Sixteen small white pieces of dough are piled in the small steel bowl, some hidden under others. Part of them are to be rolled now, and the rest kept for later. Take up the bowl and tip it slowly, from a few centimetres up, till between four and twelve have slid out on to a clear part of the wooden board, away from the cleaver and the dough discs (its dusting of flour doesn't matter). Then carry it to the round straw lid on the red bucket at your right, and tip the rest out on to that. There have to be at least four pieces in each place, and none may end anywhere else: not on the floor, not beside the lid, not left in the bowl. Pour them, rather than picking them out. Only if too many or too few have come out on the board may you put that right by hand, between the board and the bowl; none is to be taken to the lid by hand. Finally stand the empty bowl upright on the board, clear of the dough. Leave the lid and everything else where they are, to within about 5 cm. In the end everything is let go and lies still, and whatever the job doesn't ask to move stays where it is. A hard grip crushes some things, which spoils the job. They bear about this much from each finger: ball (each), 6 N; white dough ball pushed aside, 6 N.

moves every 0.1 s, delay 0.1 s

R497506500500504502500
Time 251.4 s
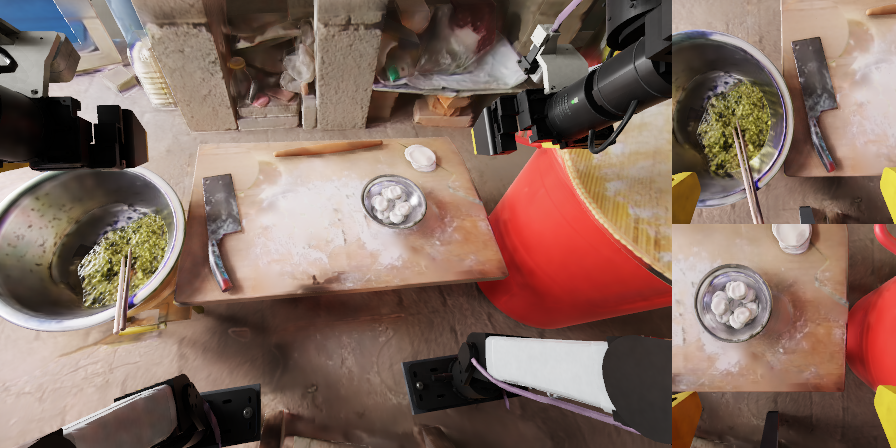C559 R567576330495591542599499515095 L431571313494586550599501511094

R495511500499508504500
R491519500499515507491
R488521500500519509491
R486523501501523511488
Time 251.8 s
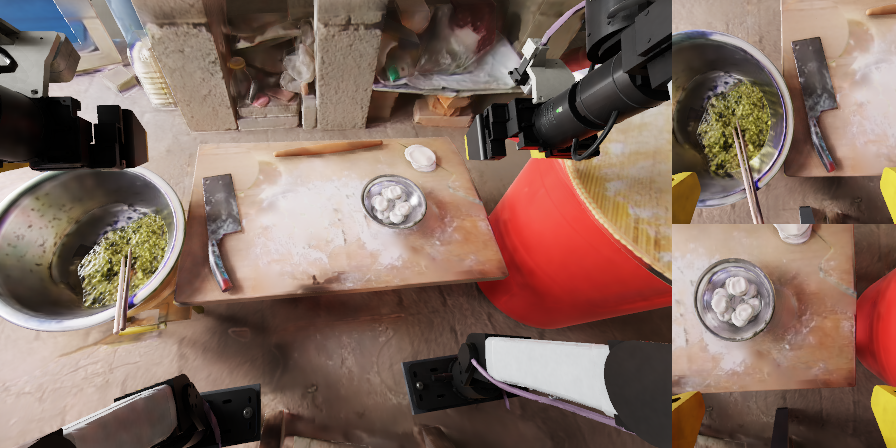C559 R565581329494592539600503507089 L431571313494586550599501511094

R486522502501526511492
R486523504501528512489
R487523505502529512493
R487524505502529512490
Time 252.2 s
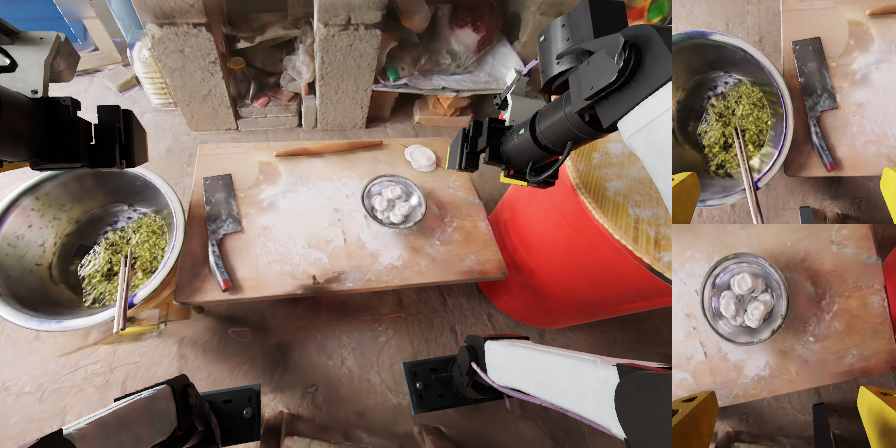C559 R560591328493593537598513485074 L431571313494586550599501511094

R487523505502529512493
R487522506502529512490
R487523506502530512493
R487523506502530512490
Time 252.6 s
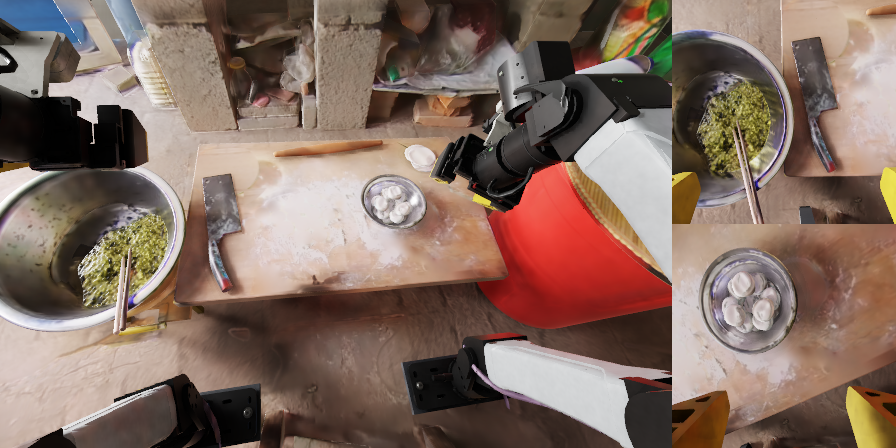C559 R556601328493593535589522460062 L431571313494586550599501511094

R487523506502529512493
R487523506502529512489
R487523506502529512492
R487524505502530512490
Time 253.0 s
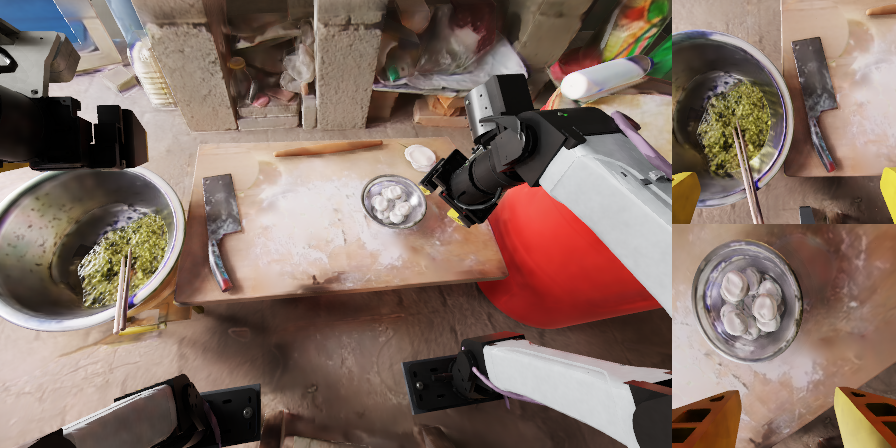C559 R551610328492594535573529438049 L431571313494586550599501511094

R487524506502530512493
R488523506502528512490
R490520507502525510493
R492517507502522509500
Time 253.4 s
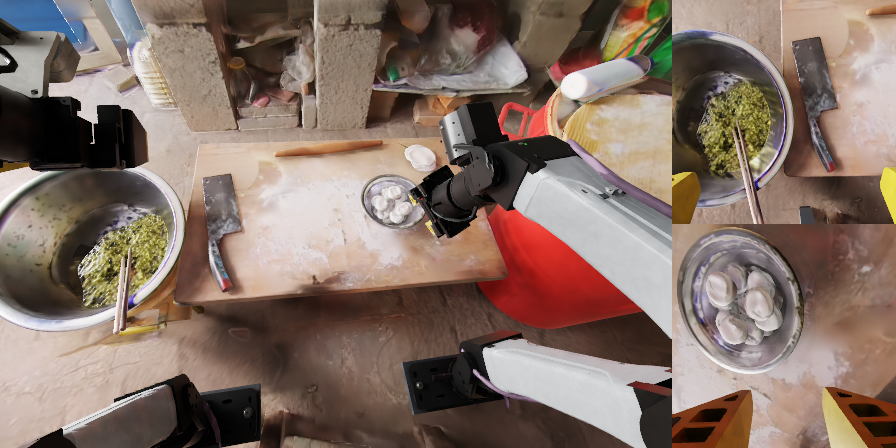C559 R547619327491593536551535421036 L431571313494586550599501511094

R495511506501516505500
R496509505501513504493
R496509504501511503493
R497511501500510503500
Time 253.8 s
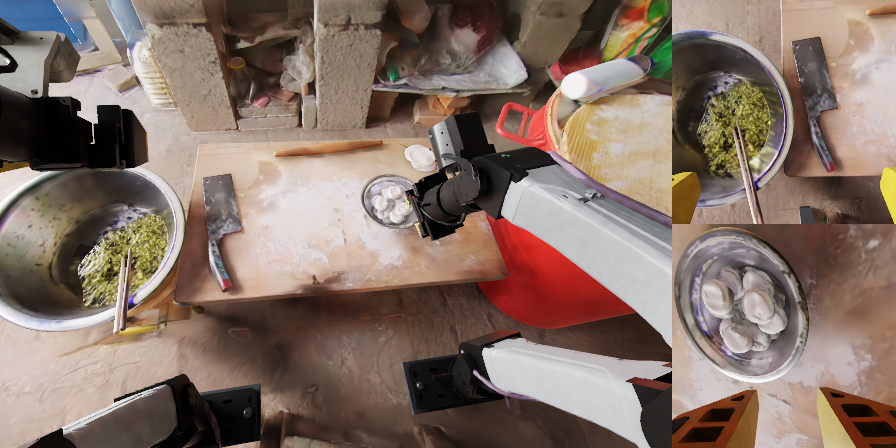C559 R544622329490592538536539415030 L431571313494586550599501511094

R497512500499510502500
R498511500499509502500
R497511501499509502500
R499511500499508502500
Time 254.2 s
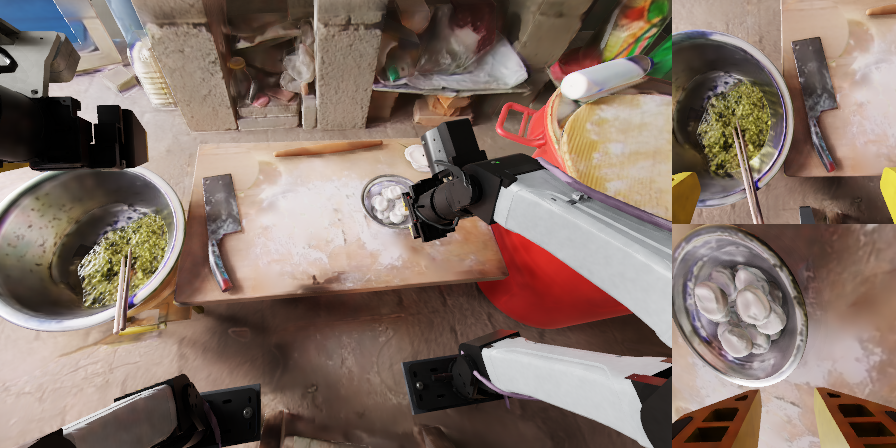C559 R543625329489592538527539412028 L431571313494586550599501511094

R499508500500506501500
R501506499500504500500
R501503500
R501503499
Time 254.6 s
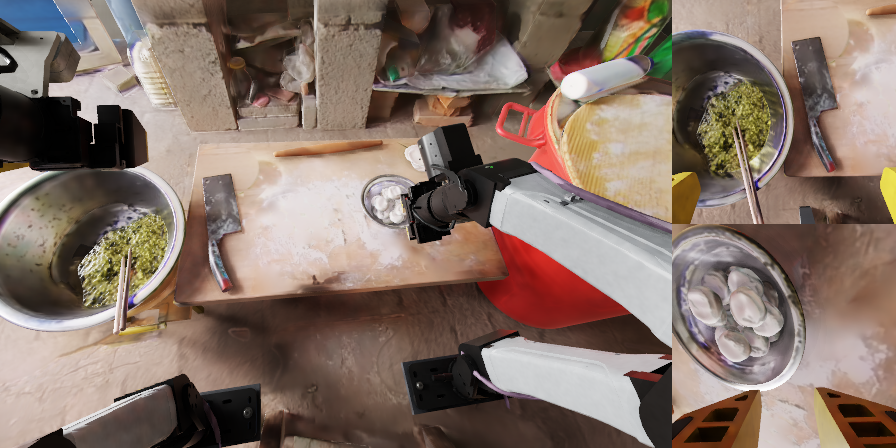C559 R542627329489592538522540411028 L431571313494586550599501511094

R501503499
R502503499
R502503499
R502503498
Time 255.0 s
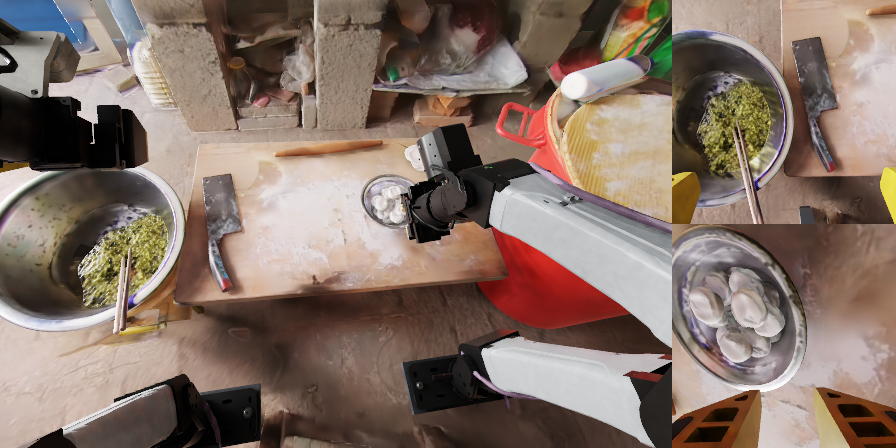C559 R542627329489592539521540411028 L431571313494586550599501511094

R501502499
hold
hold
hold
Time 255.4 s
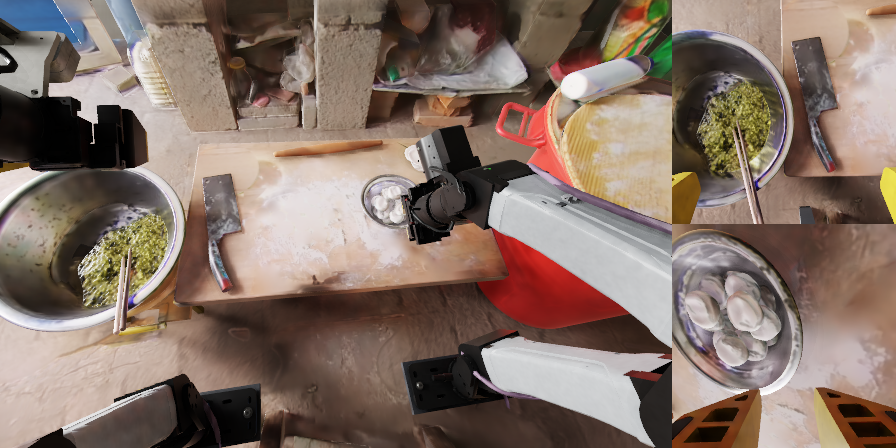C559 R543627329491592538521540411028 L431571313494586550599501511094

R500508502
R500515504
R500526507
R499529511
R499528514
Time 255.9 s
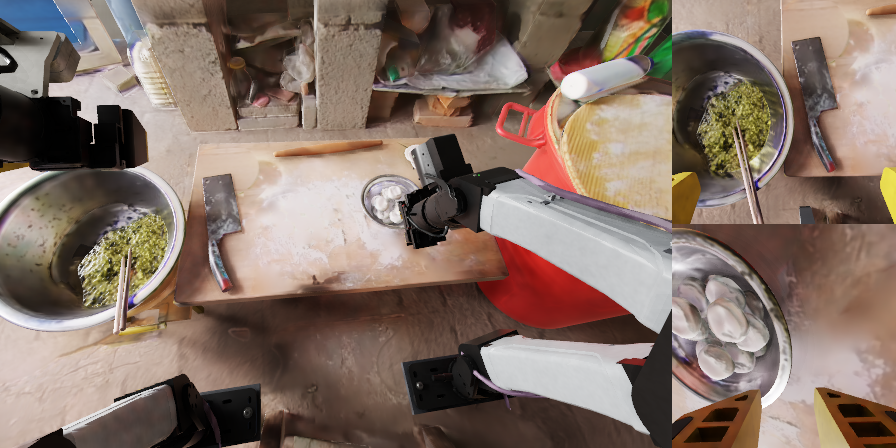C559 R543634329491593536521537410028 L431571313494586550599501511094

R498523517504499501500
R498517517504499501500
R498514517504499501500
R499507513504499501481
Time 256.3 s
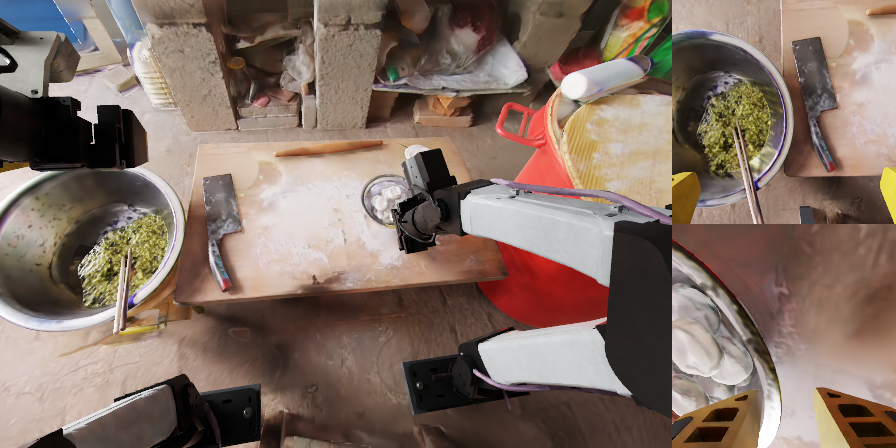C559 R542643331492593535522536409028 L431571313494586550599501511094

R500502509503499501481
R501498506502500501491
R502500501
R502500501
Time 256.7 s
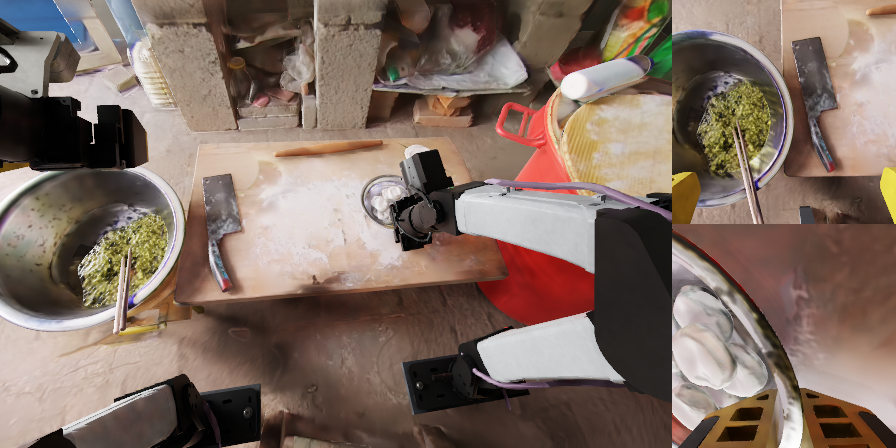C559 R541644334491592538522539411009 L431571313494586550599501511094

R502500501
R502500501500499500491
R500500500500499500491
R499501498
R499501498
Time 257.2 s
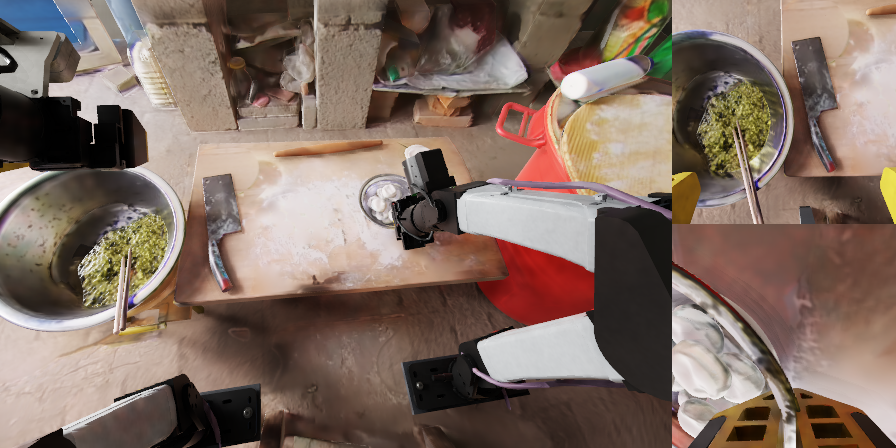C559 R542644334491592539521540411003 L431571313494586550599501511094

R499501498
R498494499
R497488501
R496477503
R495468505
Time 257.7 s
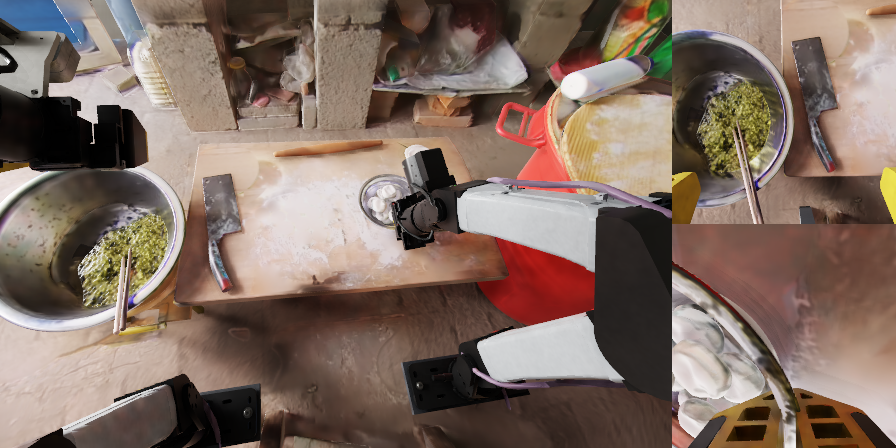C559 R542644334492593537522538410003 L431571313494586550599501511094

R494470508
R493473511505500502498
R493477512507500503498
R493479513508500503498
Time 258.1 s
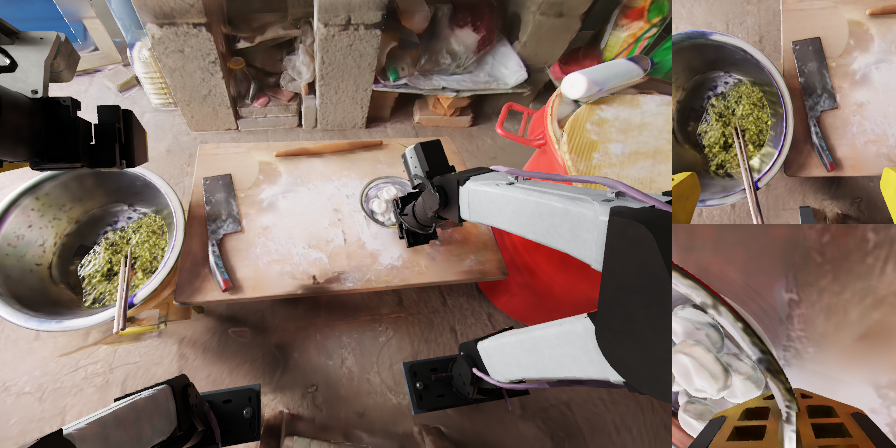C559 R543641332494595531523532408003 L431571313494586550599501511094

R493478515509500504498
R492478517510500504498
R492480516509500504498
R494486513507501503498
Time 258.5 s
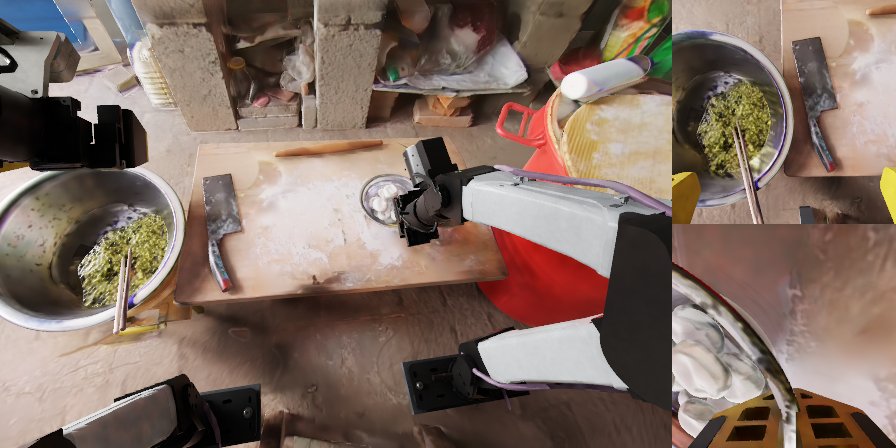C559 R542639333492594534523534409004 L431571313494586550599501511094

R496493508504501502498
R499498504
R499499503
R500500502
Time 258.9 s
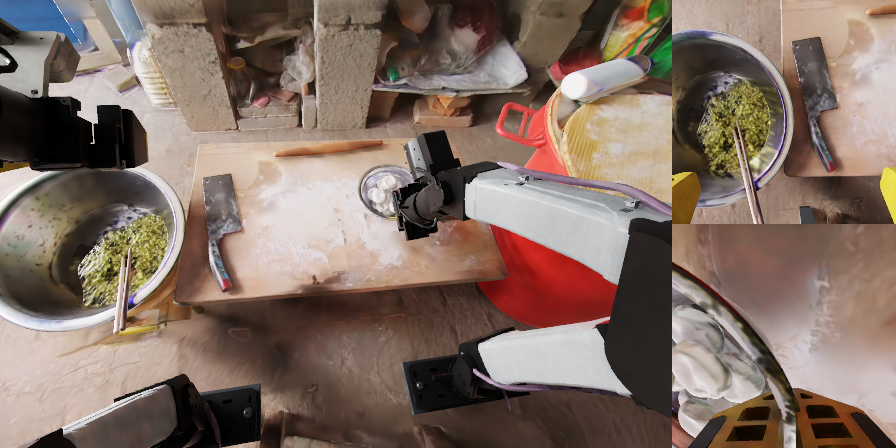C559 R541636335491592537522538410004 L431571313494586550599501511094

hold
hold
hold
hold
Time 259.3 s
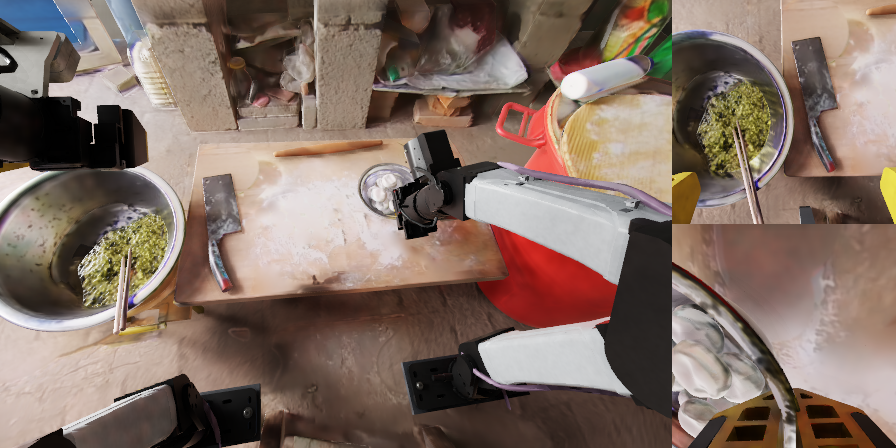C559 R541636336490592538521539411004 L431571313494586550599501511094

hold
R498499502500496497498
R496498504500492495498
R493495507500486492498
R492496508499481488498
R493499507498478485498
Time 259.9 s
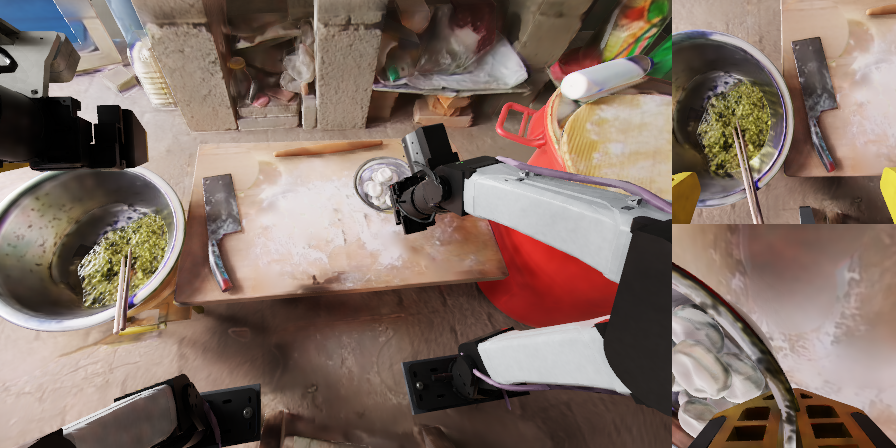C559 R538633338489591540528542414004 L431571313494586550599501511094

R495501505497476483498
R496502504497475481498
R496501504497475481498
R496501505497474480498
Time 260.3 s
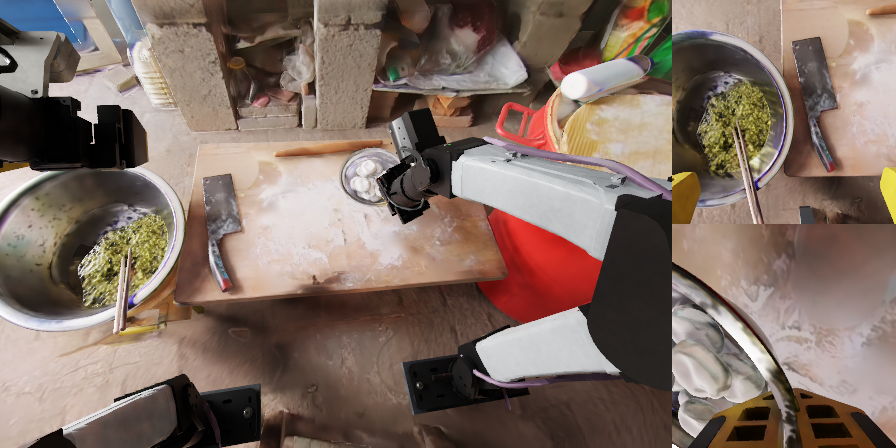C559 R534630342490591540551539423004 L431571313494586550599501511094

R496501505497474481498
R497501505497475480498
R497501504497475480498
R497501504497475480498
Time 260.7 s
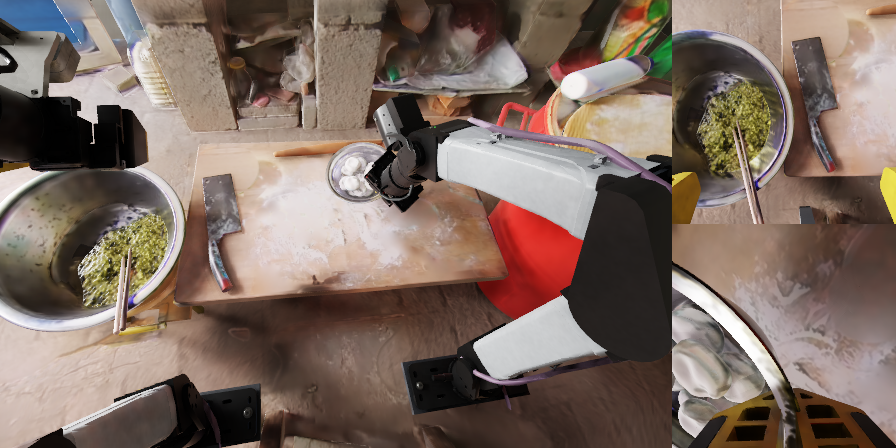C559 R530628346493592539573531440004 L431571313494586550599501511094

R497501505498475480498
R497502504499477480498
R496502503501478480498
R495503502503481480498
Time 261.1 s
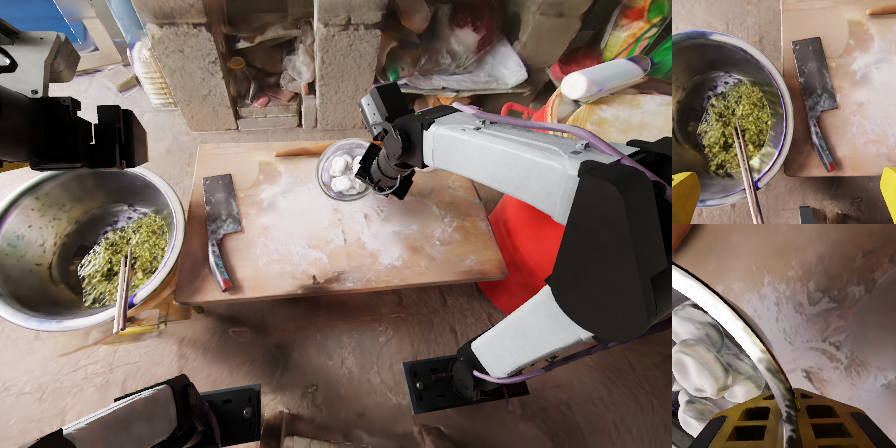C559 R527626349497591541589521460004 L431571313494586550599501511094

R495503502505483480498
R494502504507485480498
R493500507510486481498
R493499509511486481498
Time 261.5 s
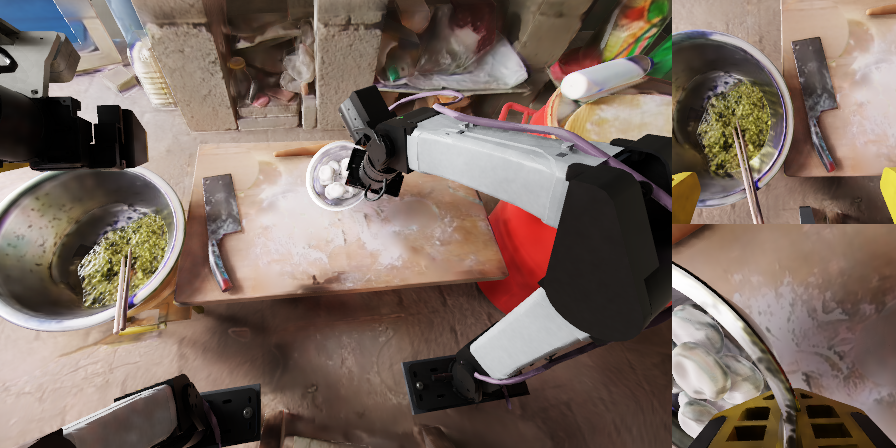C559 R523625349503589546597508478004 L431571313494586550599501511094

R493500510512487481498
R495502509512488481498
R495504509512488481498
R497506506511489480498
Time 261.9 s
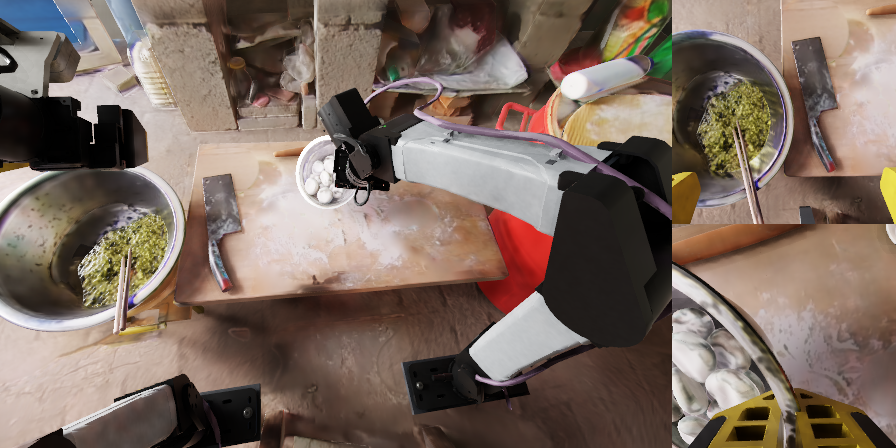C559 R518621351505581558600498494004 L431571313494586550599501511094

R497506505511490481498
R497505503512492482498
R498505501513494483498
R499504499514496484498
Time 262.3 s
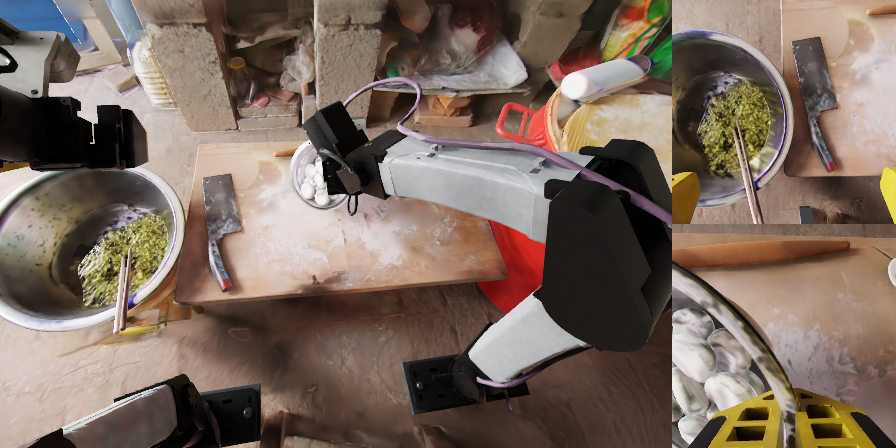C559 R514621352508574567599484506004 L431571313494586550599501511094

R500503498514498485498
R501501498515500486498
R501498498516501487498
R502498498516501487498
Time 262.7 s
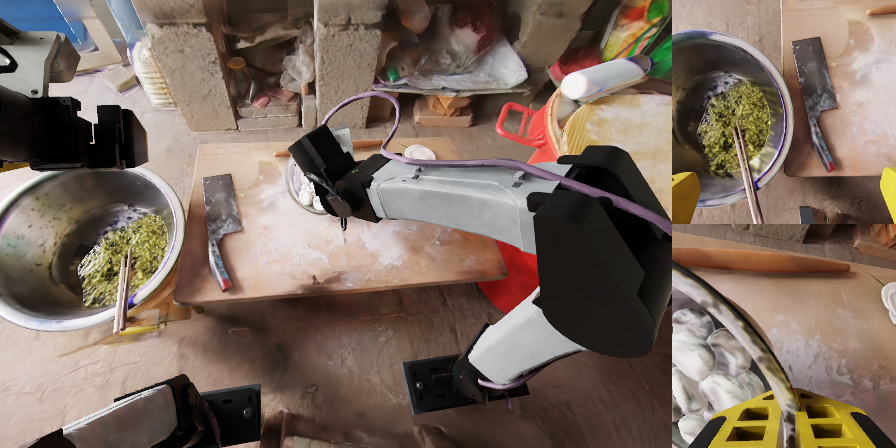C559 R511622350511565576596472510004 L431571313494586550599501511094

R503498497516502488498
R504498497515503488498
R504498497514504489498
R505498497513504490498
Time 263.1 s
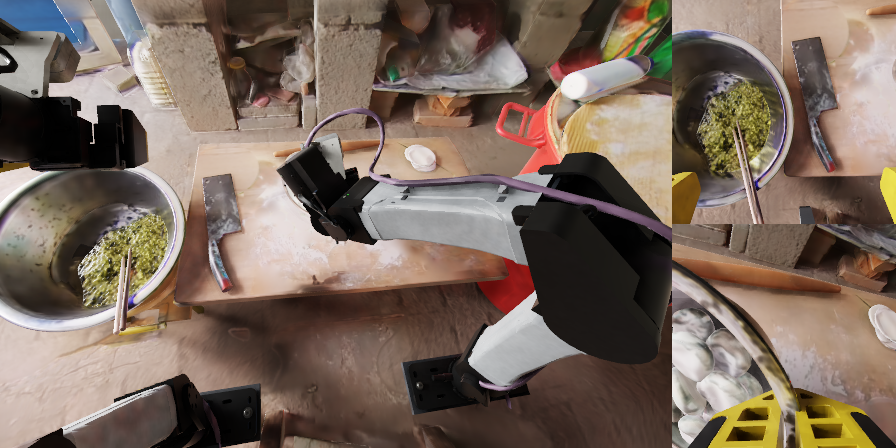C559 R509621348513554583593464509004 L431571313494586550599501511094

R506500496513505490498
R506502495512505490498
R506502494512505490498
R506501494512505490498
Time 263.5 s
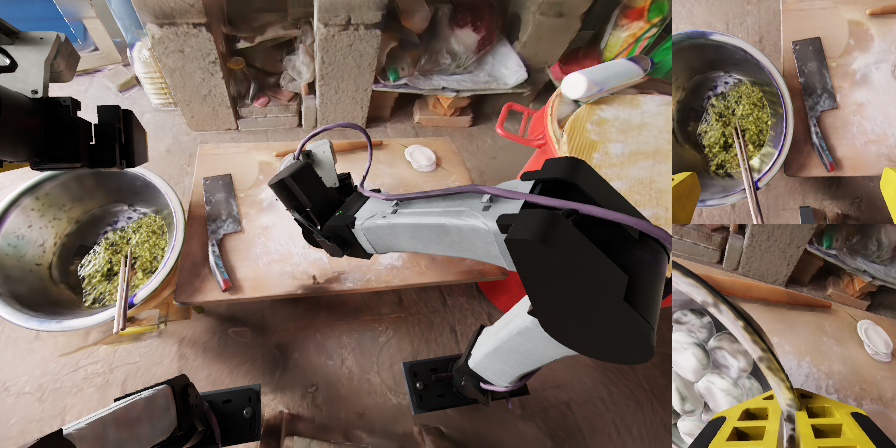C559 R507620346515544588590458506004 L431571313494586550599501511094

R506500494512505490498
R506500494512506491498
R506500493512506491498
R509502494509506492498
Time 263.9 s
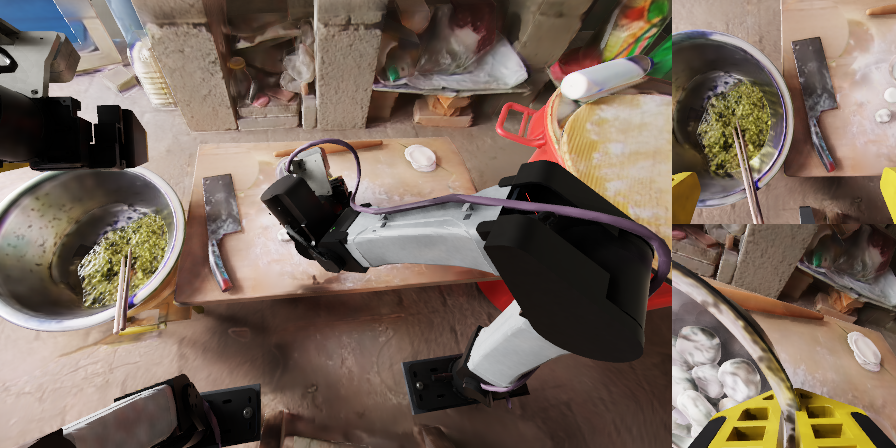C559 R505619345517535592588453502004 L431571313494586550599501511094

R511503496506506493498
R512504498504506494498
R511505498503505495498
R511507497502505495498
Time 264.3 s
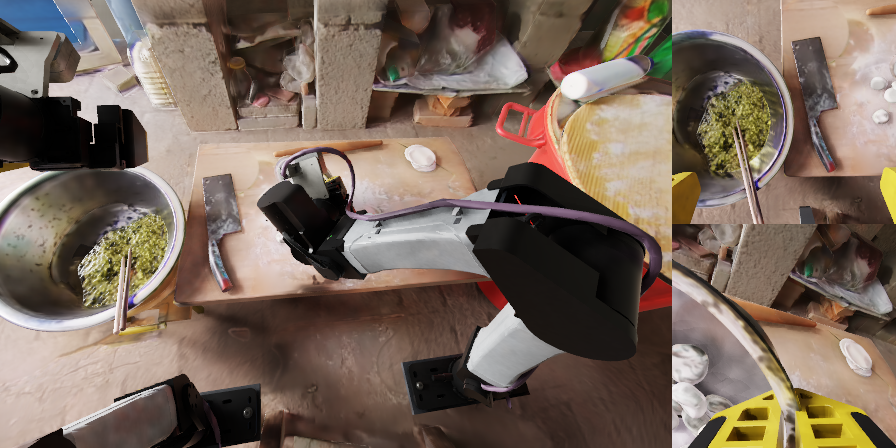C559 R505617344518530594587451499004 L431571313494586550599501511094

R511508497501504495498
R510509497500503494498
R507508497500502495498
R503505498500501497498
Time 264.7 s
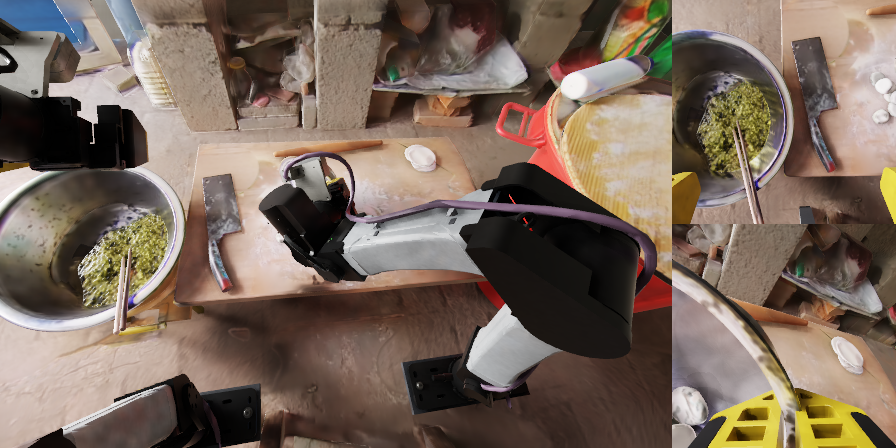C559 R507618344522528594586449495004 L431571313494586550599501511094

R501502499
hold
hold
hold
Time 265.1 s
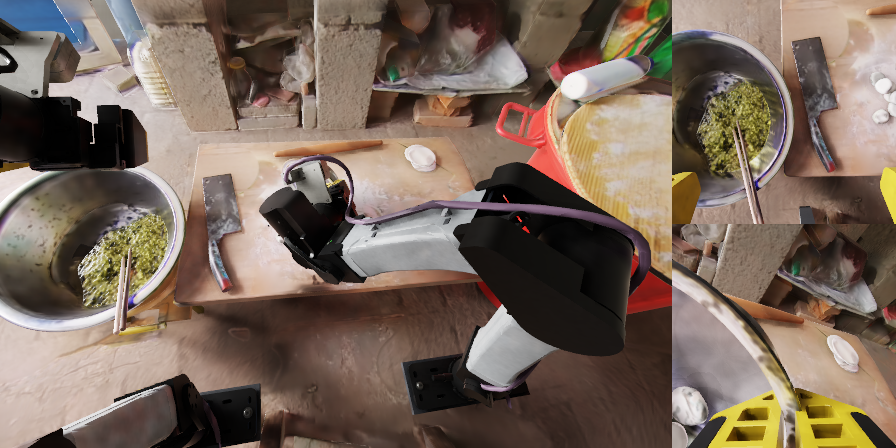C559 R507619344523527593585447494004 L431571313494586550599501511094

R501502502497500502498
R503502504494500504498
R505503507490500506498
R504502510487499509498
R505501513485499512498
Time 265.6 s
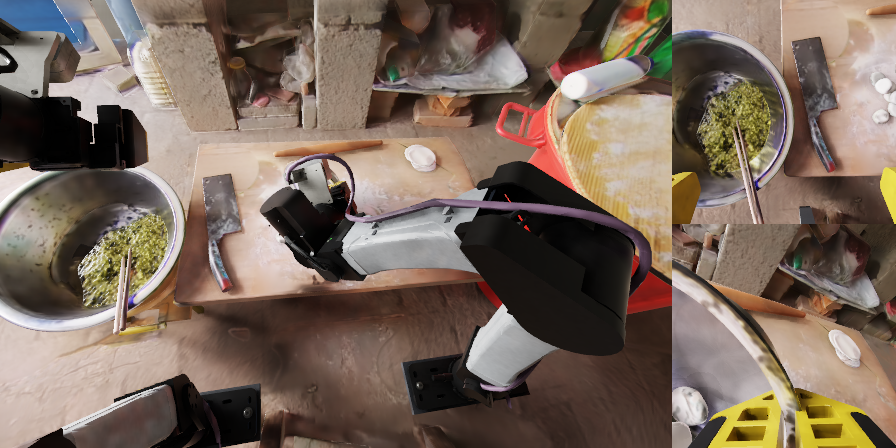C559 R508621344524531592585448496004 L431571313494586550599501511094

R506502513483498513498
R506502512481498514498
R505502512480498515498
R505501512479498516498
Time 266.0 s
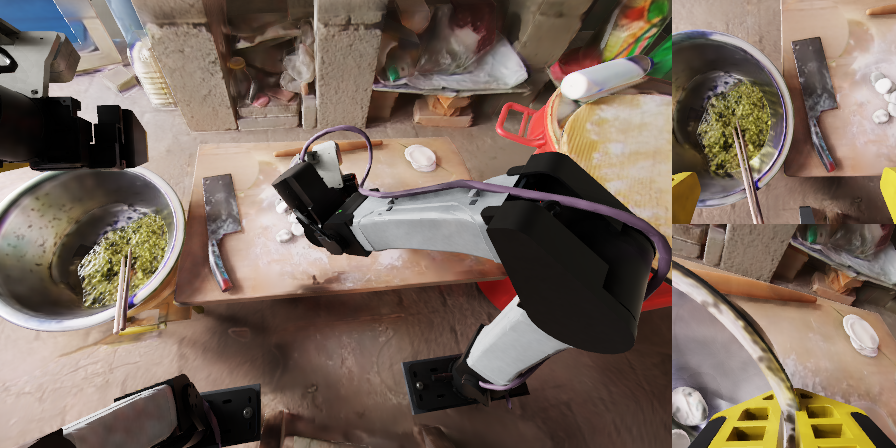C559 R511622349521546586590456501004 L431571313494586550599501511094

R505500511479497517498
R505497511478497518498
R504494511478497519498
R504491511478497520498
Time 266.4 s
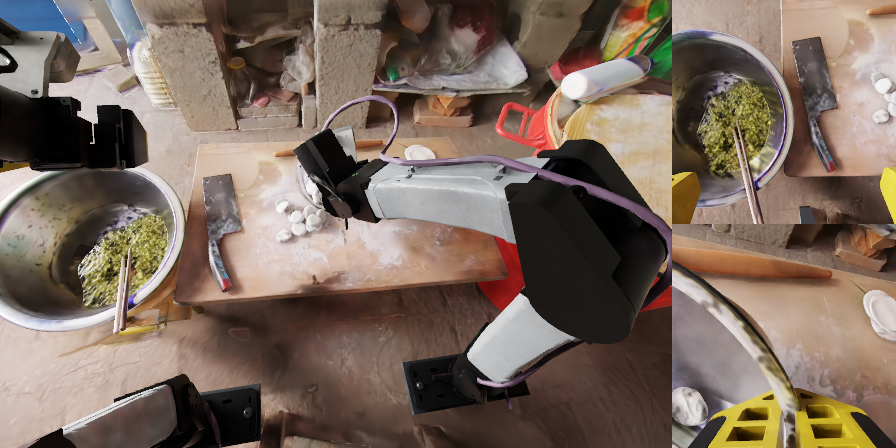C559 R516624354516564575594467507004 L431571313494586550599501511094

R504492510477497521498
R507500503475497520498
R509506496474497520498
R512518486473497520498
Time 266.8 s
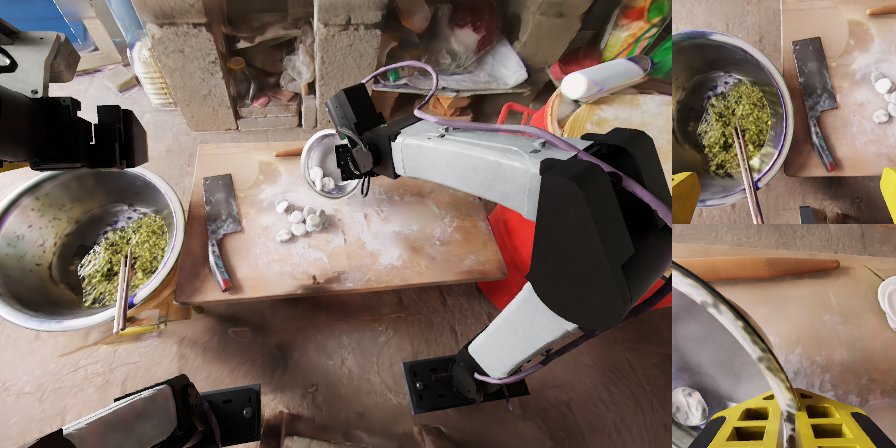C559 R521621361505578563598485510004 L431571313494586550599501511094

R515524479472497520498
R516525475472497521498
R517524474473497521498
R516525472473496521498
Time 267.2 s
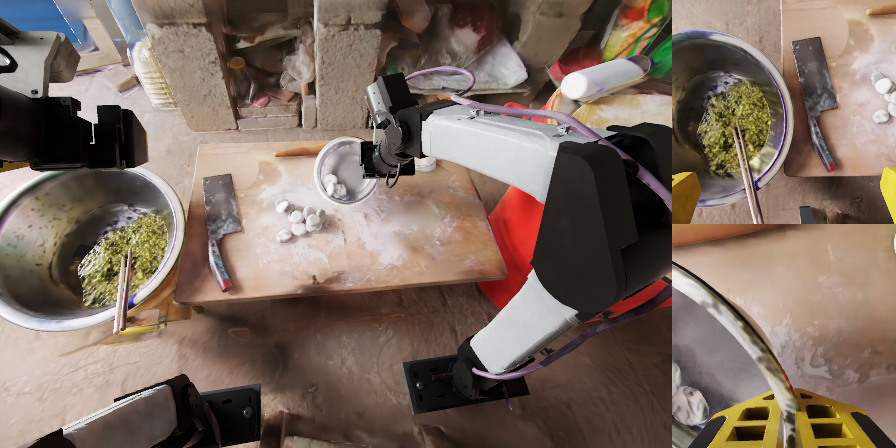C559 R530627359494590544600503508004 L431571313494586550599501511094

R516525470473496522498
R513524469474496521498
R509520470476495520498
R504515472480495519498
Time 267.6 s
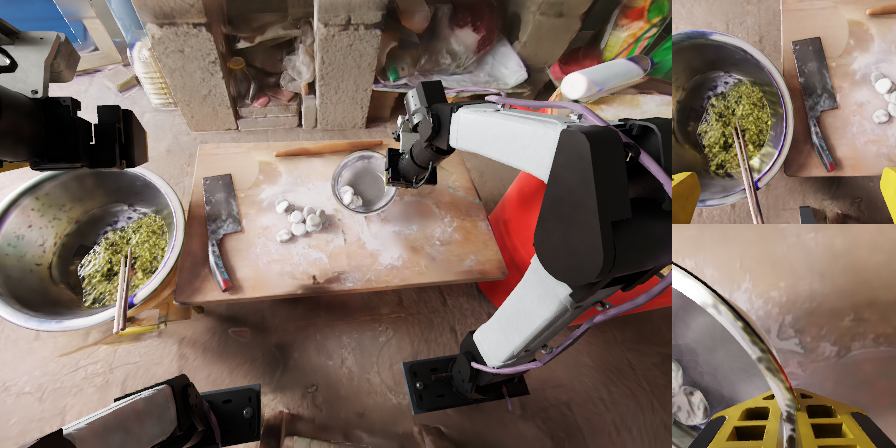C559 R540634355482595525598518502004 L431571313494586550599501511094

R496507477485495516498
R494502480487496515498
R494501483488497514498
R496501484488497514498
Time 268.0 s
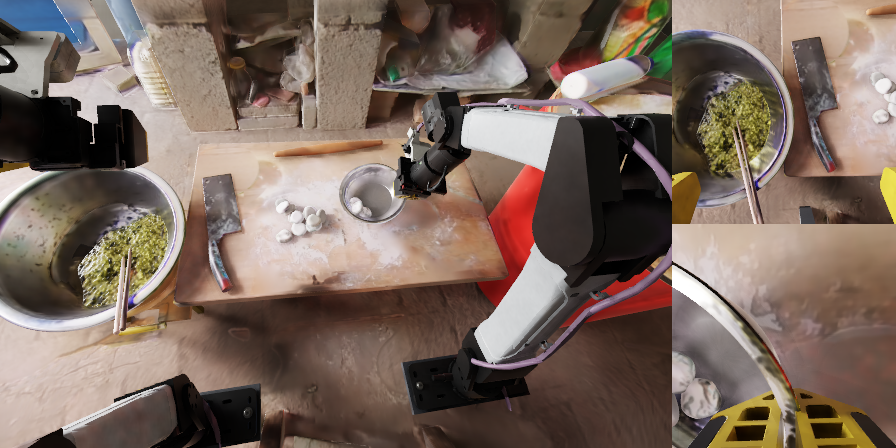C559 R544639351475596514597525501004 L431571313494586550599501511094

R497500486489498514498
R497497488491498513498
R495495488491498513498
R495496488491498513498
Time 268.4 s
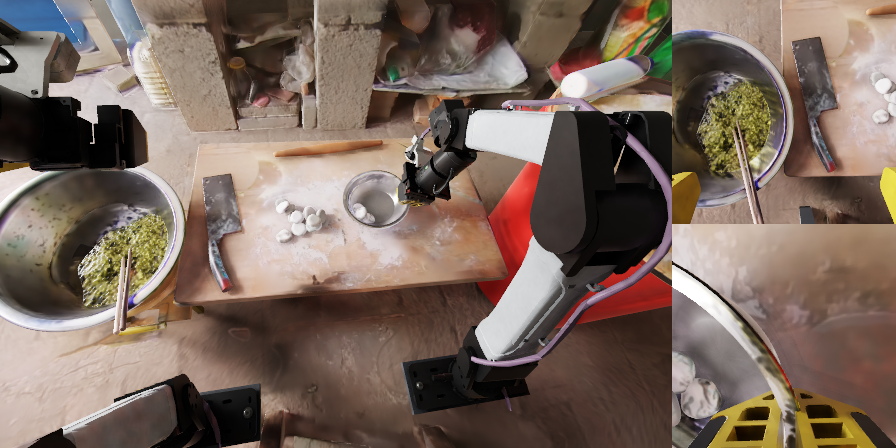C559 R546641349471595508596529499004 L431571313494586550599501511094

R494495488491499513498
R493494489492499512498
R491493490493499510498
R490492491494499509498
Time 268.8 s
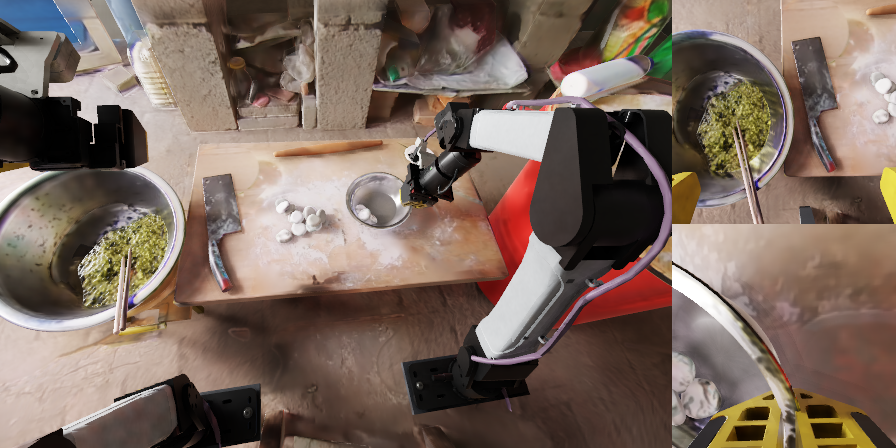C559 R547642348468594505595532499004 L431571313494586550599501511094

R490492491495499509498
R490492491495499509498
R490493492495499509498
R492494494496500508498
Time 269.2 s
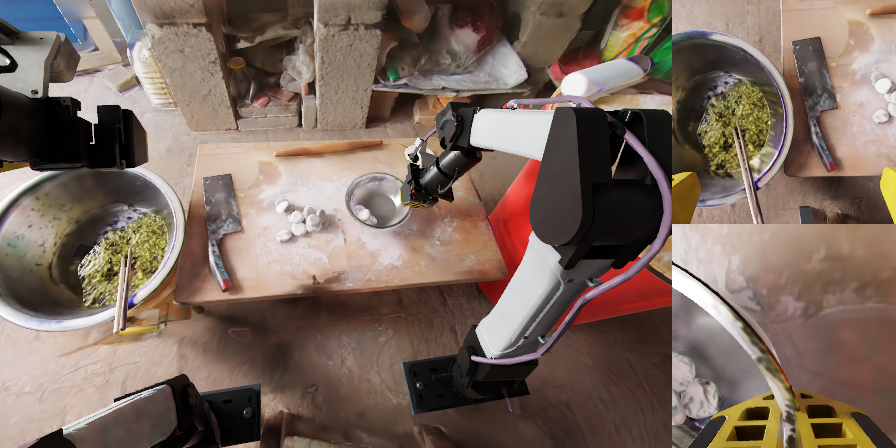C559 R547641347465594503594535499004 L431571313494586550599501511094

R493496495497500506498
R495498496498500504498
R497499498
hold
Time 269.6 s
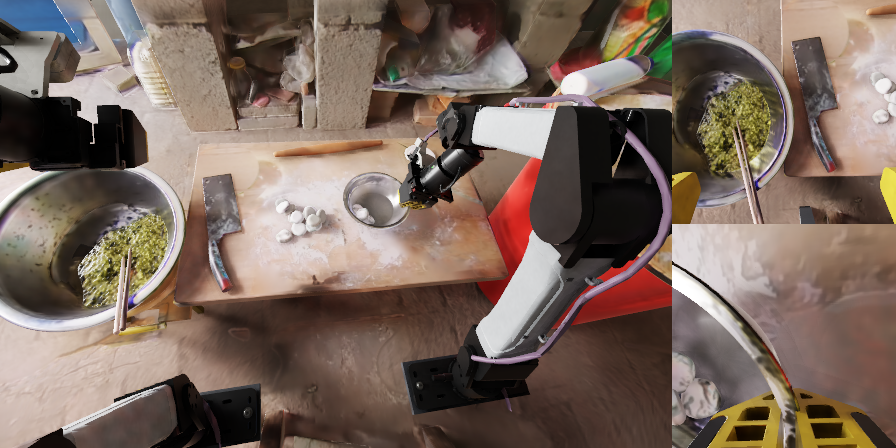C559 R545640346460592500592540497004 L431571313494586550599501511094

hold
hold
hold
L507509502498504501500
L513519505496508502500
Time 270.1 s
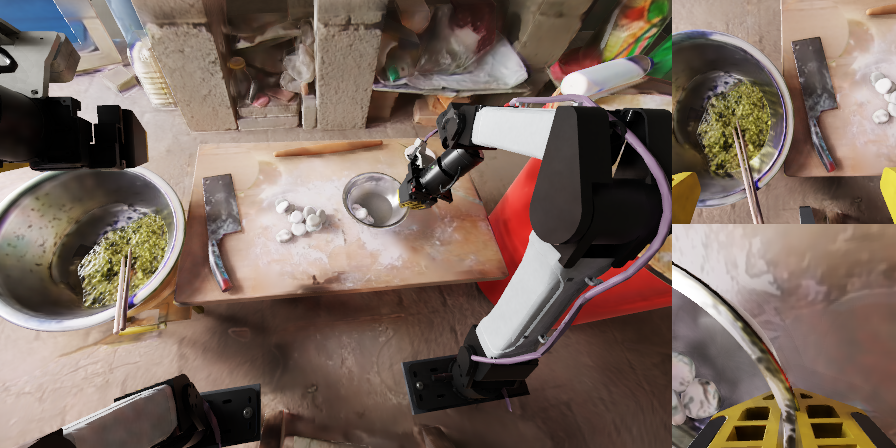C559 R545640346459591500591541497004 L431571313494587550599501511094

L520529507494512503491
L522531509494515504491
L518525510496513504494
L518525511497513505492
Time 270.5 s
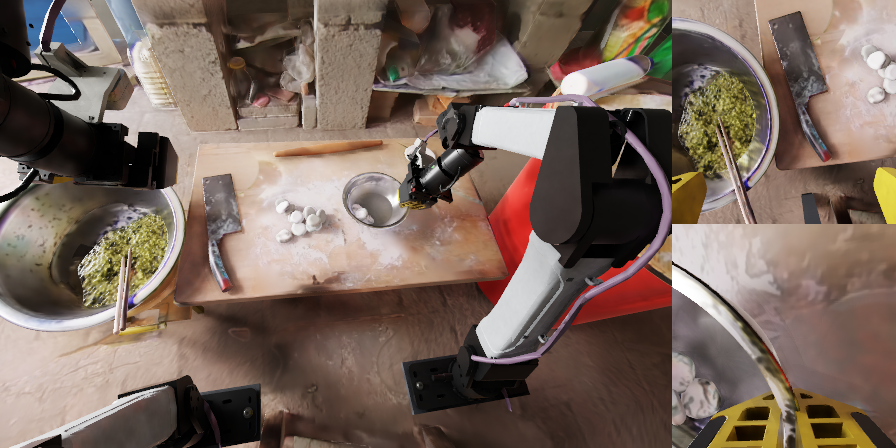C559 R545640346459591500591541497004 L438581314499591542600502498088

L519528512496514505492
L520530512495514505495
L520532513494514505492
L520533514494515505492
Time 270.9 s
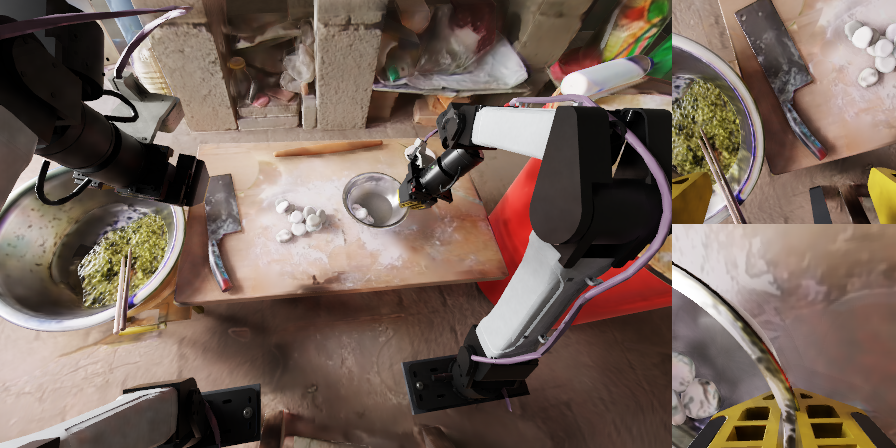C559 R545640346459591500591541497004 L446590316502593536598504483080

L519532513495514505495
L520533512494514504492
L521534512494515504492
L520533512494515504494
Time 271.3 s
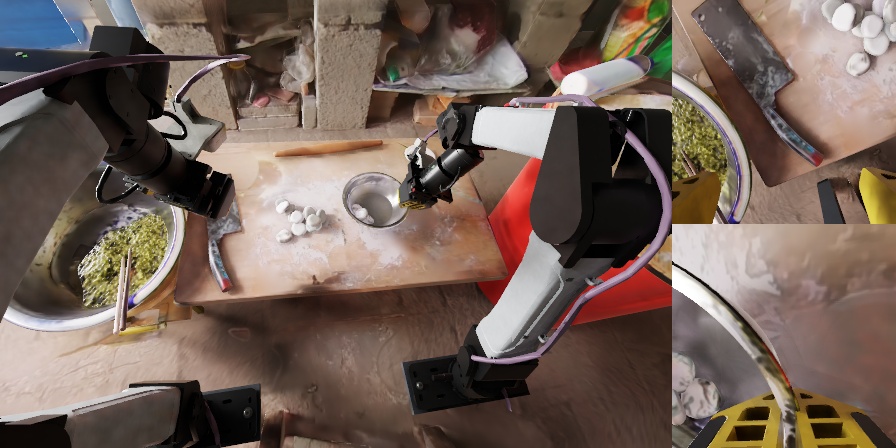C559 R545640346459591500591541497004 L453601319504596528594506467071

L521535511494515504491
L522535511494515505492
L521533511494515504495
L522534511493515504492
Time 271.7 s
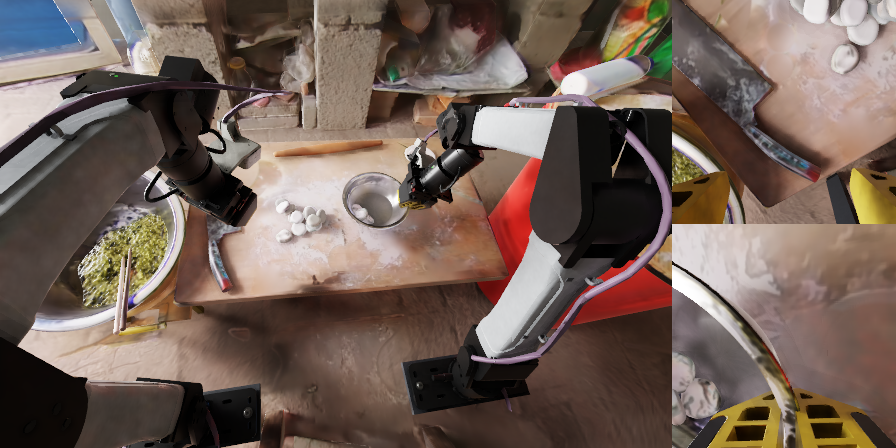C559 R545640346459591500591541497004 L460612322504598520588506452063

L521536510493515504492
L521534508493515504495
L522535508493516504492
L521534508493515504492
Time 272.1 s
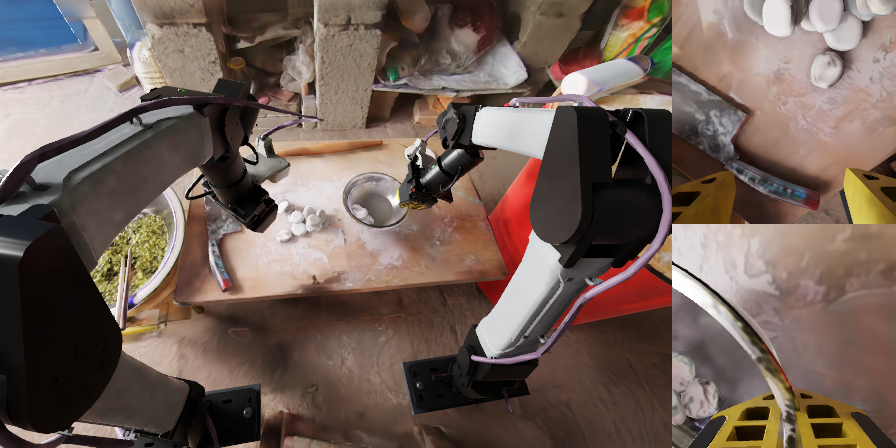C559 R545640346460591500591540497004 L468623326504599512579504439055

L520532508493515504495
L514521507496511503500
L512514509497509502492
L510510509498508502492
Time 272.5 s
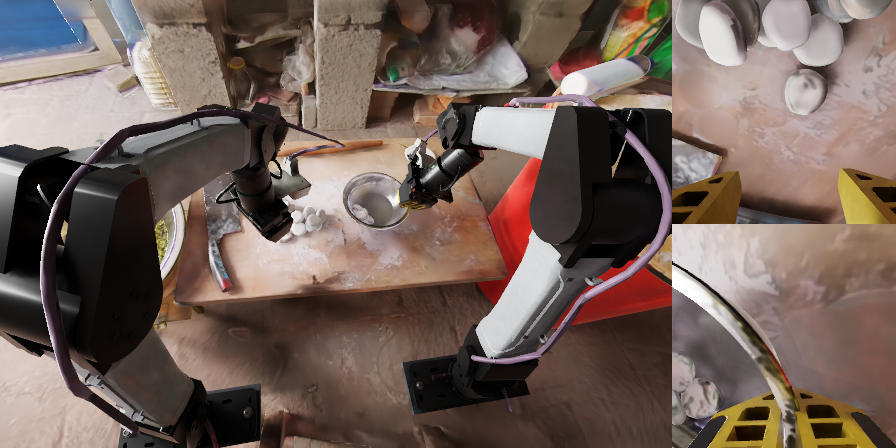C559 R545640346460592500591540497004 L474633327502600504570501428049

L511511508497508502495
L510513504496507502500
L508511503497506502500
L506508503498505502500
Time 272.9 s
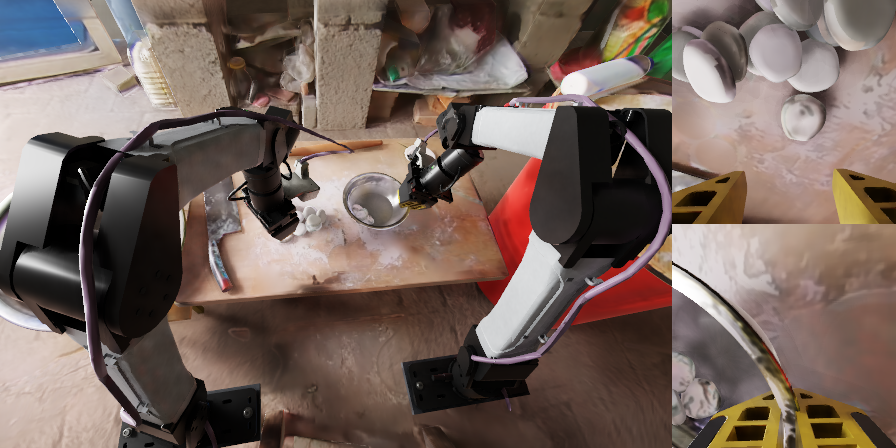C559 R545640346460592500591540497004 L477637329501600502565501424045

L506507504498504502500
L506507504498504501500
L506508503497504501500
L505507502497504501500
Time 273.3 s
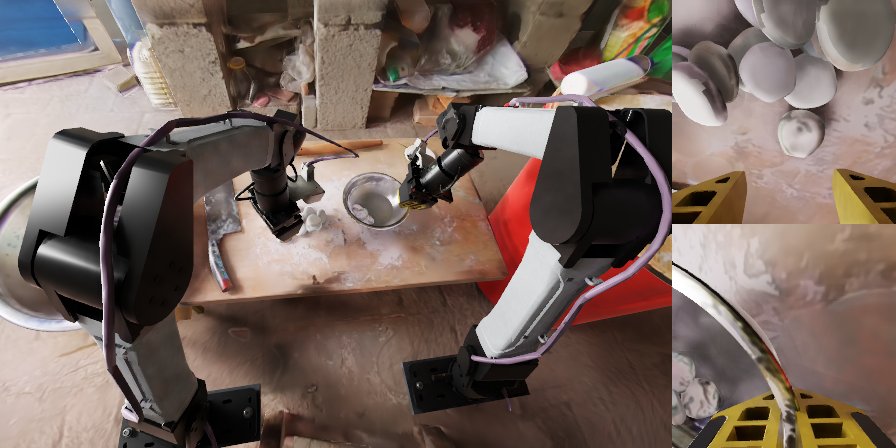C559 R545640346460592500591540497004 L478639330500600501562500421045

L504504501498503501500
L503502500498502501500
L501500500
hold
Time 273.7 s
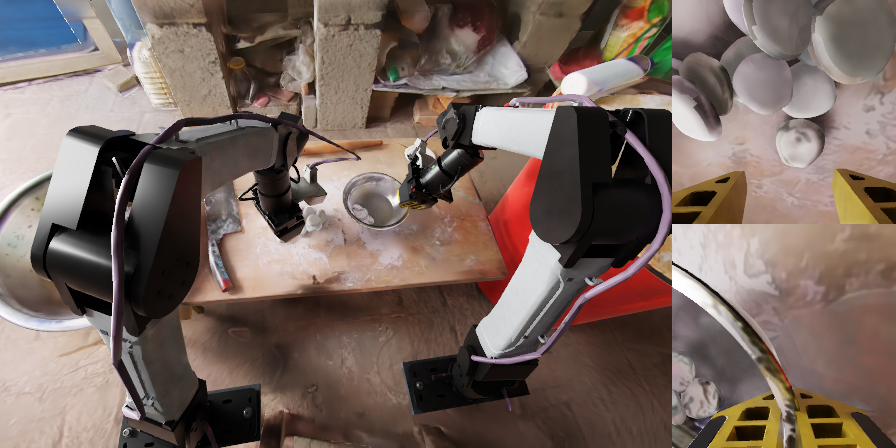C559 R545640346460592500591540497004 L479641330500600500560500420045

hold
hold
L500502498
L500501497
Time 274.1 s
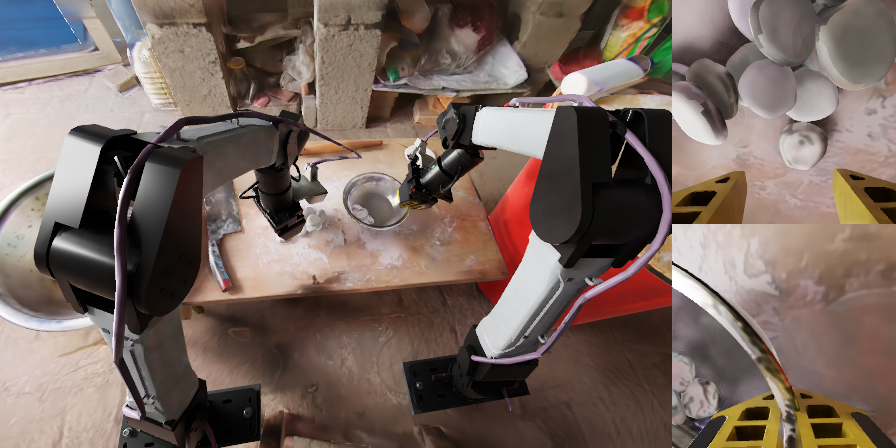C559 R545640346460592500591540497004 L480640331500600500560500420045

L500501497
hold
hold
hold
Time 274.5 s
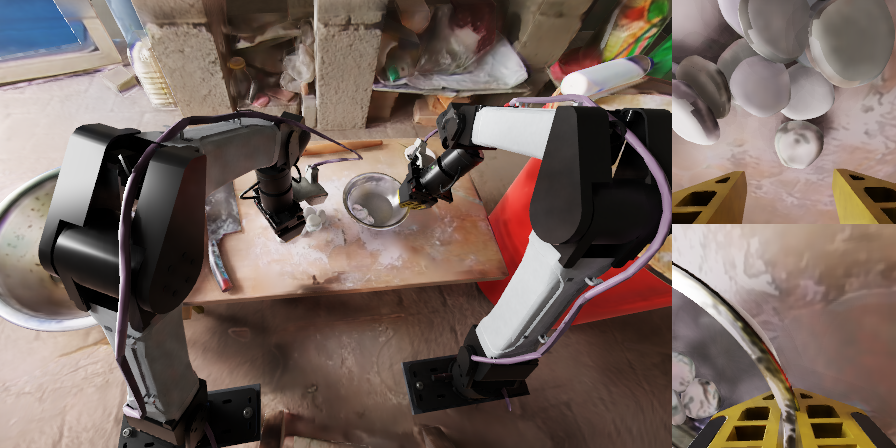C559 R545640346460592500591540497004 L480641330499600498559499420045

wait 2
L501502499
L502505498
L502506497
L503508497
L502511495
L501511494
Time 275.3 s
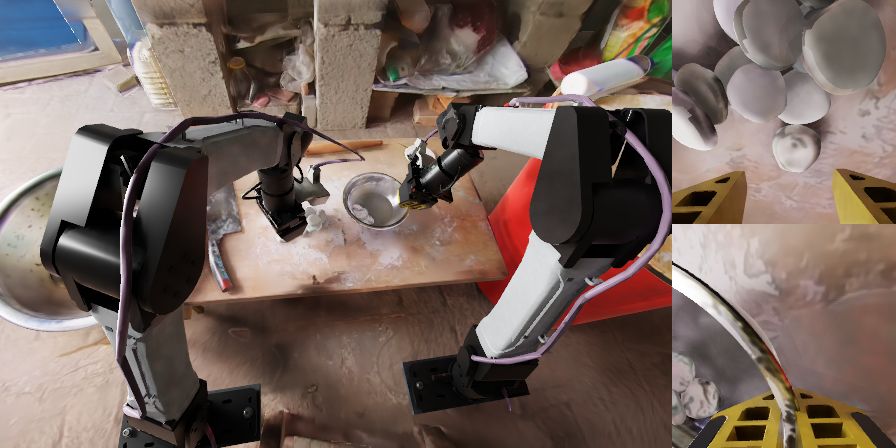C559 R545640346460592500591540497004 L481641330499600499559500419045

L500513494
L500513496
L499514497
L499514497
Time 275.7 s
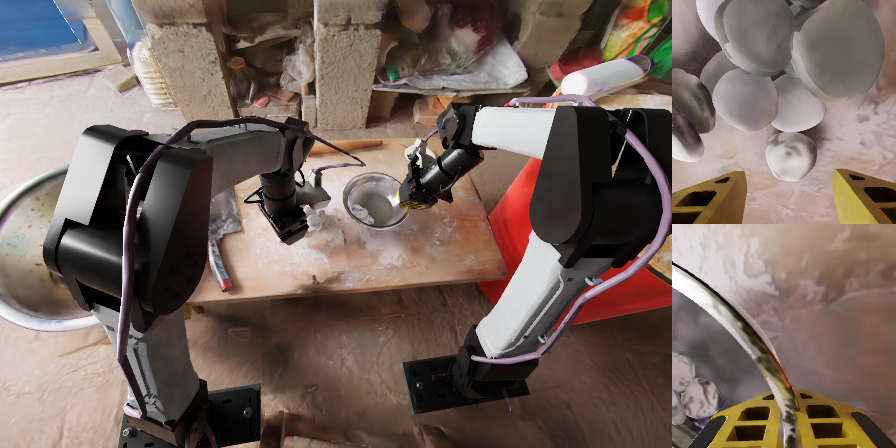C559 R545640346460592500592540497004 L481643329499600499558499419045

L499513497
L499512497
L499511497
L499511496
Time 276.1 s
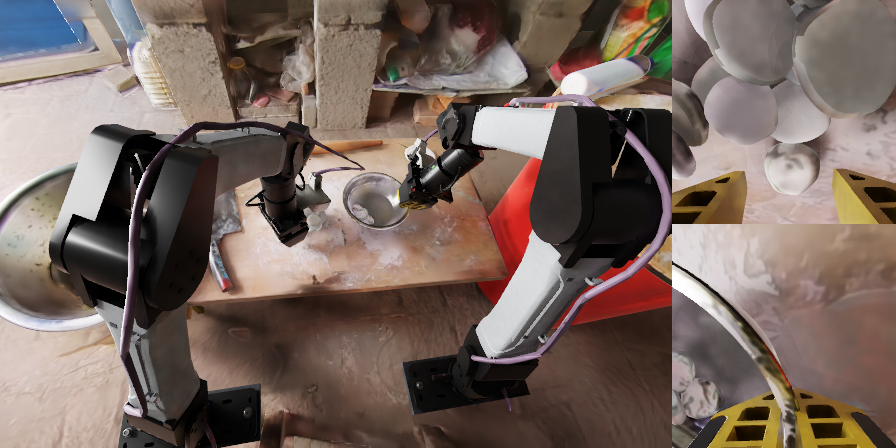C559 R545640346460592500592540497004 L481645330499600499558499419045

L499511496
L499511496
L499511496
L499511496
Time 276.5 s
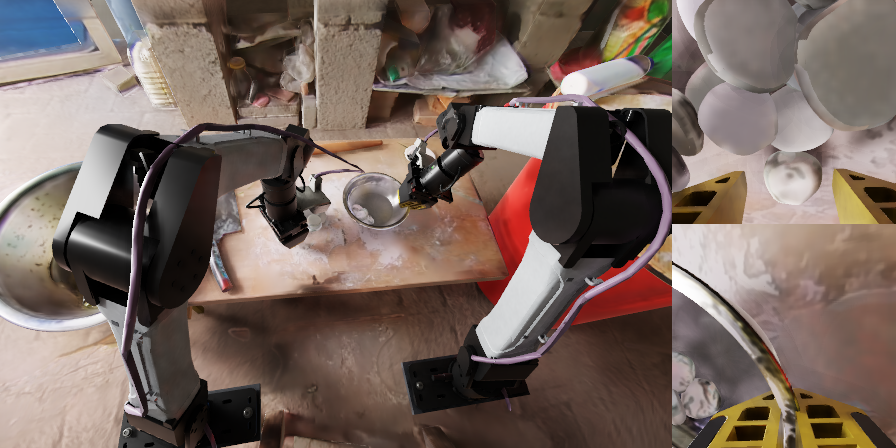C559 R545640346460592500592540497004 L481647330499600499558500419045

L498511495
L498511496
L498511496
L499511496
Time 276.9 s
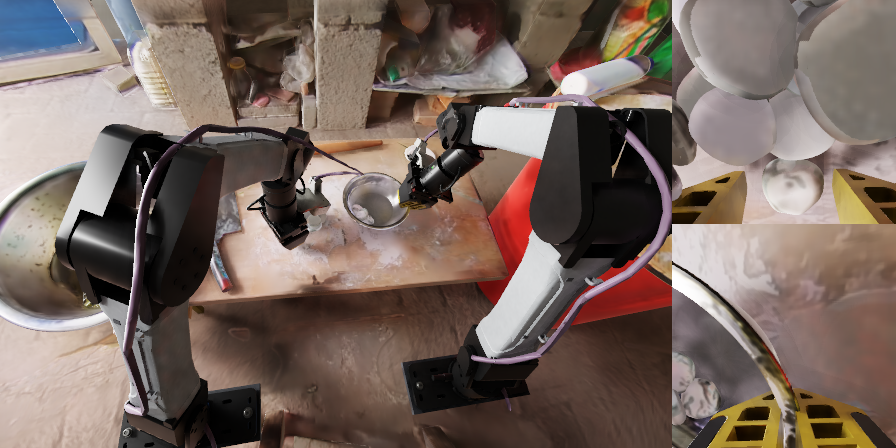C559 R545640346460592500592540497004 L481648330499600499558500419045

L499511496
L499512496
L499512497
L499512496
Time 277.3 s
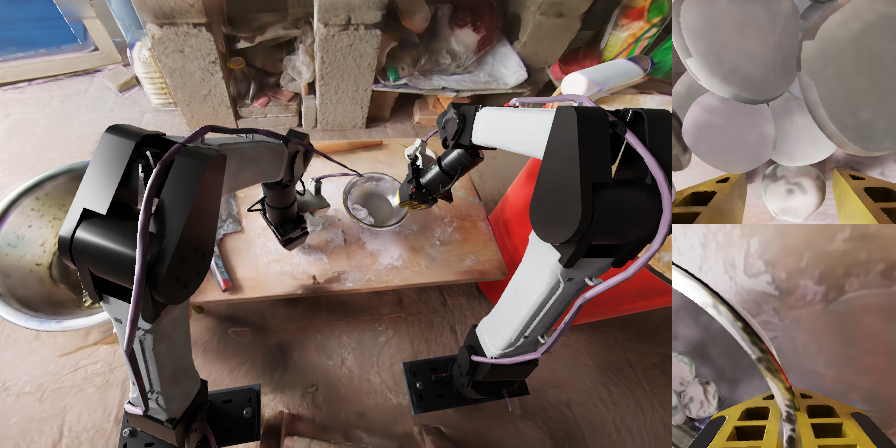C559 R545640346460592500592540497004 L481649329499600499558500419045

L500500500500500500500
L500500500
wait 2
L500499501501500500489
L500498500500500500489
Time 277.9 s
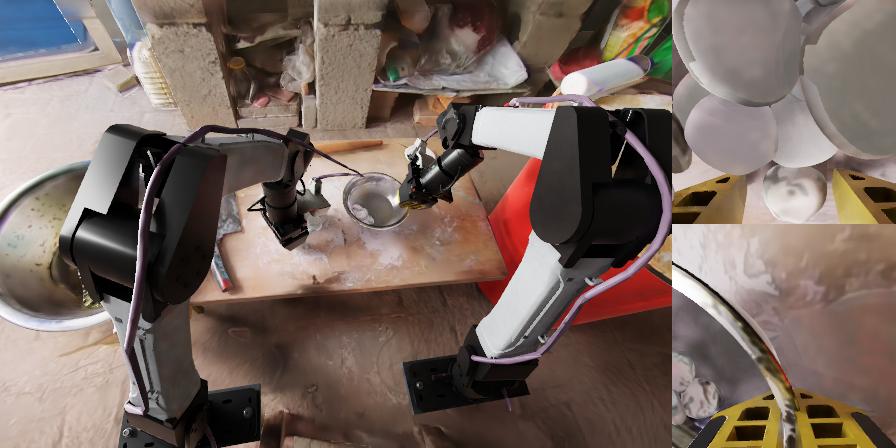C559 R545640346460592500592540497004 L481649330499600499558500419042

L500498500500500500493
hold
hold
hold
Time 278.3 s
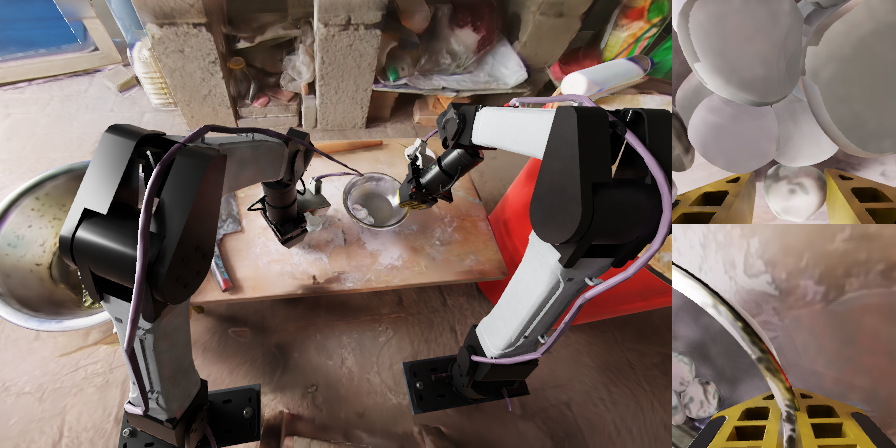C559 R545640346460592500592540497004 L481649330499600499558500419035

hold
L500499500501500500495
L500499500501500500495
L500499500501500500495
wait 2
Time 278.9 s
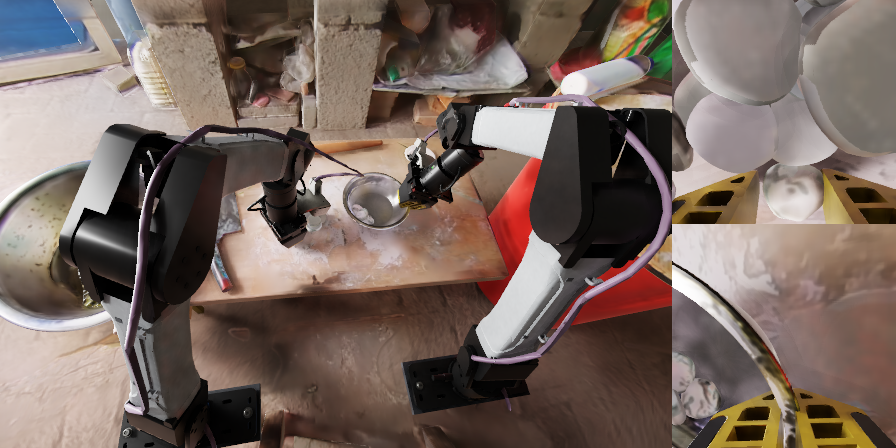C559 R545640346460592500592540497004 L481649330498600499558500419031

hold
hold
hold
hold
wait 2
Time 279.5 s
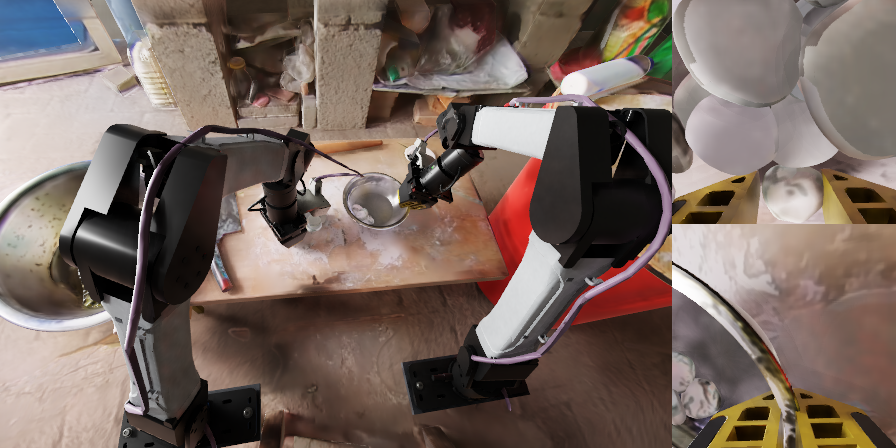C559 R545640346460592500592540497004 L481649330498600499558500419031

hold
hold
hold
hold
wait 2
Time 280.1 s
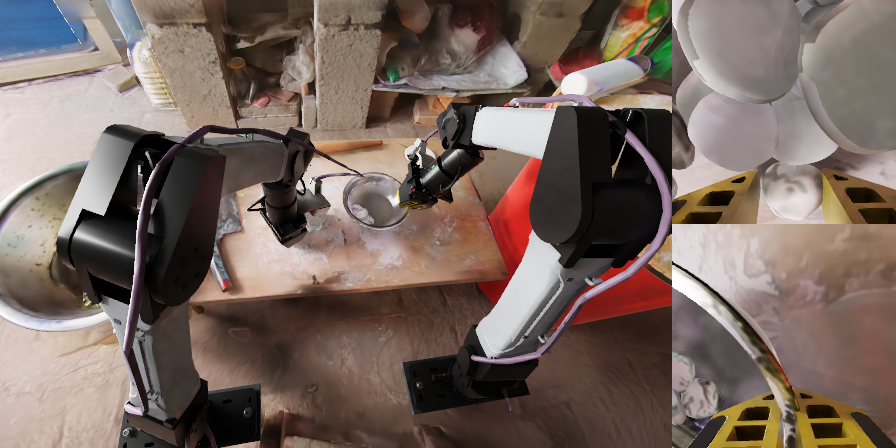C559 R545640346460592500592540497004 L481649330499600500558501419031

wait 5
L500501500499500500495
L500502500499500500495
hold
hold
hold
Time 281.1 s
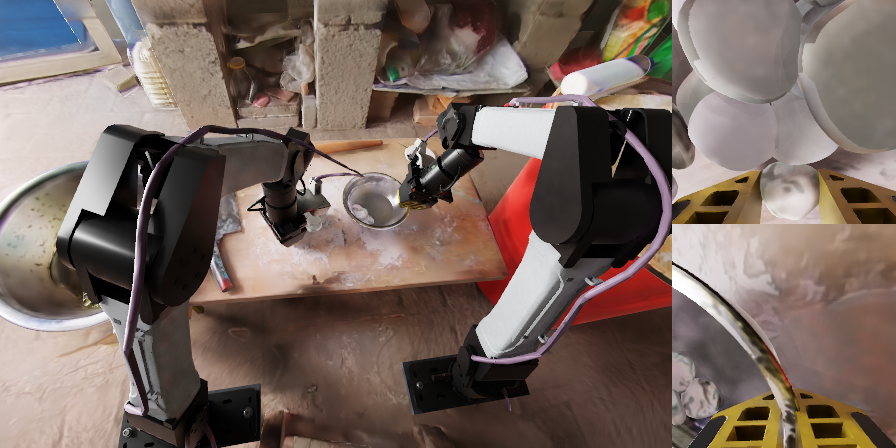C559 R545640346460592500592540497004 L481649330498600500558500419027

hold
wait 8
L500502500
L500502500
hold
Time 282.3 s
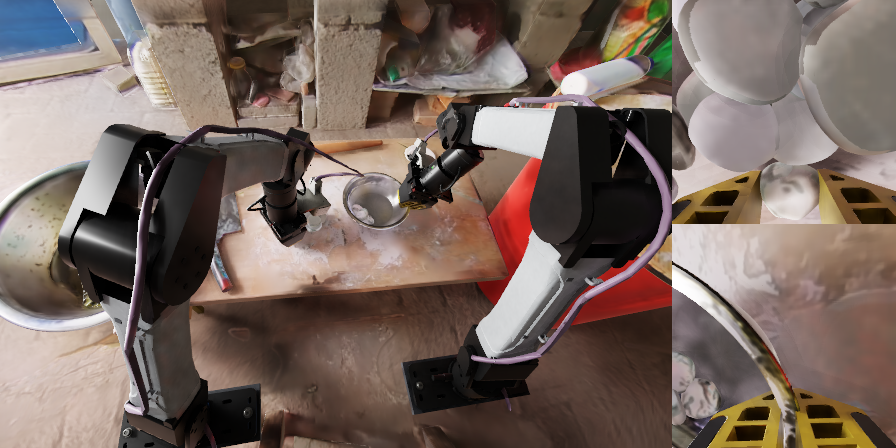C559 R545640346460592500592540497004 L481649330498600499558500419027

hold
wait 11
L500500500500500500504
hold
hold
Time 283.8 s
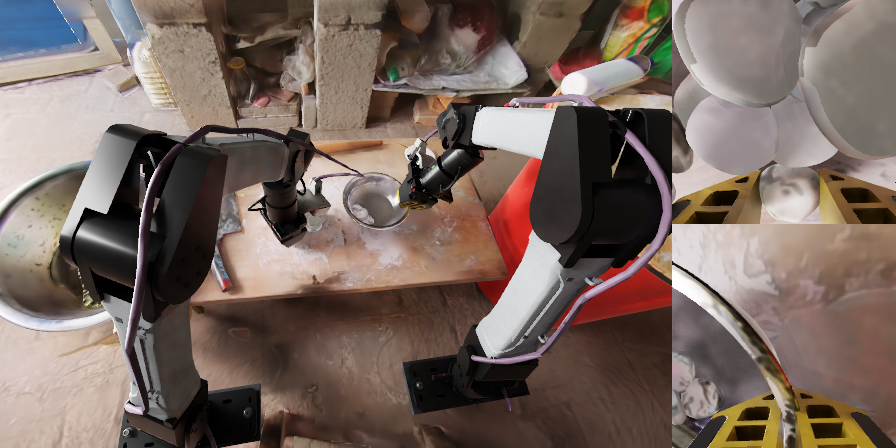C559 R545640346460592499592540497004 L481649330498600499558500419028

hold
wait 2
L500500500500500500495
L500500500500500500495
hold
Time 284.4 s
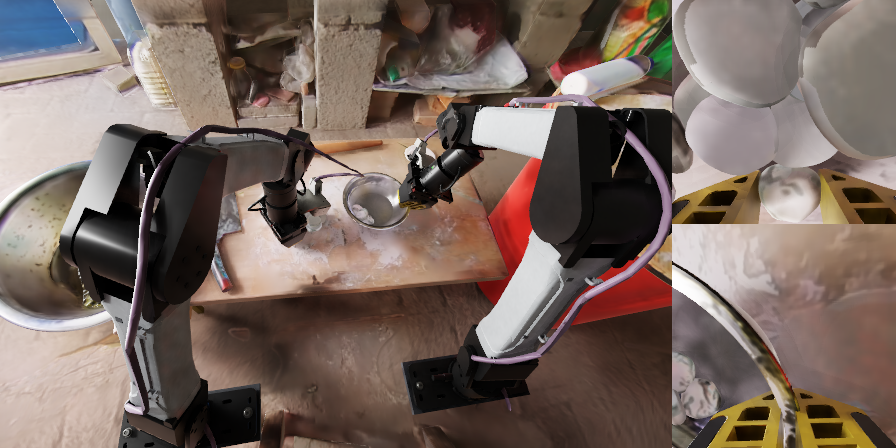C559 R545640346460592499592540497004 L481649330498600499558500419028

hold
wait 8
L500500500500500500504
hold
hold
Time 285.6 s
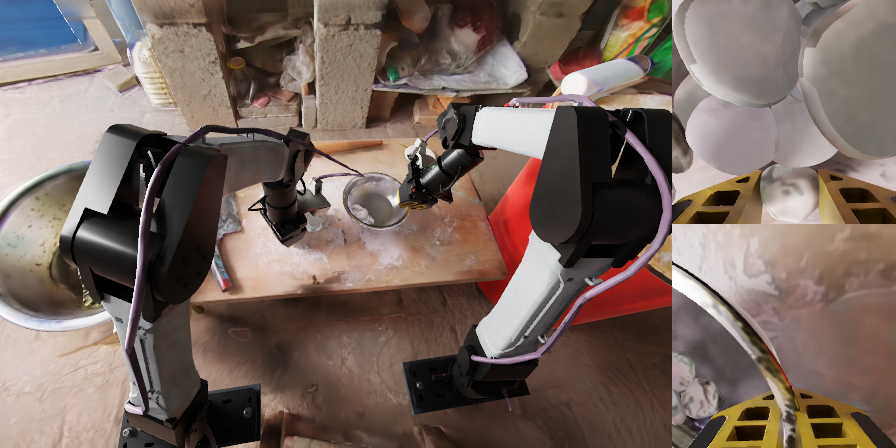C559 R545640346460592499592540497004 L481649330498600499558500419027

hold
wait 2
L500500500500500500495
L500500500500500500495
hold
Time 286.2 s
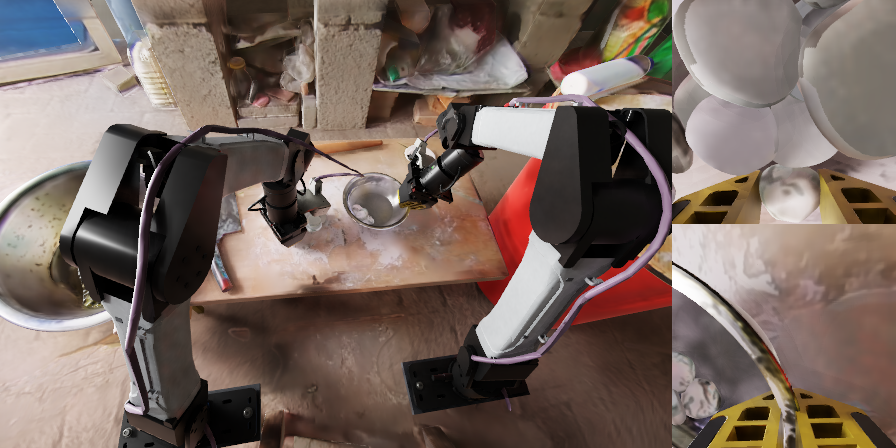C559 R545640346460592499592540497004 L481649330498600499558500419027

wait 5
L500498500
L501496500
L500496500
L500497499
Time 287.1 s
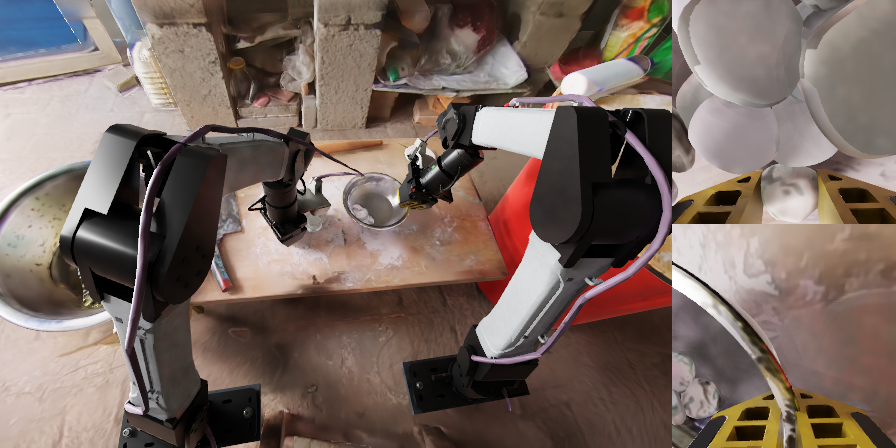C559 R545640346460592499592540497004 L481649330499600499558500419026

L500498499
L500498499
L499498499
L500498499
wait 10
L500489501502499498500
L501480501502498497500
L502467501503497495500
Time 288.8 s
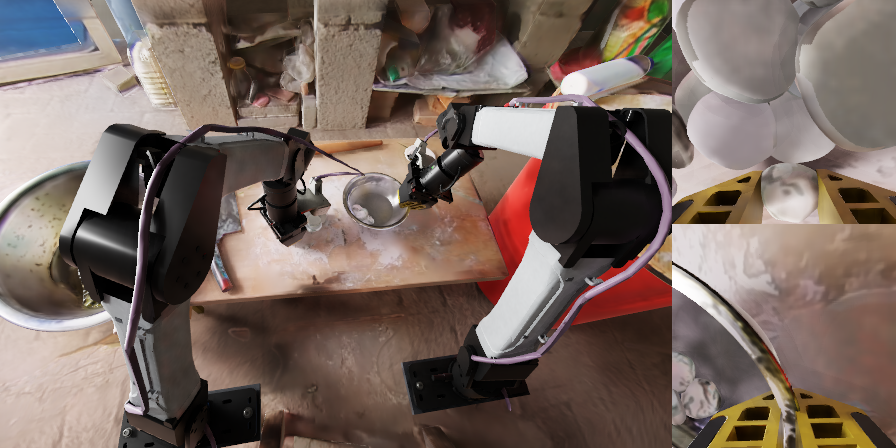C559 R545640346460592499592540497004 L481648329499600498558499419026

L504458502504496493500
L510457505506493491500
L515460506506491488500
L522470509507489485500
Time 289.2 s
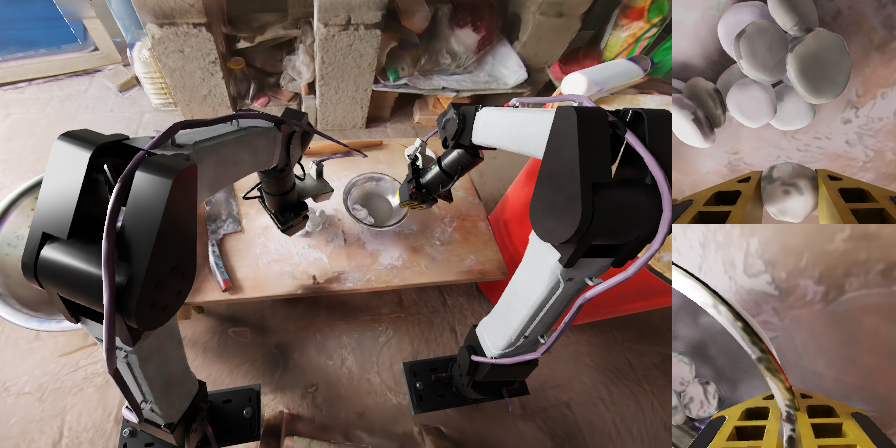C559 R545640346460592499592540497004 L484636331506600504560500420026

L529476512508487483500
L537482516509487482500
L544484520510487481500
L535489516508490485500
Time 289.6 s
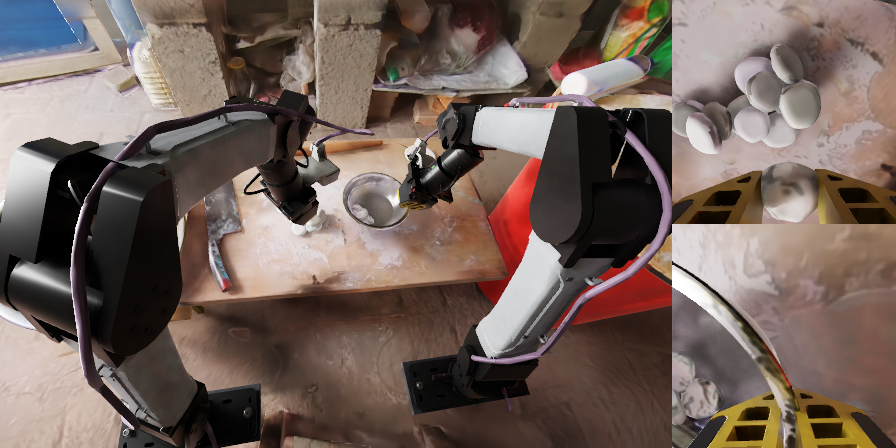C559 R545640346460592499592540497004 L491629333518598512568496427026

L536492517507491487500
L538494519507491488500
L537495519507492490500
L543498521507493490500
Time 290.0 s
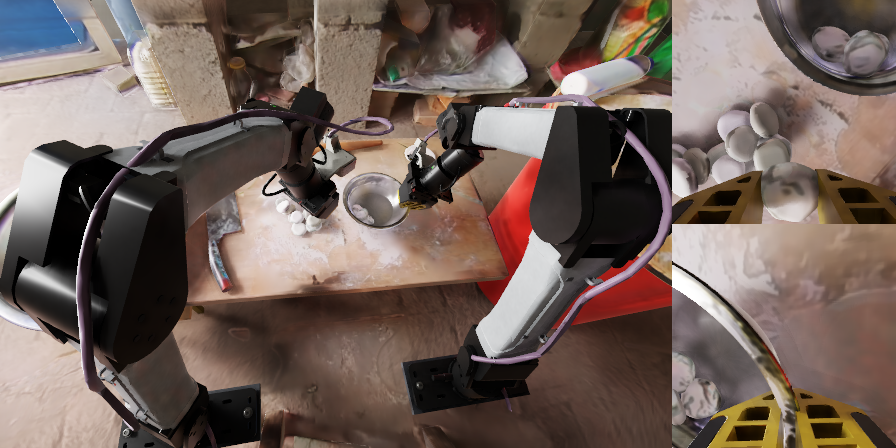C559 R545640346460592499592540497004 L501627336528594519573492432026

L545501525506493490500
L542505526505493491500
L541510525505493492500
L541512525505493492500
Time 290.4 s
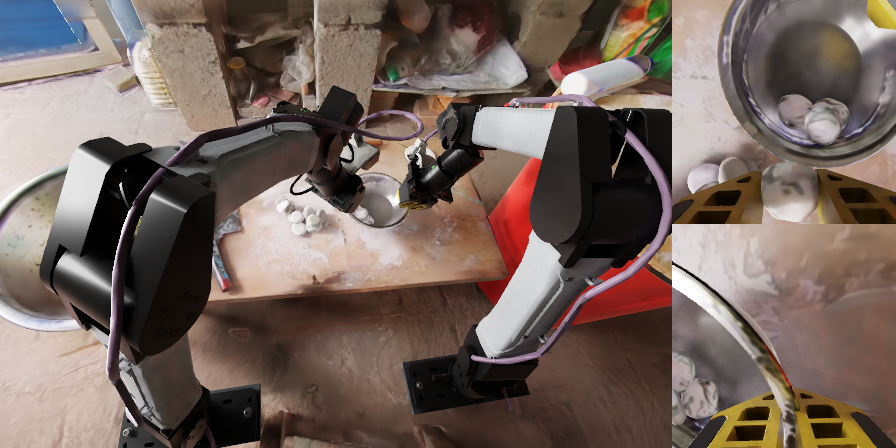C559 R545640346460592499592540497004 L514627340534591524575489435026

L535518525505494494500
L529523526504495495500
L521527525504496497500
L518529525504497498500
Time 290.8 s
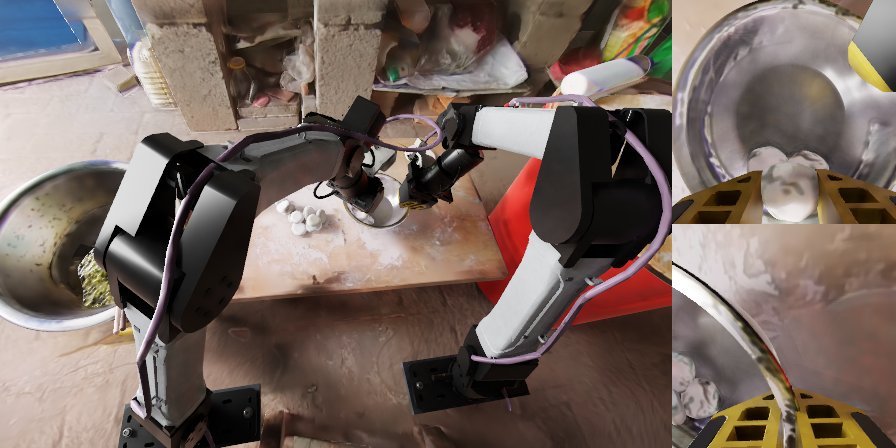C559 R545640346460592499592540497004 L524632343537589526576486437026

L513520520504497499510
L510511516505498499510
L506504513505498499507
L503504513504498499500
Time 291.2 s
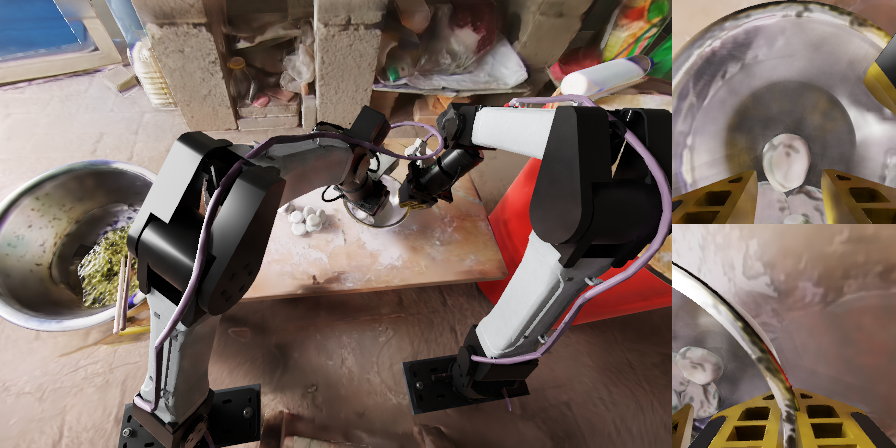C559 R545640346460592500592540497004 L527637346538589526577486437033

L502505512503498500500
L502505511503498500500
L497496506503498500500
L492486500
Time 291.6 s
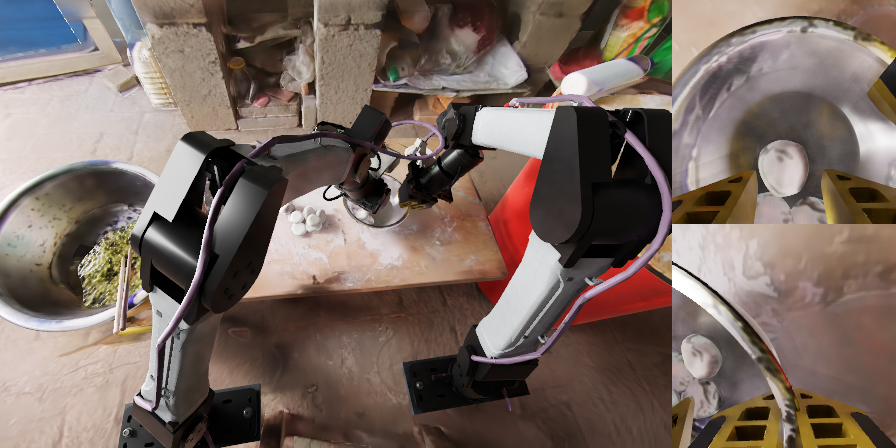C559 R545640346460592500592540497004 L528637348538588528577486438033

L483472492
L477458484
L465446479
L458442476
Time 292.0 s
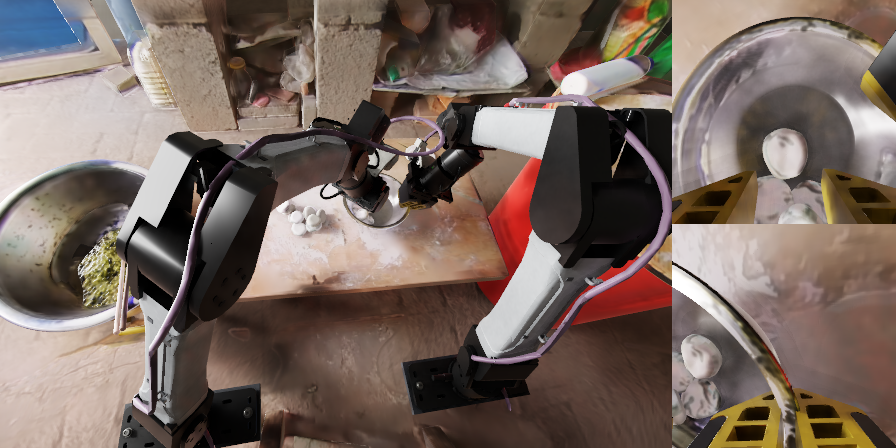C559 R545640346460592500592540497003 L525631346538588530578487438033

L452447473
L451455468497502501500
L465475472495503501500
L480491477495503501500
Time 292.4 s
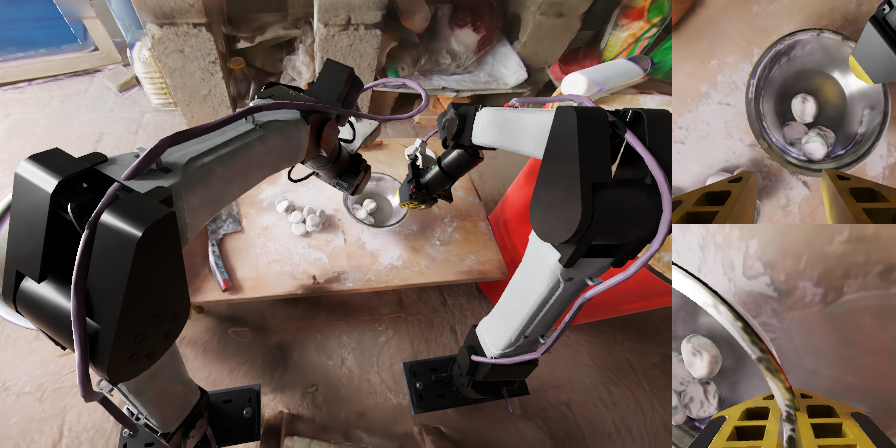C559 R545640346460592500592540497004 L512613342538586535579489440033

L492503482495504501500
L496506485495503501500
L496503487496503501500
L497502489497502500500
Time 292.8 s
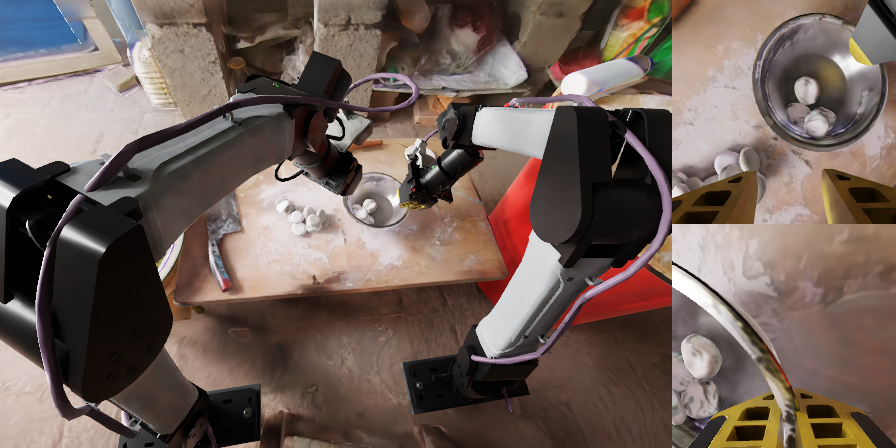C559 R545640346460592500592540497004 L509611340538587532579488440033

L498501491
L498498494
L499494498
L499494500
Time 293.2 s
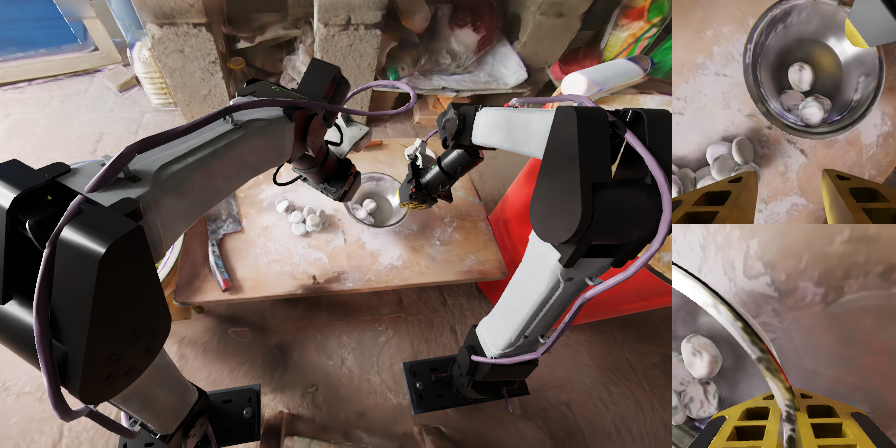C559 R545640346460592500592540497004 L509613337538588529578487439033

L499497501
hold
L499502501
L499502501
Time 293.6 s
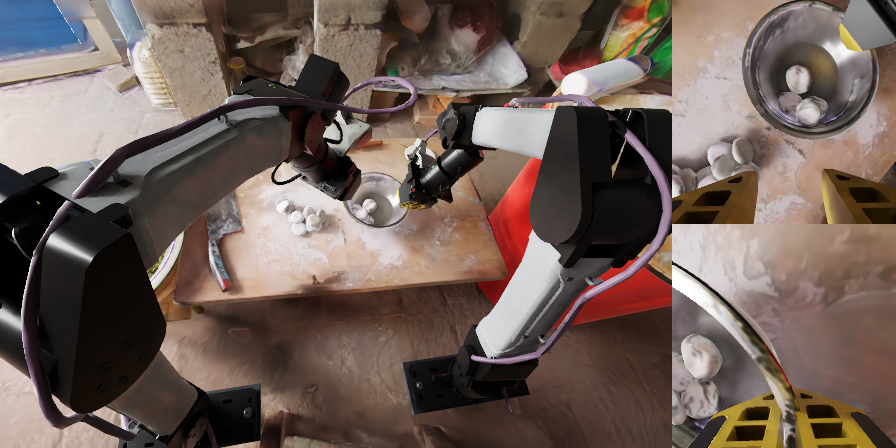C559 R545640346460592500592540497004 L509611337538587529578487438033

L500502501
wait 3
L488495498501497501500
L476489494501493501500
L465481490501490502500
L460474489502488502500
L460475488502487503500
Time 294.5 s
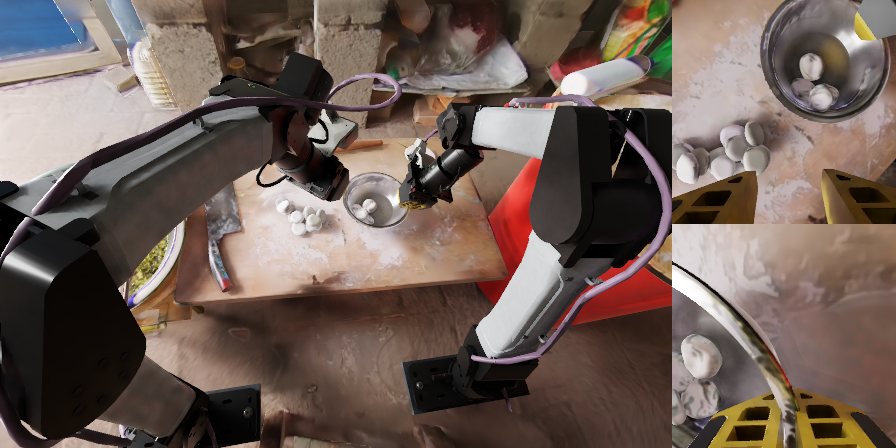C559 R545640346460592500592540497004 L502608335536587532581487443033

R500491500502501498498 L459480486501487504500
R499483500504502497498 L459484485499487505500
R499475501506503496498 L458484485499486505500
R501475502506503496498 L468490488498489504500
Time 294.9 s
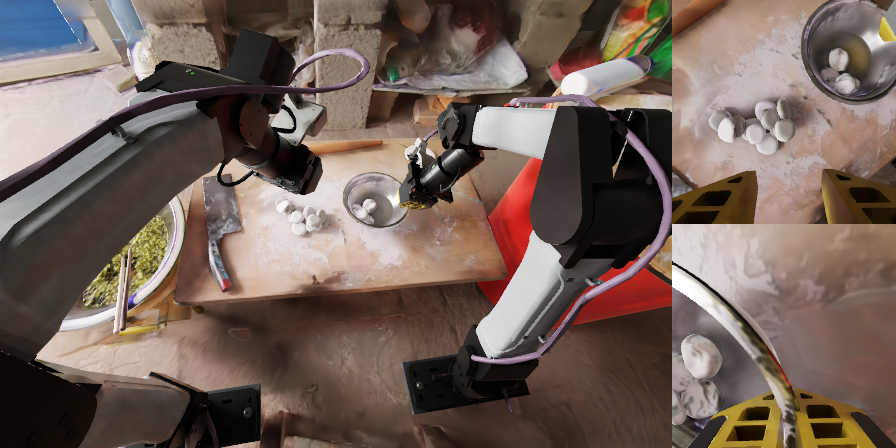C559 R545639346460592500592540497004 L490600332531587539588490453033

R500468501508503494498 L467489487498489504500
R500464500508504492498 L465488487498489504500
R500456501510505491498 L459485486499487504500
R501461503510505492498 L468486488500490503500
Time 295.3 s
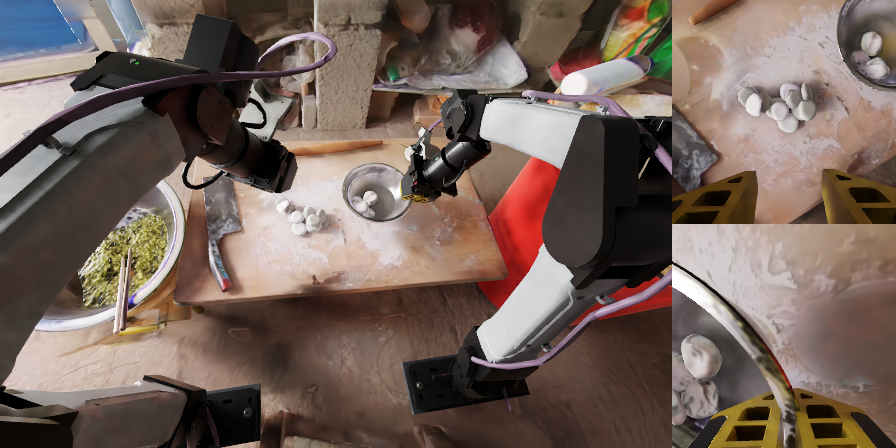C559 R544631345462592506593538498004 L479596329525587542592492463033

R502459505511506492498 L469484488500490503500
R503457505511507491498 L468483487500490503500
R502452505512508490498 L461480487500488504500
R502458506511507491498 L469480490501490503500
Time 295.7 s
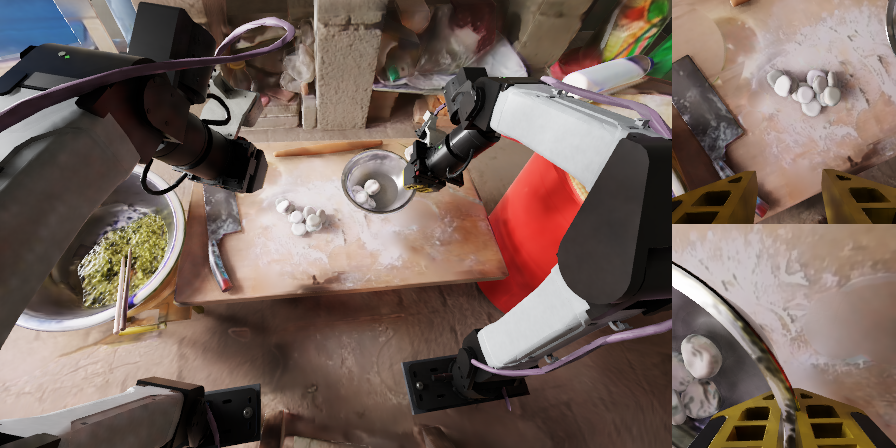C559 R543620345468594514594533497004 L469592325519588544596493473033

R506457505512507492498 L470477490502491503500
R509458504511508491498 L468477489501491503500
R511453503512509491498 L462475488501489504500
R508458504512508492498 L471479490501492504500
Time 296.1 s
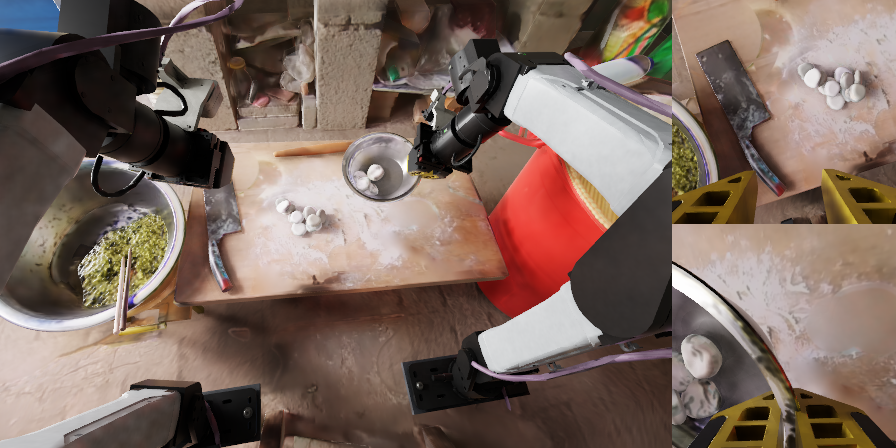C559 R543609345473594522596528496004 L458586322512588547599495485033

R514459503511509493498 L471479488501492504500
R521461501510510493498 L469480487501492504500
R526458501510511493498 L461476486501490504500
R522463501510509494498 L471480489501493504500
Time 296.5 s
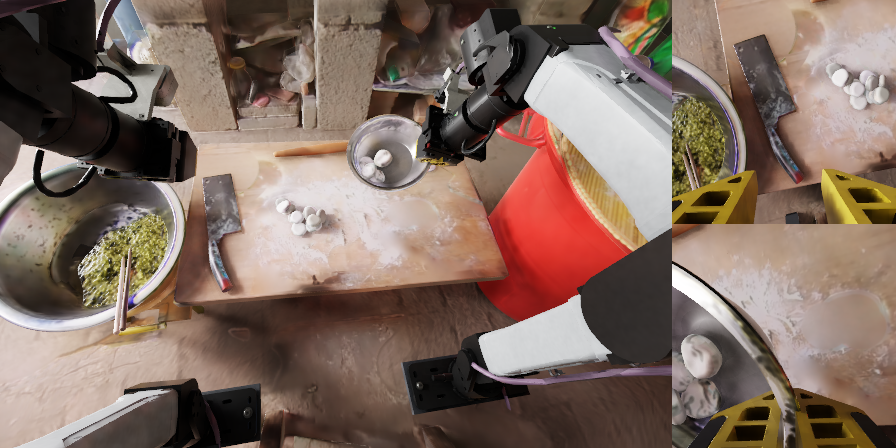C559 R545599344479593529597524493004 L447580319505587548600497496033

R528463500510510494498 L473479488501493503500
R533464498510511495498 L471480487500493503500
R540461498510512494498 L463477486501490503500
R532466499510510495498 L474482490500493503500
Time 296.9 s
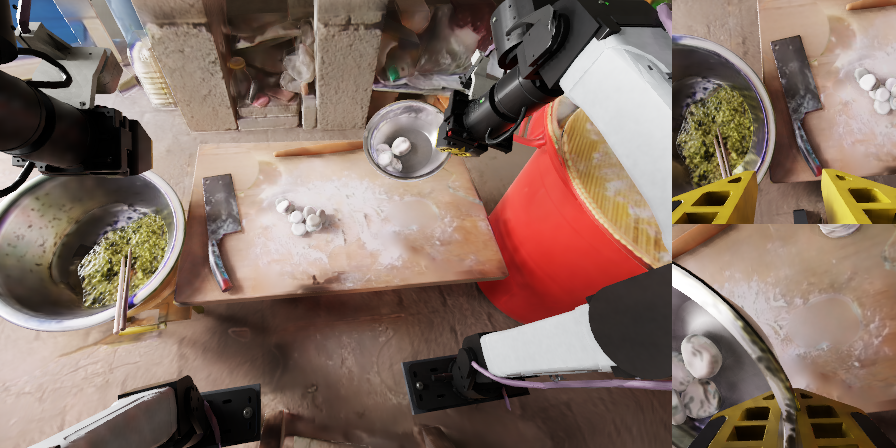C559 R552591343483593534596523486004 L436574315497586550600500507033

R531465498510509494498 L489492495
R533465497509509494498
R538461496509510494498
R532466498509508494498 L500499502
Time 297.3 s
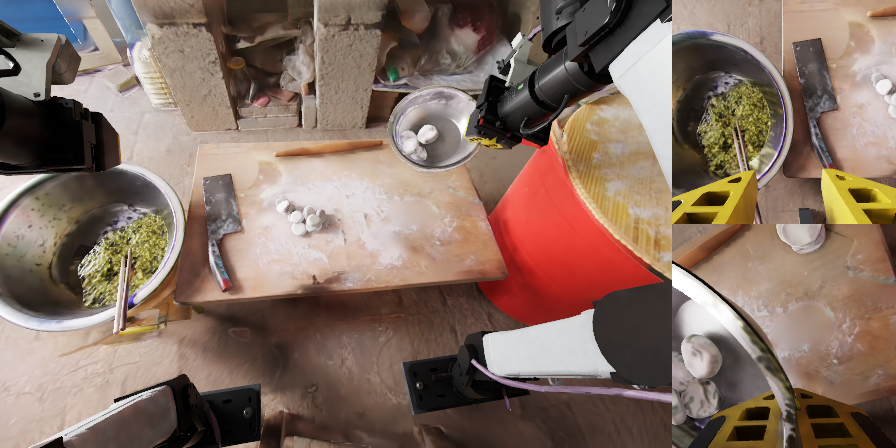C559 R561583341488591539595522478004 L432571313493586550599501512033

R531467496509507494498 L500498502
R532467494508508494498 L500498501
R537462494509509494498
R530468497508508494498
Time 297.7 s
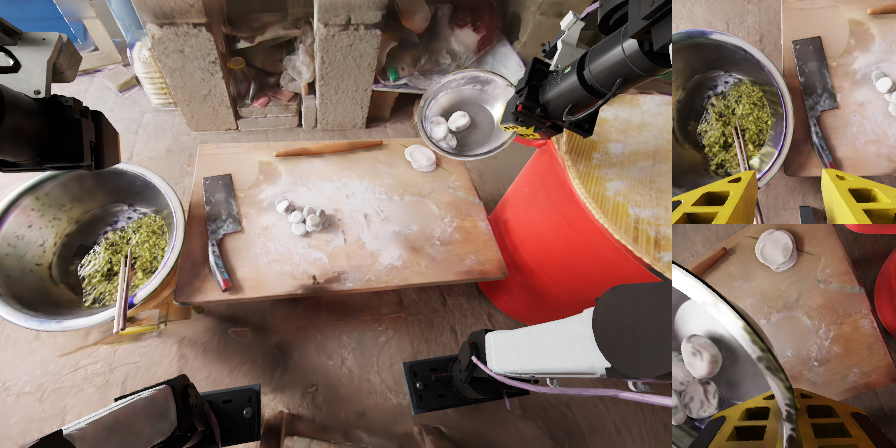C559 R571575339493590543593521471004 L432571313493587550599501512033

R530474497507507494498
R533479495505507494498
R541477495506508494498
R547478495507509493498
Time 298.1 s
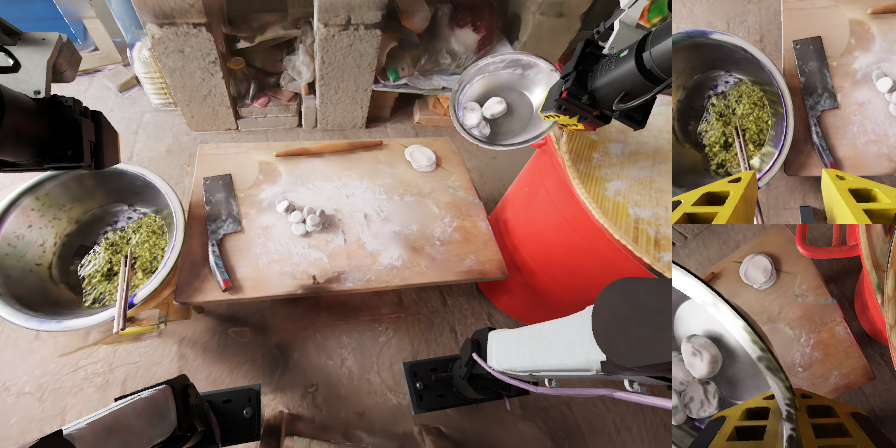C559 R580568336499588548591520465004 L431571313493587549599501512033

R545483495506507492498
R545487494506506492498
R532490499505503493498
R533490499506503493498
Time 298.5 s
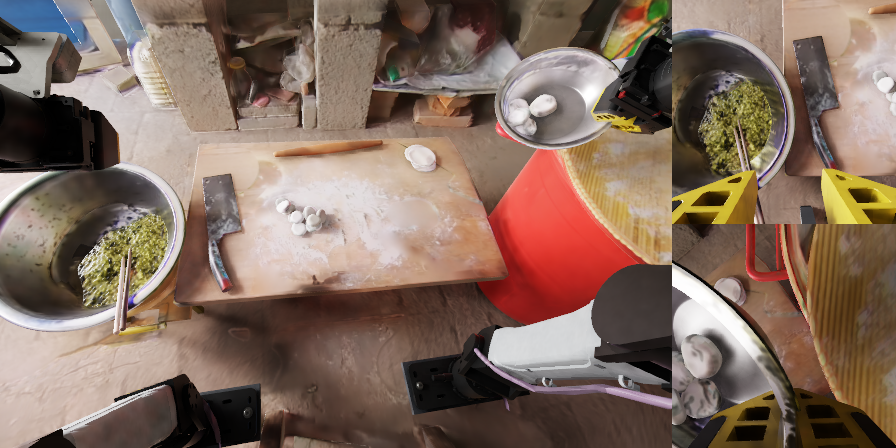C559 R594565332507587550588518456004 L431571313493587549599502512033

R537489500506503492498
R545488498507505491498
R538489501507504491498
R538488502507503490498
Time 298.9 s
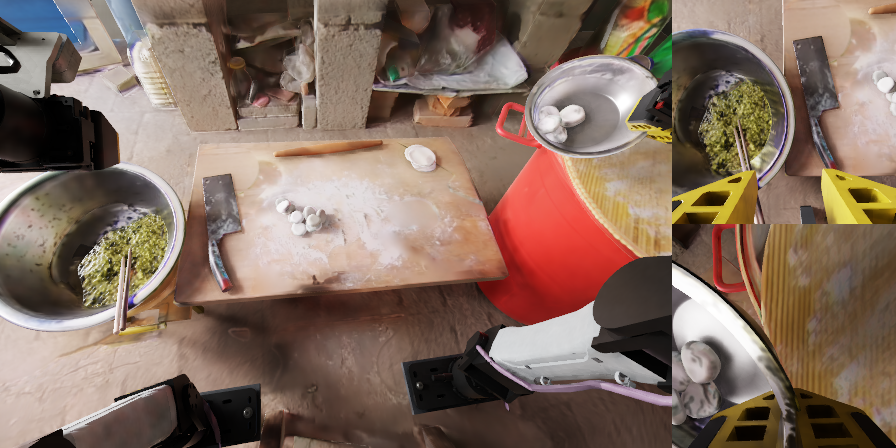C559 R605565328512586549586516452004 L431571313493587549599502512033

R542487502508504490498
R549487500508505489498
R542487502507505489498
R541485502507503487498
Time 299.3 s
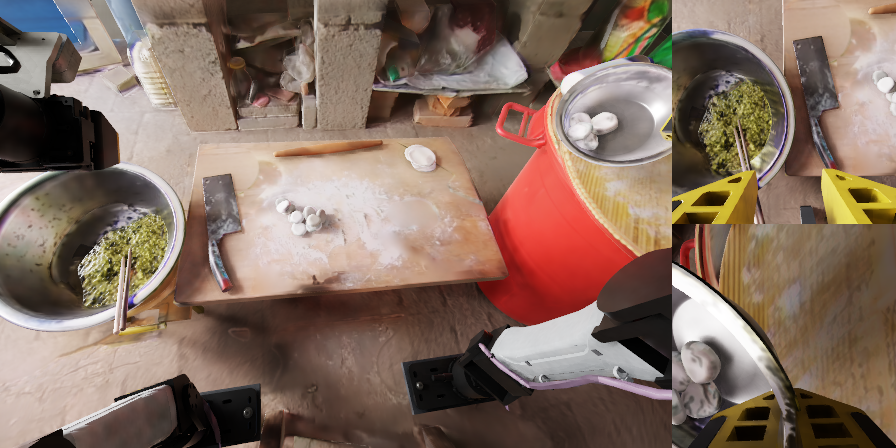C559 R615565325518585550584514447004 L431571313493587549599502512033

R544483501507503486498
R546482499508504485498
R550481497506504481498
R549479496505503477498
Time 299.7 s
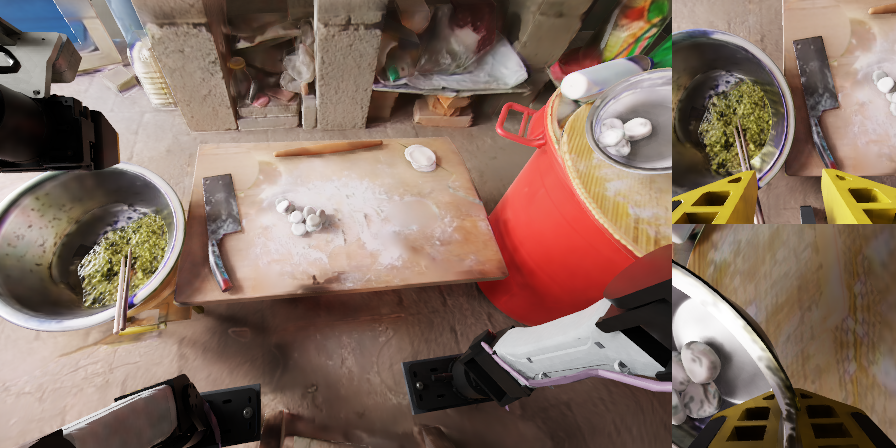C559 R626564322525582551582510444004 L431571313493587549599502512033

R546478495503502472498
R544478493501502468498
R541475490499502465498
R540467488500502462498
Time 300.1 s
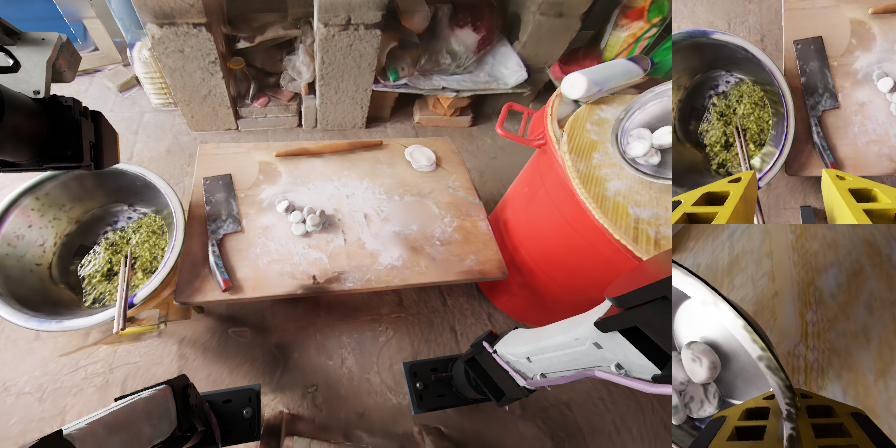C559 R635564320537578551583496445004 L431571313493587549599502512033

R541461487501503460498
R542461486501503460498
R540462488501504461498
R538461489502504461498
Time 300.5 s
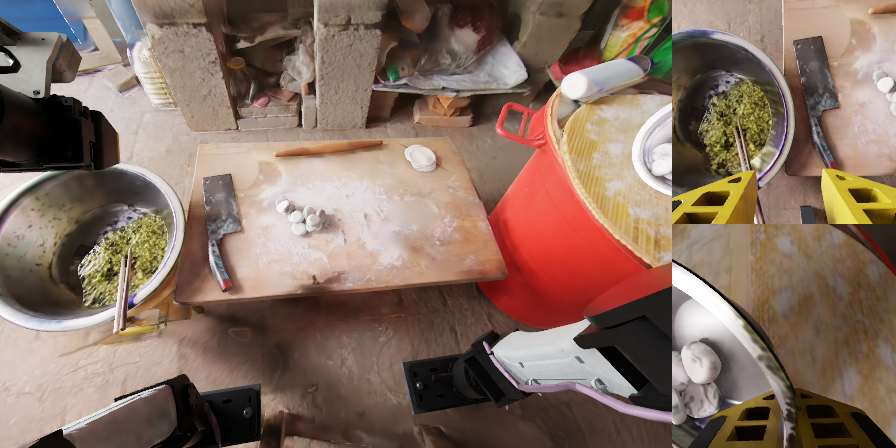C559 R643562316555567550581473448004 L431571313493587549599502512033

R531462492504504462498
R525461493506504463498
R519460495508505464498
R517461496509505466498
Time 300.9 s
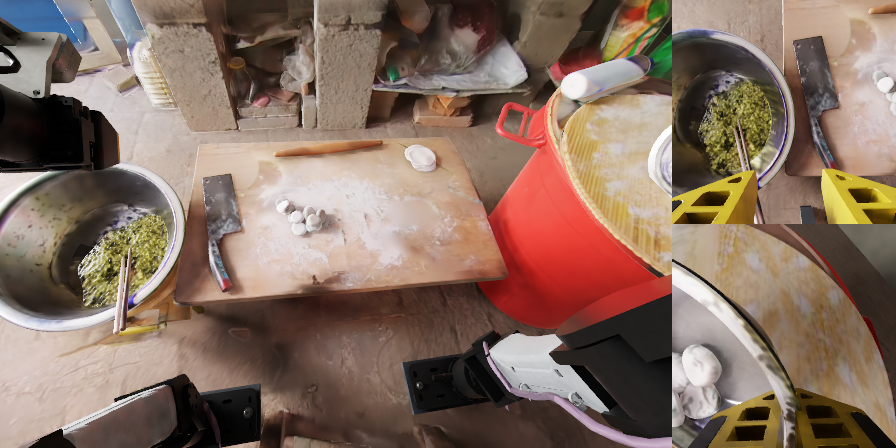C559 R648562314568553551574455450004 L431571313493587549599502512033

R517464497510506469498
R519467497509506471498
R520469497509506473498
R520471497508507475498
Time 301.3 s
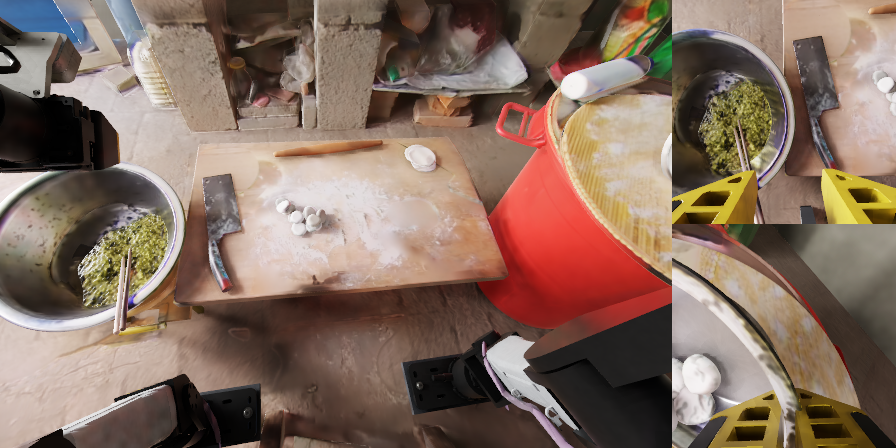C559 R650560315576535554564443448003 L431571313493587549599502512033

R519473497508507477498
R519474496508507478498
R519475495508507479498
R519476494508506479498
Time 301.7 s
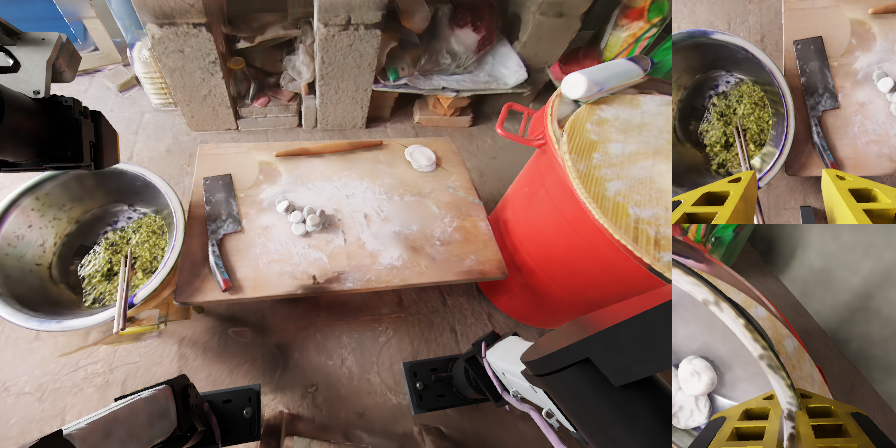C559 R653559316580522556555437446003 L431571313493587549599502512033

R521475495508506479498
R522474496508506479498
R518474496508506482498
R515474496508505484498
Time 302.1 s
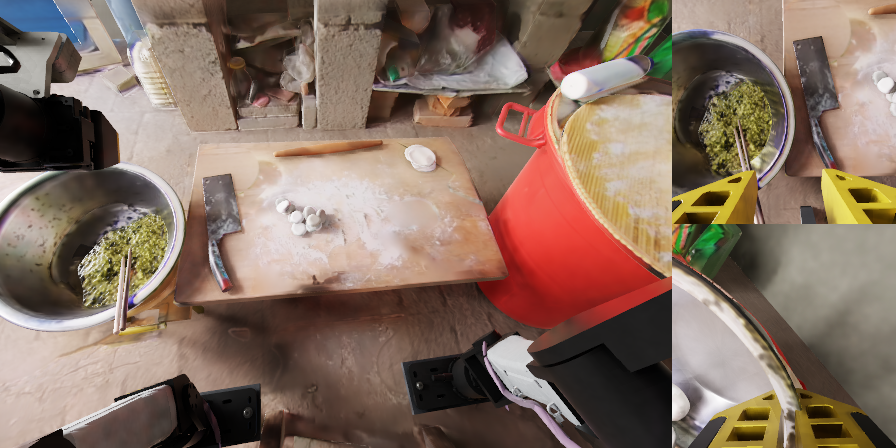C559 R658558317582511555547432444003 L431571313493587549599502512033

R513473495508505485498
R513472495508505484498
R512472495508505484498
R511472495508504484498
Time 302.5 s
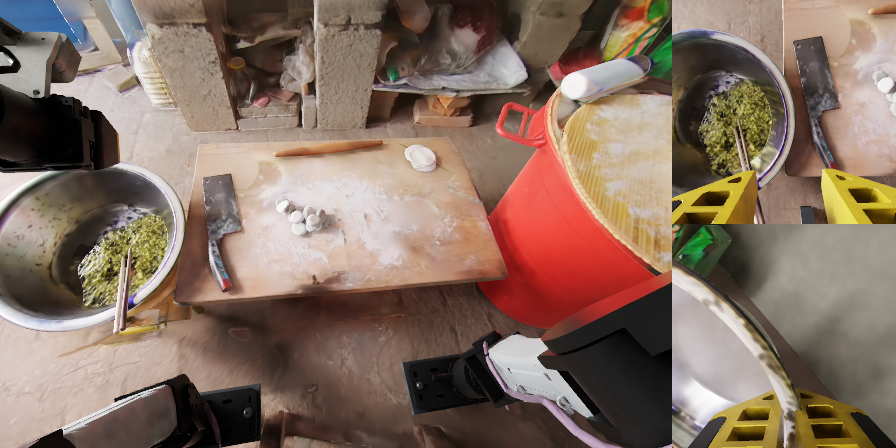C559 R662558317583505555542430443003 L431571313493587550599502512033

R508472494508504486498
R505473494508504487498
R503475494507504489498
R502477494507504490498
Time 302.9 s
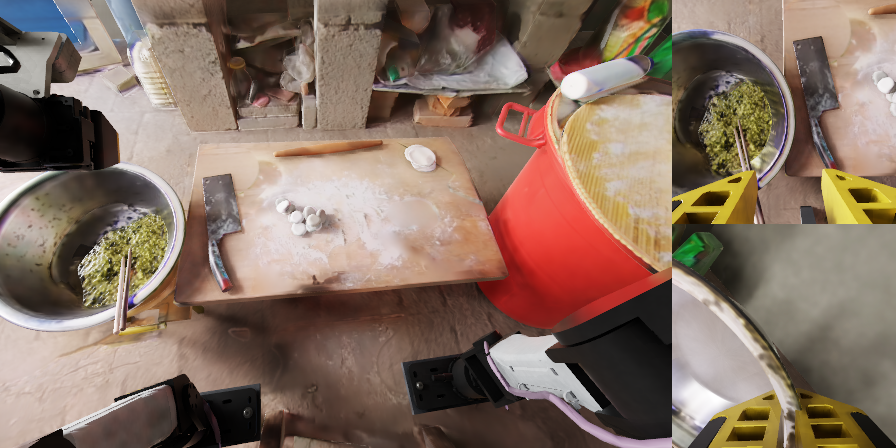C559 R664557318584500555538428442003 L431571313493587549599502512033

R502479493506504491498
R502479493506504492498
R502481494506504493498
R502483494505503494498
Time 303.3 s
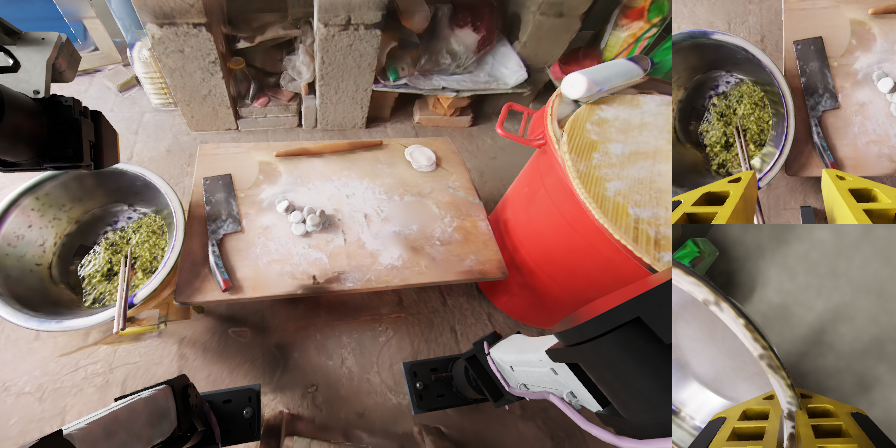C559 R664555318584497555536428441003 L431571313493587550599502512033

R501486495505503495498
R501491496504502497498
R500495498502501498498
R500498499
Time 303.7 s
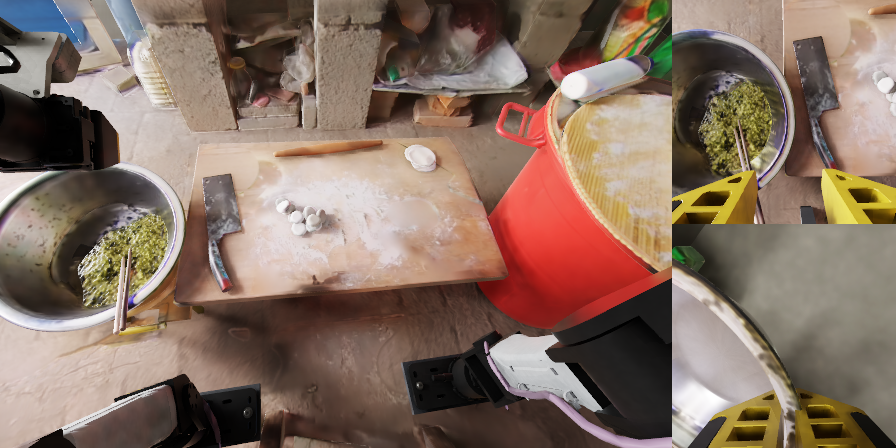C559 R664551316585491553531429437004 L431571313493587550599502512033

hold
hold
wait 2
R491496501500500506498
R482490501500500510498
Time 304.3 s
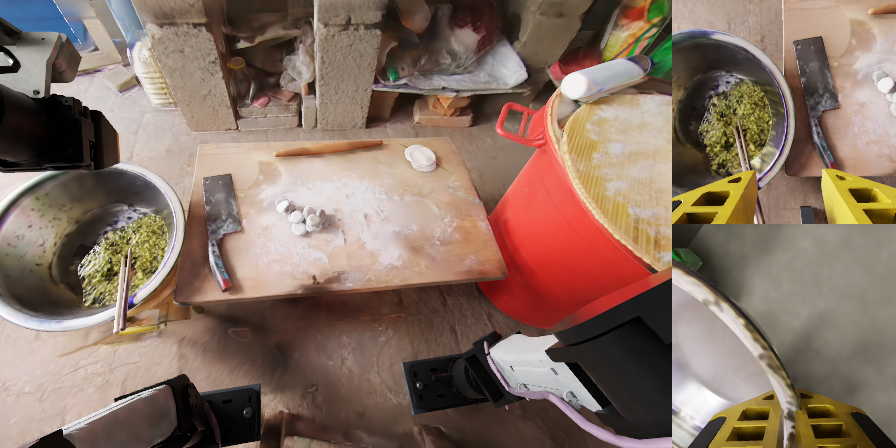C559 R664551316585490552531429436004 L431571313493587550599502512034

R468481501500499517498
R455465502501498519498
R447465502502498521498
R447478500501498523498
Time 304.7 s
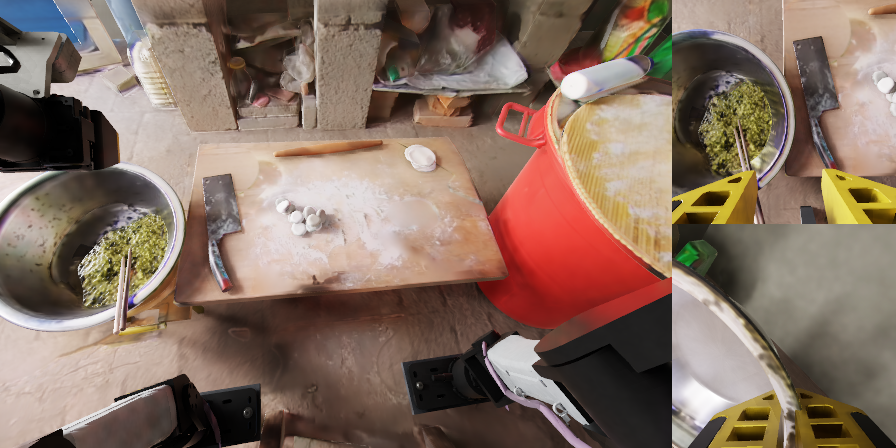C559 R657545317585501553541435436003 L431571313493587550599502512034

R457500499498499524498
R460517501496498525498
R457523502495498525498
R452519503496497523498
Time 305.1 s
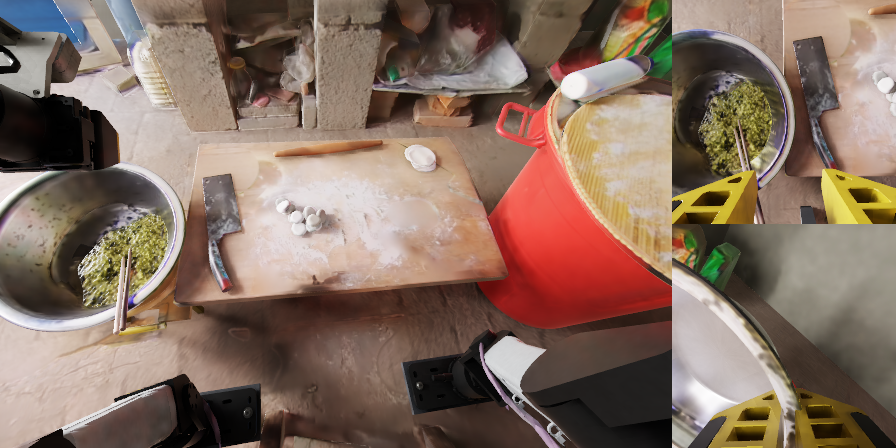C559 R643540319582516556554445437004 L431571313493587550599502512034

R449511501498496520498
R448507498499497518498
R448508497499497518498
R460507496499498514498
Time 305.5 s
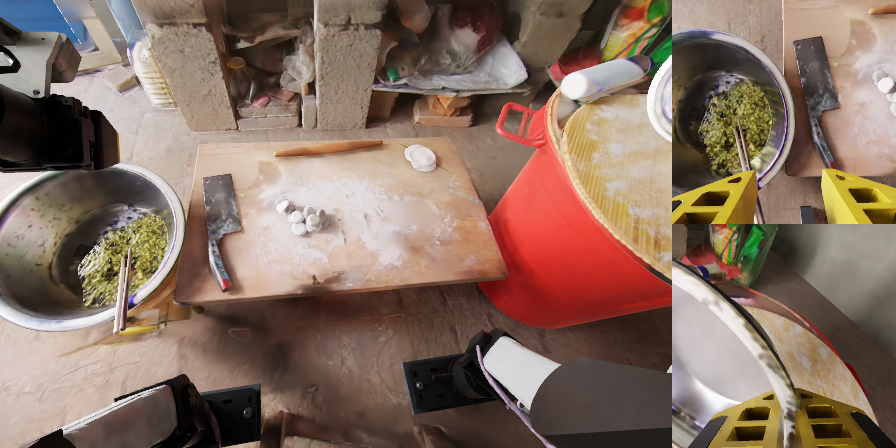C559 R629544323573532560567455441004 L431571313493587550599502512034

R462509495499499514498
R460510496499499514498
R453509499499497516498
R463504496500498512498
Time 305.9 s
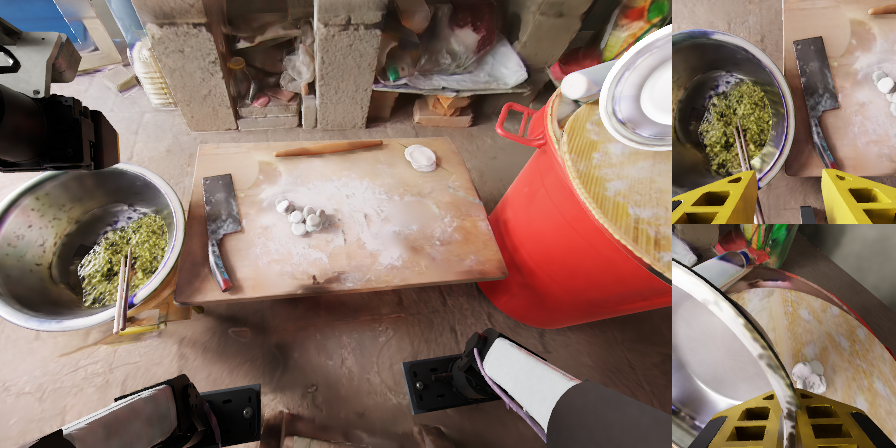C559 R616548325565543562576465445004 L431571313493587550599502512034

R464504494500500513498
R462508495499500514498
R454509498499498516498
R467508496499499512498
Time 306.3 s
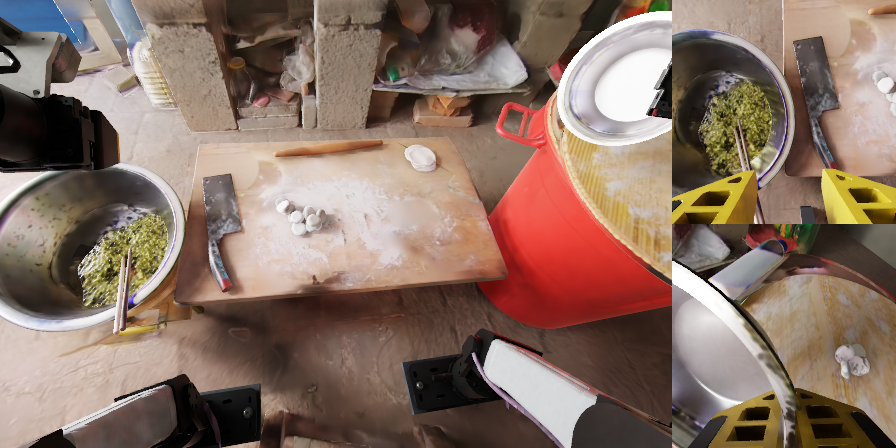C559 R603549327556550566582475448004 L431571313493587550599502512034

R471515495497501513498
R470521495495501514498
R464524498495500516498
R467530498493500517498
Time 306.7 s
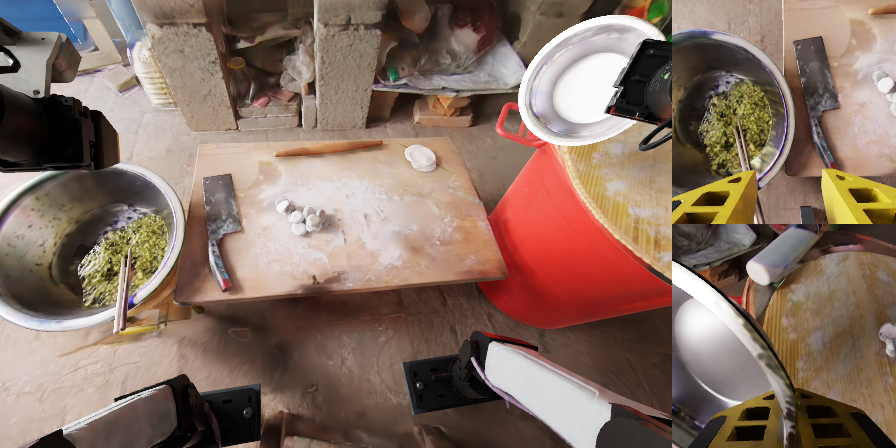C559 R592553328547558567586486451004 L431571313493587550599502512034

R471535496492502517498
R474540495490502517498
R472546496489501517498
R472547497488501518498
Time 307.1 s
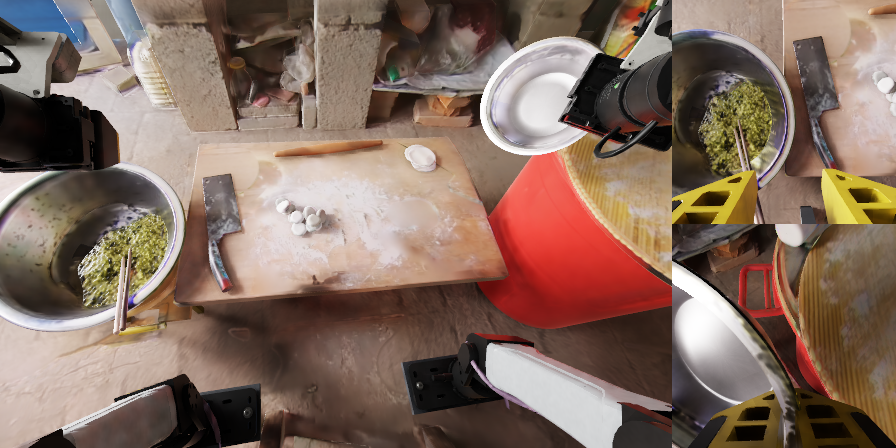C559 R584562329538568563587497450004 L431571313493587550599502512034

R471547497489500518498
R479533496491500514498
R478532495492499514498
R476533497492499515498
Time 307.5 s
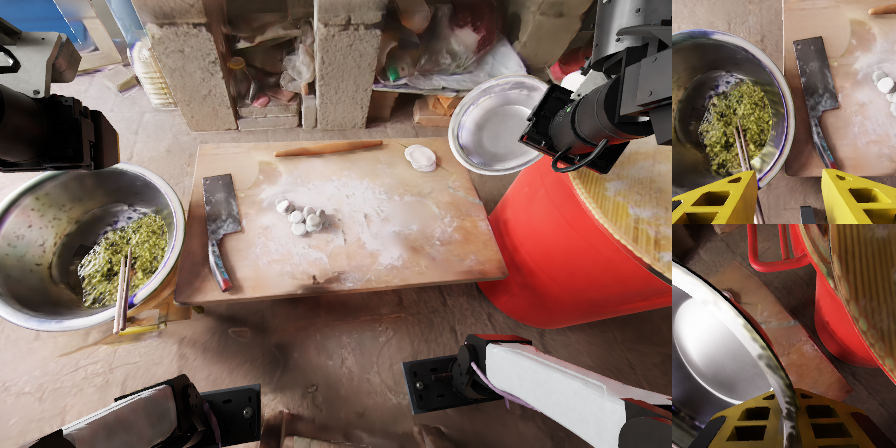C559 R578575330528578556586506449004 L431571313493587550599502512034

R471541498491498517498
R476530498493498513498
R476529500493498513498
R474530501494498514498
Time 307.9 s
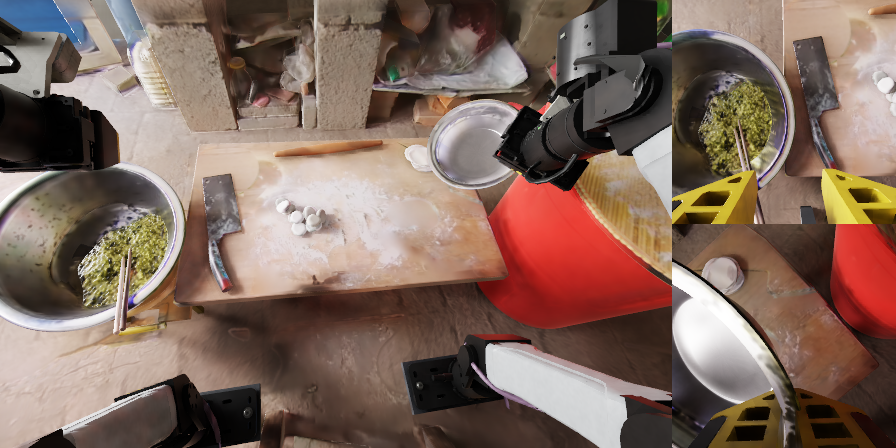C559 R572586330518585550584513447004 L431571313493587550599502512034

R471538501492498517498
R476530499493498513498
R476529500493498514498
R473529500494498515498
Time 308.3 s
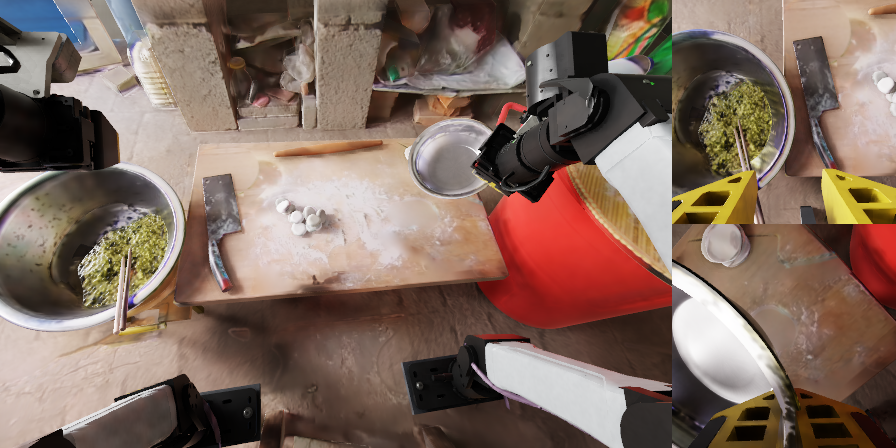C559 R567596331508589544581520445004 L431571313493587550599502512034

R470537500492498517498
R475529498493497513498
R474528499493497514498
R472528500493497515498
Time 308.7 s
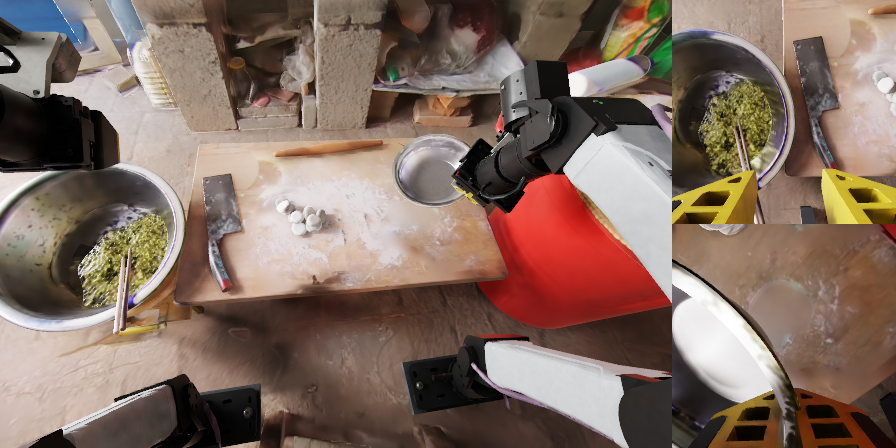C559 R561606332498592539578526443004 L431571313493587550599502512034

R469536499492497517498
R474528497492497514498
R475528497493497514498
R475528499495497514498
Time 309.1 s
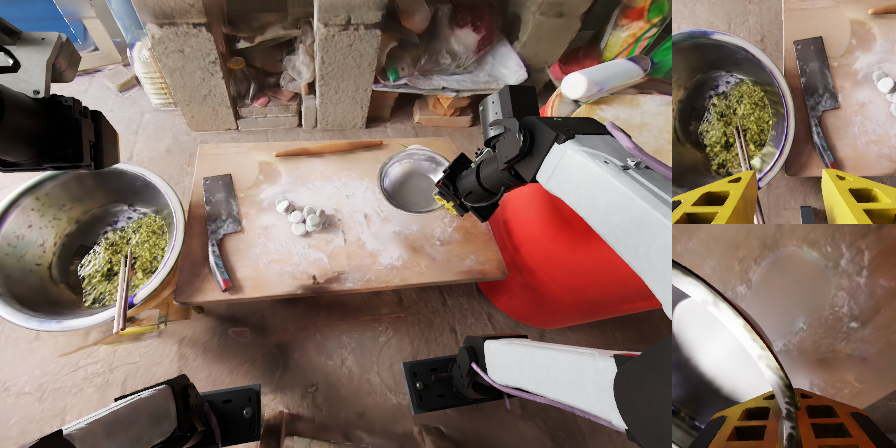C559 R556616332486593533573532440004 L431571313493587550599502512034

R474535498494497514498
R475541496493497512498
R478538498495497510498
R480533499497496509498
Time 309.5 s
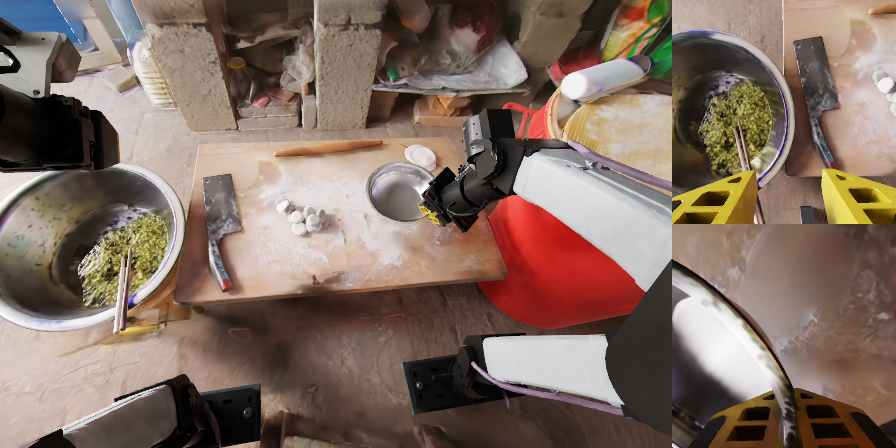C559 R551628333478593528570536438004 L431571313493587550599502512034

R484521500498496507498
R487516500499496505498
R488515498499496504498
R489517495498496504498
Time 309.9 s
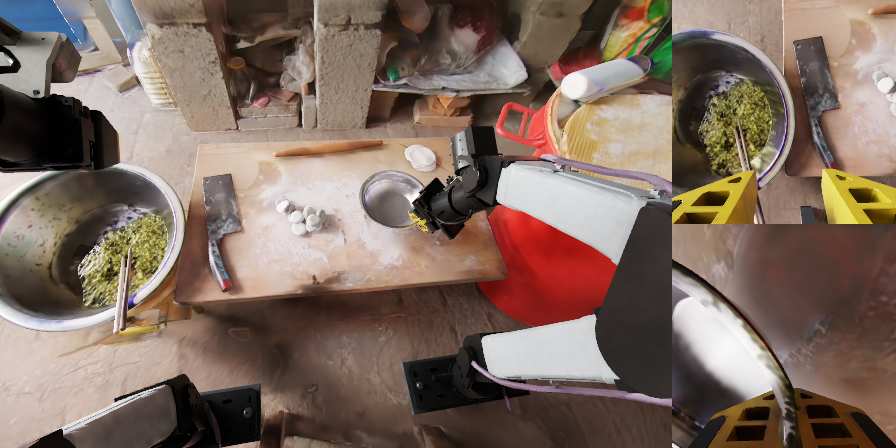C559 R549636334474592529568539438004 L431571313493587550599502512034

R490517492497496503498
R490514493497496503498
R490511493497496503498
R490511493497496503498
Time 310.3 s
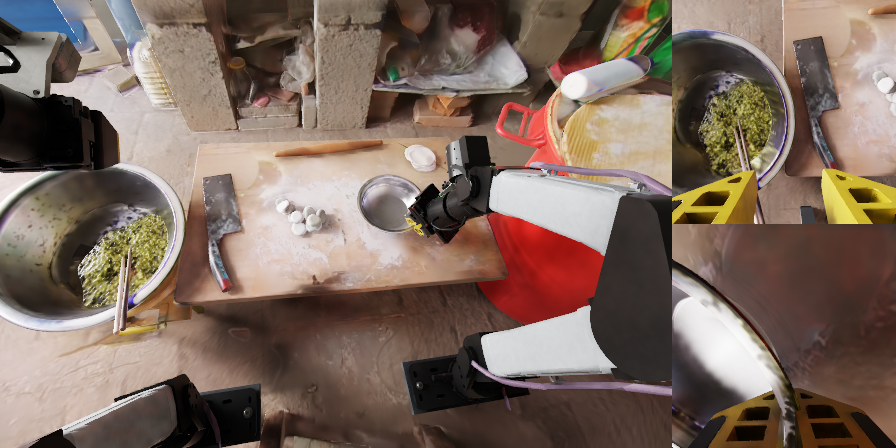C559 R549641335474592530568539438004 L431571313493587550599502512034

R491512492496496503498
R491512491496496503498
R491510490496496503498
R491506490496496503498
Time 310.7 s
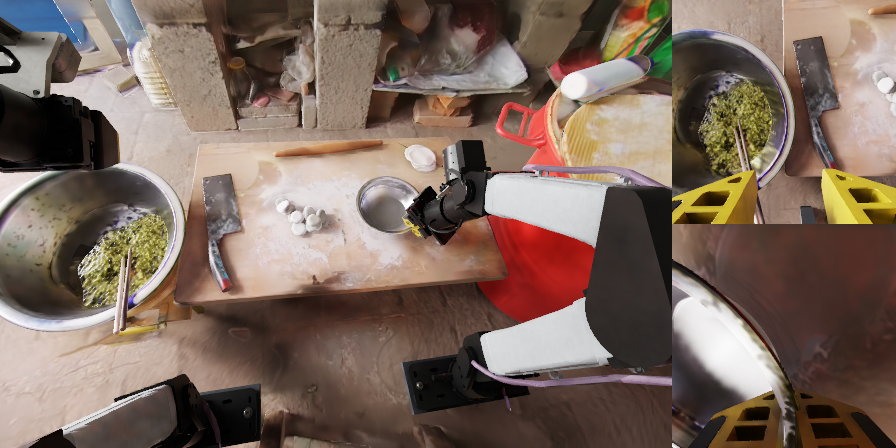C559 R548643336473592530568540438004 L431571313493587550599502512034

R491504489495496502498
R492504489495496502498
R492504488495496502498
R493504489495496502498
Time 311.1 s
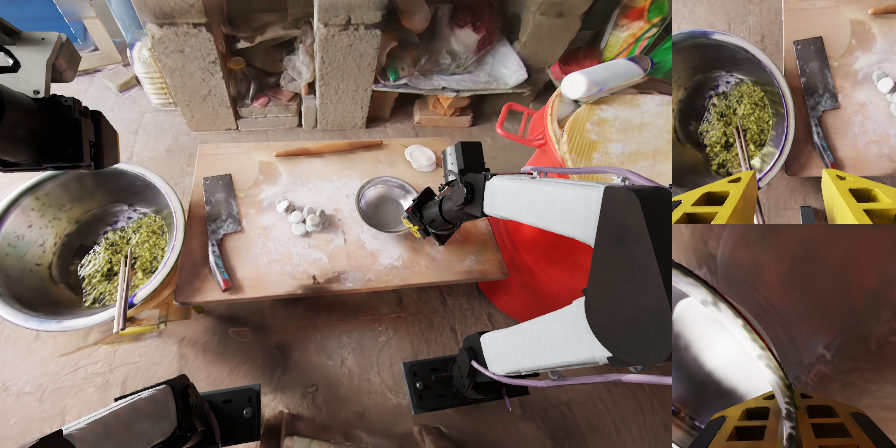C559 R548644336473591531568541439004 L431571313493587550599502512034

R493504489495497502498
R495504490495497501498
R498504491496498500498
R499503493497498500498
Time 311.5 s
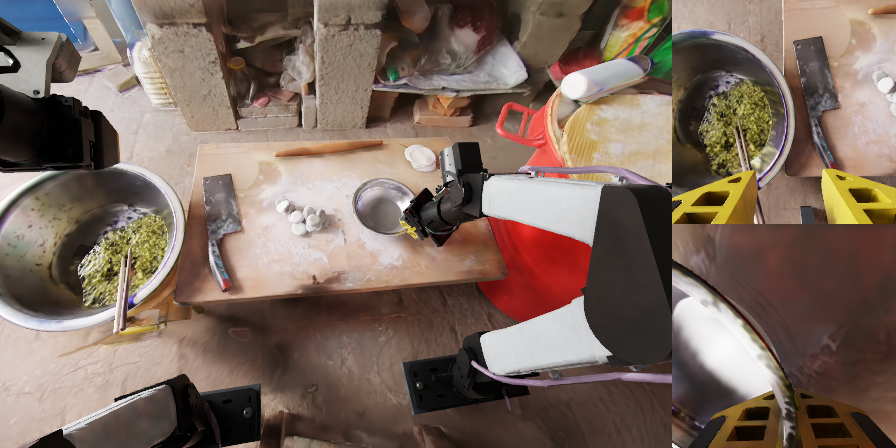C559 R546644335470591529568541439004 L431571313493587550599502512034

R500503494497499500498
R501503494497499499498
R501503495
R502502497
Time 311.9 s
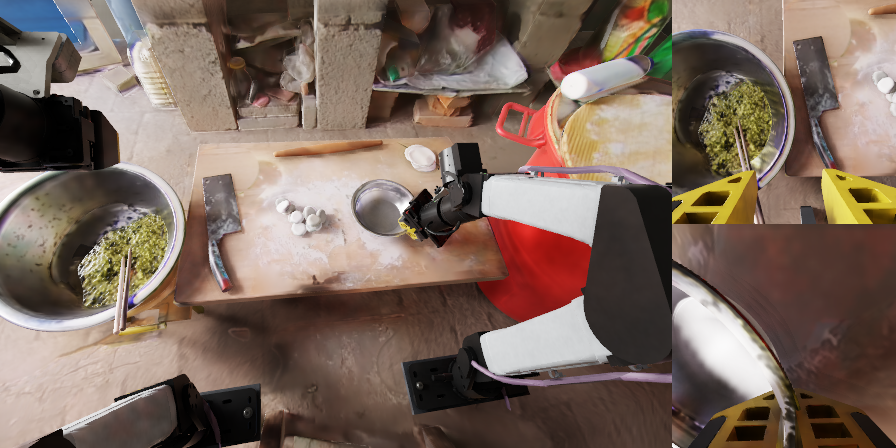C559 R546644334469591528568541440004 L431571313493587550599502512034

R502502497
R502502497
R502502497
R502502498
R502502498
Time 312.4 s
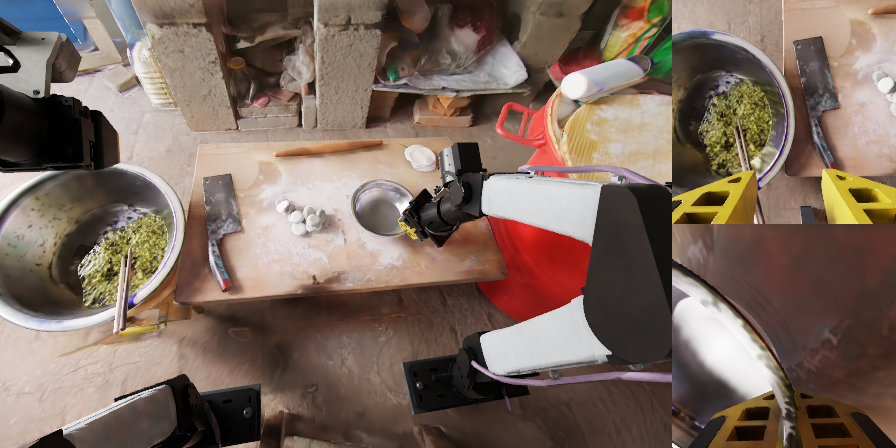C559 R546644334469591527569541440004 L431571313493587550599502512034

R501502498
R501502498
R501502498
R501502498
R501502498
R501501498
R501501498
R501501498499501500528
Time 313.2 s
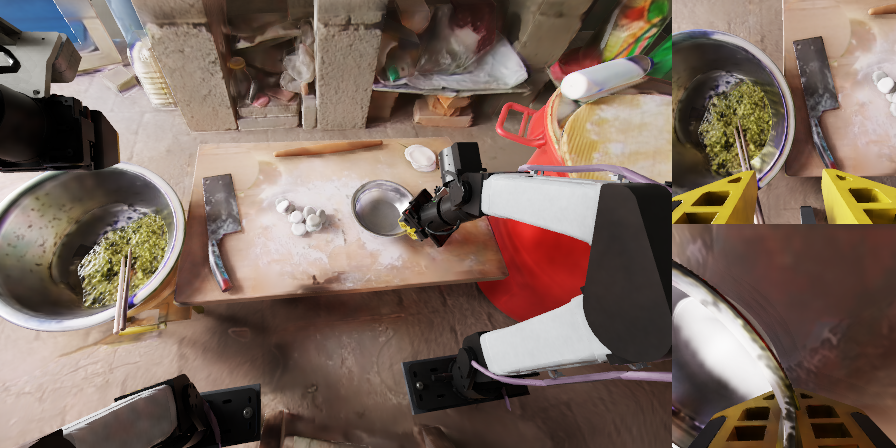C559 R546644334469591527569541440004 L431571313493587550599502512034

R501501498499501500528
R500500500501501500519
R499494510505501501500
R499493512506501501500
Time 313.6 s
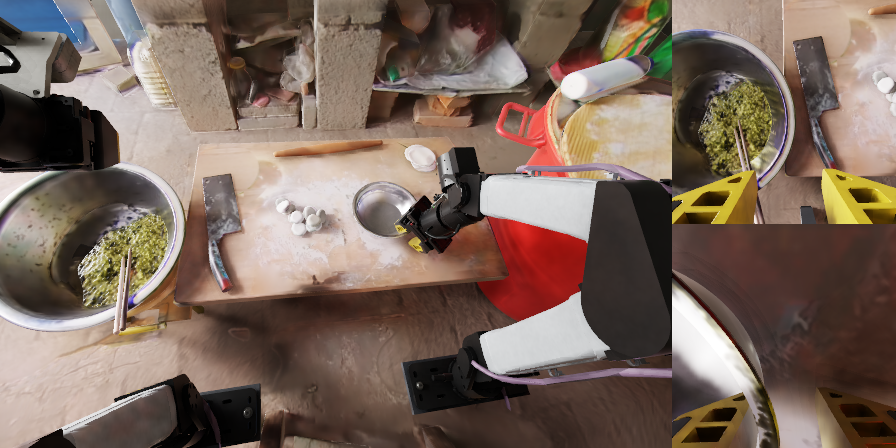C559 R546646330470593521569536437030 L431571313493587550599502512034

R499493512506501501500
R501484510506500501500
R503476506506500501500
R505461501505500501521
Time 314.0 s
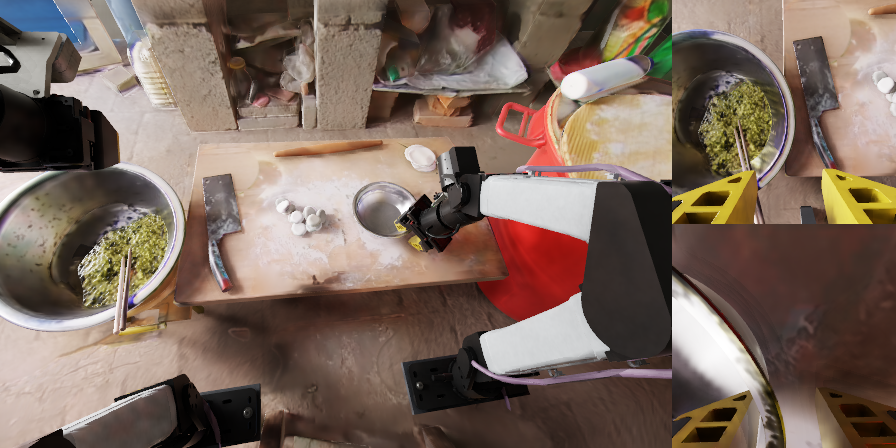C559 R546645331470593522569537438030 L431571313493587550599502512034

R507450496504500501521
R507439492502500500540
R506436486500499500530
R503456485498499500516
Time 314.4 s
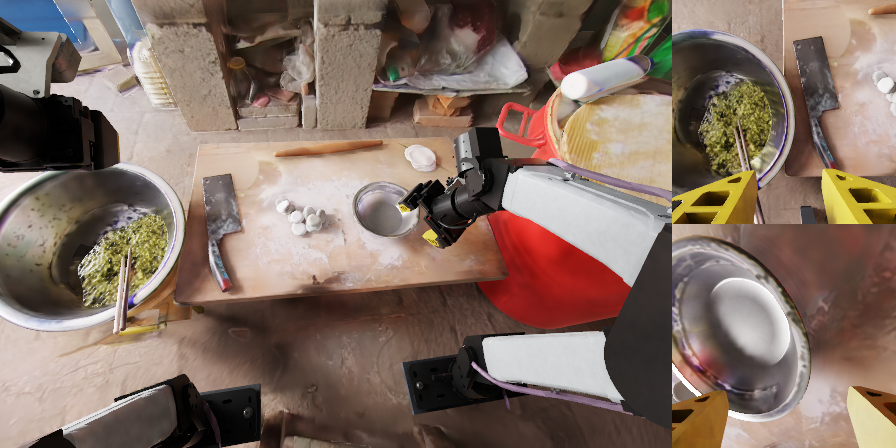C559 R548630331471591529569541441072 L431571313493587550599502512034

R503478486496499500500
R502496488495500501500
R502498493496500501500
R502497499
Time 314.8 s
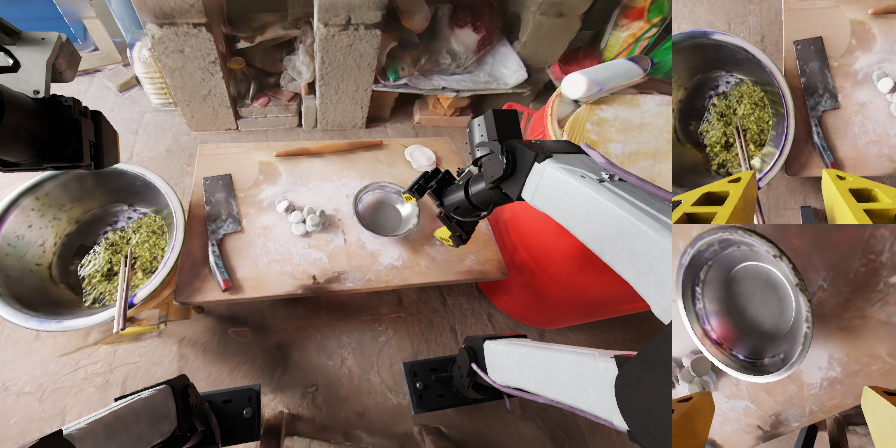C559 R548623328471592527570540441080 L431571313493587550599502512034

R501496500
R500495502
R499495503
R498497503
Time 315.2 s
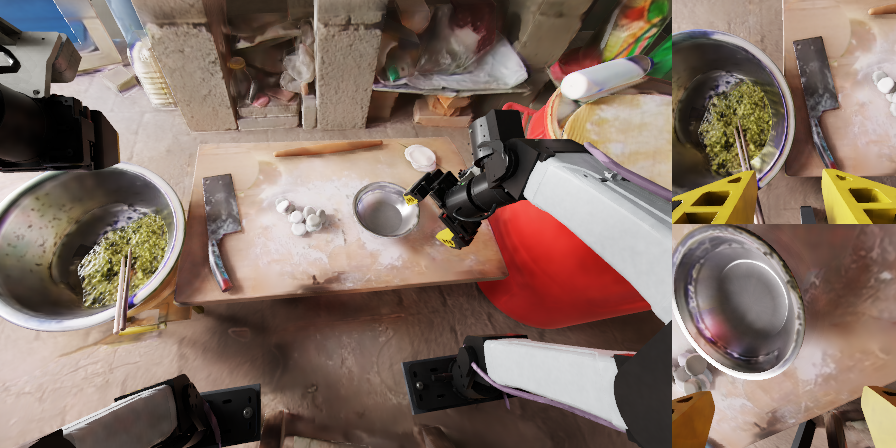C559 R549622327471592525570539440080 L431571313493587550599502512034

R499499502
hold
hold
hold
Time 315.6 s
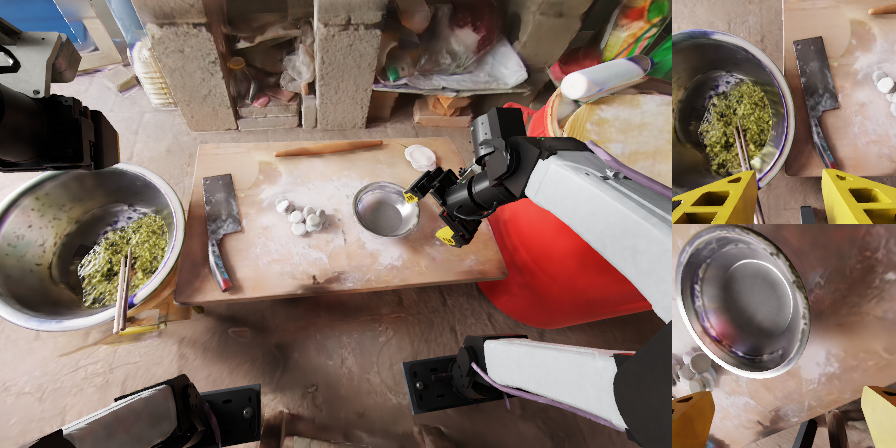C559 R549622327470592526570540440080 L431571313493587550599502512034

hold
hold
hold
hold
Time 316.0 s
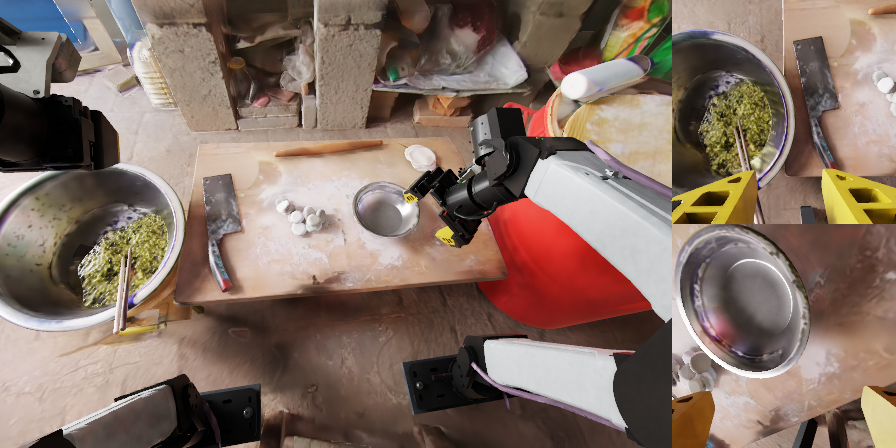C559 R549622327470592526570540440080 L431571313493587550599502512034

hold
hold
hold
hold
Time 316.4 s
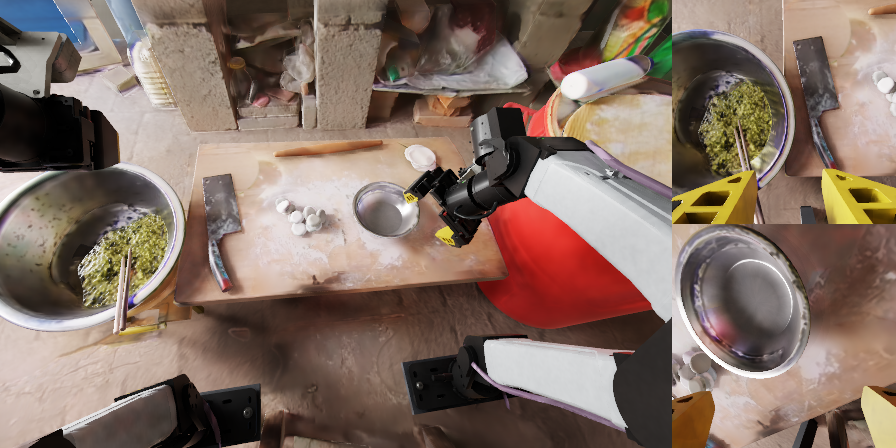C559 R549622327470592526570540440080 L431571313493587550599502512034

hold
hold
hold
hold
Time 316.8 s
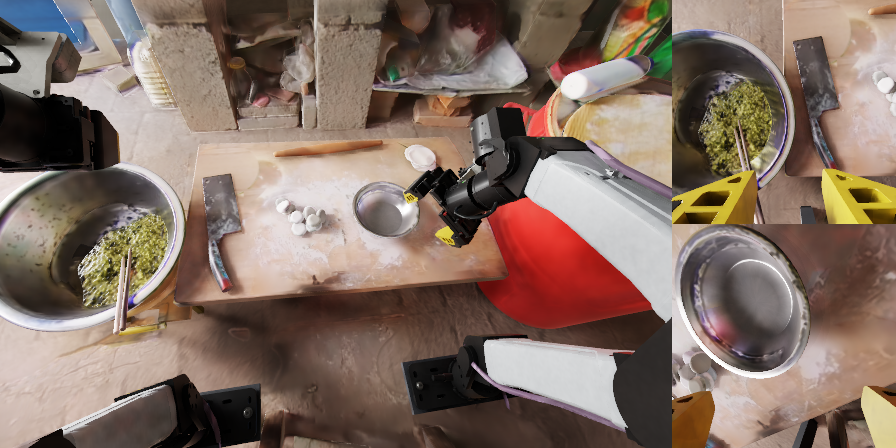C559 R549622327470592526570540440080 L431571313493587550599502512034

done
